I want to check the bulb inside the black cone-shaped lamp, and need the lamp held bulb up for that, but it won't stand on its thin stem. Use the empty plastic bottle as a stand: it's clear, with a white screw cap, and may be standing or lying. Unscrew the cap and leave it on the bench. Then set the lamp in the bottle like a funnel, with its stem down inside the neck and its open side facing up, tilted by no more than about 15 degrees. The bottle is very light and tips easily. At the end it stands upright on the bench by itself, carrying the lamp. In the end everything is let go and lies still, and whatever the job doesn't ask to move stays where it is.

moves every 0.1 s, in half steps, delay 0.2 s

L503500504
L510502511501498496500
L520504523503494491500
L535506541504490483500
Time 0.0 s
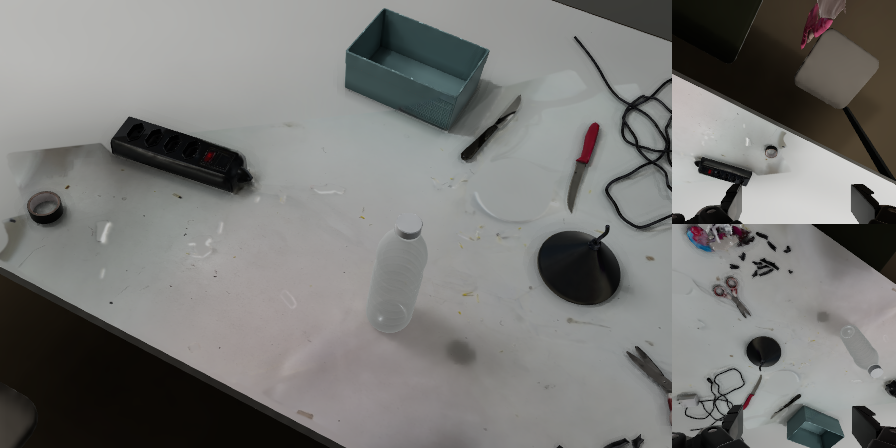C552 R587616341496587548400498496088 L405617333497588548400500494088

L549512559503484477500
L566516577503480469500
L581520591503476463500
L597524605504472457500
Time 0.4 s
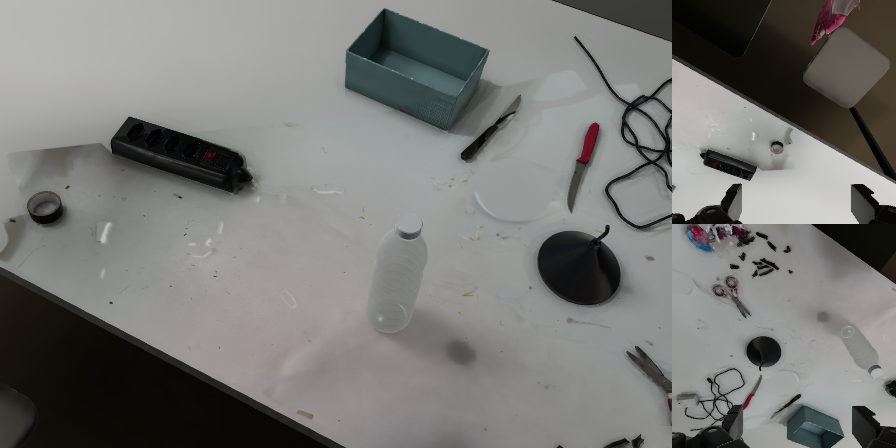C552 R587616341496587548400498496088 L409617337501587549401506490088

L610530615503468451500
L624536623500466445500
L635542629499462439500
L645548632494462434500
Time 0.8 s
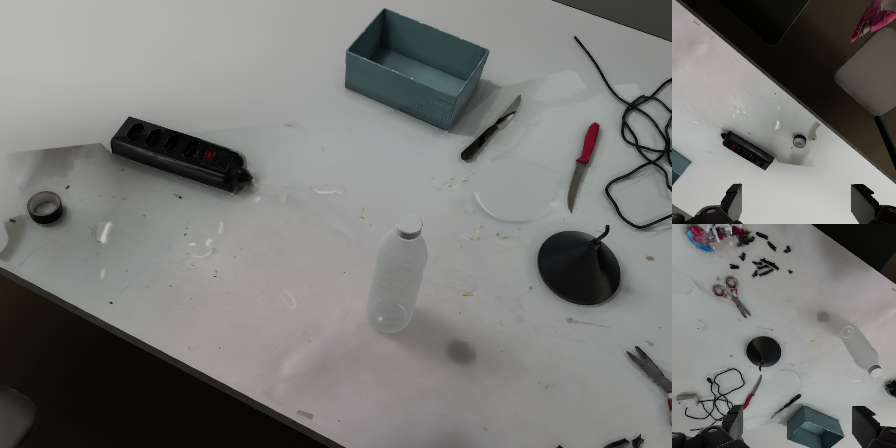C552 R587616341496587548400498496088 L419620349510585551405523480088

L656554632491460430500
L663560629489460427500
L670568624484460423500
L676574617480460422500
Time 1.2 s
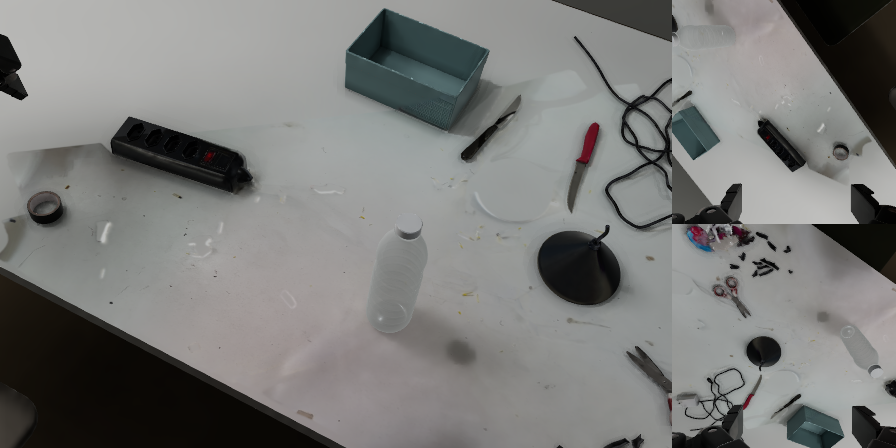C552 R587616341496587548400498496088 L436625365524582553419546465088

L678582607476462421500
L678588594470464420500
L678594582465466418500
L674598567461468419500
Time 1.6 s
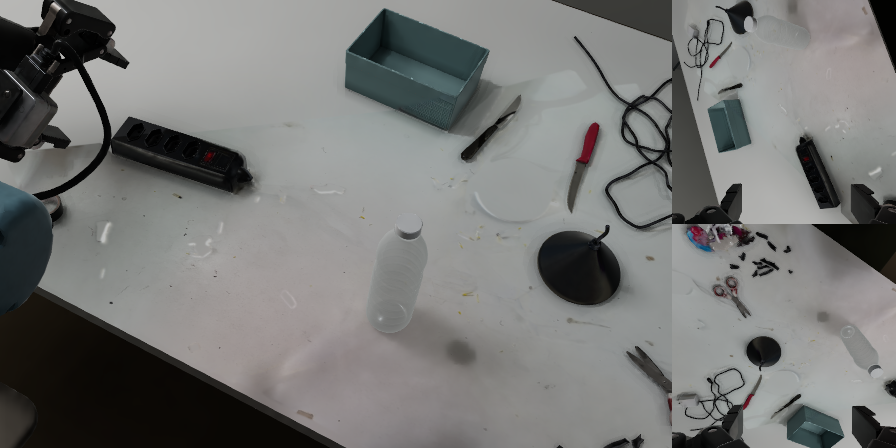C552 R587616341496587548400498496088 L457633379540575553444566449088

L670602553458470421500
L666606538454474424500
L657608521450478427500
L649610506447480429500
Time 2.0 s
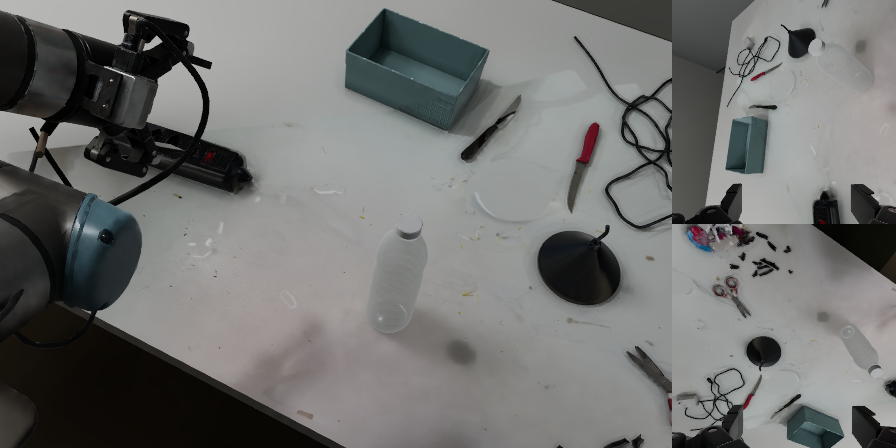C552 R587616341496587548400498496088 L478645389557566549476570433088

L638610491445484433500
L628608479444486438500
L617606468445490442500
L605602458445492446500
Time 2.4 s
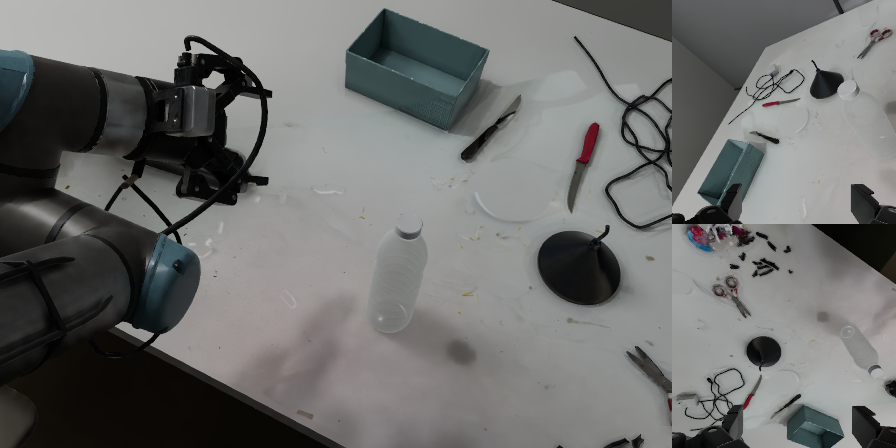C552 R587616341496587548400498496088 L496657390572556542502558419088

L594598451446496452500
L583594445449498455500
L572588443450500461500
L560580442454500466500
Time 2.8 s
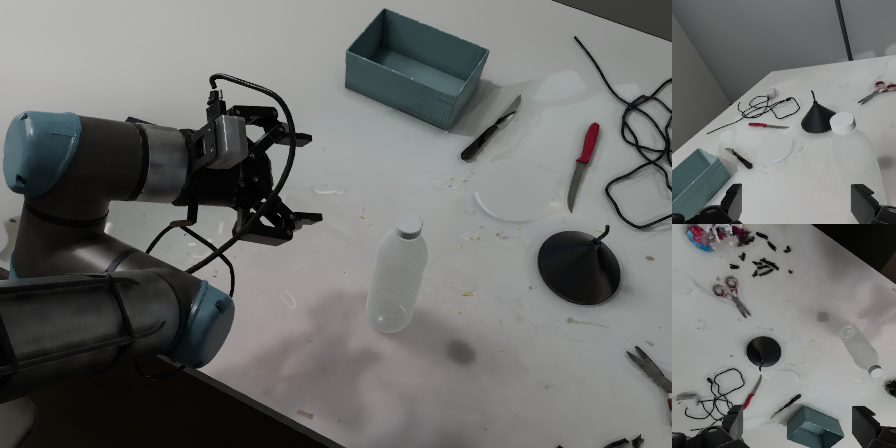C552 R587616341496587548400498496088 L510669386582546533517536408088

L550572444457502470500
L541562447464502475500
L533554452469502480500
L524542460476502485500
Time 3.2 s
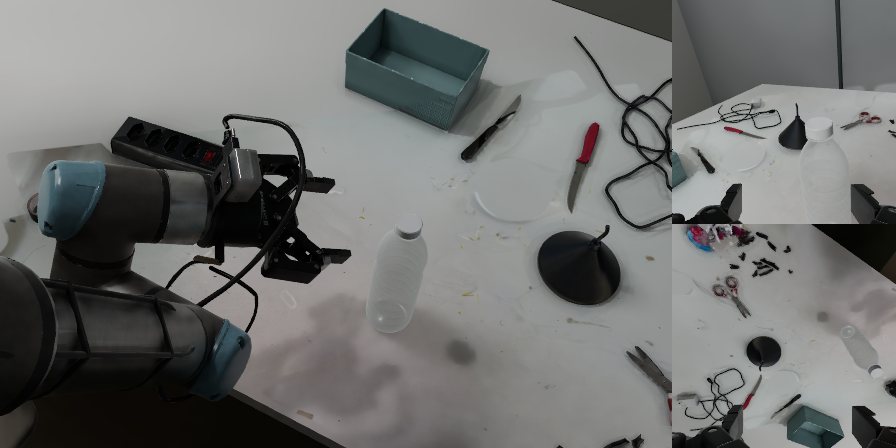C552 R587616341496587548400498496088 L517679380589539525521515403088

L518532471482502489500
L511520480489502494500
L506512489493500497500
L503508493
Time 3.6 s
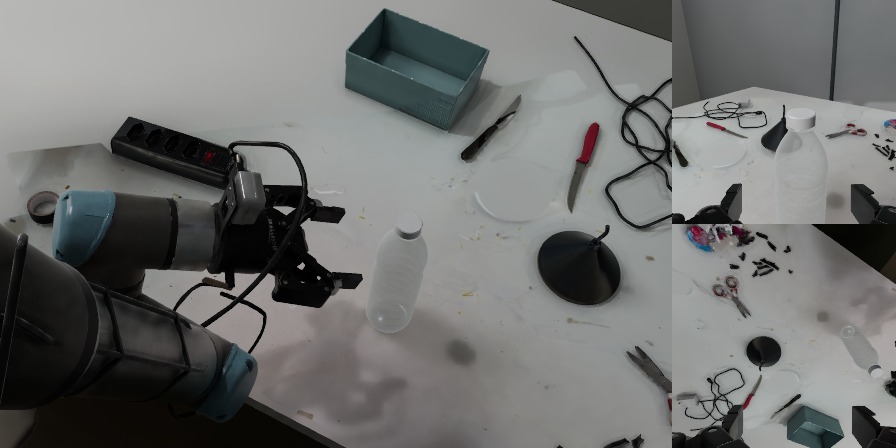C552 R587616341496587548400498496088 L521684375592535520520503402088

L502506498
L500504498
hold
hold
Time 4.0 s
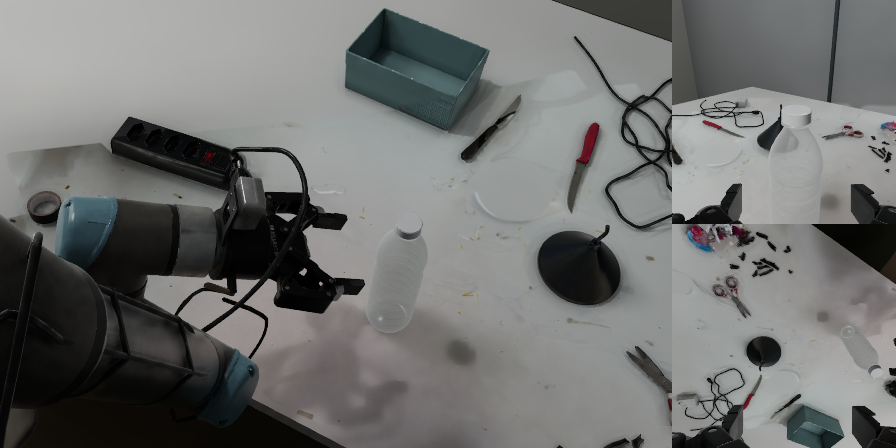C552 R587616341496587548400498496088 L521685374592534519520501402088

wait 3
L510504502
L519508503
L529512506
L533514507
L527510506
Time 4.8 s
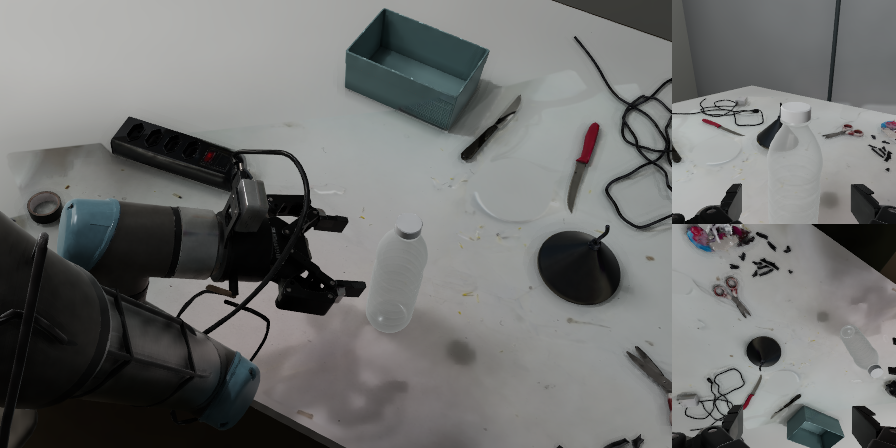C552 R587616341496587548400498496088 L522686374592535519521500402088

L529512504
L527510504
L525510504
L525510504500500498495
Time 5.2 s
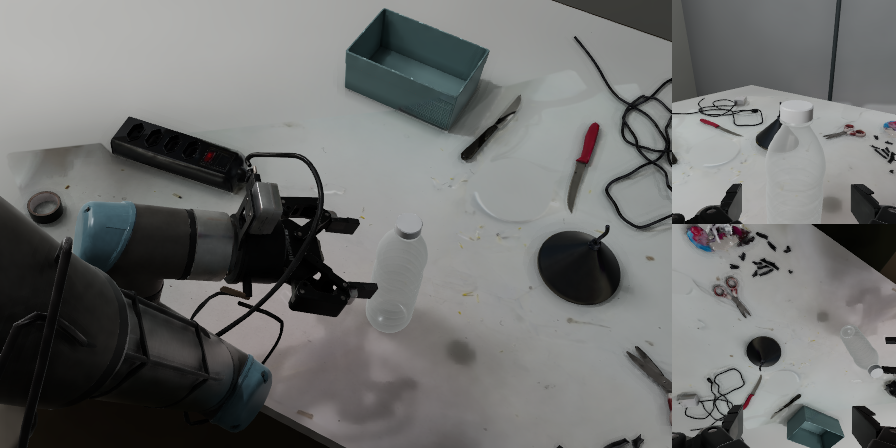C552 R587616341496587548400498496088 L526688374592535519521500402088

L525510504500500498495
L525510504500500498495
L521508503
L519506503
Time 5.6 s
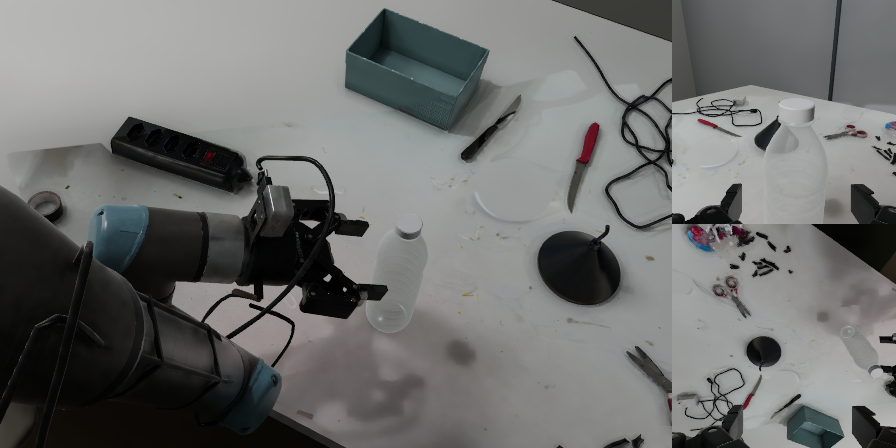C552 R587616341496587548400498496088 L528689375592534519521500402085

L517506504
L517506504
L517506504
L517506504
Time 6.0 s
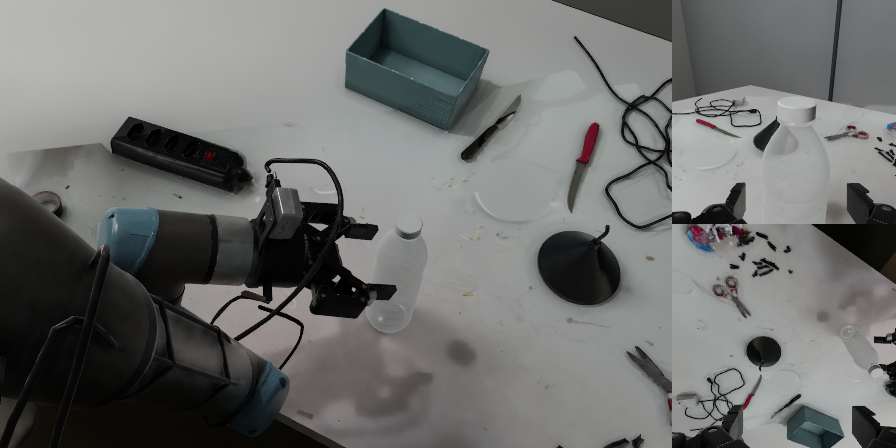C552 R587616341496587548400498496088 L531690375592534519521500402083

L512504502
L510502502
L510502502
L510502502
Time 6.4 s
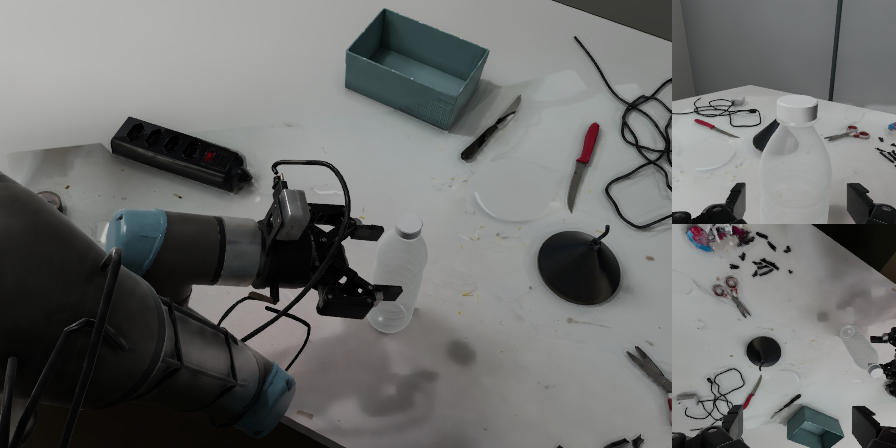C552 R587616341496587548400498496088 L533691375592534519521500402083

L510502502
L509502503
L509502503
L509502503
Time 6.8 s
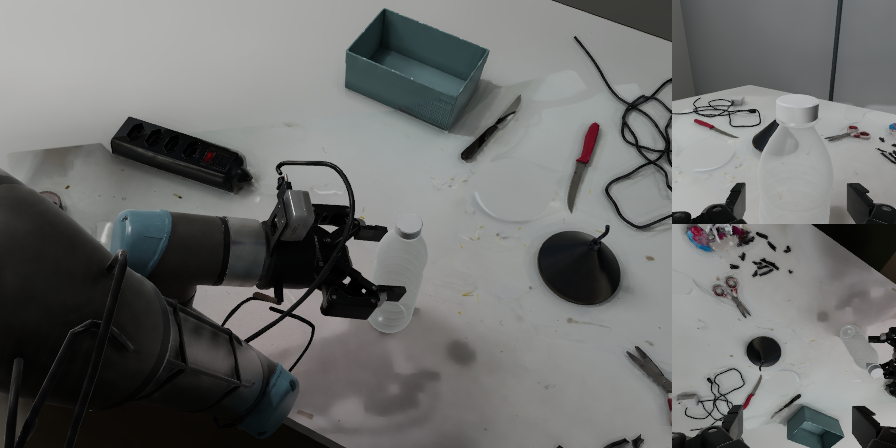C552 R587616341496587548400498496088 L534691375592534519521500402083

L508502501
L506502501
L506502501
L506502501
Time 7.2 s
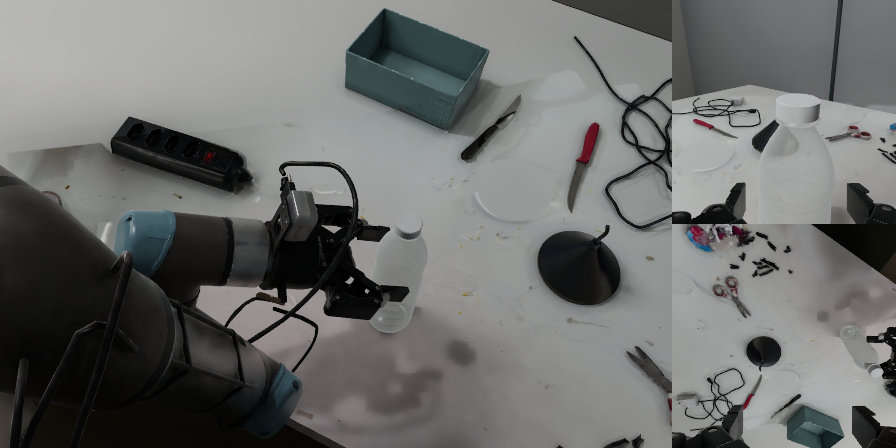C552 R587616341496587548400498496088 L535692376592534519521500402083

L509502503
L509502503
L509502503
L507500503500500500460
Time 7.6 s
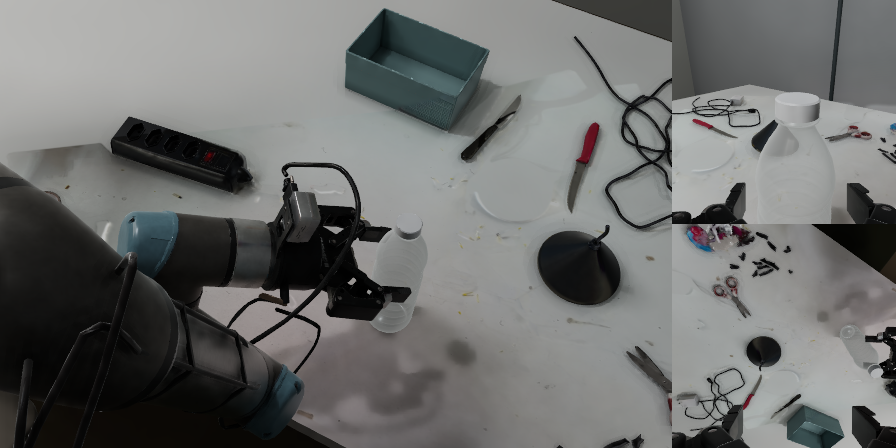C552 R587616341496587548400498496088 L535692376592534519521500402083

L504500501500500500460
L504500501500500500460
hold
L502500502500500500460
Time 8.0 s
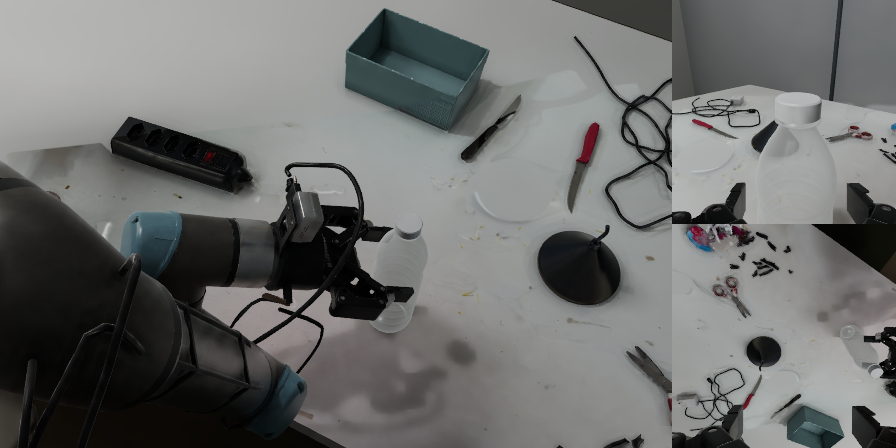C552 R587616341496587548400498496088 L536692376592534519521500402075

L502500502500500500460
L500500500500500500460
L500500500500500500460
hold
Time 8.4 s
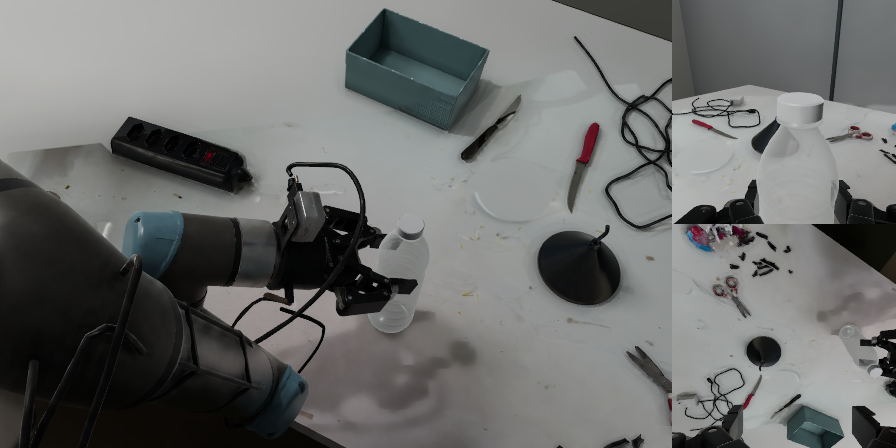C552 R587616341496587548400498496088 L536692376592534519521500402060

hold
R498502502
R496508511497502505500
R489518524491506509500
R480532539484510515500
R468544557476514518500
R453560574470516519500
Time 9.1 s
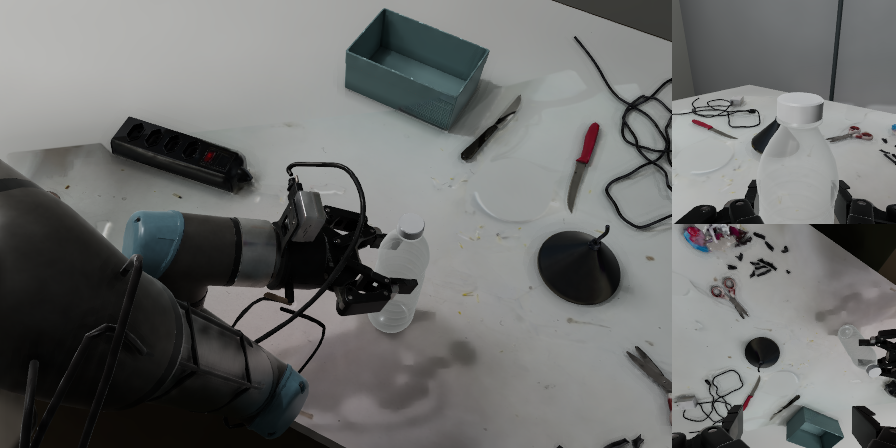C552 R586617342495588547400496497088 L536692376592534519521500402060

R437576588465520520500
R418594599460522518500
R397610607458524514500
R377624610455526509500
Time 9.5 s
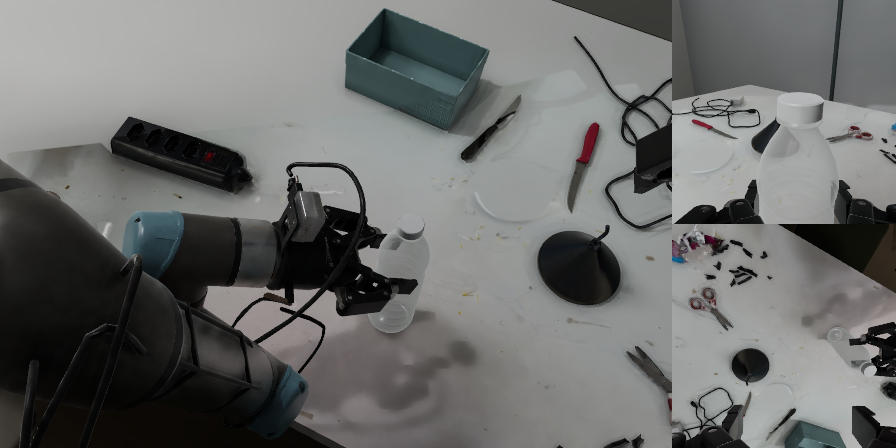C552 R581624350491592537401488504088 L536692376592534519521500402060

R358636606456528503500
R343644599457528496500
R335648586460526492500
R333646572466524487500
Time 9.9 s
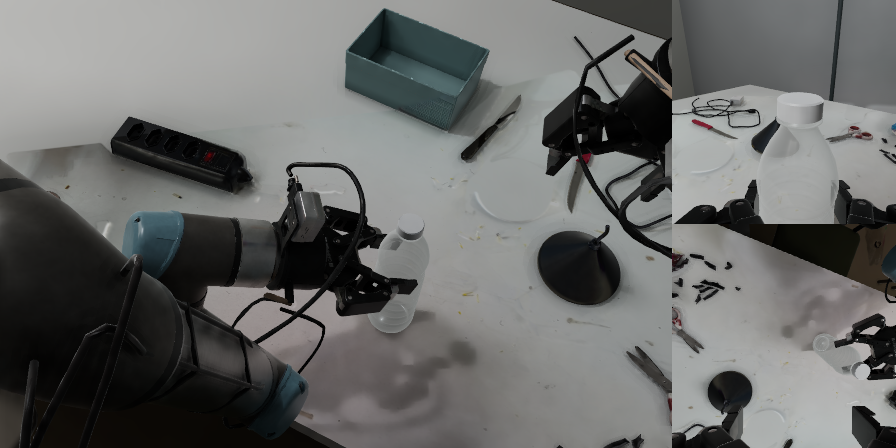C552 R568638363489597521403485517088 L536692376592534519521500402060

R338640555472522486500
R352626541476520485500
R375606527482516487500
R406580518486512488500
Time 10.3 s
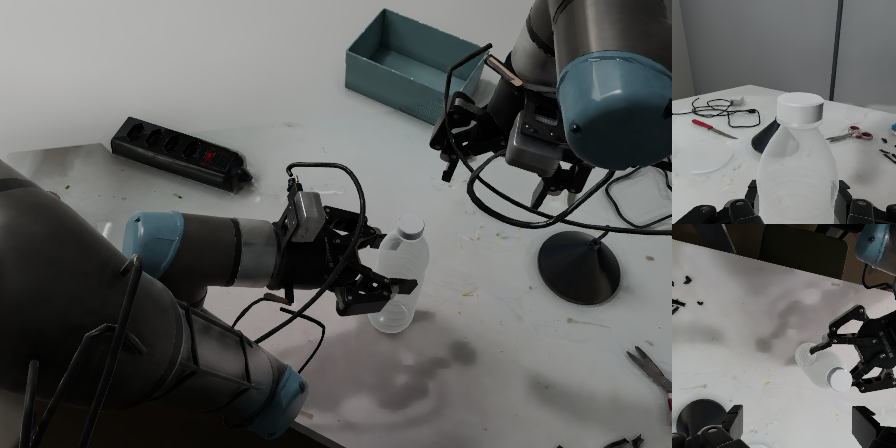C552 R548655372494600507405492529088 L536692376592534519521500402060

R439552511493508491500
R464530505495504495500
R480516503
R490508501
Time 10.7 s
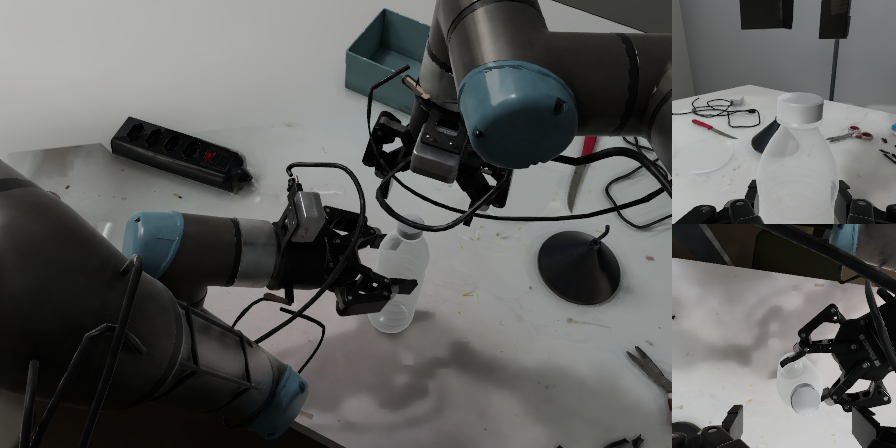C552 R536665375499600500406499534088 L536692376592534519521500402060

R496504503
hold
hold
hold
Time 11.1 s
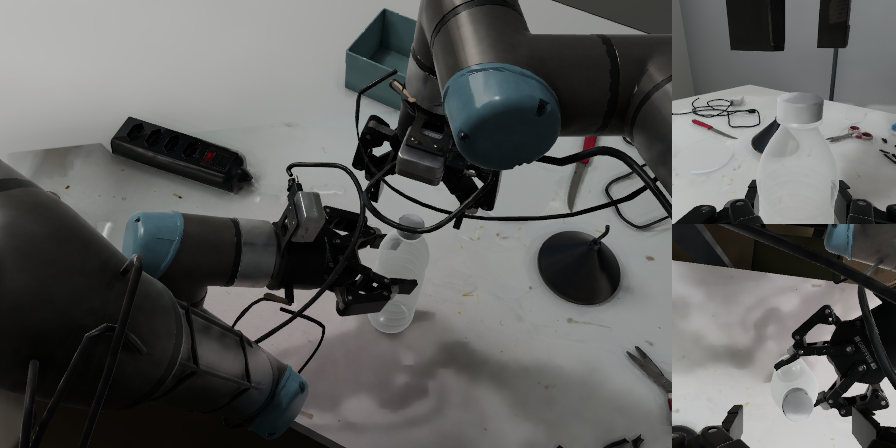C552 R534667375500600500406500535088 L536692376592534519521500402060

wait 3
R498508500500500500477
R498518502500500500477
R496528503500500500460
R496536501500500500460
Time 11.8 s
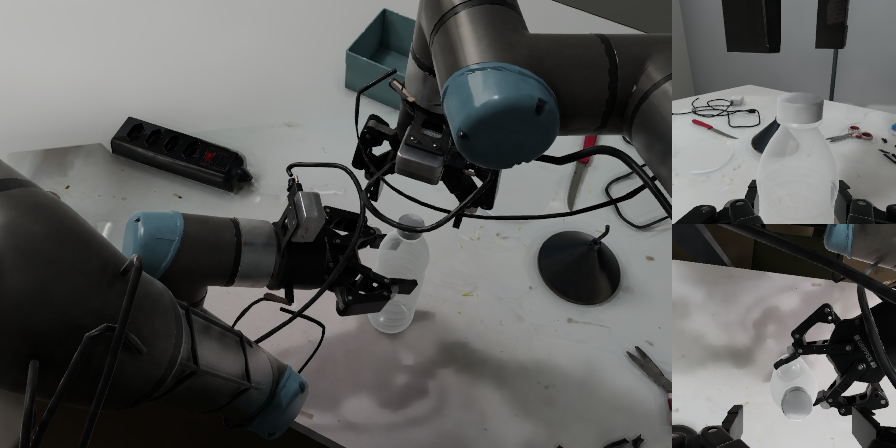C552 R534667375500600500406500535088 L536692376592534519521500402060

R498534500500500500466
R498532500500500500473
R498524498500500500486
R500516498500500500488
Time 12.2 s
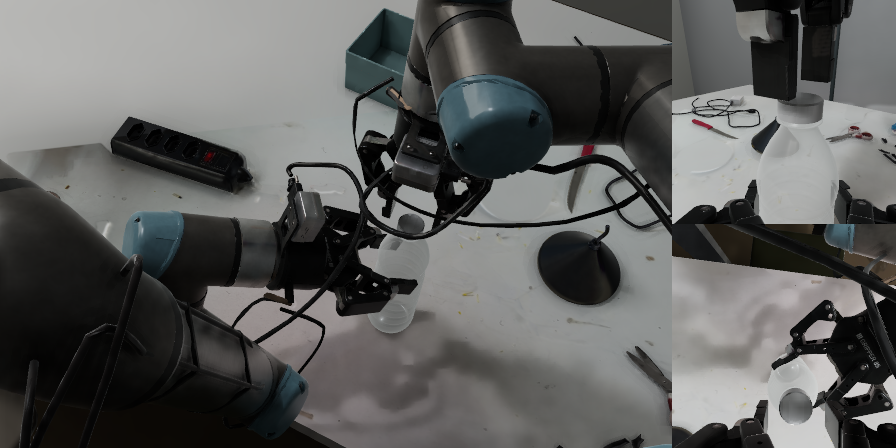C552 R534670376500600500406500535049 L536692376592534519521500402060

R500510498500500500462
R500506498500500500463
R500506498500500500464
R500504498500500500466
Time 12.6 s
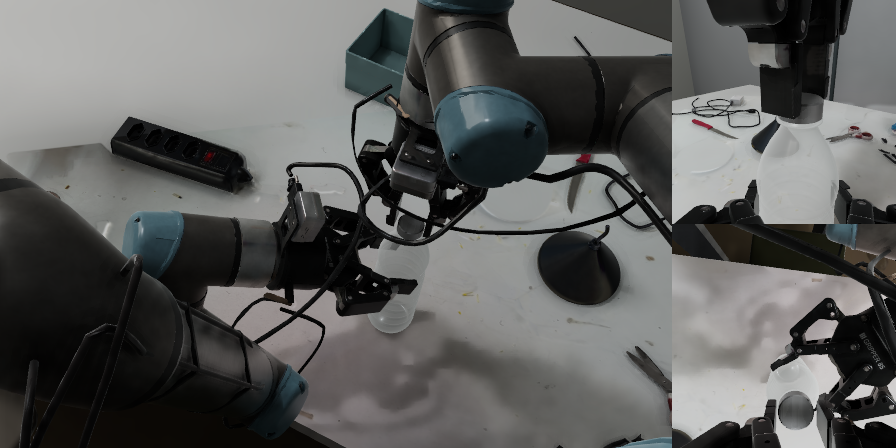C552 R534672376500600500406500535036 L536692376592534519521500402060

R500504498500476500472
R500504498498452500472
R500504498498406500472
R499504496498368500490
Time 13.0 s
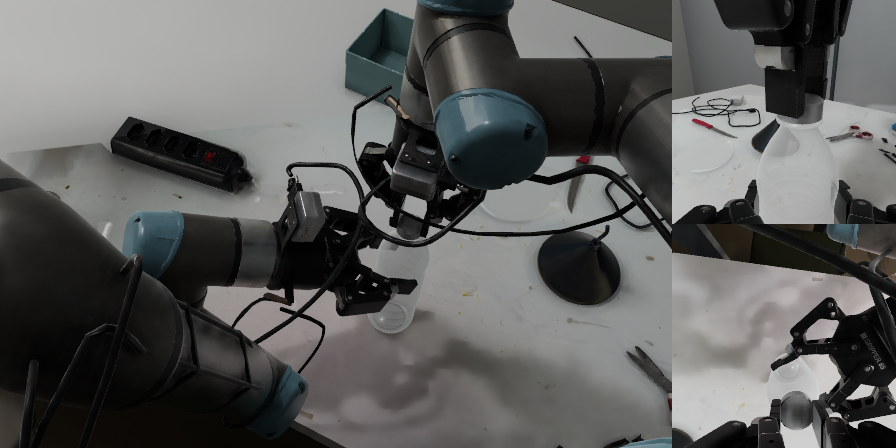C552 R534673376500600501405500533029 L536693376592534519521500402060

R499504496498338500490
R499504496498320500490
R500500500500500500490
R500500500500500500490
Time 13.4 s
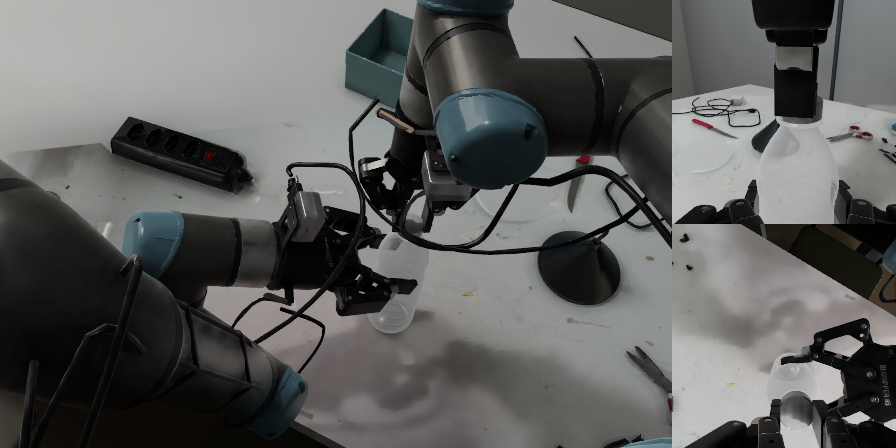C552 R534673376500600501400500494029 L536693376592534519521500402060

hold
hold
hold
hold
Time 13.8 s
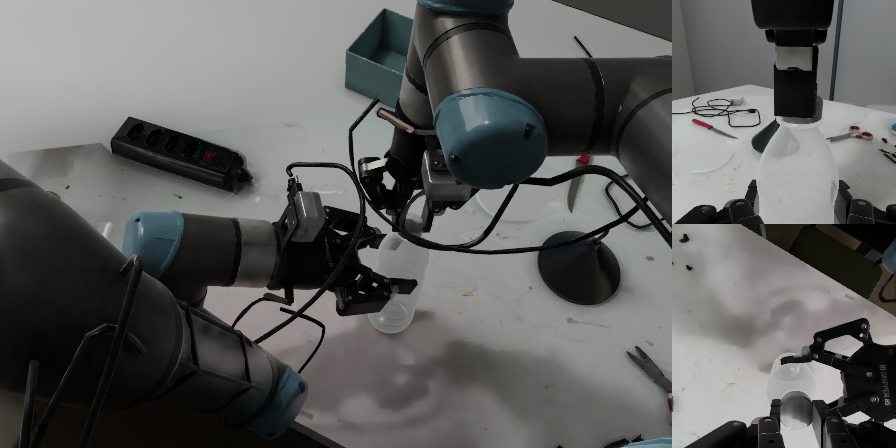C552 R534673376500600501400500495029 L536692376592534519521500402060

hold
R500500500500492500490
R500500500500484500490
R500500500500468500490
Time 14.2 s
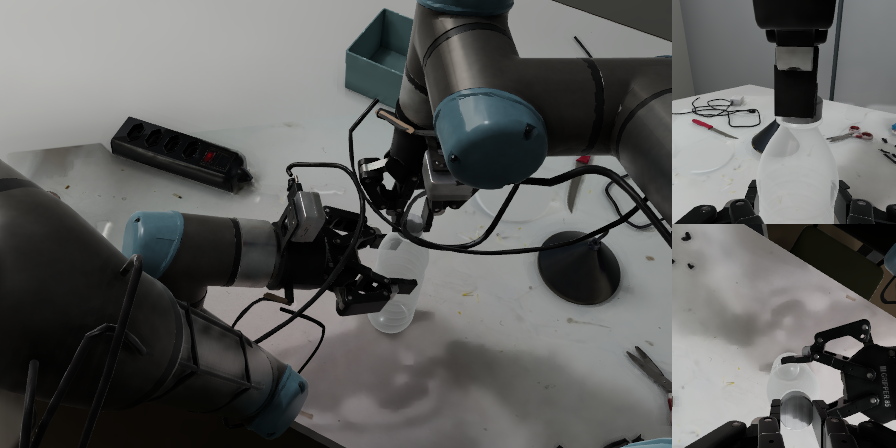C552 R534673376500600501400500493029 L536692376592534519521500402060

R500500500500456500490
R500500500500444500490
R500500500500438500490
R500500498500436500490
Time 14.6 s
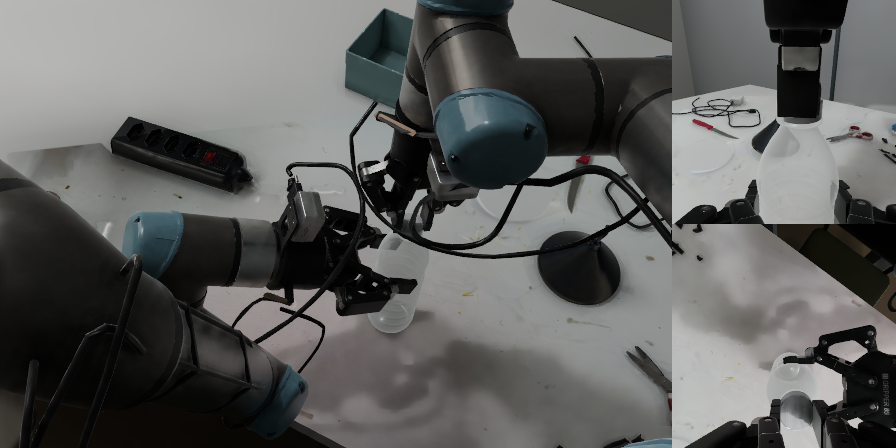C552 R534673376500600501402500483029 L536692376592534519521500402060

R500500498500434500490
R498500498500434500490
R498500498500434500490
R498500498500434500490
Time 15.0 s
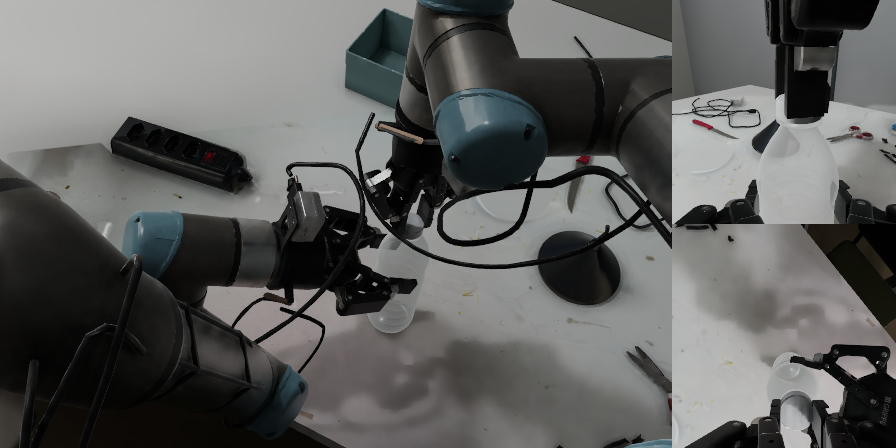C552 R534673376500600501409500458029 L536692376592534519521500402060

R498500498500434500490
R498500498500434500490
R500500498500434500490
R500500498500432500490
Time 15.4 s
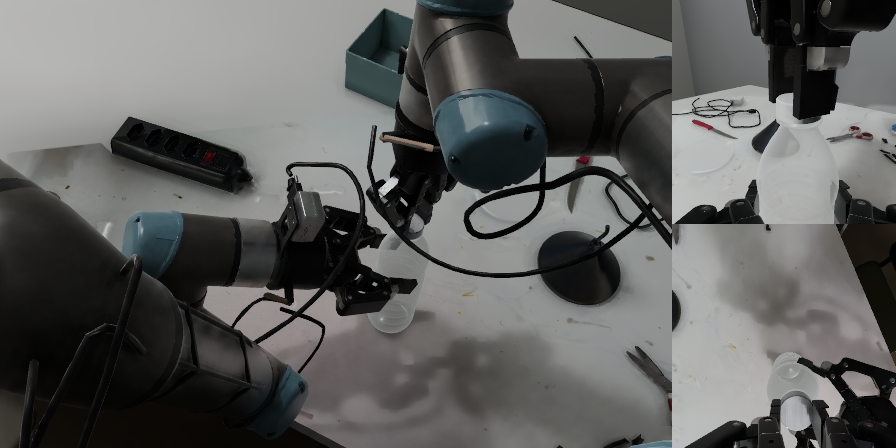C552 R533673376500600501424500435029 L536692376592534519521500402060

R500500498500432500490
R500500498500432500490
R500500498500434500490
R500500498500434500490
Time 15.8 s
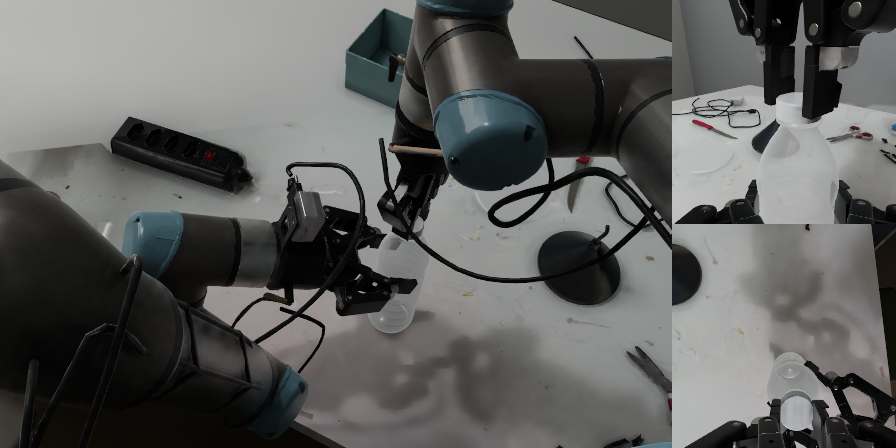C552 R533673376500600501445500416029 L536692376592534519521500402060

R500500498500434500490
R500500498498434500490
R500502498498434500490
R499502496498434500490
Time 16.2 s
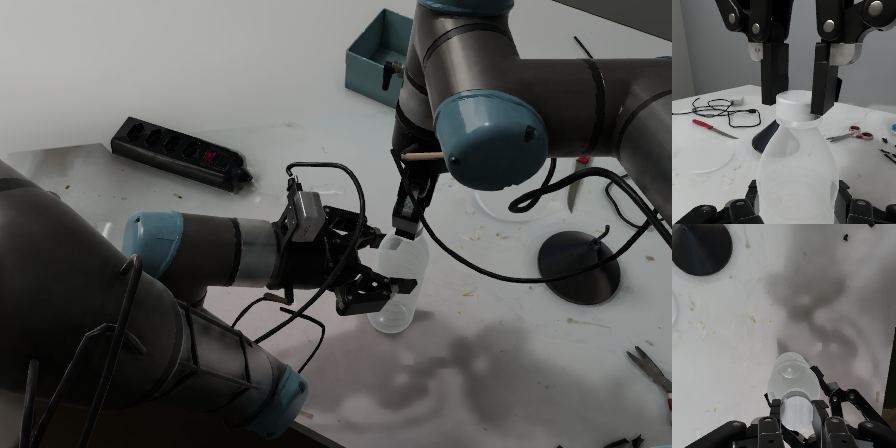C552 R533672376499600501470501404029 L536692376592534519521500402060

R499502496498432500490
R500504498498440500490
R502504498498448500490
R502500498498464500490
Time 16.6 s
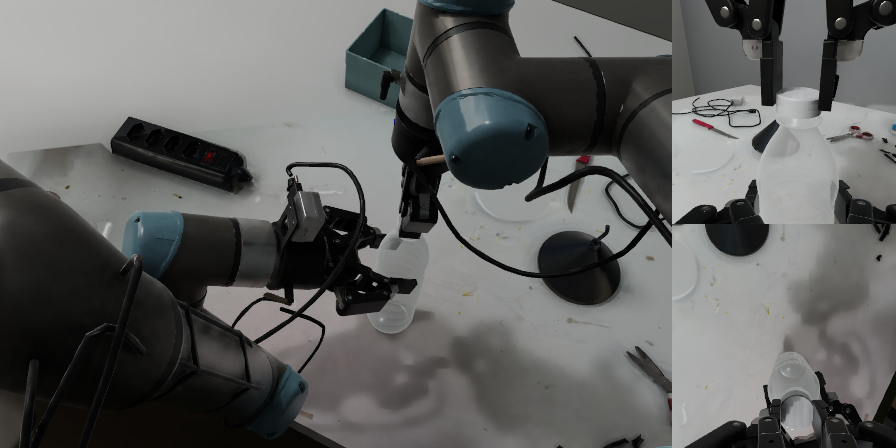C552 R533672376499600501498501400029 L536692376592534519521500402060

R502496498500478500490
R502496498500488500490
R500496498
R500496498
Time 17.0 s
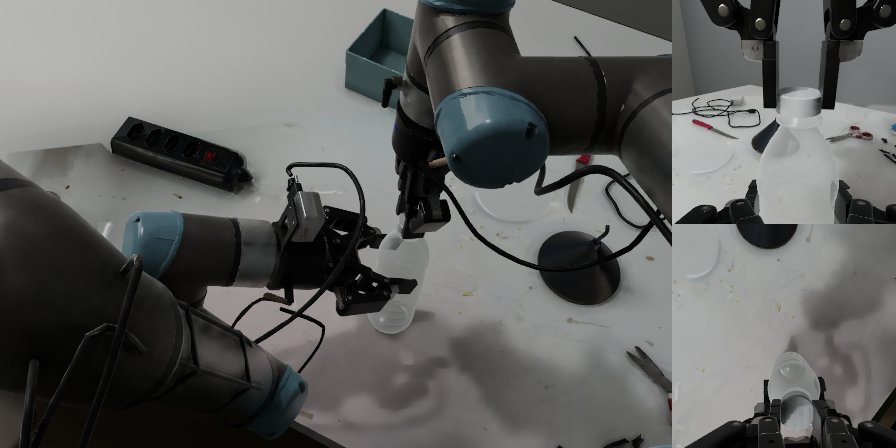C552 R533672376499600500515500401029 L536692376592534519521500402060

hold
hold
hold
hold
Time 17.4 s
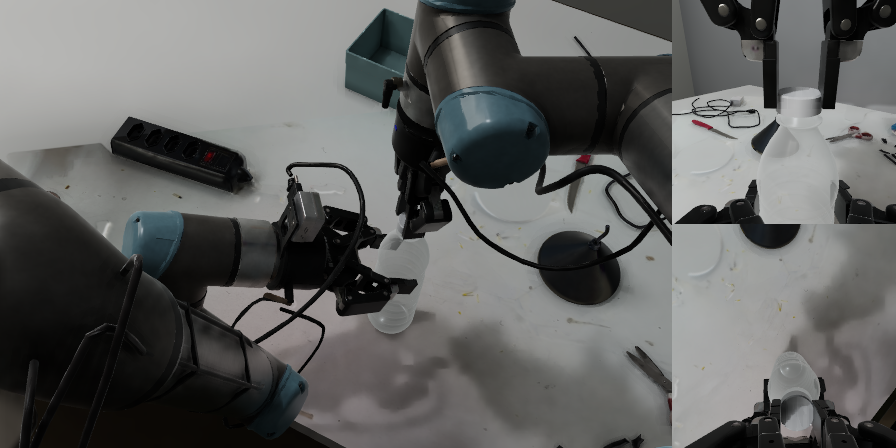C552 R533672376499600500516500401029 L536692376592534519520500402060

R500490500
R500482500
R500474500
R500468502
R500464502
R500460502
R500460502
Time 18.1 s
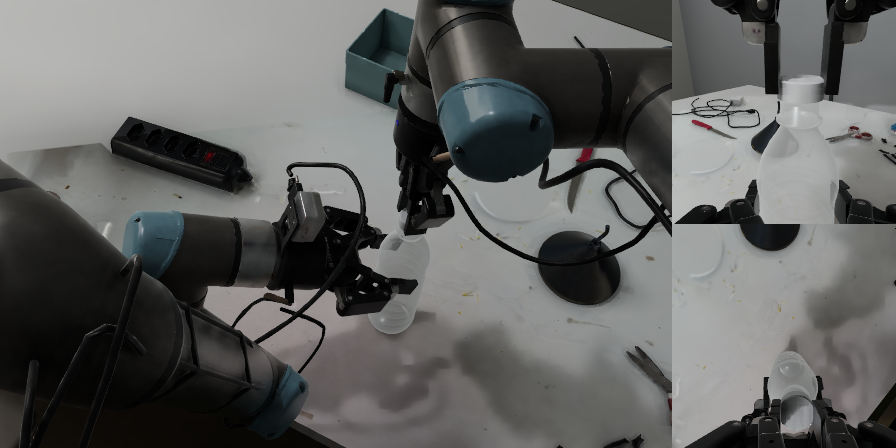C552 R533669375499600500517500401029 L536692376592534519520500402060

R500458502
R500468502
R500478502
R500488502
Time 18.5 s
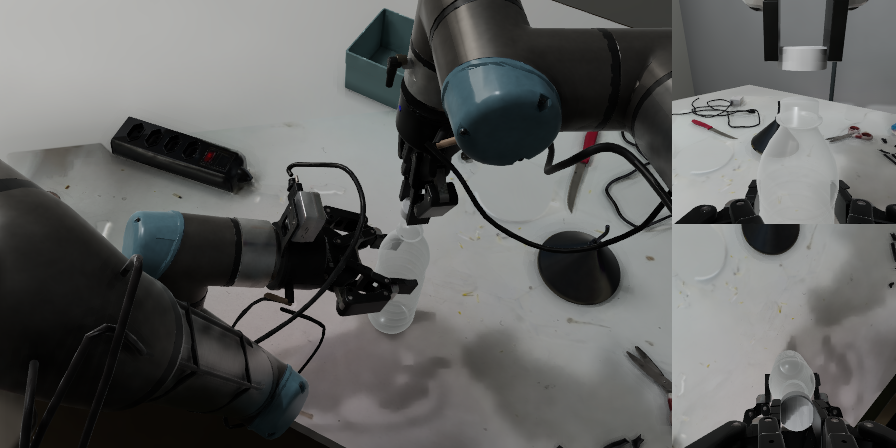C552 R533664375499600500517500401029 L536692376592534519520500402060

R500494500
hold
hold
hold
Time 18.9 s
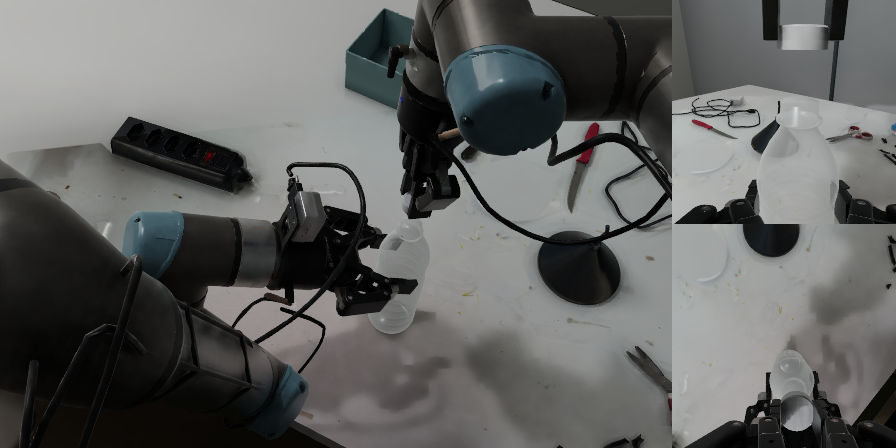C552 R533662375499600500517500401029 L536692376592534519520500402060

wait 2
R506508501500504500490
R522526501500516500490
R548552497498532500490
R577584490498554500490
R608614482498574498490
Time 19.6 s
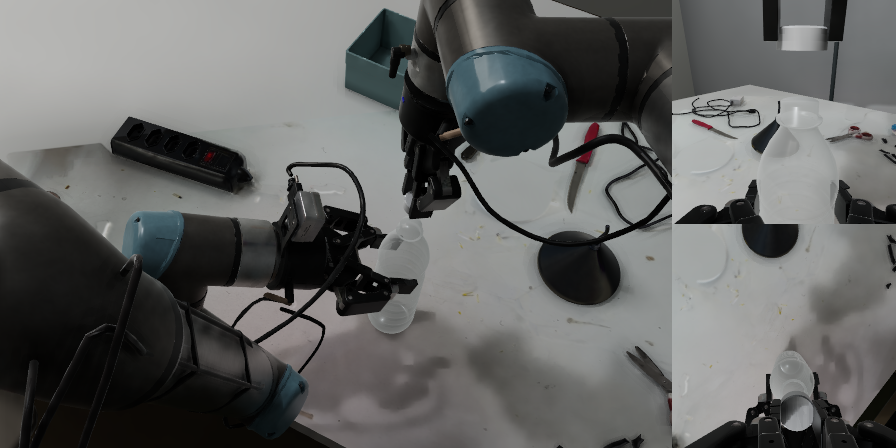C552 R534663376499600500514500401029 L536692376592534519521500402060

R632640466500592498490
R648658449500606498490
R655672428498616500490
R656672410500622500490
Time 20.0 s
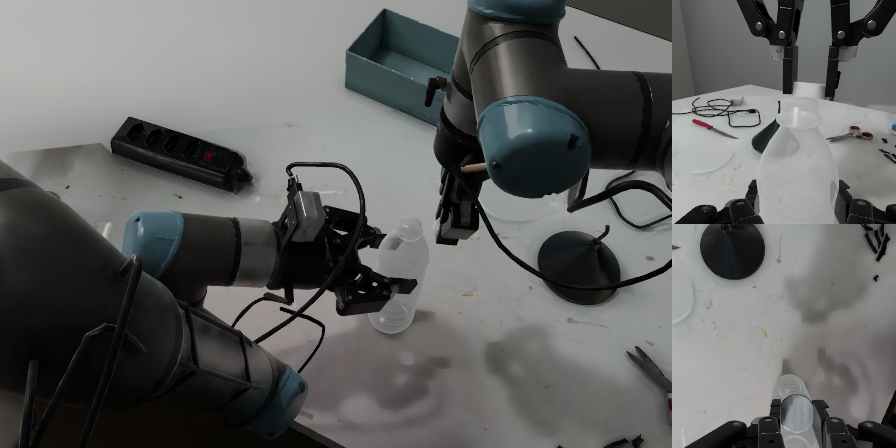C552 R546675374499600500487500401029 L536692376592534519521500402060

R648668393500624500490
R634658381500620500490
R615644377500612500490
R593622383500600500490
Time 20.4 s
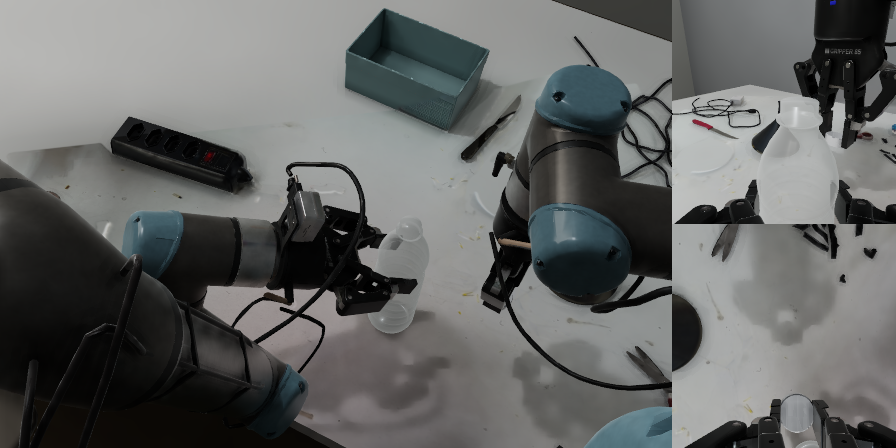C552 R564696365500600500441500419029 L536692376592534519521500402060

R572598398500584500490
R549572420498562500490
R528546447498540500490
R515526467498524498490
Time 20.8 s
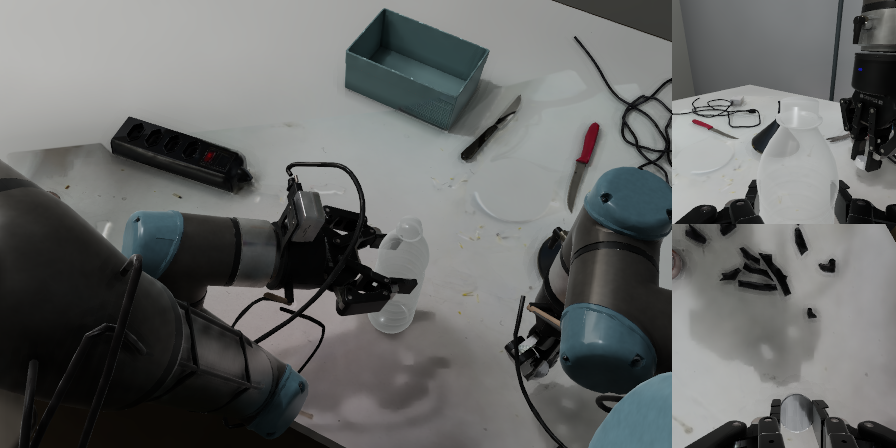C552 R577711351500600500413500451029 L536692376592534519521500402060

R507514483500512498490
R505506491
R501504496
hold
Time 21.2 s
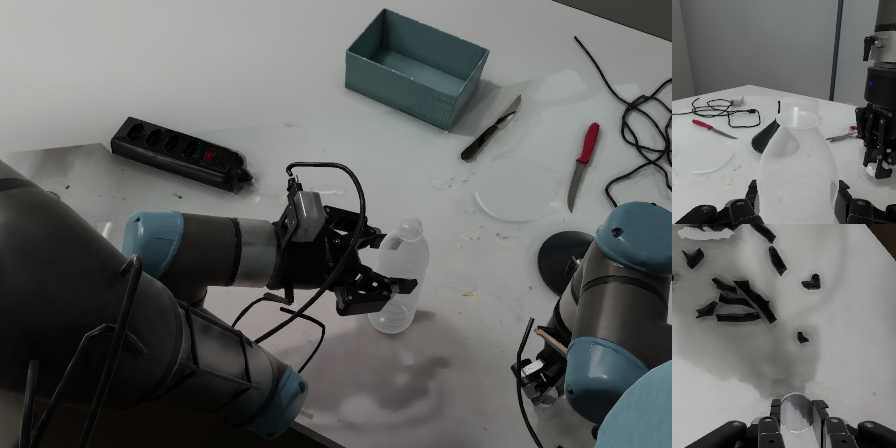C552 R579715346500600500407500463029 L536692376592534519521500402060

hold
R500508500
R500514500
R500516500
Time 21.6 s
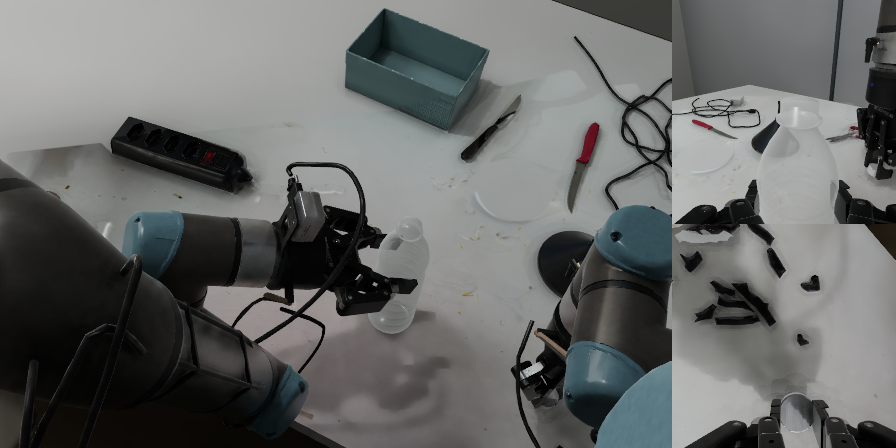C552 R580716346500600500407501464029 L536692376592534519521500402060

R500520500
R500522500
R500518500
R498516500
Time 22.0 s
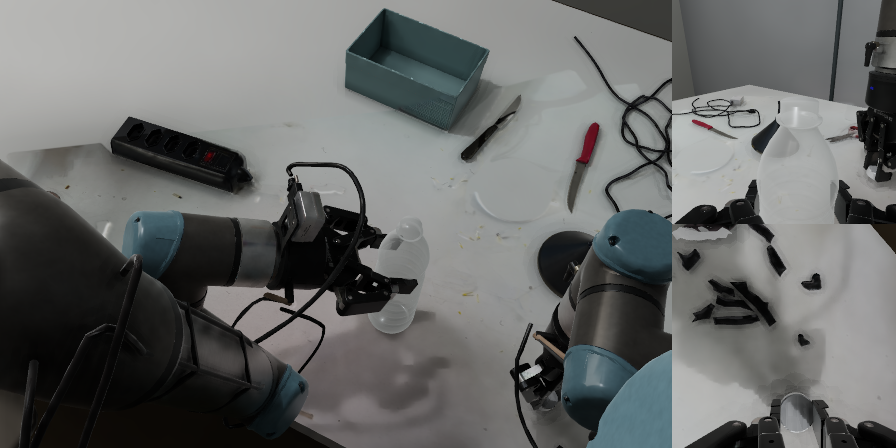C552 R580717346501600500407501464029 L536692376592534519521500402060

R498514500
R498512500
R500508500
R500506500498500502516
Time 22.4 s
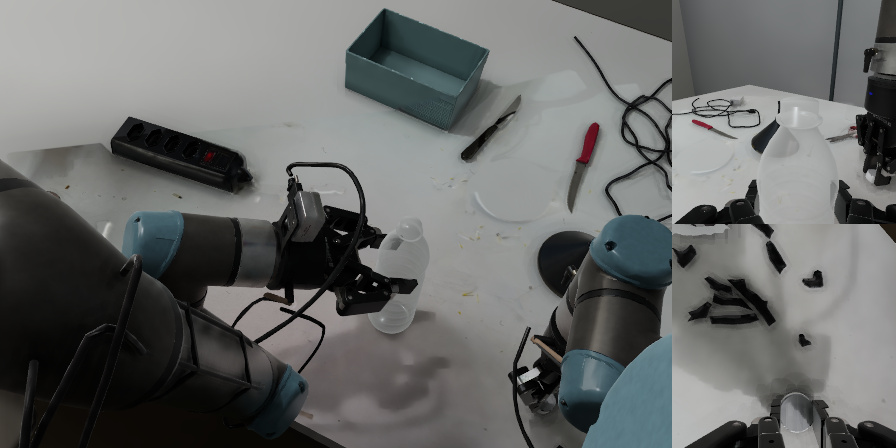C552 R580719346501600500407501464029 L536692376592534519521500402060

R500504500498500502516
R500494500498500502517
R498482500500500500517
R498472502500498500512
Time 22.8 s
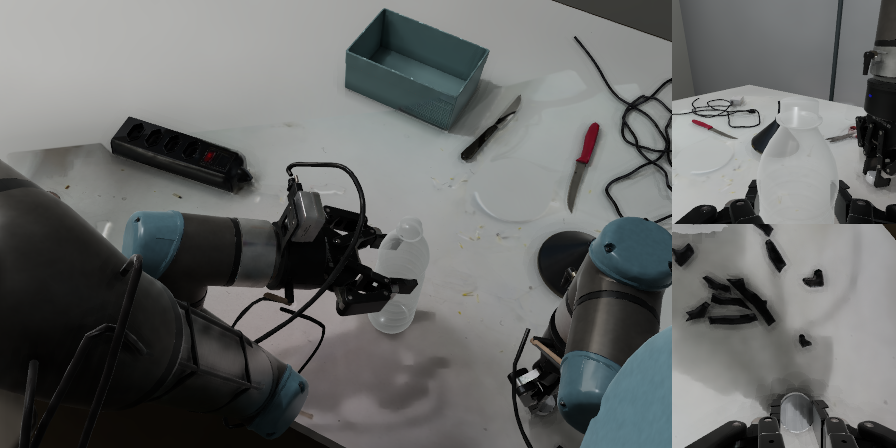C552 R580720346500600500407500464032 L536692376592534519521500402060

R498462502
R500468502
R500478502
R500486502
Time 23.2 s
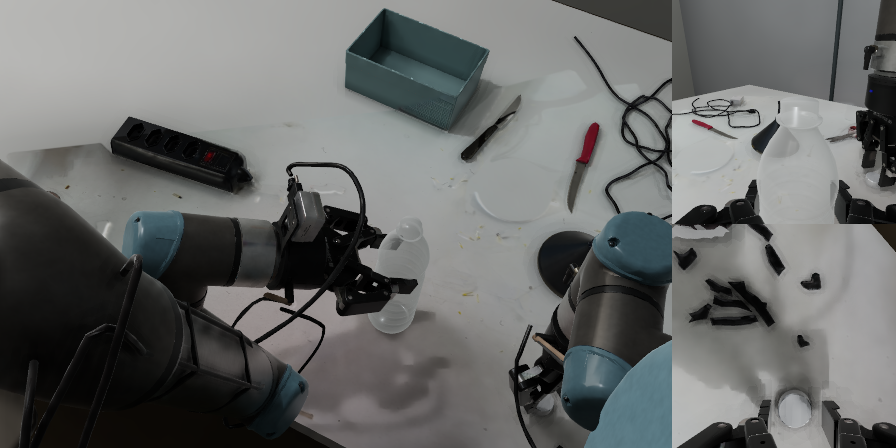C552 R580717345500600500407500464046 L536692376592534519521500402060

R500492502
R500494502
R500496502
hold
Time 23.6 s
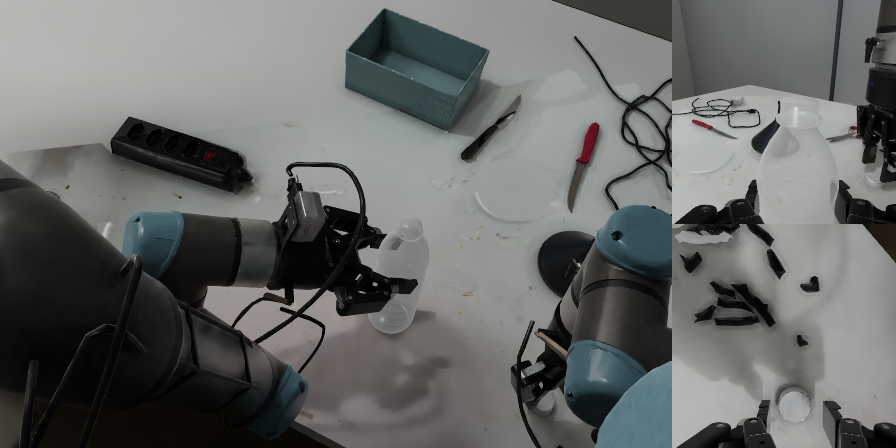C552 R580715345500600500407500463046 L536692376592534519521500402060

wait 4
R500502502
R503502510504504497500
R510504523507508495500
R518508536513512492500
R524510551519518489500
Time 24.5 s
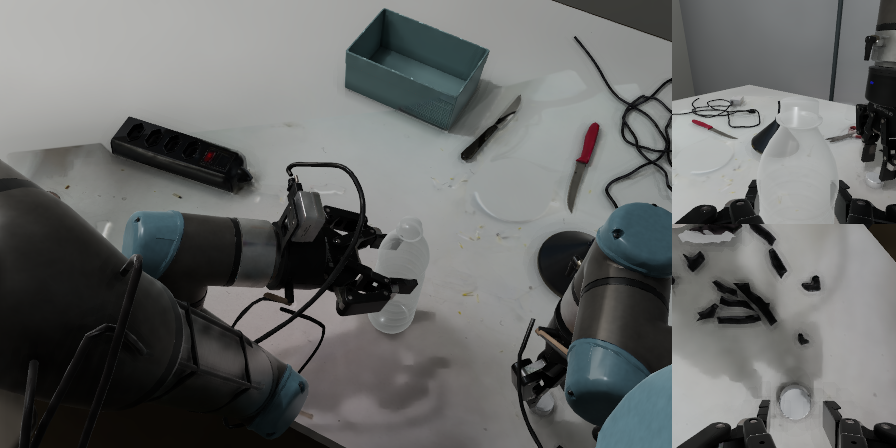C552 R580715346501600500407501463046 L536692376592534519521500402060

R530510566524522486500
R536510577530526485500
R540508589536530484500
R543506597540534484500
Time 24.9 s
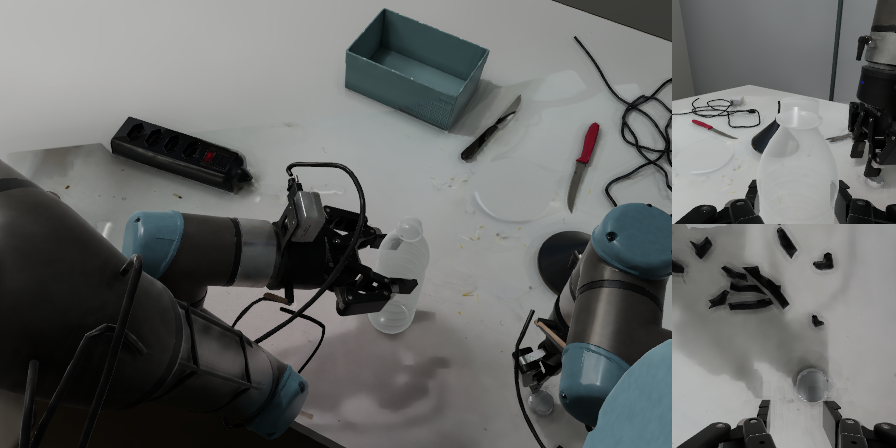C552 R582716352505600508405507470046 L536692376592534519521500402060

R544500601546536483500
R544496603550540484500
R544488603554542486500
R541482599559542487500
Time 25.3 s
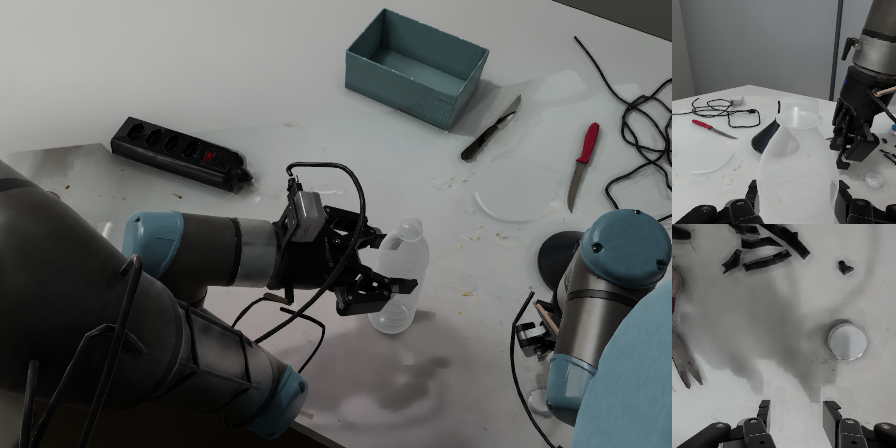C552 R588716364514596523403518485046 L536692376592534519521500402060

R538476593561544491500
R536470588564544492500
R532464578566542496500
R527458569566542498500
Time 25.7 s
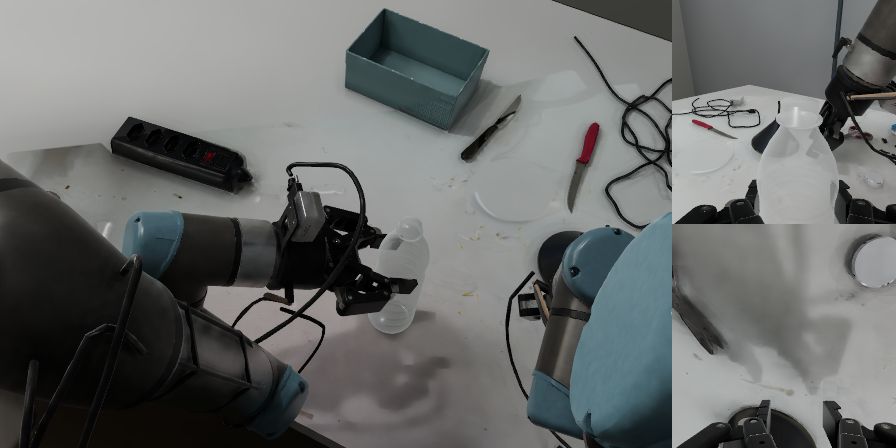C552 R593714376525588541403525507046 L536692376592534519521500402060

R523454557567538502500
R517452546565536504500
R513452534564534507500
R510452525562530509500
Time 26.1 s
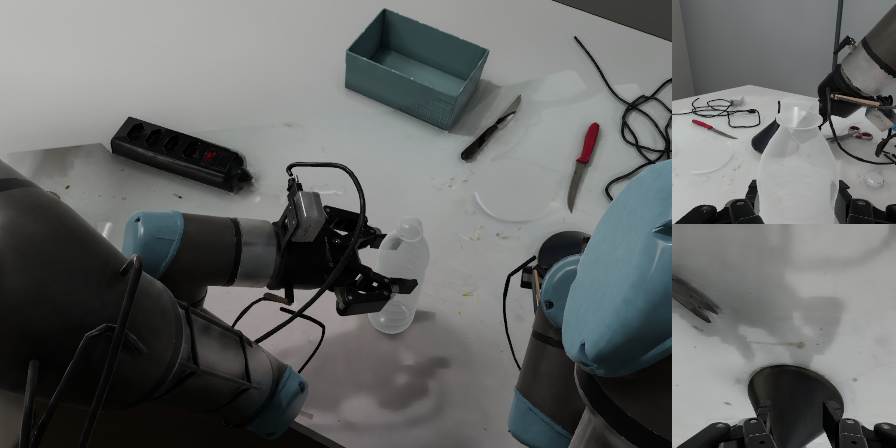C552 R596709385535573559407521530046 L536692376592534519521500402060

R508454515558528509500
R505458507554524510500
R504462501548520509500
R502468498540516508500
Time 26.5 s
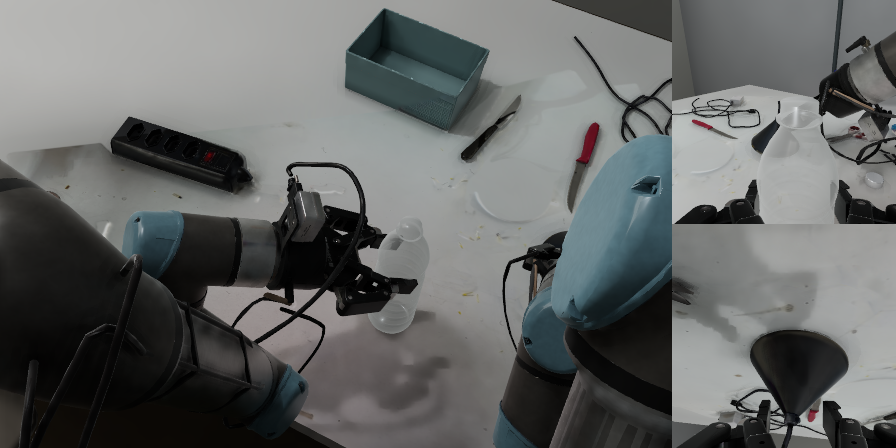C552 R598703389542557571411508546046 L536692376592534519521500402060

R501474496531512507500
R499482496523510505500
R499490496515506504500
R499496496509504503500
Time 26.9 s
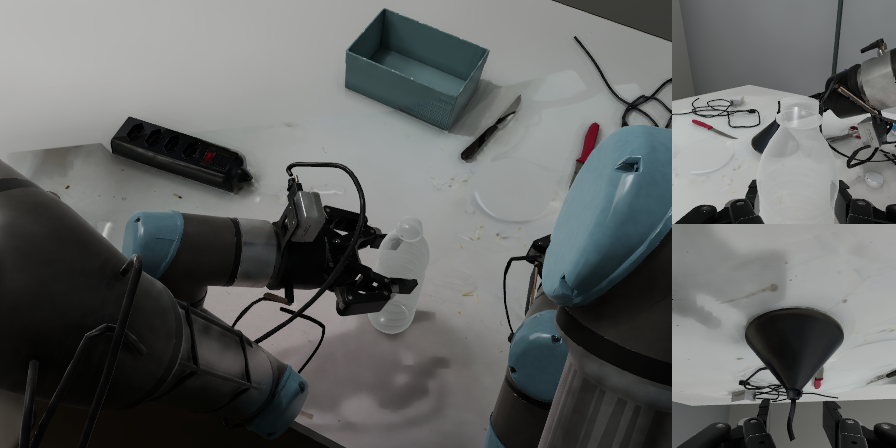C552 R598698390545545577415496553046 L536692376592534519521500402060

hold
hold
hold
hold
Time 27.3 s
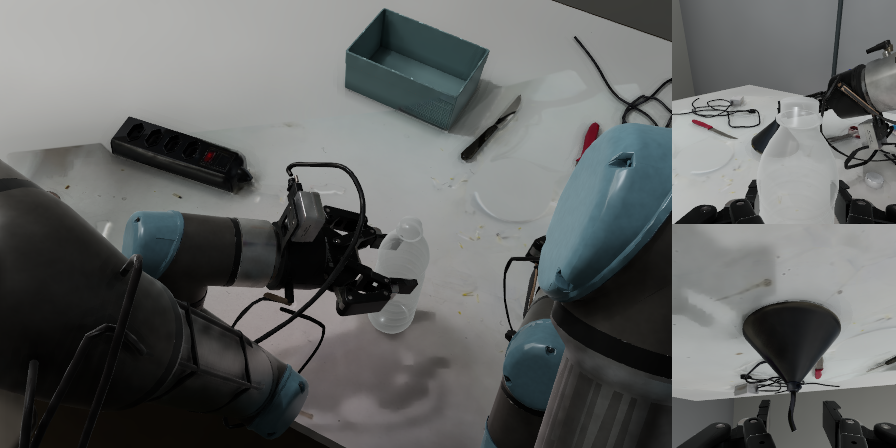C552 R598697389546542578416493554046 L536692376592534519521500402060

hold
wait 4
R505504509500500498495
R511508517500500498495
R511508517500500498495
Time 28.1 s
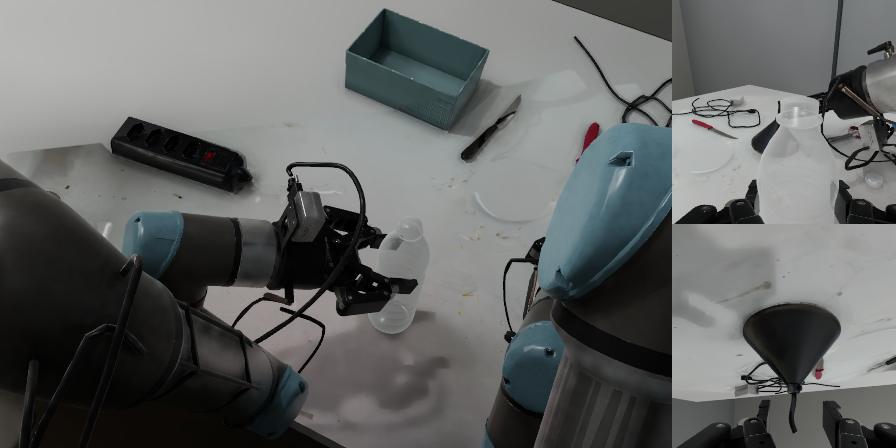C552 R598697389547542578416492554046 L536692376592534519521500402060

R513510520500500500490
R513512522500500500495
R513512522500500500495
R513512522500500500490
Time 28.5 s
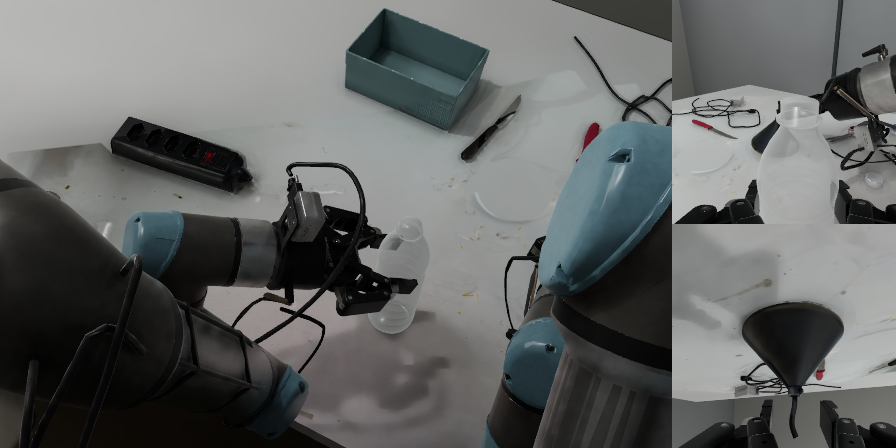C552 R599698391547542578416493554042 L536692376592534519521500402060

R513512522500500500495
R513510520500500500495
R511510519500500500495
R511508517
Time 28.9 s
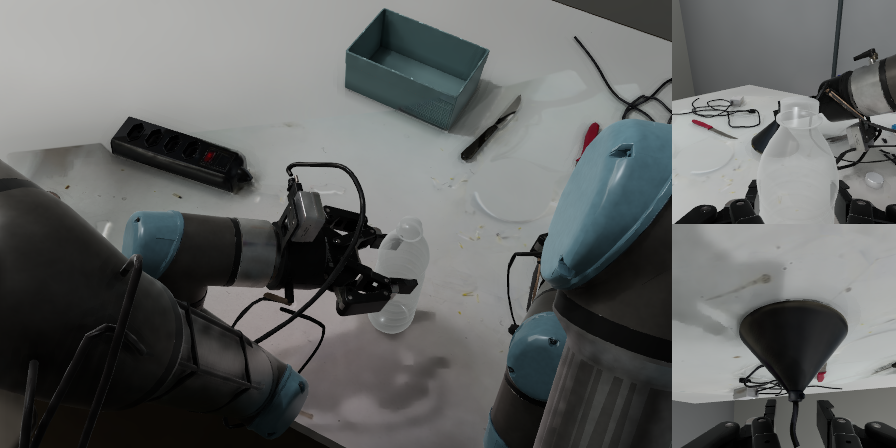C552 R601700393547542578416493554035 L536692376592534519521500402060

R511508517
R508508515
R508506513
R508506513500500498493
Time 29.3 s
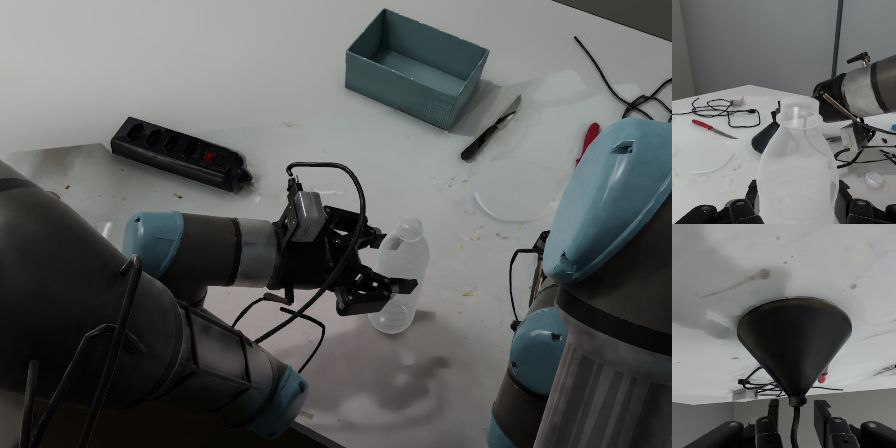C552 R602701395547542578416493554032 L536692376592534519521500402060

R508506511500500498493
R506504511500500498493
R505504507500500500469
R505502505500500500475
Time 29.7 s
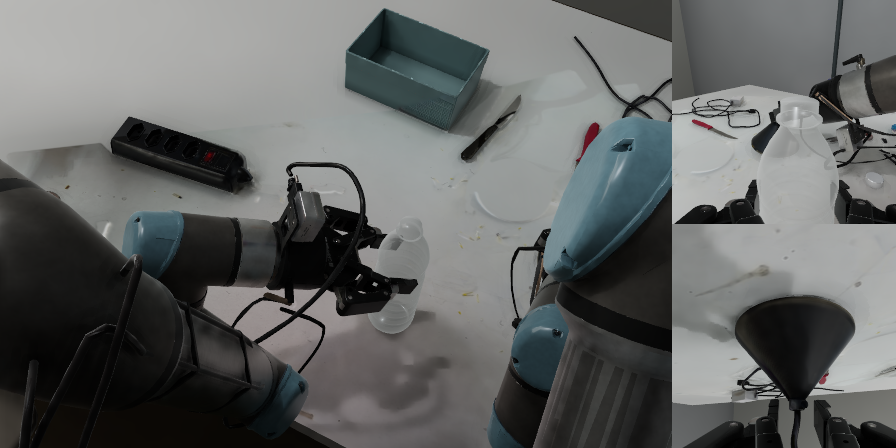C552 R603702397547542578416493554029 L536692376592534519521500402060

R503500504500500500476
R503500504500500500476
R503500504500500500485
R501500504500500500485
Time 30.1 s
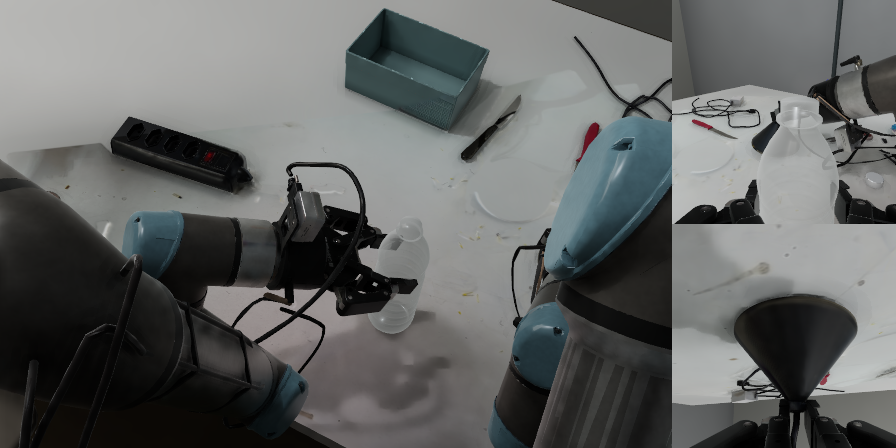C552 R603702397547542578416493554016 L536692376592534519521500402060

R500494502500500500485
R500488502
R500484500
R500478500
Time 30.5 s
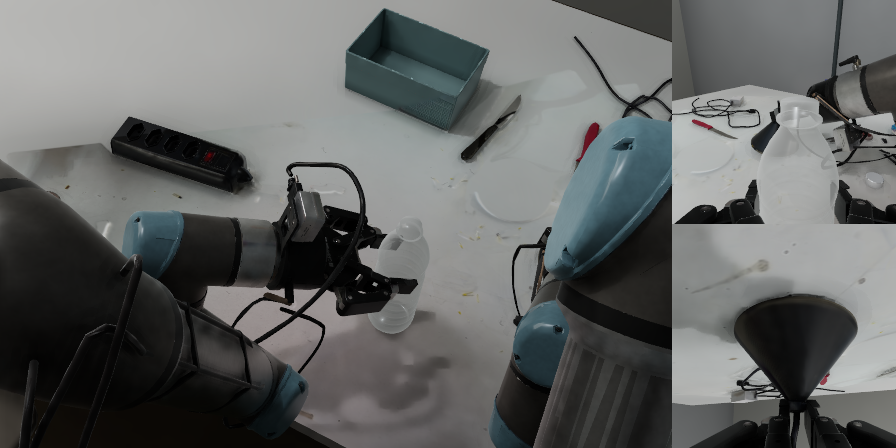C552 R603702398547542578416493554016 L536692376592534519521500402060

R500480500
R500486498
R500490498
R500494498
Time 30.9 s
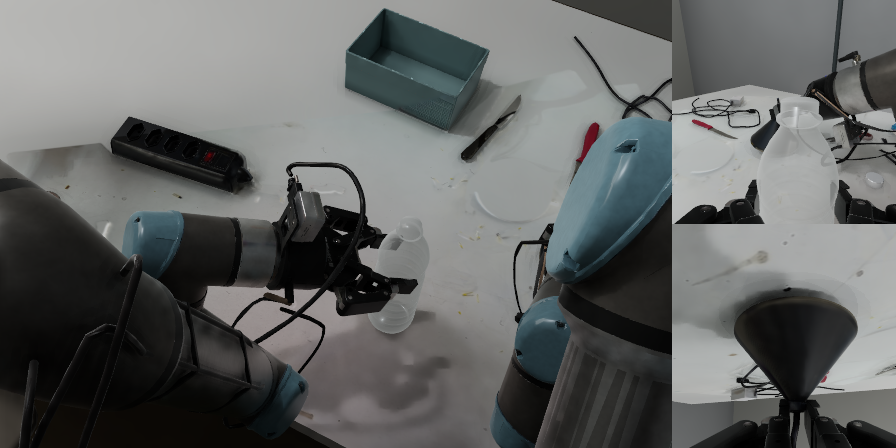C552 R603701398547542577416493554016 L536692376592534519521500402060

R500494498
R500496498
R500496498
hold
hold
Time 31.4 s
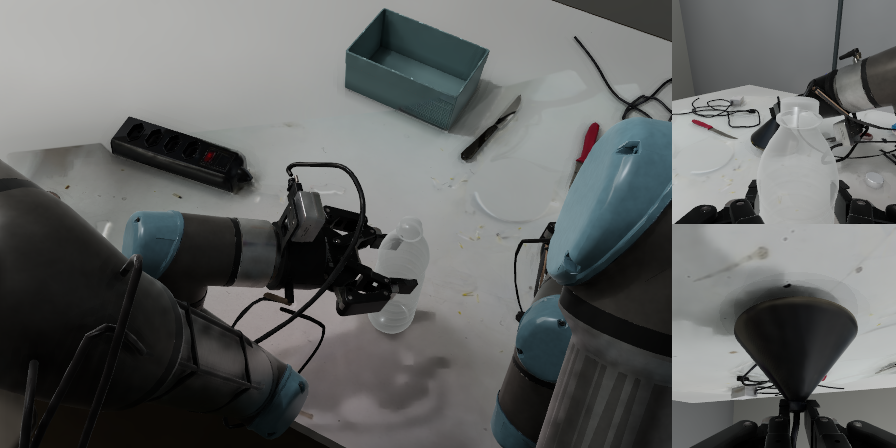C552 R604700398547542577416493554016 L536692376592534519521500402060

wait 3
R500500502497500505490
R500500502493502509490
R500500500486504516490
R500500500481504523490
R500498500476506530490
R500494498471508537490
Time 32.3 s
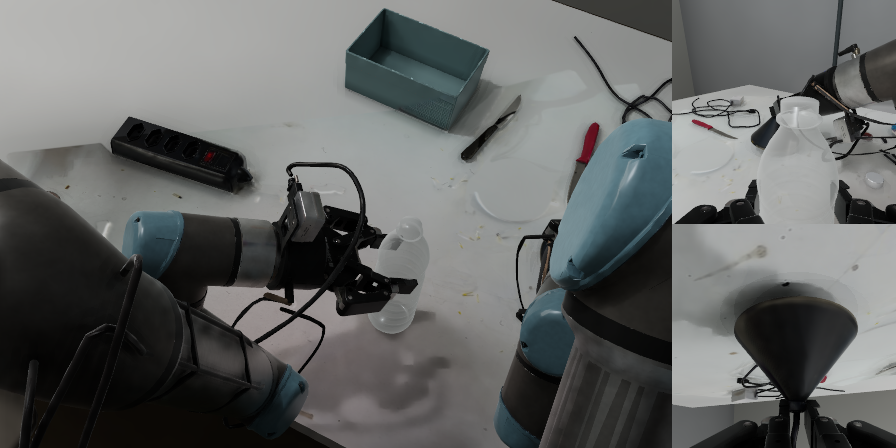C552 R604699398546546576417492555016 L536692376592534519521500402060

R500492498468508541490
R502488498466510544490
R502488498464510546490
R502488498462510546490
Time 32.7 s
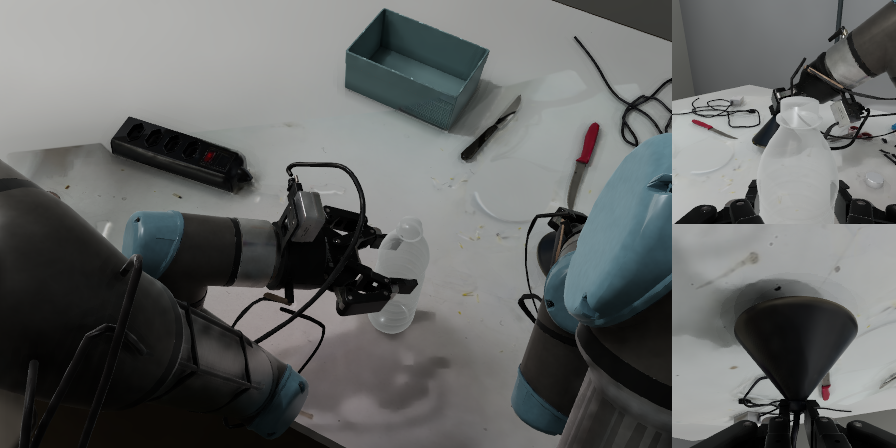C552 R604699398540560569420487558016 L536692376592534519521500402060

R500490498462510546490
R500490498463510548490
R499494496463510548490
R499494496463510548490
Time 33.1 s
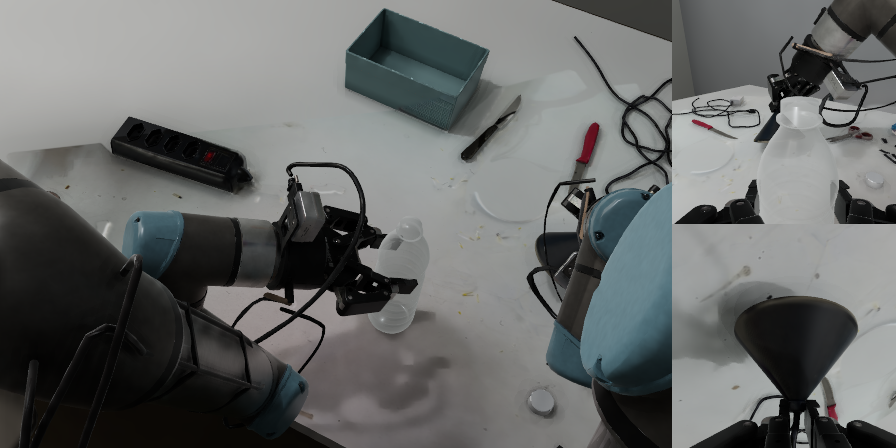C552 R604698398530577557425481564016 L536692376592534519521500402060

R499498496463510548490
R500500498462510546490
R500502498462510546490
R500506498462510546490
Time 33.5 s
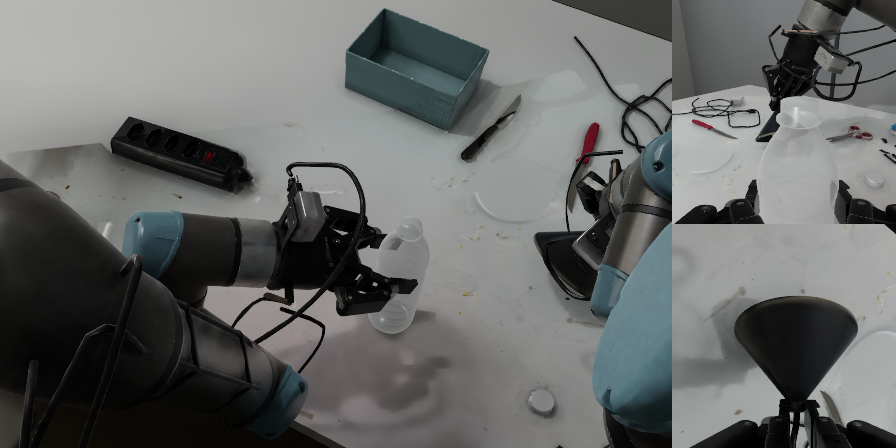C552 R604698397515589543432478570016 L536692376592534519521500402060

R500508500462510546490
R500514498463510548490
R500518500463510548490
R500520498463510548490
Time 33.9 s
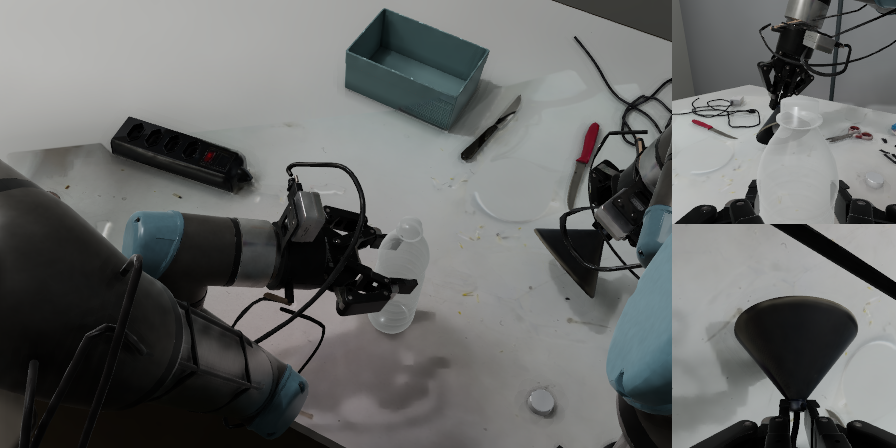C552 R604698397498596528439477576016 L536692376592534519521500402060

R500522500463510548490
R500524500463510548490
R500528500462510546490
R500530500462510546490
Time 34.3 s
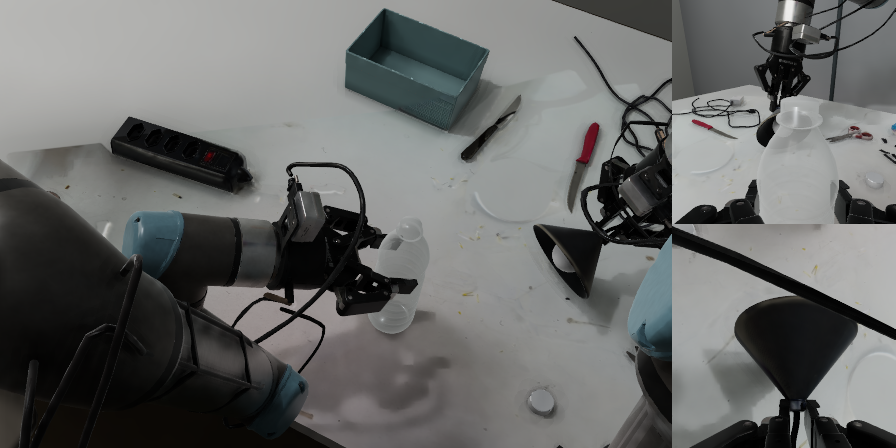C552 R604700397480597513447478582016 L536692376592534519521500402060

R500534500462510546490
R500536500462510546490
R500538500462510546490
R500538500464510546490
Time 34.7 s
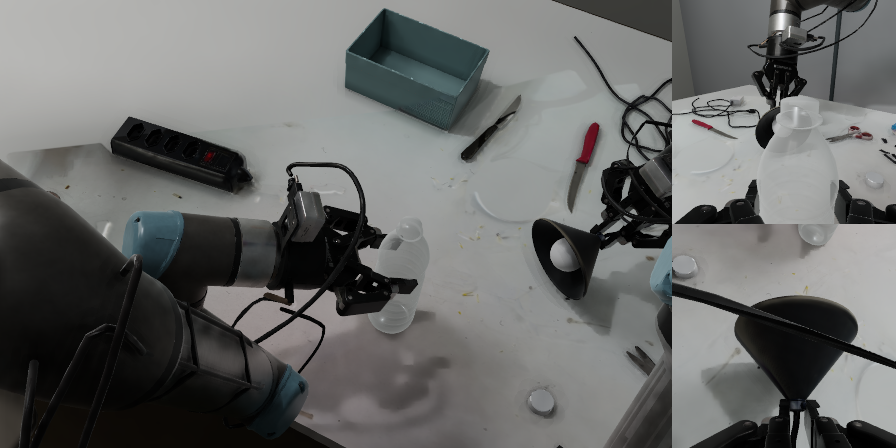C552 R604703397461592500455481587016 L536692376592534519521500402060

R500530500473506534490
R500530500475506532490
R500530500478506530490
R500528500480506525490
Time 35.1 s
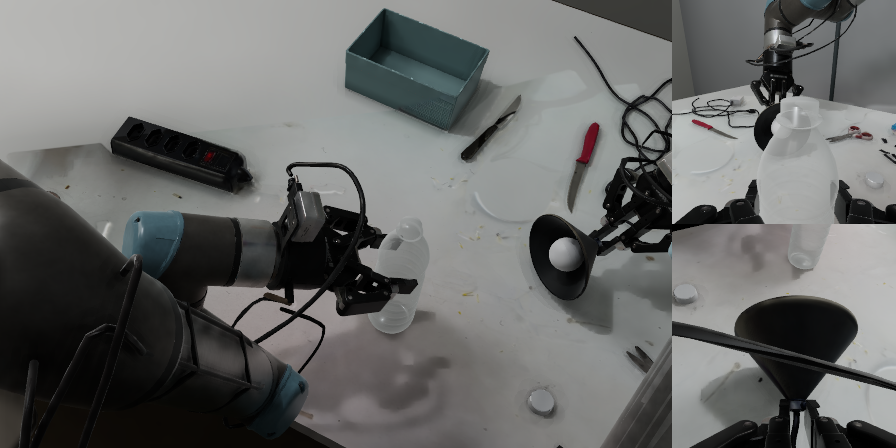C552 R603707397445583489461487591016 L536692376592534519521500402060

R500528500480506525490
R500528500481504523490
R500526502481504523490
R500524502483504521490
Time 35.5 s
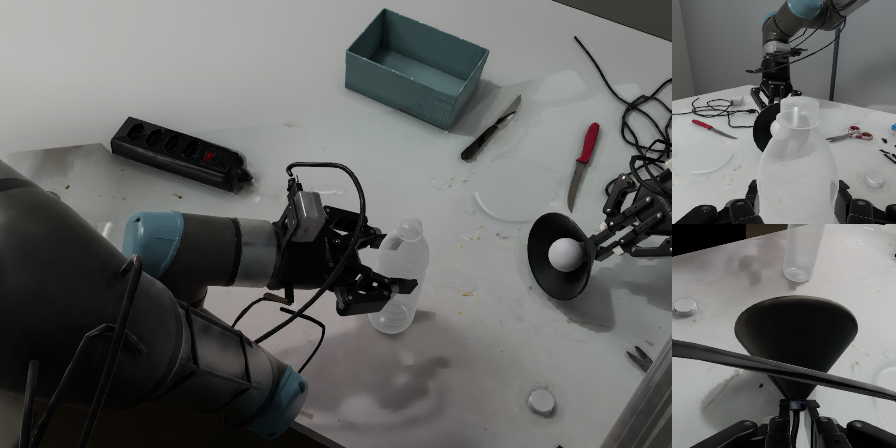C552 R603710397436575484465491593016 L536692376592534519521500402060

R500522502485504519490
R500520500486502516490
R500520500488502516490
R500518500490502514490
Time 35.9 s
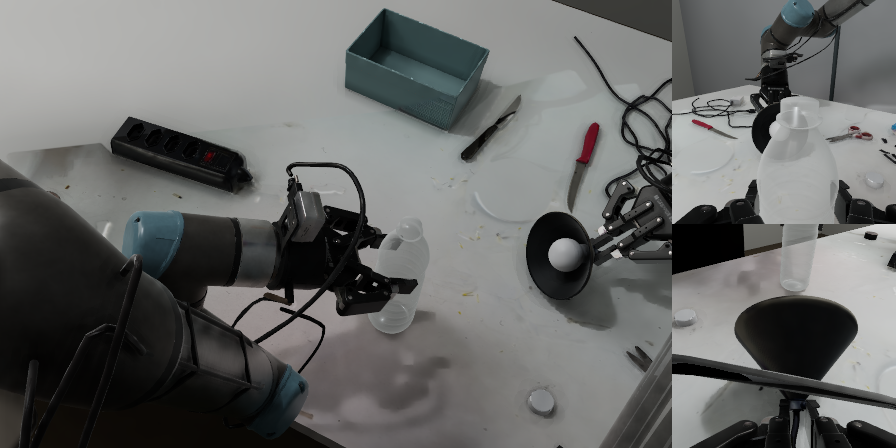C552 R603712397429568480467494594016 L536692376592534519521500402060

R500516500492502511490
R500516500492502511490
R500516500491502509490
R500514500493502509490
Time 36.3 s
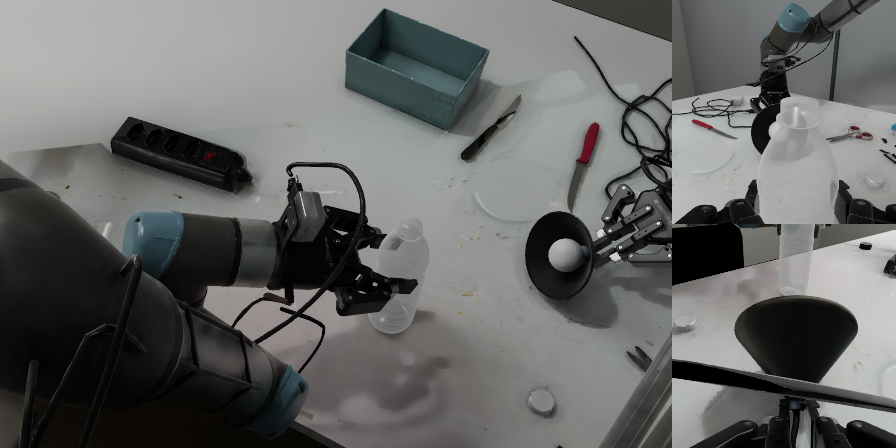C552 R603714397425563477468497595016 L536692376592534519521500402060

R502514500493502509490
R502512502495502507490
R500512502497500505490
R500512502
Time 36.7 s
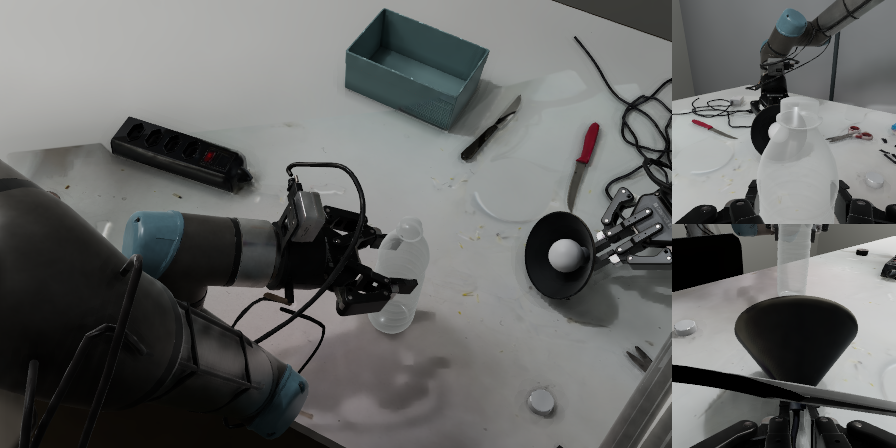C552 R603715397423559476469498595016 L536692376592534519521500402060

R500512500
R500512500
R500512500
R500512500
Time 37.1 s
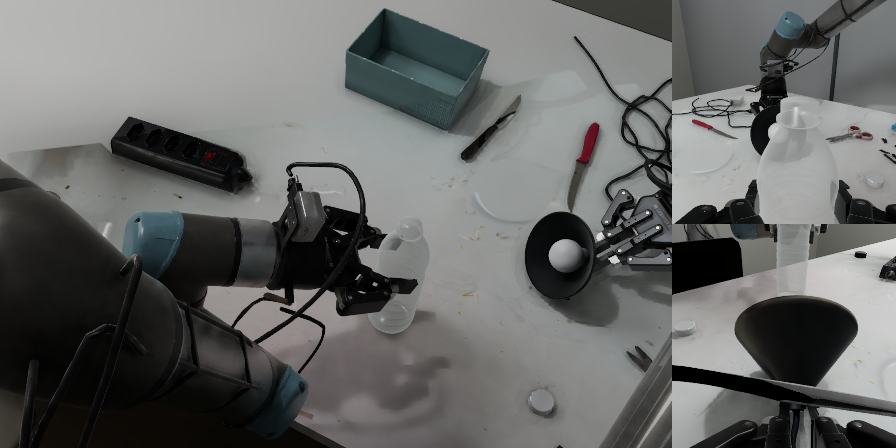C552 R604716397422558476470499595016 L536692376592534519521500402060

R500510500500500500514
R500510500500500500511
R500508500500500500529
R502506500498500500529
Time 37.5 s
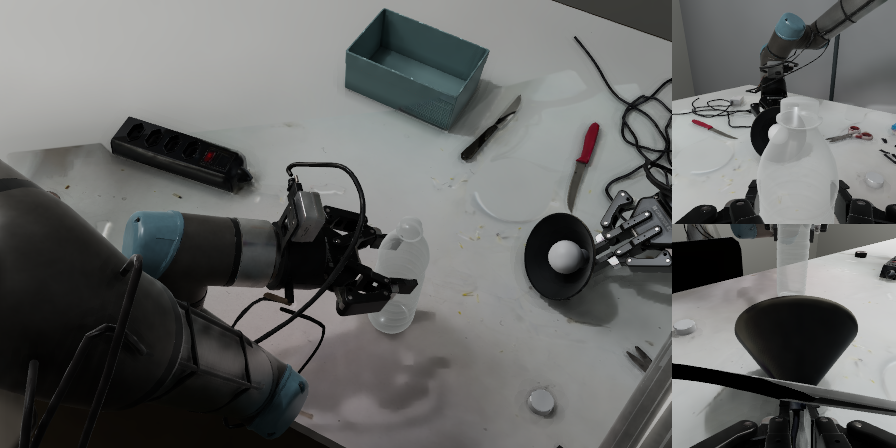C552 R604716397422558476470499595016 L536692376592534519521500402060

R502504500498500500523
R504502501498500500520
R504500501500500500505
hold
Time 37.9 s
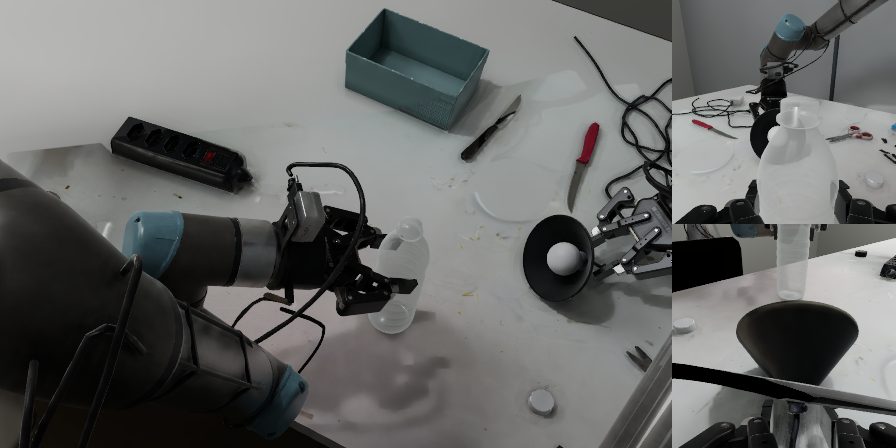C552 R604717397422558476470499595043 L536692376592534519521500402060

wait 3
R502492502500498500500
R502486502502496498500
R504474501503492495500
R504466501505488493500
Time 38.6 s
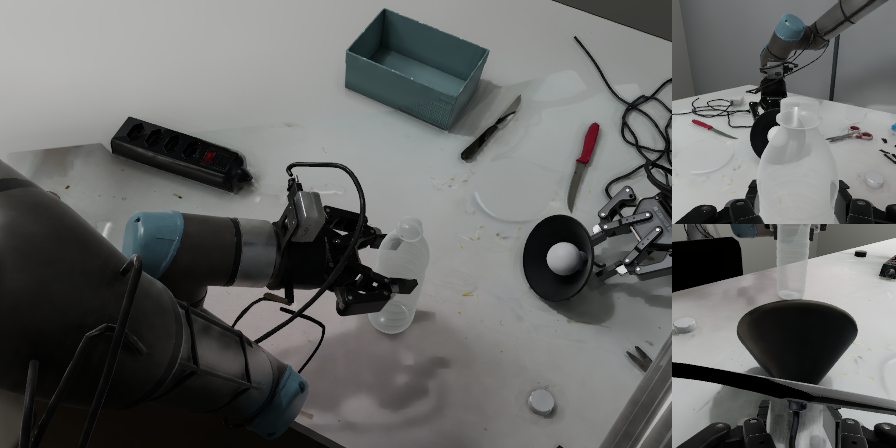C552 R604717397422558476470499595047 L536692376592534519521500402060

R506456501507484491500
R506450501508480489500
R506448501510476486500
R504448501512474486500
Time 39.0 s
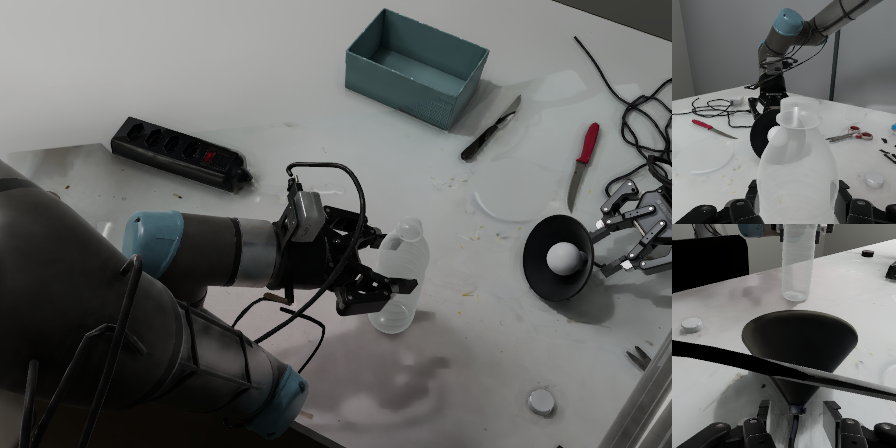C552 R605714397424560473466498594047 L536692376592534519521500402060

R504448501514472484500
R504448501515470481500
R502448500517466479500
R502448500519462479500
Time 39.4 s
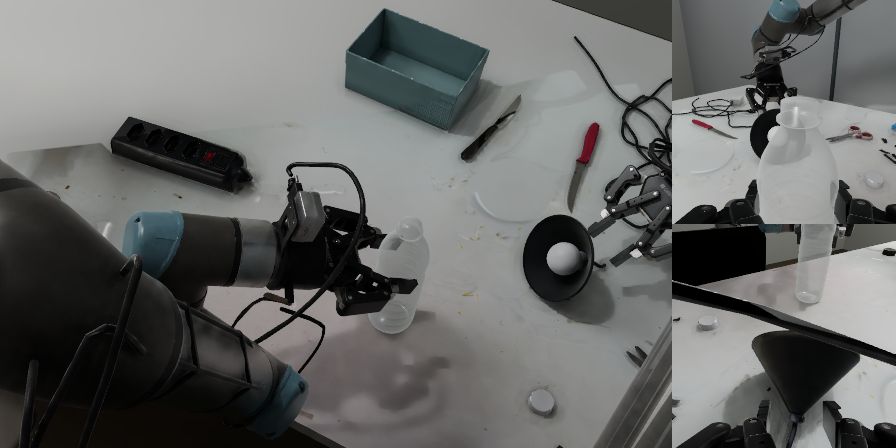C552 R606708397431565469456496590047 L536692376592534519521500402060

R500448500519458477500
R498448498520454475500
R496450499522452472500
R496452499524450470500
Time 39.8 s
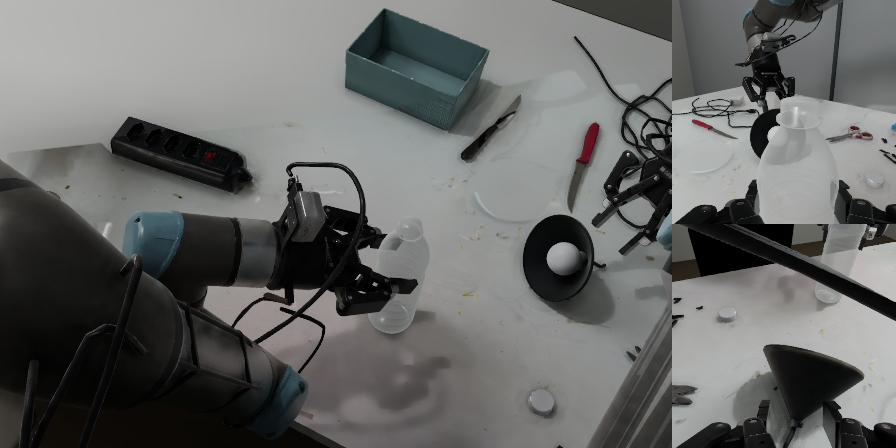C552 R606703397442573464442494582047 L536692376592534519521500402060

R493456497524448470500
R491458497524448470500
R489462496524448470500
R487466496524446470500
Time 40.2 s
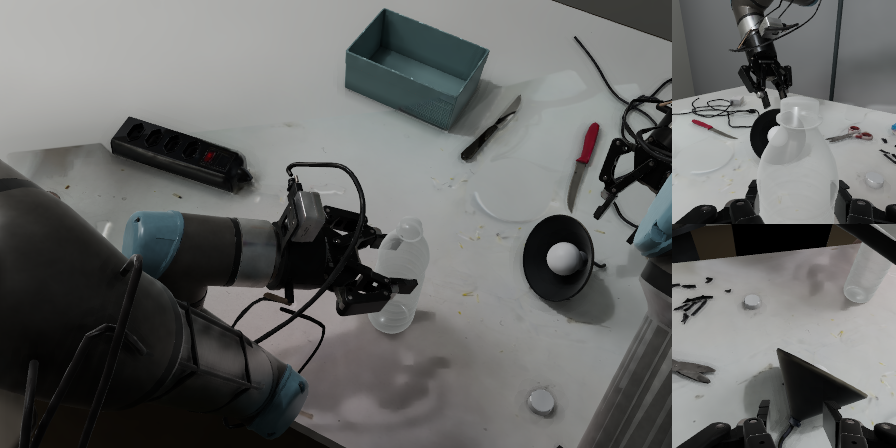C552 R606697397459582461426495567047 L536692376592534519521500402060

R485470496526446470500
R483472494526446470500
R483476494526446470500
R481478495526448470500
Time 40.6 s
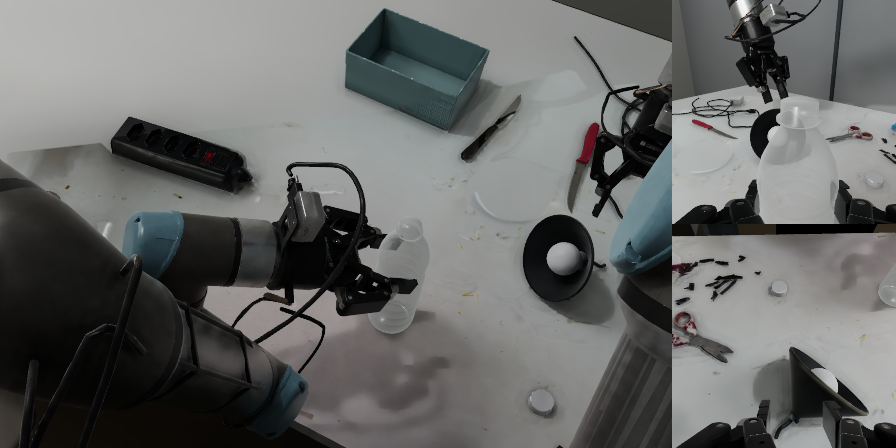C552 R605693396478590463413499549047 L536692376592534519521500402060

R481482495524448470500
R479484495524448470500
R477486493523448468500
R477488493524448470500
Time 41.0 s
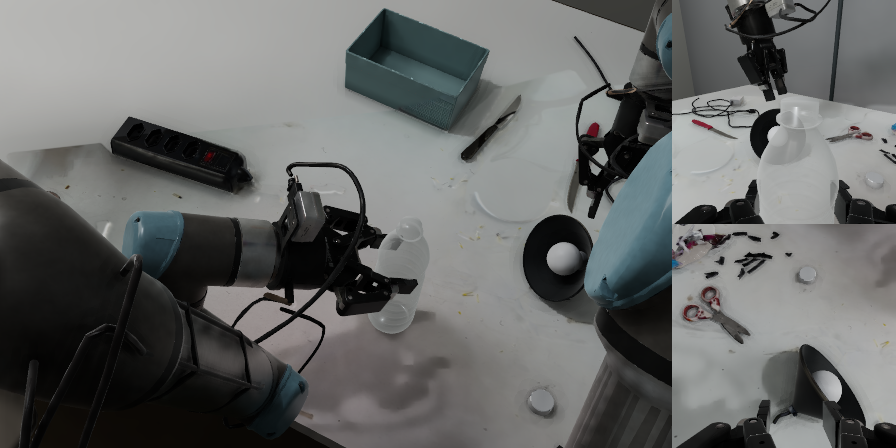C552 R603691396497595470405506529047 L536692376592534519521500402060

R481490495519460477500
R481492495517462479500
R481494495517466479500
R481496495515466481500
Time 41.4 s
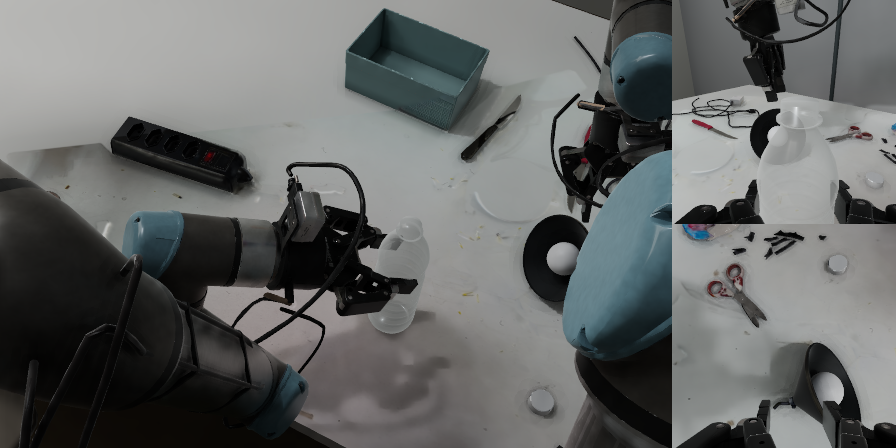C552 R600690395514597480402516510047 L536692376592534519521500402060

R481498495515468481500
R483498494514470484500
R483498494512474484500
R485498496512476486500
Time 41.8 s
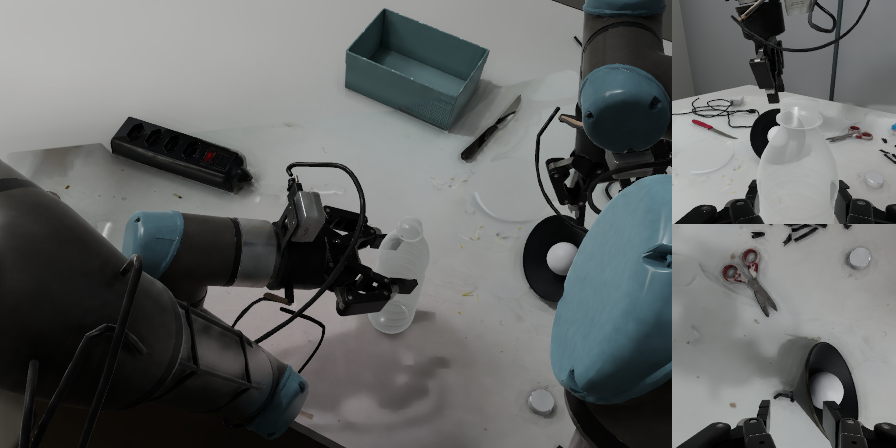C552 R598690395524597489403524498047 L536692376592534519521500402060

R487498496510478488500
R487498496508482489500
R489498496509484491500
R490500498507486491500
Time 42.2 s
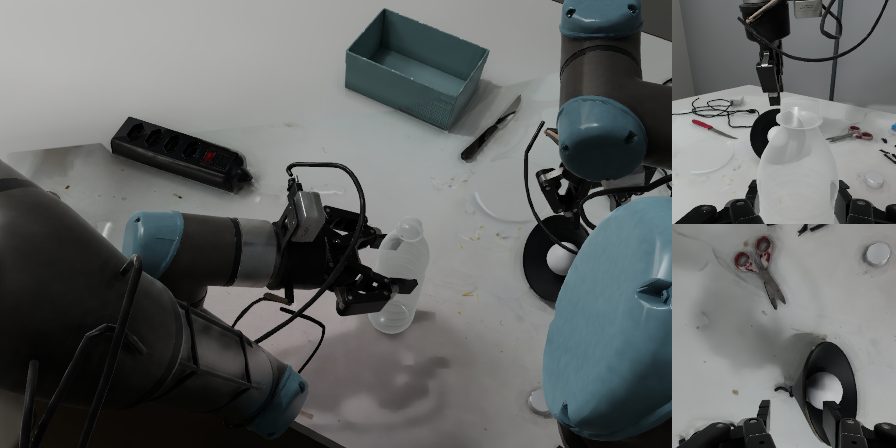C552 R597690394530595496405530489047 L536692376592534519521500402060

R490500498507486491500
R491500497507486493500
R491500497507486493500
R491498497507488493500
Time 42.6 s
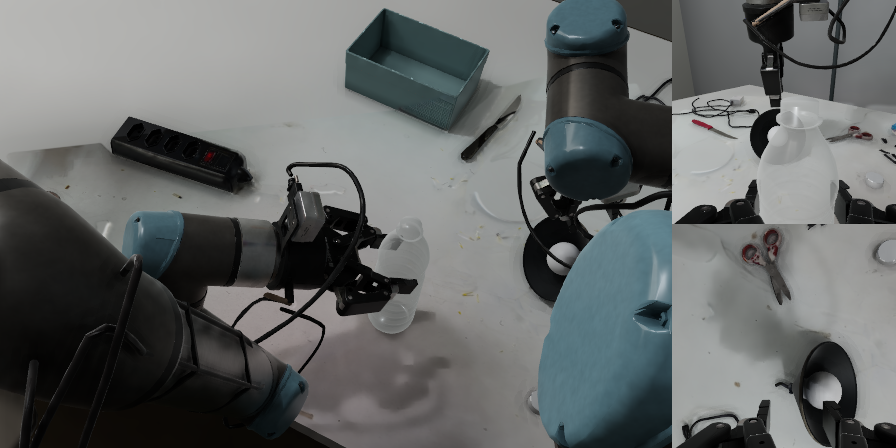C552 R596690394534594501407534484047 L536692376592534519521500402060

R491498497505490493500
R491498497505490493500
R491498497505490493500
R491500497505488493500
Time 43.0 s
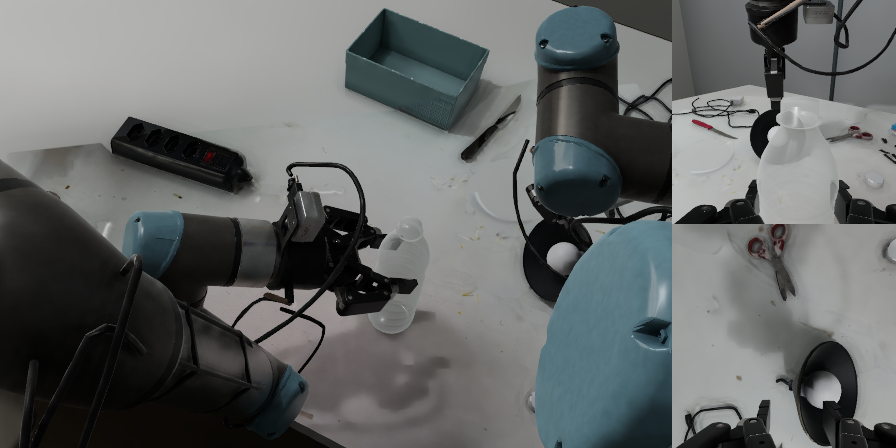C552 R595690394536593506409537480047 L536692376592534519521500402060

R491500497505488493500
R491500497505490495500
R493498497503492495500
R495498497
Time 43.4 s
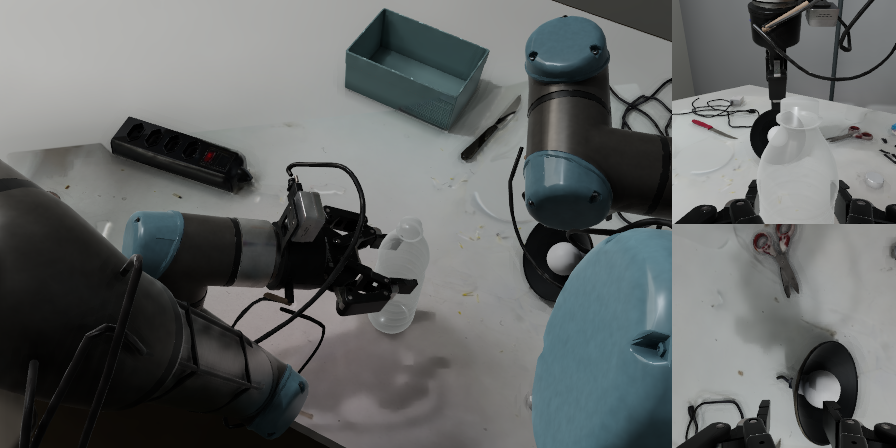C552 R594691394539592509411540477047 L536692376592534519521500402060

R496498499
hold
hold
hold
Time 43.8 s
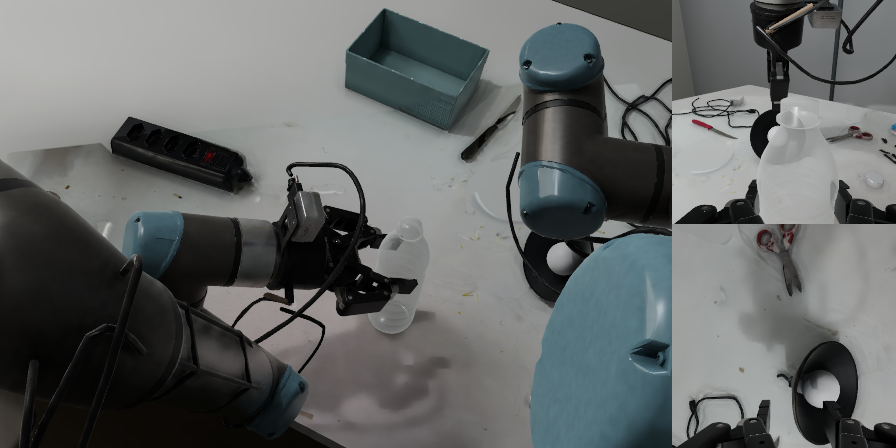C552 R593691394540591511412541475047 L536692376592534519521500402060

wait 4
R506510501500500502494
R510520502499500504494
R515530504499500504488
R517538506499500504488
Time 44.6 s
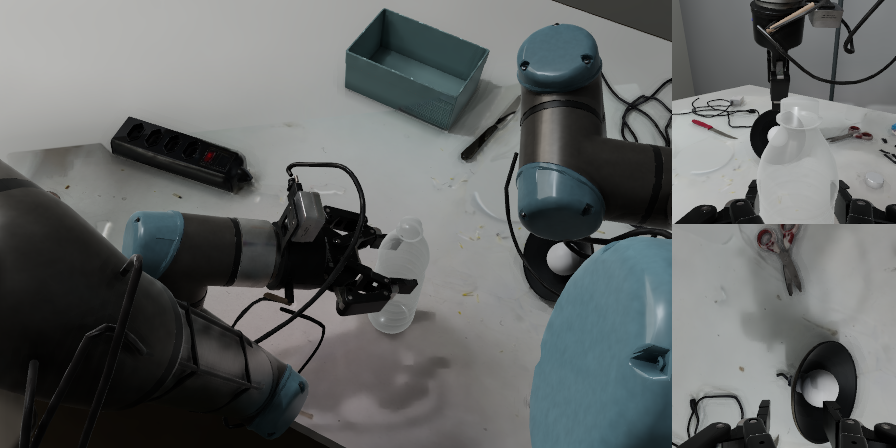C552 R593690394540591511413541475047 L536692376592534519521500402060

R519544505499498504487
R519544505499498504487
R515536504499498504493
R513534504499498504488
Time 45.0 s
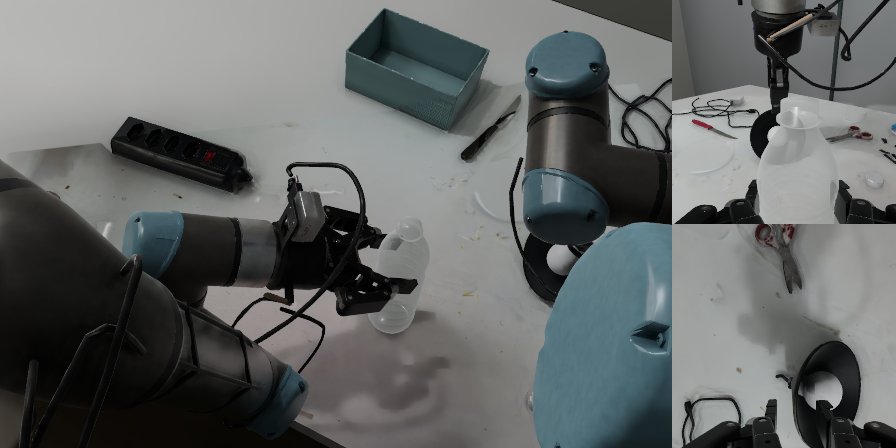C552 R595694394538592511412540474035 L536692376592534519521500402060

R513532504498500502494
R510528502498500502495
R510526502498500502495
R509524503
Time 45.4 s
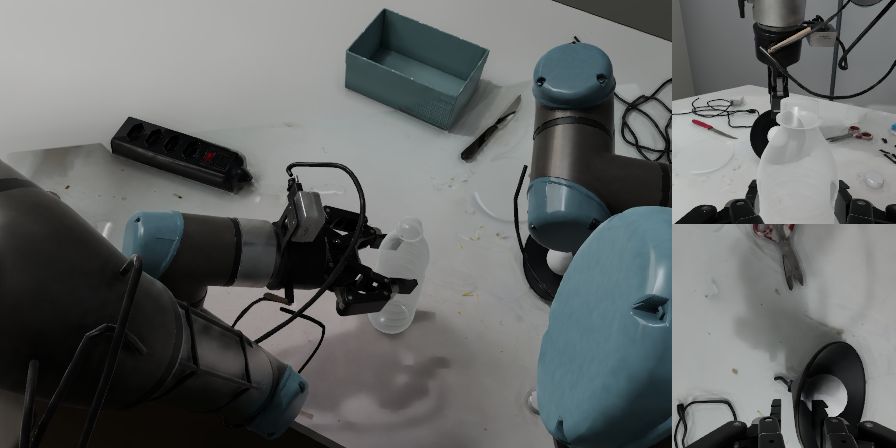C552 R597698395537592511412539474026 L536692376592534519521500402060

R506520501498500500478
R506514501498500500478
R504512501500500500478
R504508499
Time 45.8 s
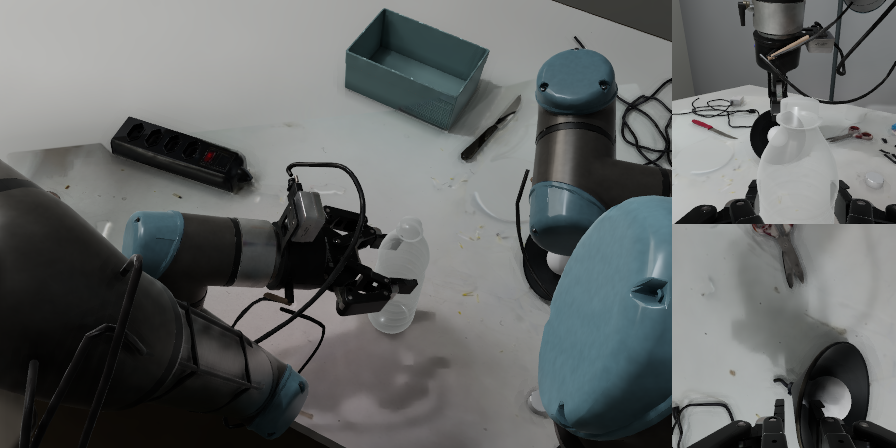C552 R597700395536592511411538474023 L536692376592534519521500402060

R502506500500500500494
R502506500500500500495
R502496500
R502486500
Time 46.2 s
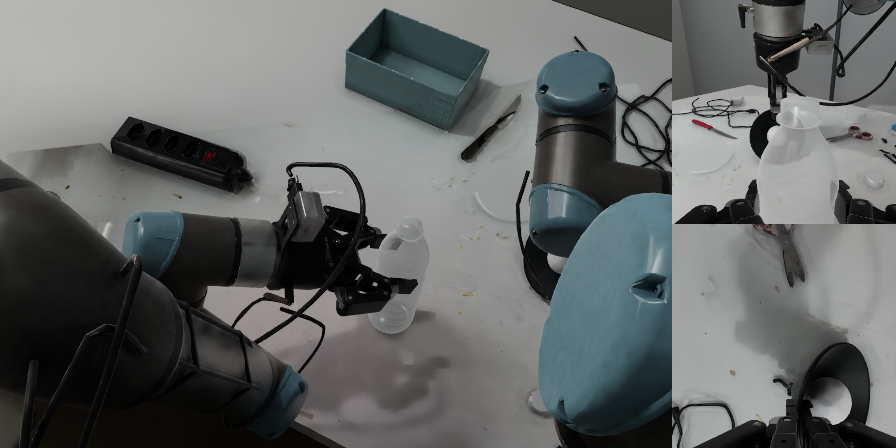C552 R598701395537592511411538474005 L536692376592534519521500402060

R502474498
R500464500
R500456502
R500454502
R500464502
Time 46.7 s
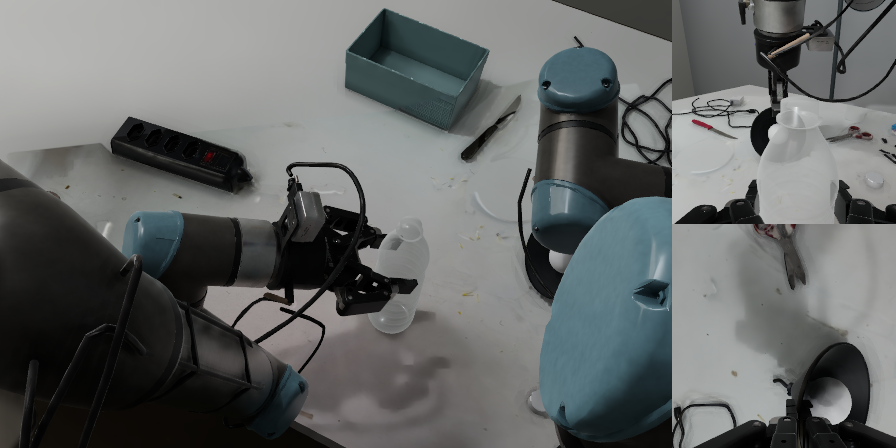C552 R598699395536592511411538473005 L536692376592534519521500402060

R500474502
R500484502
R500490502
R500494502
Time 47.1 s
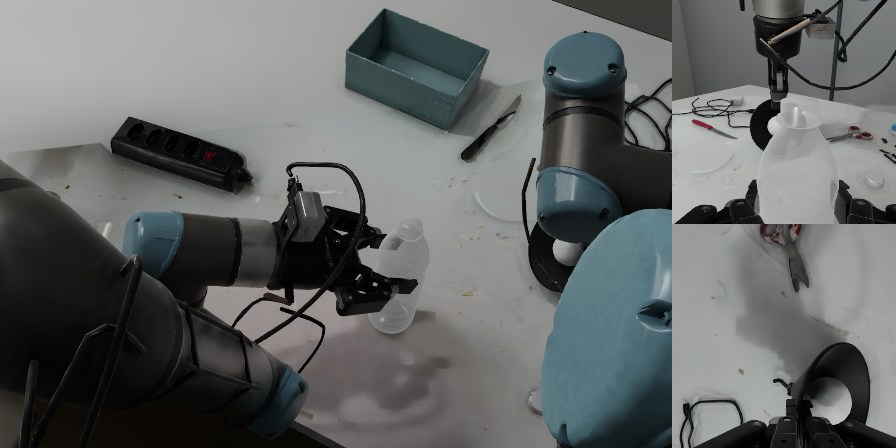C552 R598695395536592511411538473005 L536692376592534519521500402060

hold
hold
hold
hold
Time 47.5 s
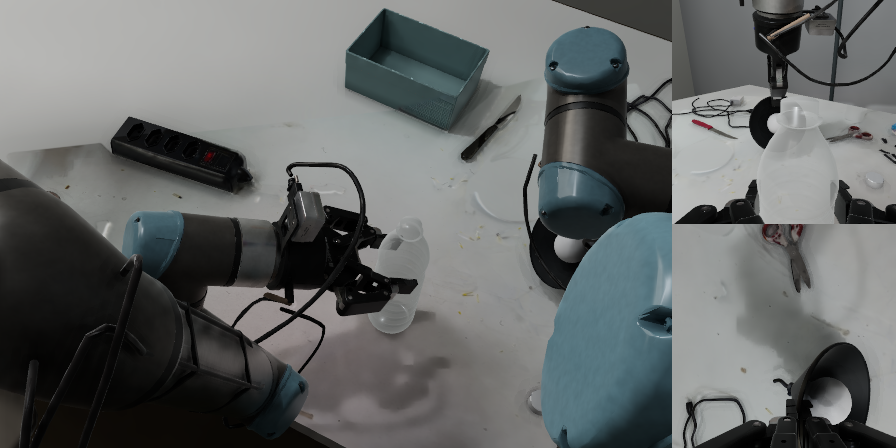C552 R598693395537592511411538473005 L536692376592534519521500402060

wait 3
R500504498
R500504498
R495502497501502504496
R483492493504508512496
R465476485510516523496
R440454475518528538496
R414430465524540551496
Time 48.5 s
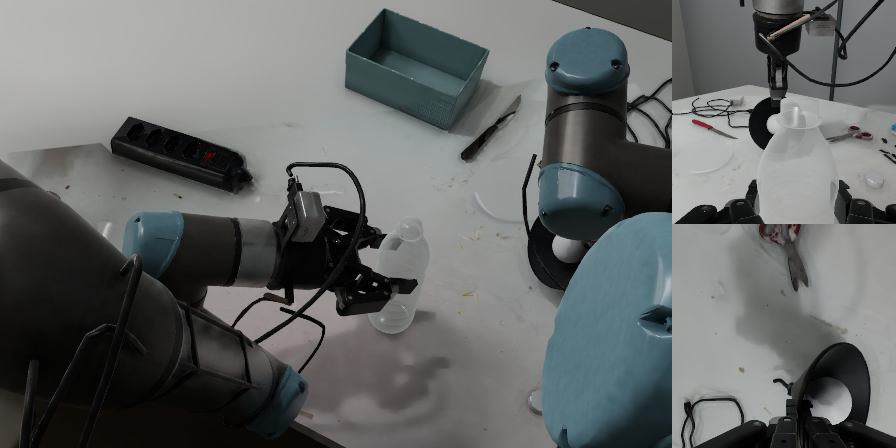C552 R597694395535593511410537475005 L536692376592534519521500402060

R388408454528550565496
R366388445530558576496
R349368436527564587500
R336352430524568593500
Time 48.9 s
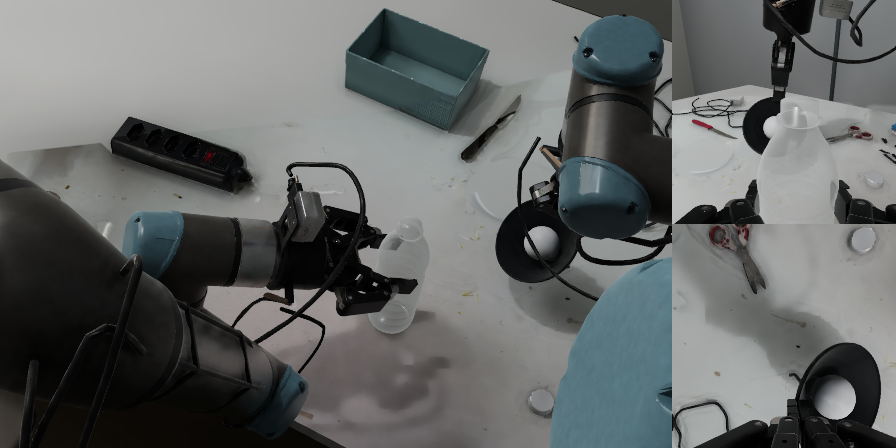C552 R588687391519597516402520491002 L536692376592534519521500402060

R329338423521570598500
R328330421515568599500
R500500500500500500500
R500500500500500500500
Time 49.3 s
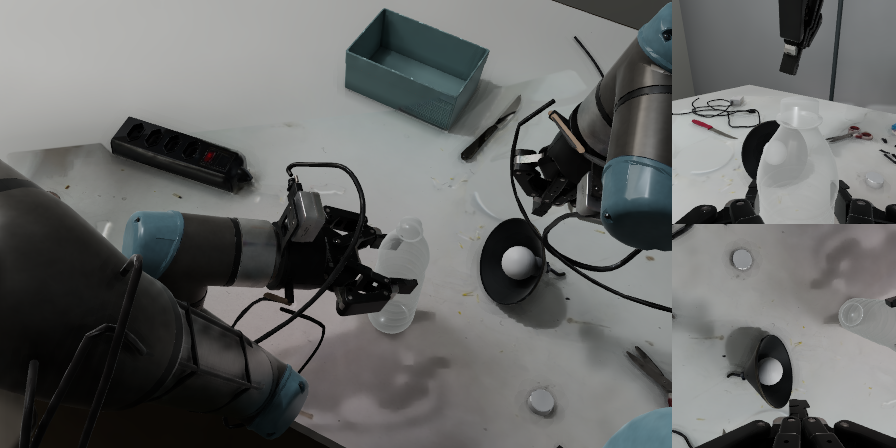C552 R569670384487596526403482519000 L536692376592534519521500402060

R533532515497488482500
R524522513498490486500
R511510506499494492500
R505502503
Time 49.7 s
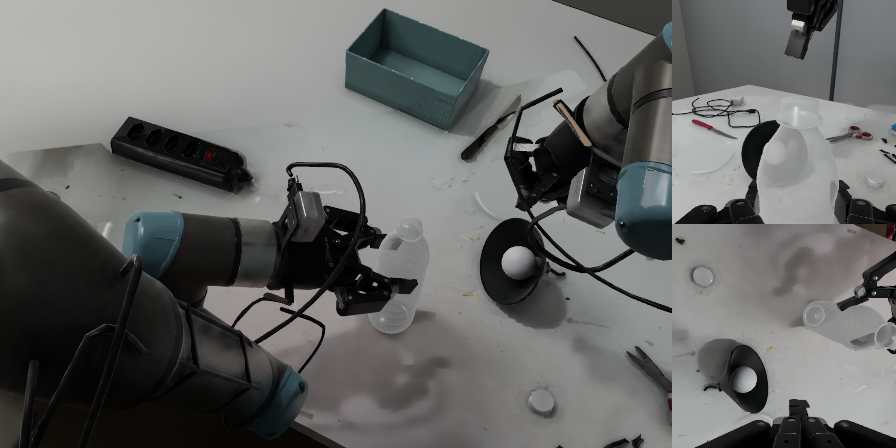C552 R565667382482594528406475524000 L536692376592534519521500402060

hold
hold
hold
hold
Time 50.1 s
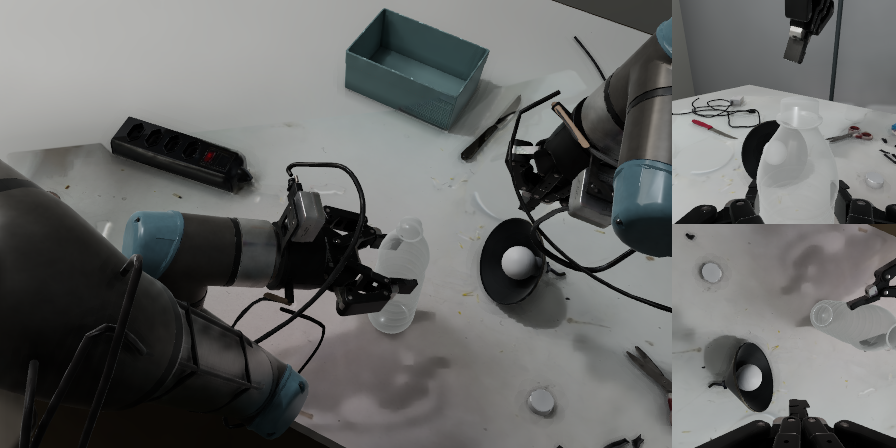C552 R566668382483595527405477522000 L536692376592534519521500402060

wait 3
R504508501499500496500
R513526506494494487500
R524550513488484472500
R538576523481472454500
R549594529475462439500
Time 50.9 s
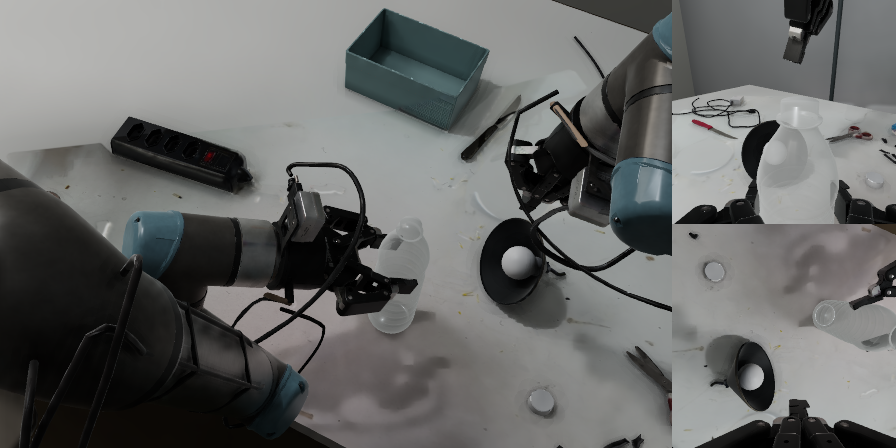C552 R567669382485595526404480521000 L536692376592534519521500402060

R554602536471454428500
R553600543468450422500
R547590543470450424500
R539574543473456431500
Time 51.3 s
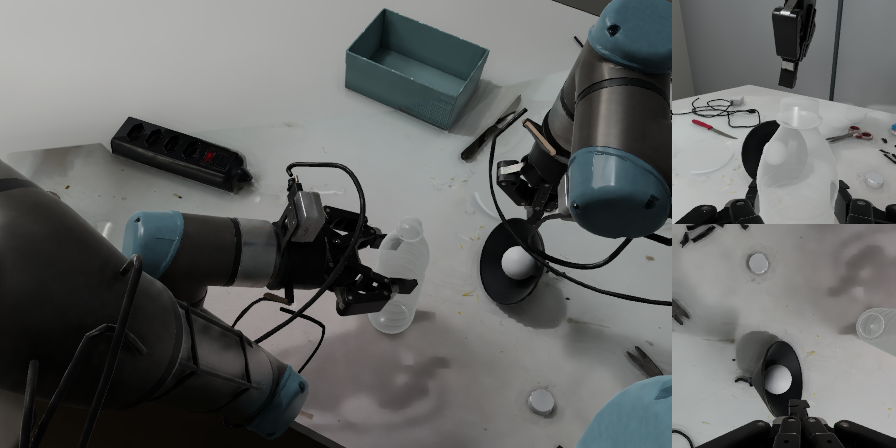C552 R572679385505599516400503508000 L536692376592534519521500402060

R527554534480466446500
R518534524486478464500
R510518515491486479500
R505510507496492488500
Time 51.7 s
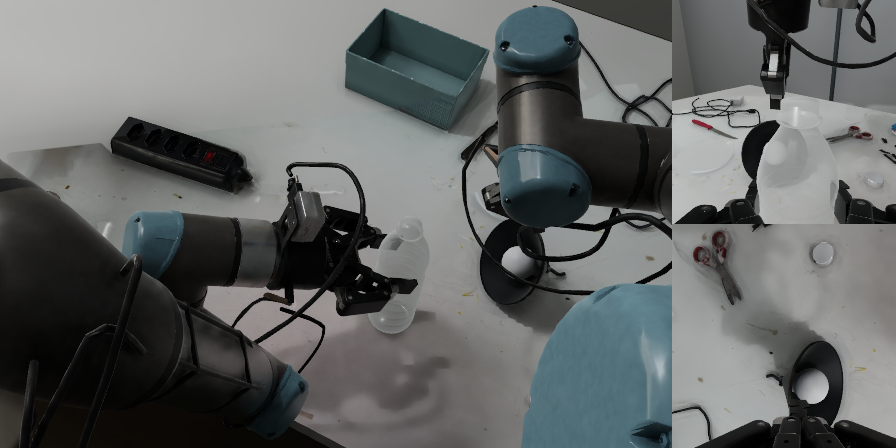C552 R577689390530595508406531488000 L536692376592534519521500402060

R503504504497496494500
hold
hold
hold
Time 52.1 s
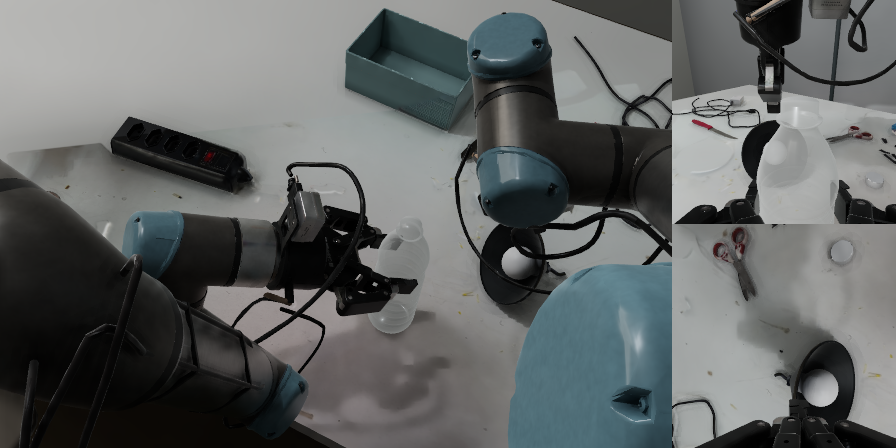C552 R578690391537593507409537483000 L536692376592534519521500402060

hold
hold
hold
R504510501500500500535
R508520501500500500535
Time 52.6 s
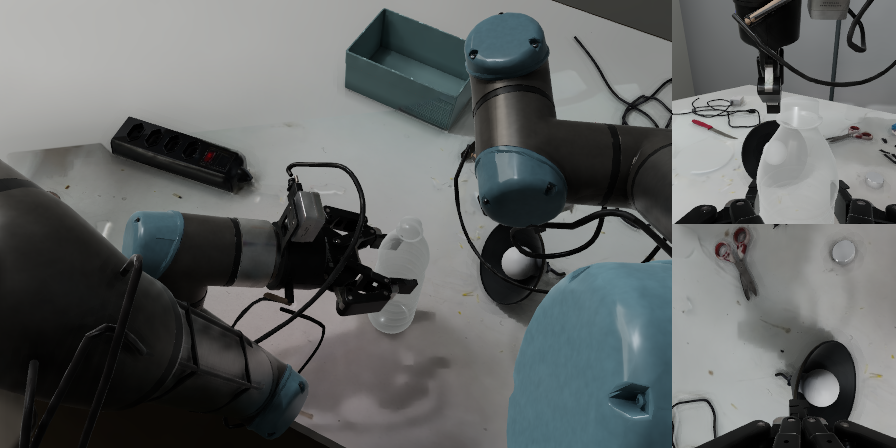C552 R578690392537593507409538483000 L536692376592534519521500402060

R510528502500500500535
R514536502500500500534
R516540502500500500518
R516540502
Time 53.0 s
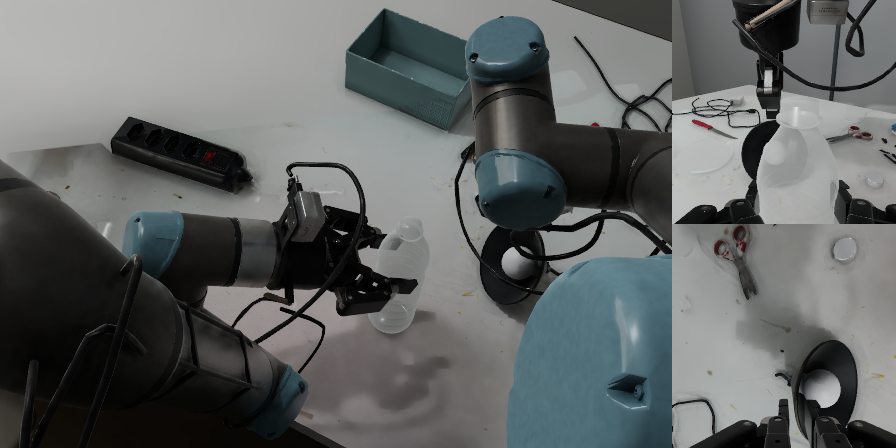C552 R579692392537593507409538482025 L536692376592534519521500402060

R512532500
R512530500500500500487
R512530500500500500487
R510524500500500500487
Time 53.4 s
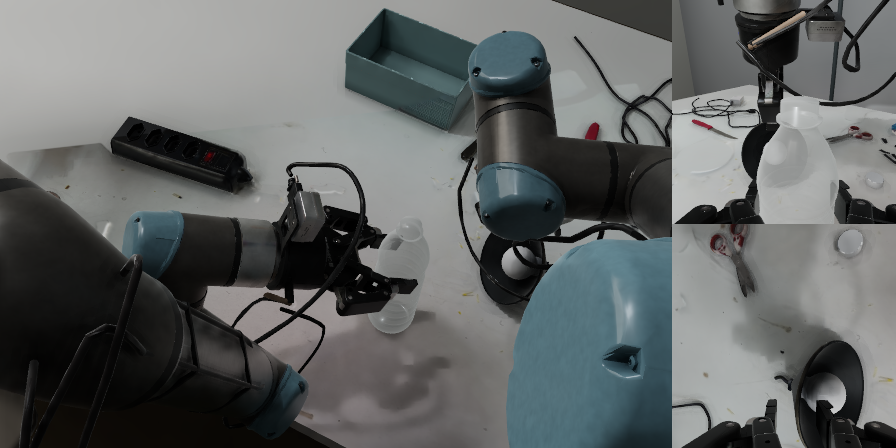C552 R580696392537593507409538482036 L536692376592534519521500402060

R510522500
R508520501
R506516499500500500478
R504512499500500500478
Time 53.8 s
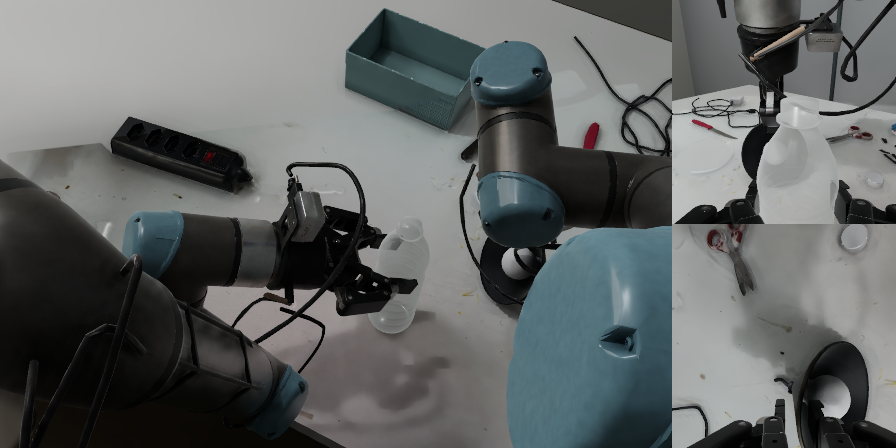C552 R582699392537593507409538482022 L536692376592534519521500402060

R504508499500500500478
R502506500
R502504498500500500494
R502504498500500500495
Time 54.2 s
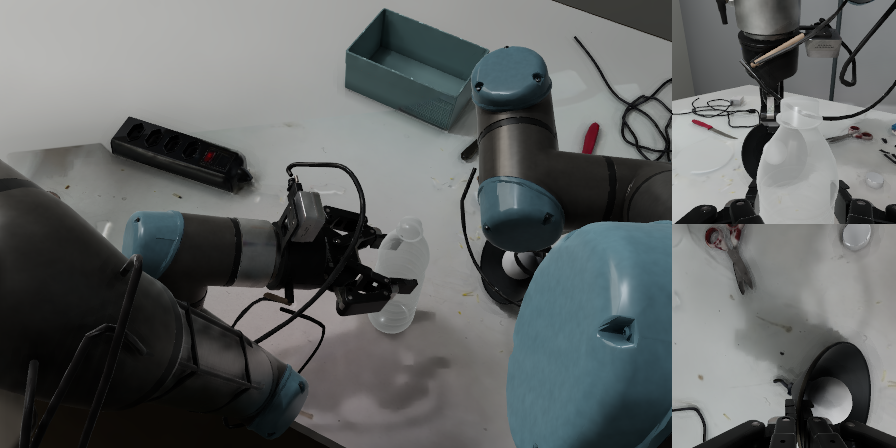C552 R582701393537593507409538482006 L536692376592534519521500402060

R502494498500500500495
R502482498500500500495
R499472496
R500462498
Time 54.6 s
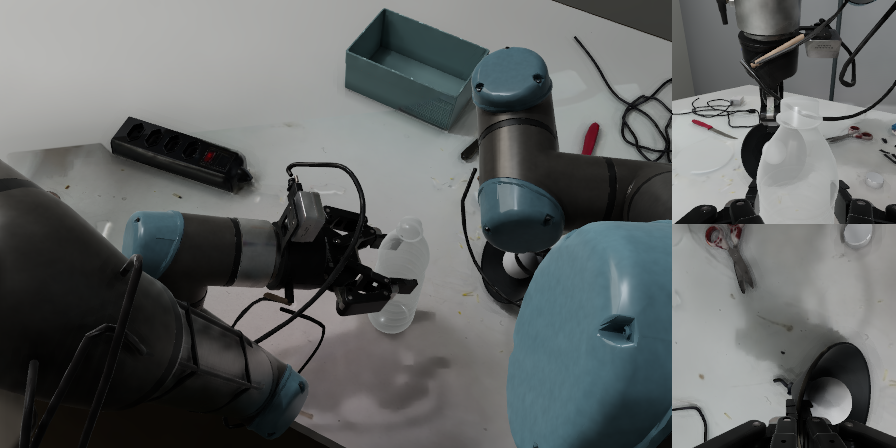C552 R582701393537592507409538482006 L536692376592534519521500402060

R500454500
R500452502
R500462502
R500472502
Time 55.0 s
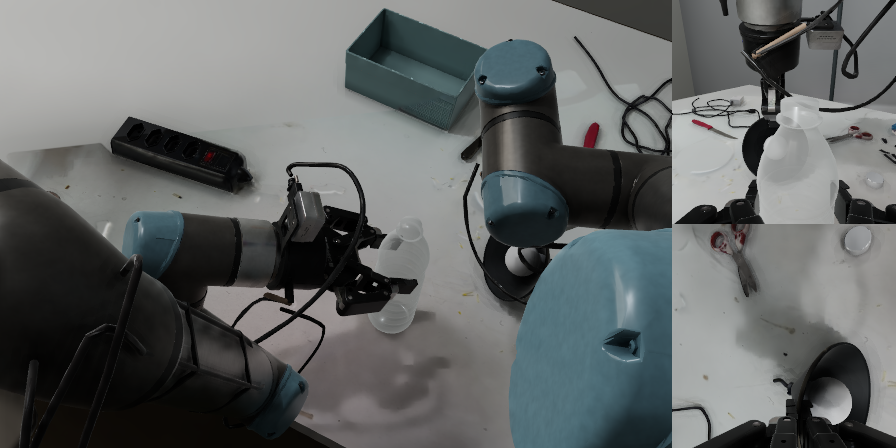C552 R582698392537592507409538482006 L536692376592534519521500402060

R500480502
R500486502
R500490502
R500496500
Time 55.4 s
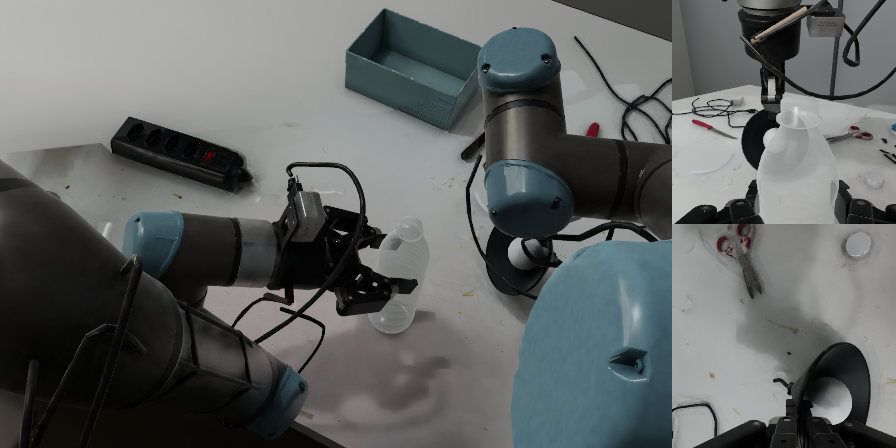C552 R582694392537592507409538482006 L536692376592534519521500402060

R500500500
hold
hold
hold
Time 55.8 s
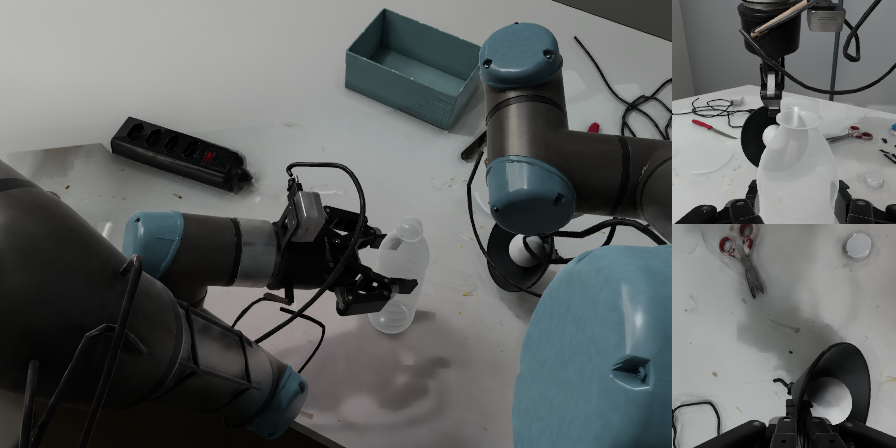C552 R582693392537592507409538482006 L536692376592534519521500402060

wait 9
R498496500500502502495
R491488497505508505495
R483476494512516510495
R472460492520526515495
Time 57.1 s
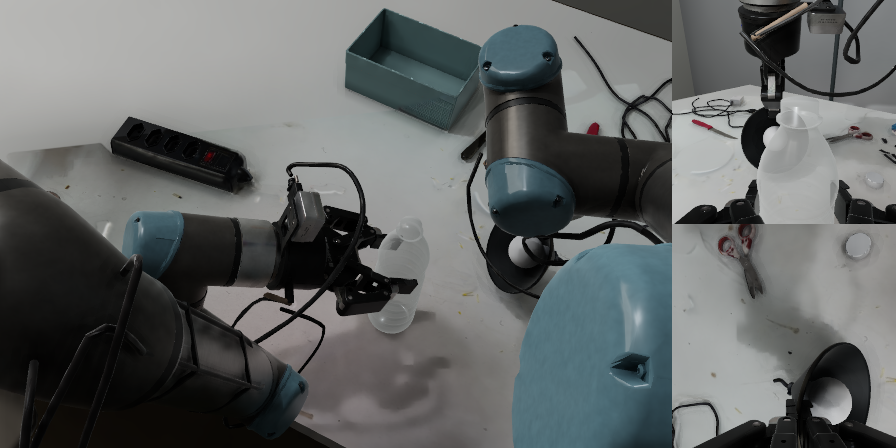C552 R582694392537593507409538482006 L536692376592534519521500402060

R461444486530536522495
R450432479537546529495
R440418475544554536495
R431406470547562543495
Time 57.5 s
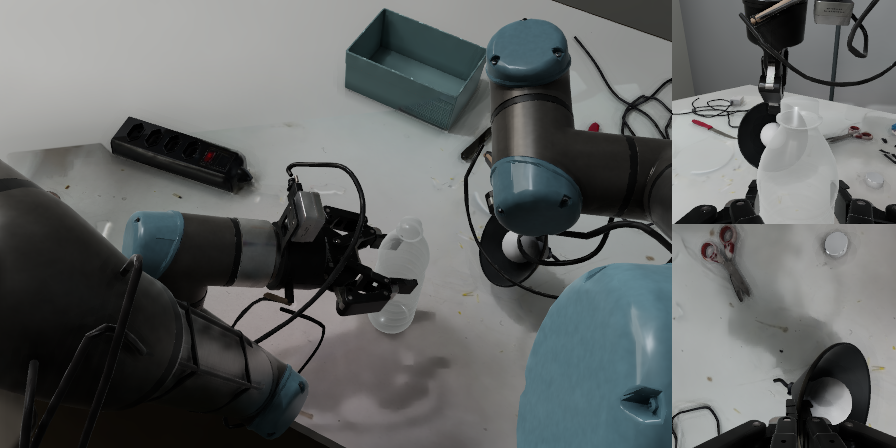C552 R579690391533594510406533494006 L536692376592534519521500402060

R422396465550568549495
R413388461549570555495
R408382453550572561495
R403380448546574566495
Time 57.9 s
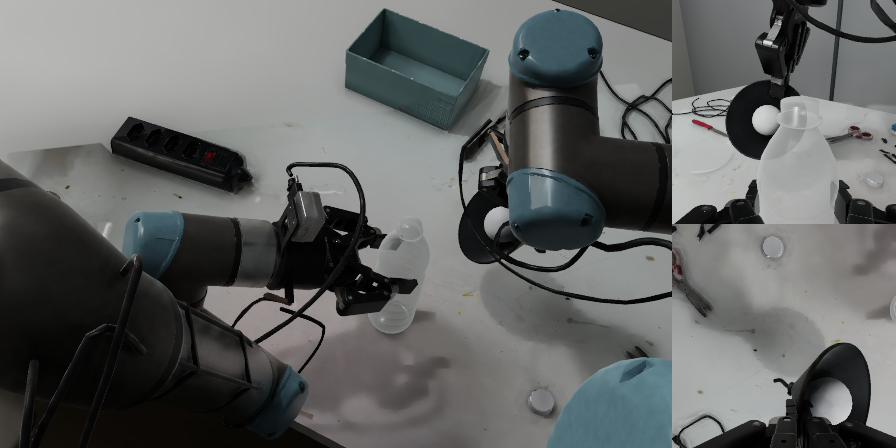C552 R572680388521595522404516522006 L536692376592534519521500402060

R401378444545572570495
R400378440539570573495
R399380436535566574495
R403386436531560572495
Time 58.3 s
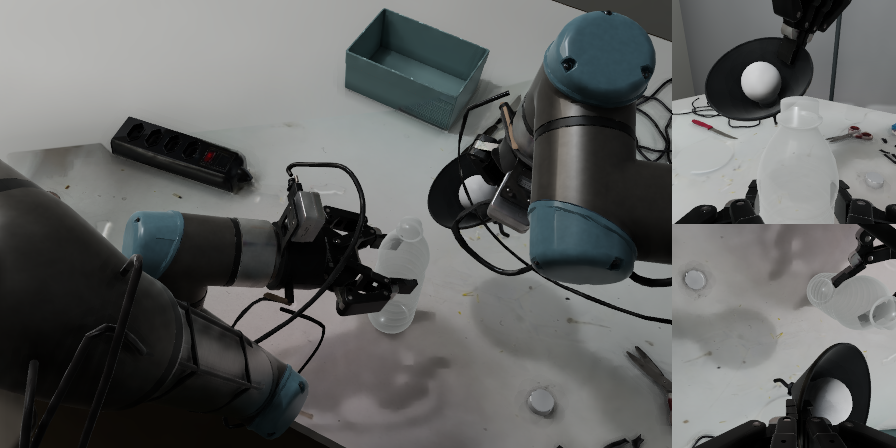C552 R560666382504593537415484550006 L536692376592534519521500402060

R409392435527554569495
R415402436522548565495
R424414441519540560495
R435426447514534552495
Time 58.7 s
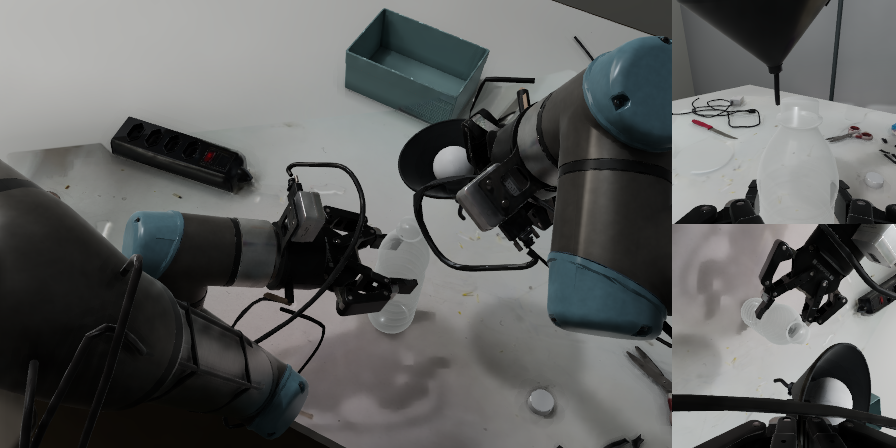C552 R549652375489586550440454565006 L536692376592534519521500402060

R447440455511526543495
R463456467507518531495
R476472477505512519495
R486482488504506512495
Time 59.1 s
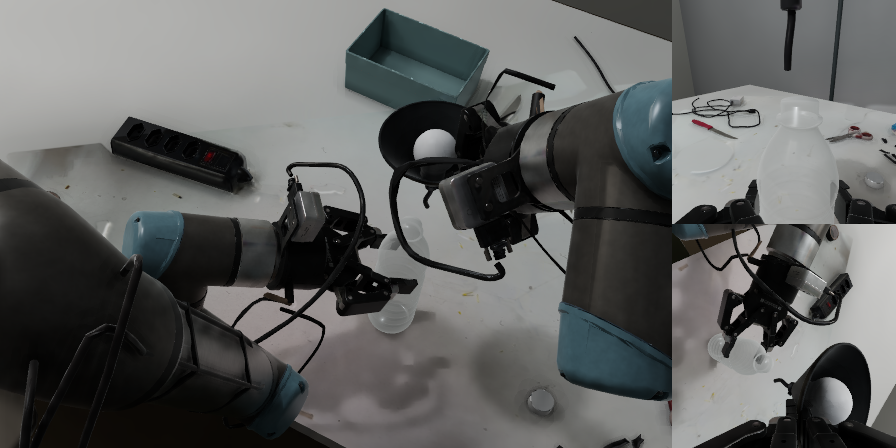C552 R541643368478579558462439569006 L536692376592534519521500402060

R493490493503504506495
R495494497
R498496498
hold
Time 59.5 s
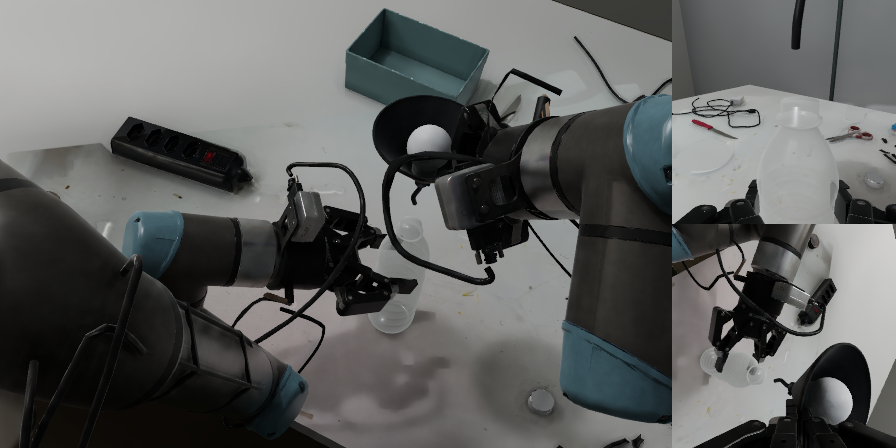C552 R538641366475576560469436570006 L536692376592534519521500402060

hold
hold
hold
hold
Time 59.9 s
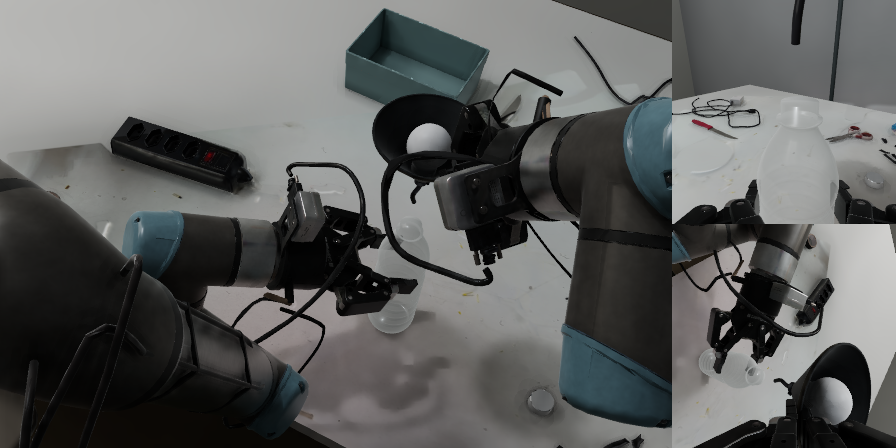C552 R538640366475576560469435570006 L536692376592534519521500402060

hold
R502512500
R502524500498498498495
R502536500
R502546500
R502550500
R502550500
R502552500
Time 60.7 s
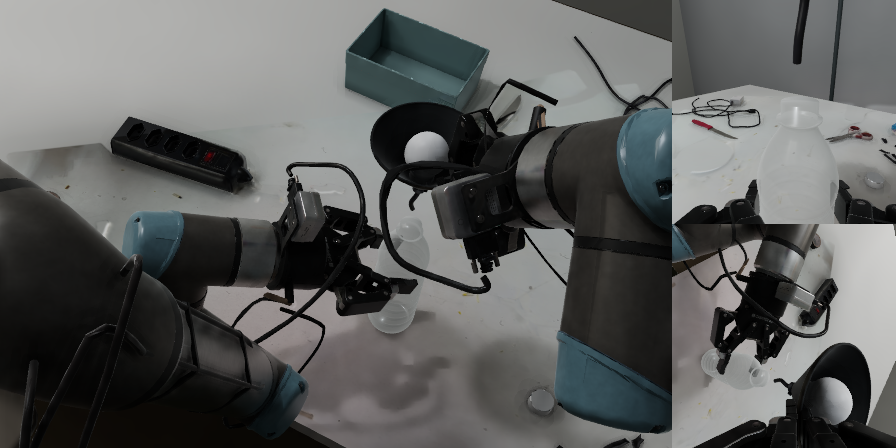C552 R538644366475576560468435570006 L536692376592534519521500402060

R502552502
R502552502
R502552502
R500550500
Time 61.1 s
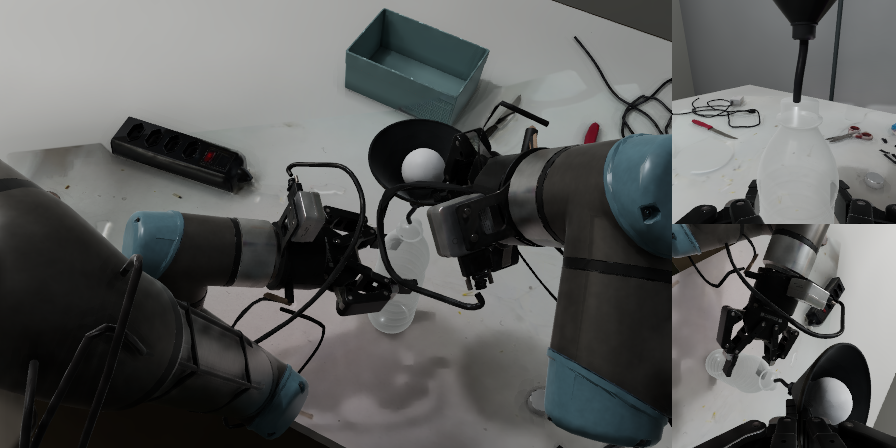C552 R538650366475577559468436570006 L536692376592534519521500402060

R500550500
R500546500
R500540500
R500534500
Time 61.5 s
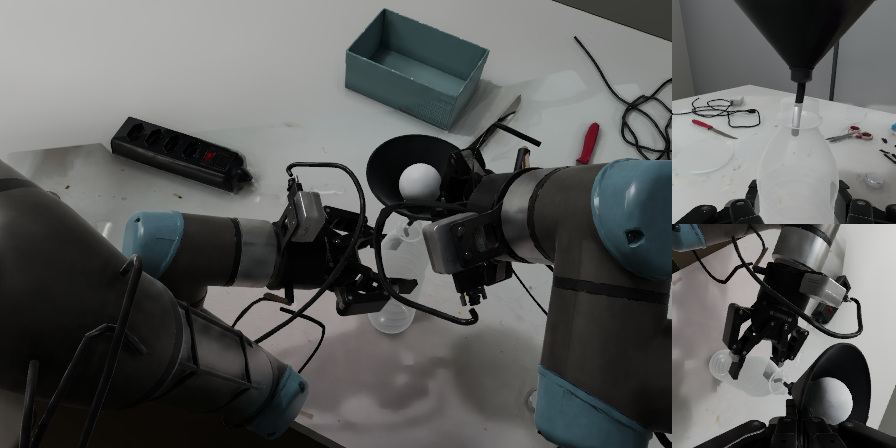C552 R538656366475577559468436570006 L536692376592534519521500402060

R500528500
R500520500
R500514500
R500510500500500500514
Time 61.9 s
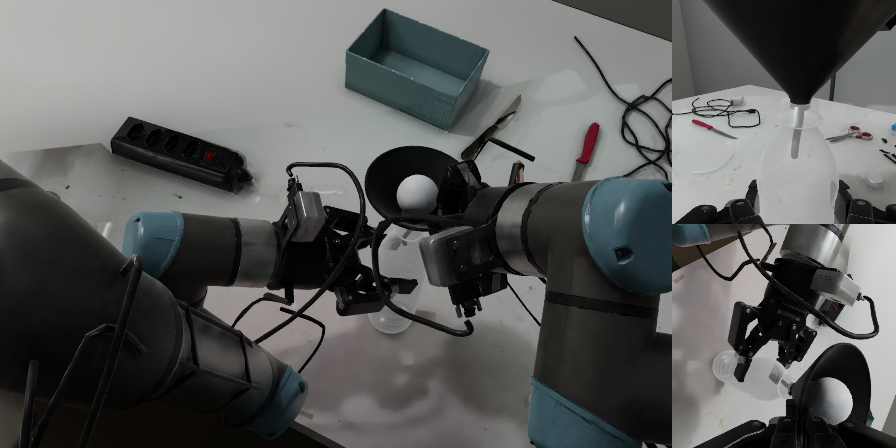C552 R538660366475577559468436570006 L536692376592534519521500402060

R500506500500500500513
R500504500500500500524
R500502500500500500524
R503490493500500500513
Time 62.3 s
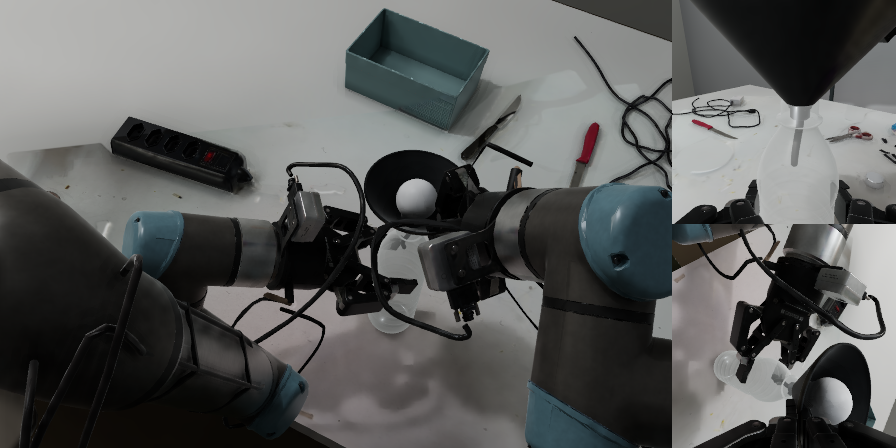C552 R538661366476577560468436570011 L536692376592534519521500402060

R506480485500500500511
R509470478
R512464474
R509468480
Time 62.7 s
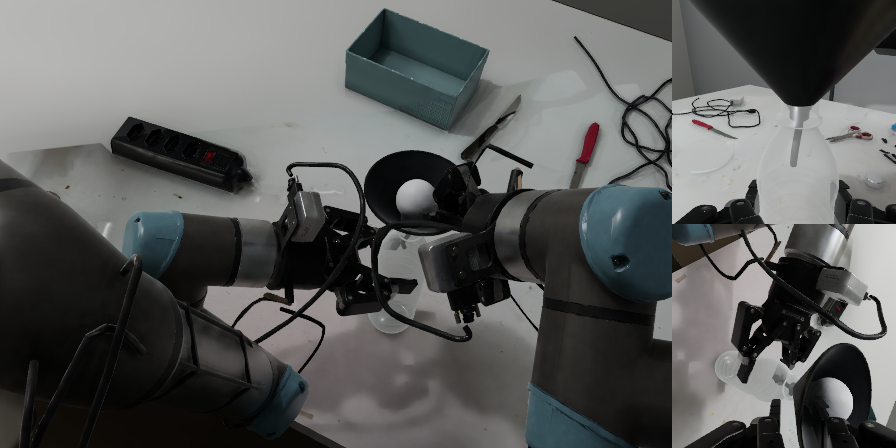C552 R538661365476577559468436570030 L536692376592534519521500402060

R511466478500500500520
R511466478500500500520
R507472483500500500520
R509468480502500500539
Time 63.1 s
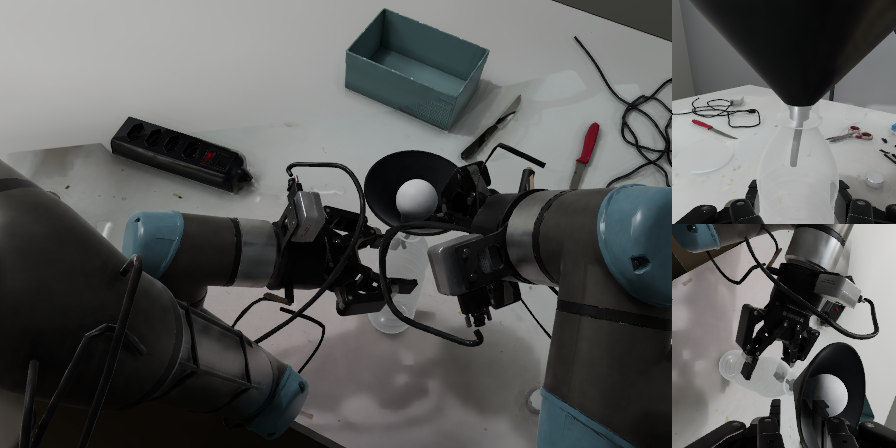C552 R540658362475577559468436570030 L536692376592534519521500402060

R509466478502500500524
R507472483502500500520
R509470480502500500538
R509468478500500500523
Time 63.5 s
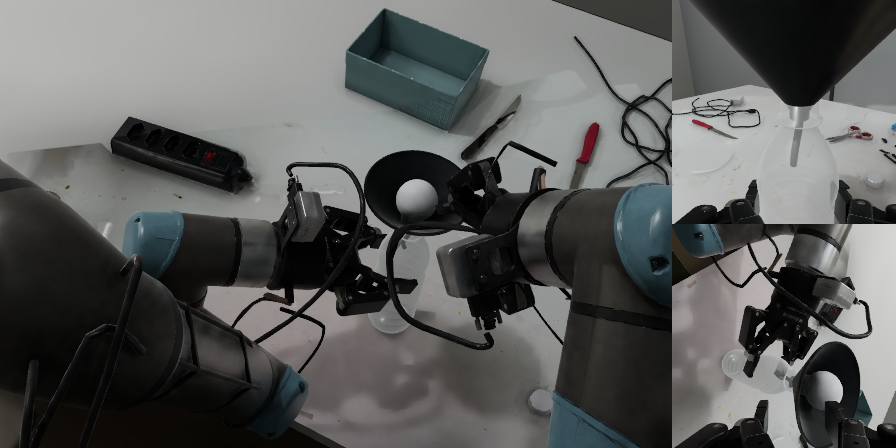C552 R541654360476577559468436570057 L536692376592534519521500402060

R507472483500500500519
R504478487500500500518
R503484493
R502490498
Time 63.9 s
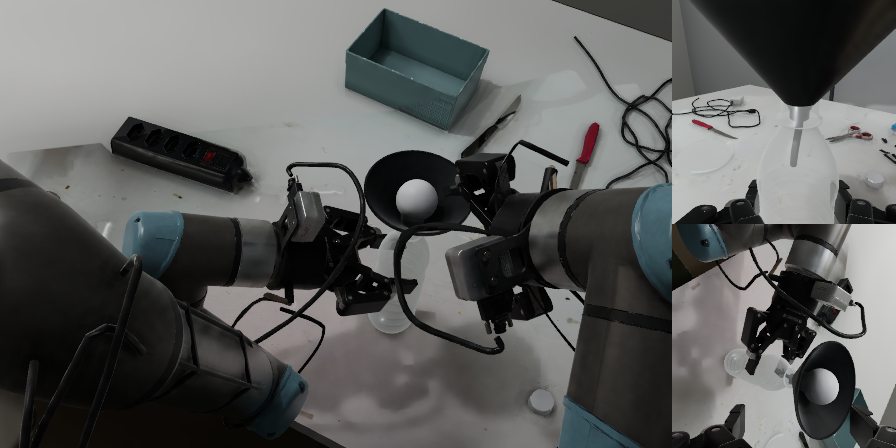C552 R542651358476577559468436570087 L536692376592534519521500402060

R502492500
R502494500
R500494500
hold
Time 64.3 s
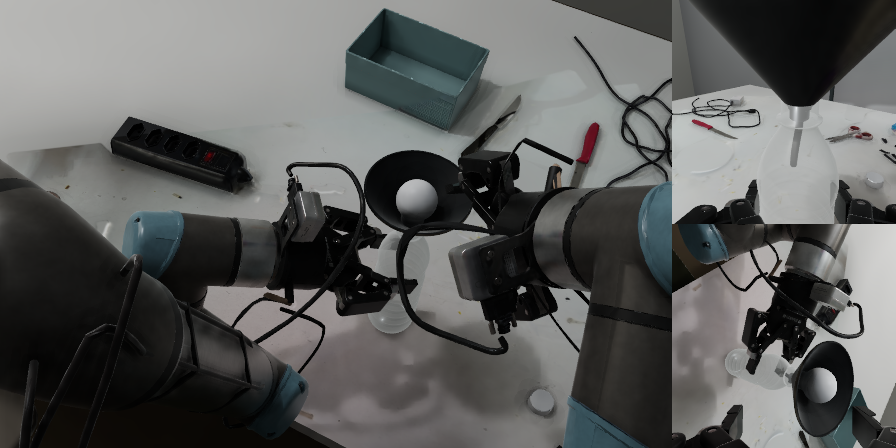C552 R542650357476577559468436570088 L536692376592534519521500402060

hold
hold
hold
hold
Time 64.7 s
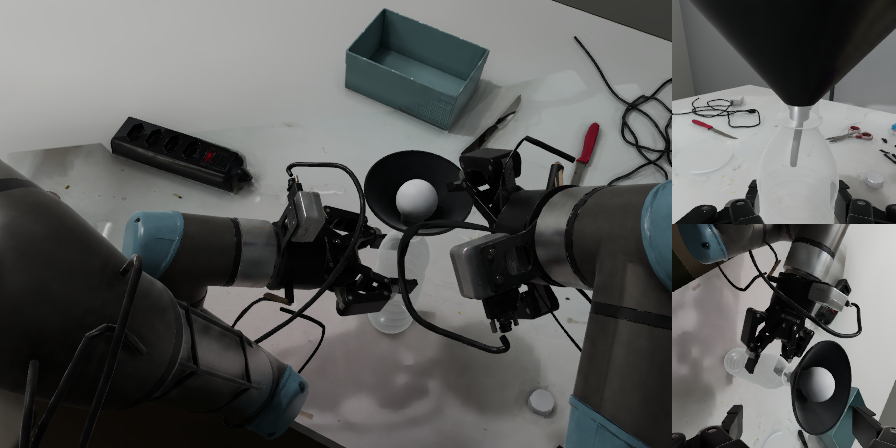C552 R542650357476577560468436570088 L536692376592534519521500402060

hold
L500500500500500500514
L500500500500500500505
L500502500500500500519
L500502500500500500519
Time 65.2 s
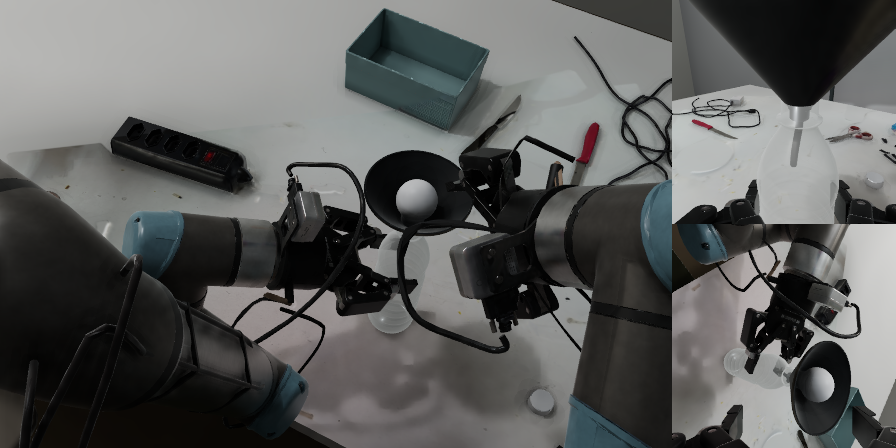C552 R542650357476577560468436570088 L536692376592534519521500402060

L492498499500500500522
L483494496500500500519
L475488494500500500511
L469480493500500500509
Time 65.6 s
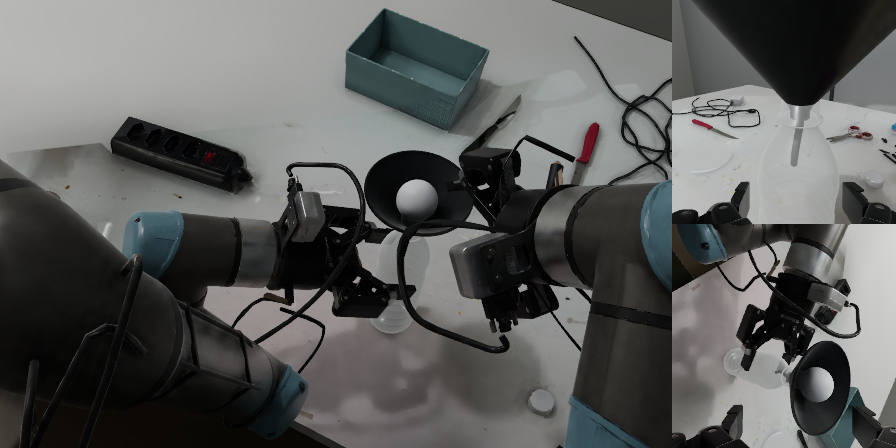C552 R542649357476576560468436570088 L536693376592534519521500402078

L467472493
L467470493
L467466493
L467464493
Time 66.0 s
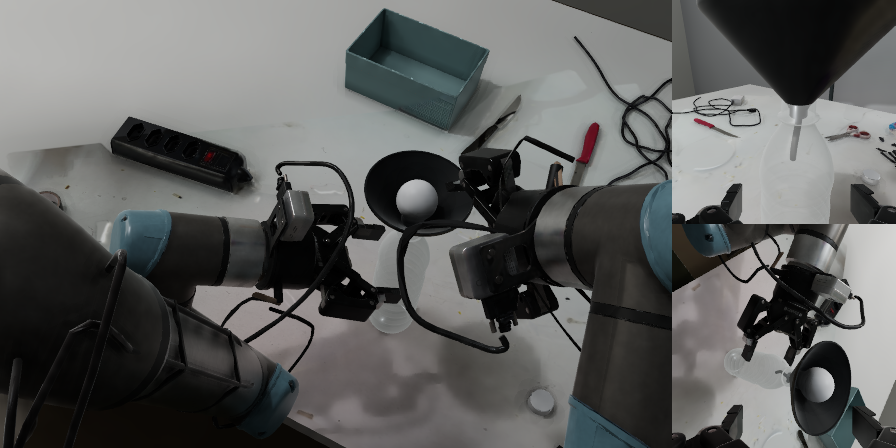C552 R542650357476577560468436570088 L533691375592534519521500402087

L467464493
L465464493
L465464493
L465464493
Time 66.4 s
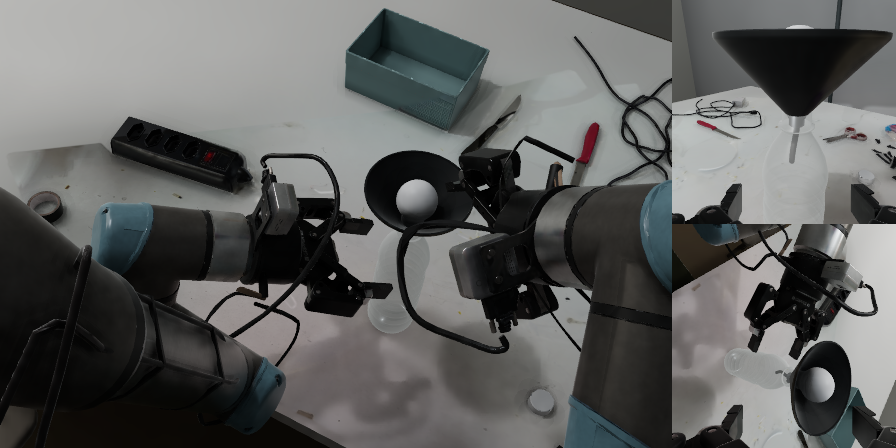C552 R542650357476577559468436570088 L529687374592534519521500402088

L467462493
L467464493
L475470494
L483480496
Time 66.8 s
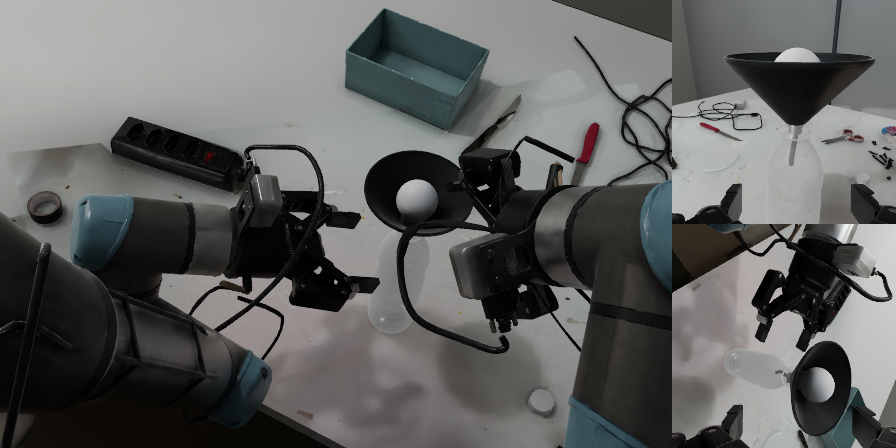C552 R542650357476577559468436570088 L525683374592534519521500402088

L490486498
L496492499
L498494498
L498496500
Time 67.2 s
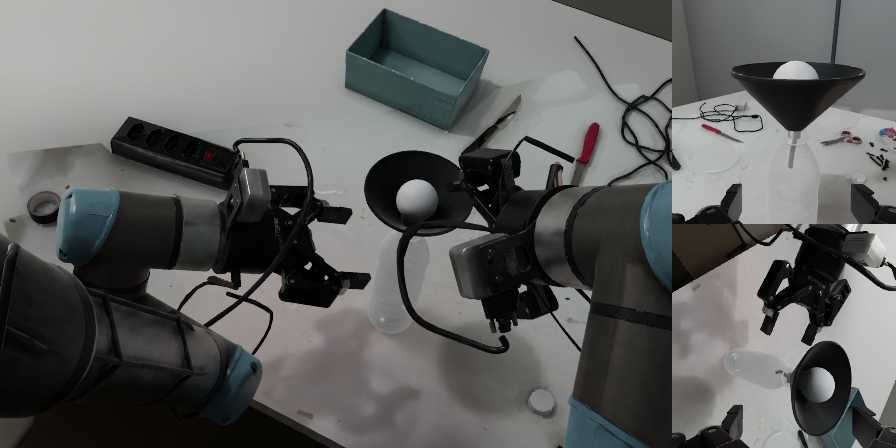C552 R542650357476577559468436570088 L522681373592534519521500402088

L500496500
hold
hold
hold
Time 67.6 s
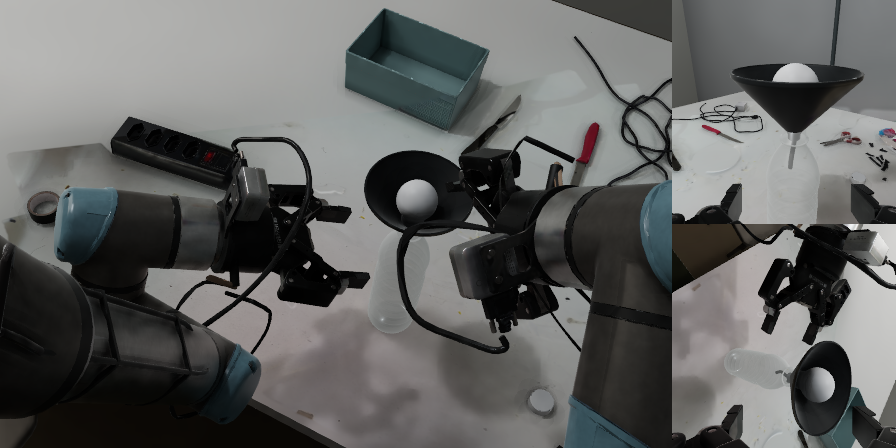C552 R542650357476577559468436570088 L522681373592534519521500402088

hold
hold
hold
hold
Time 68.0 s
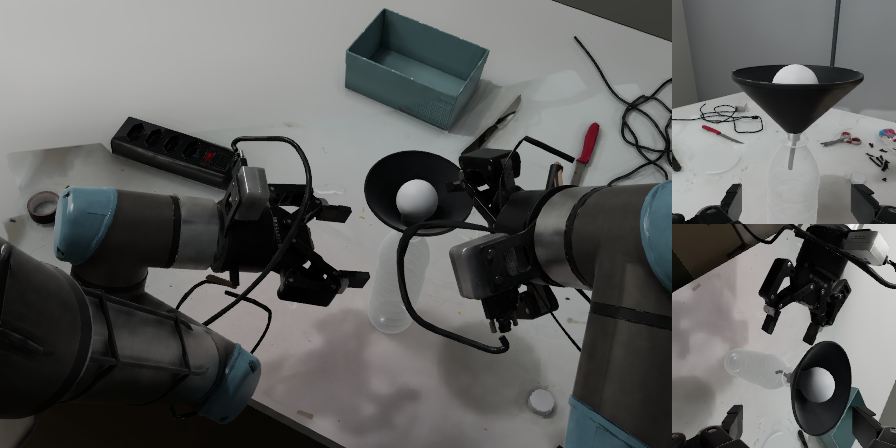C552 R542650357476577559468436570088 L522680373592534519521500402088

hold
hold
hold
hold
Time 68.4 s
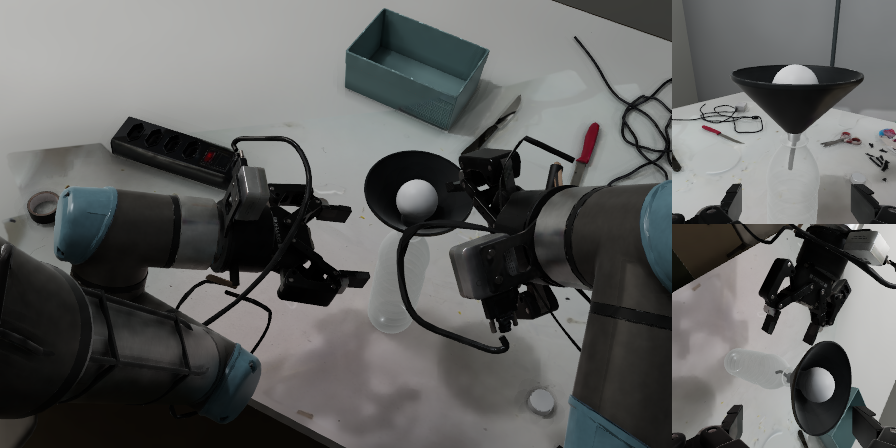C552 R542650357476577559468436570088 L522680373592534519521500402088

hold
hold
hold
hold
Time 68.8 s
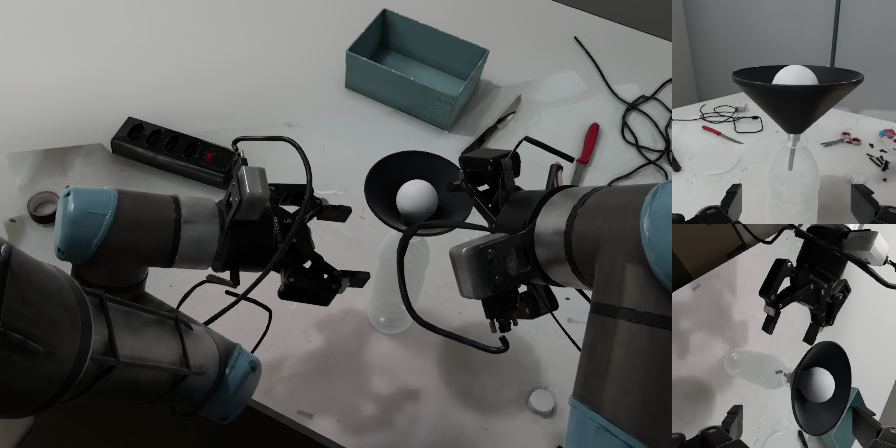C552 R542650357476577559468436570088 L522680373592534519521500402088

done
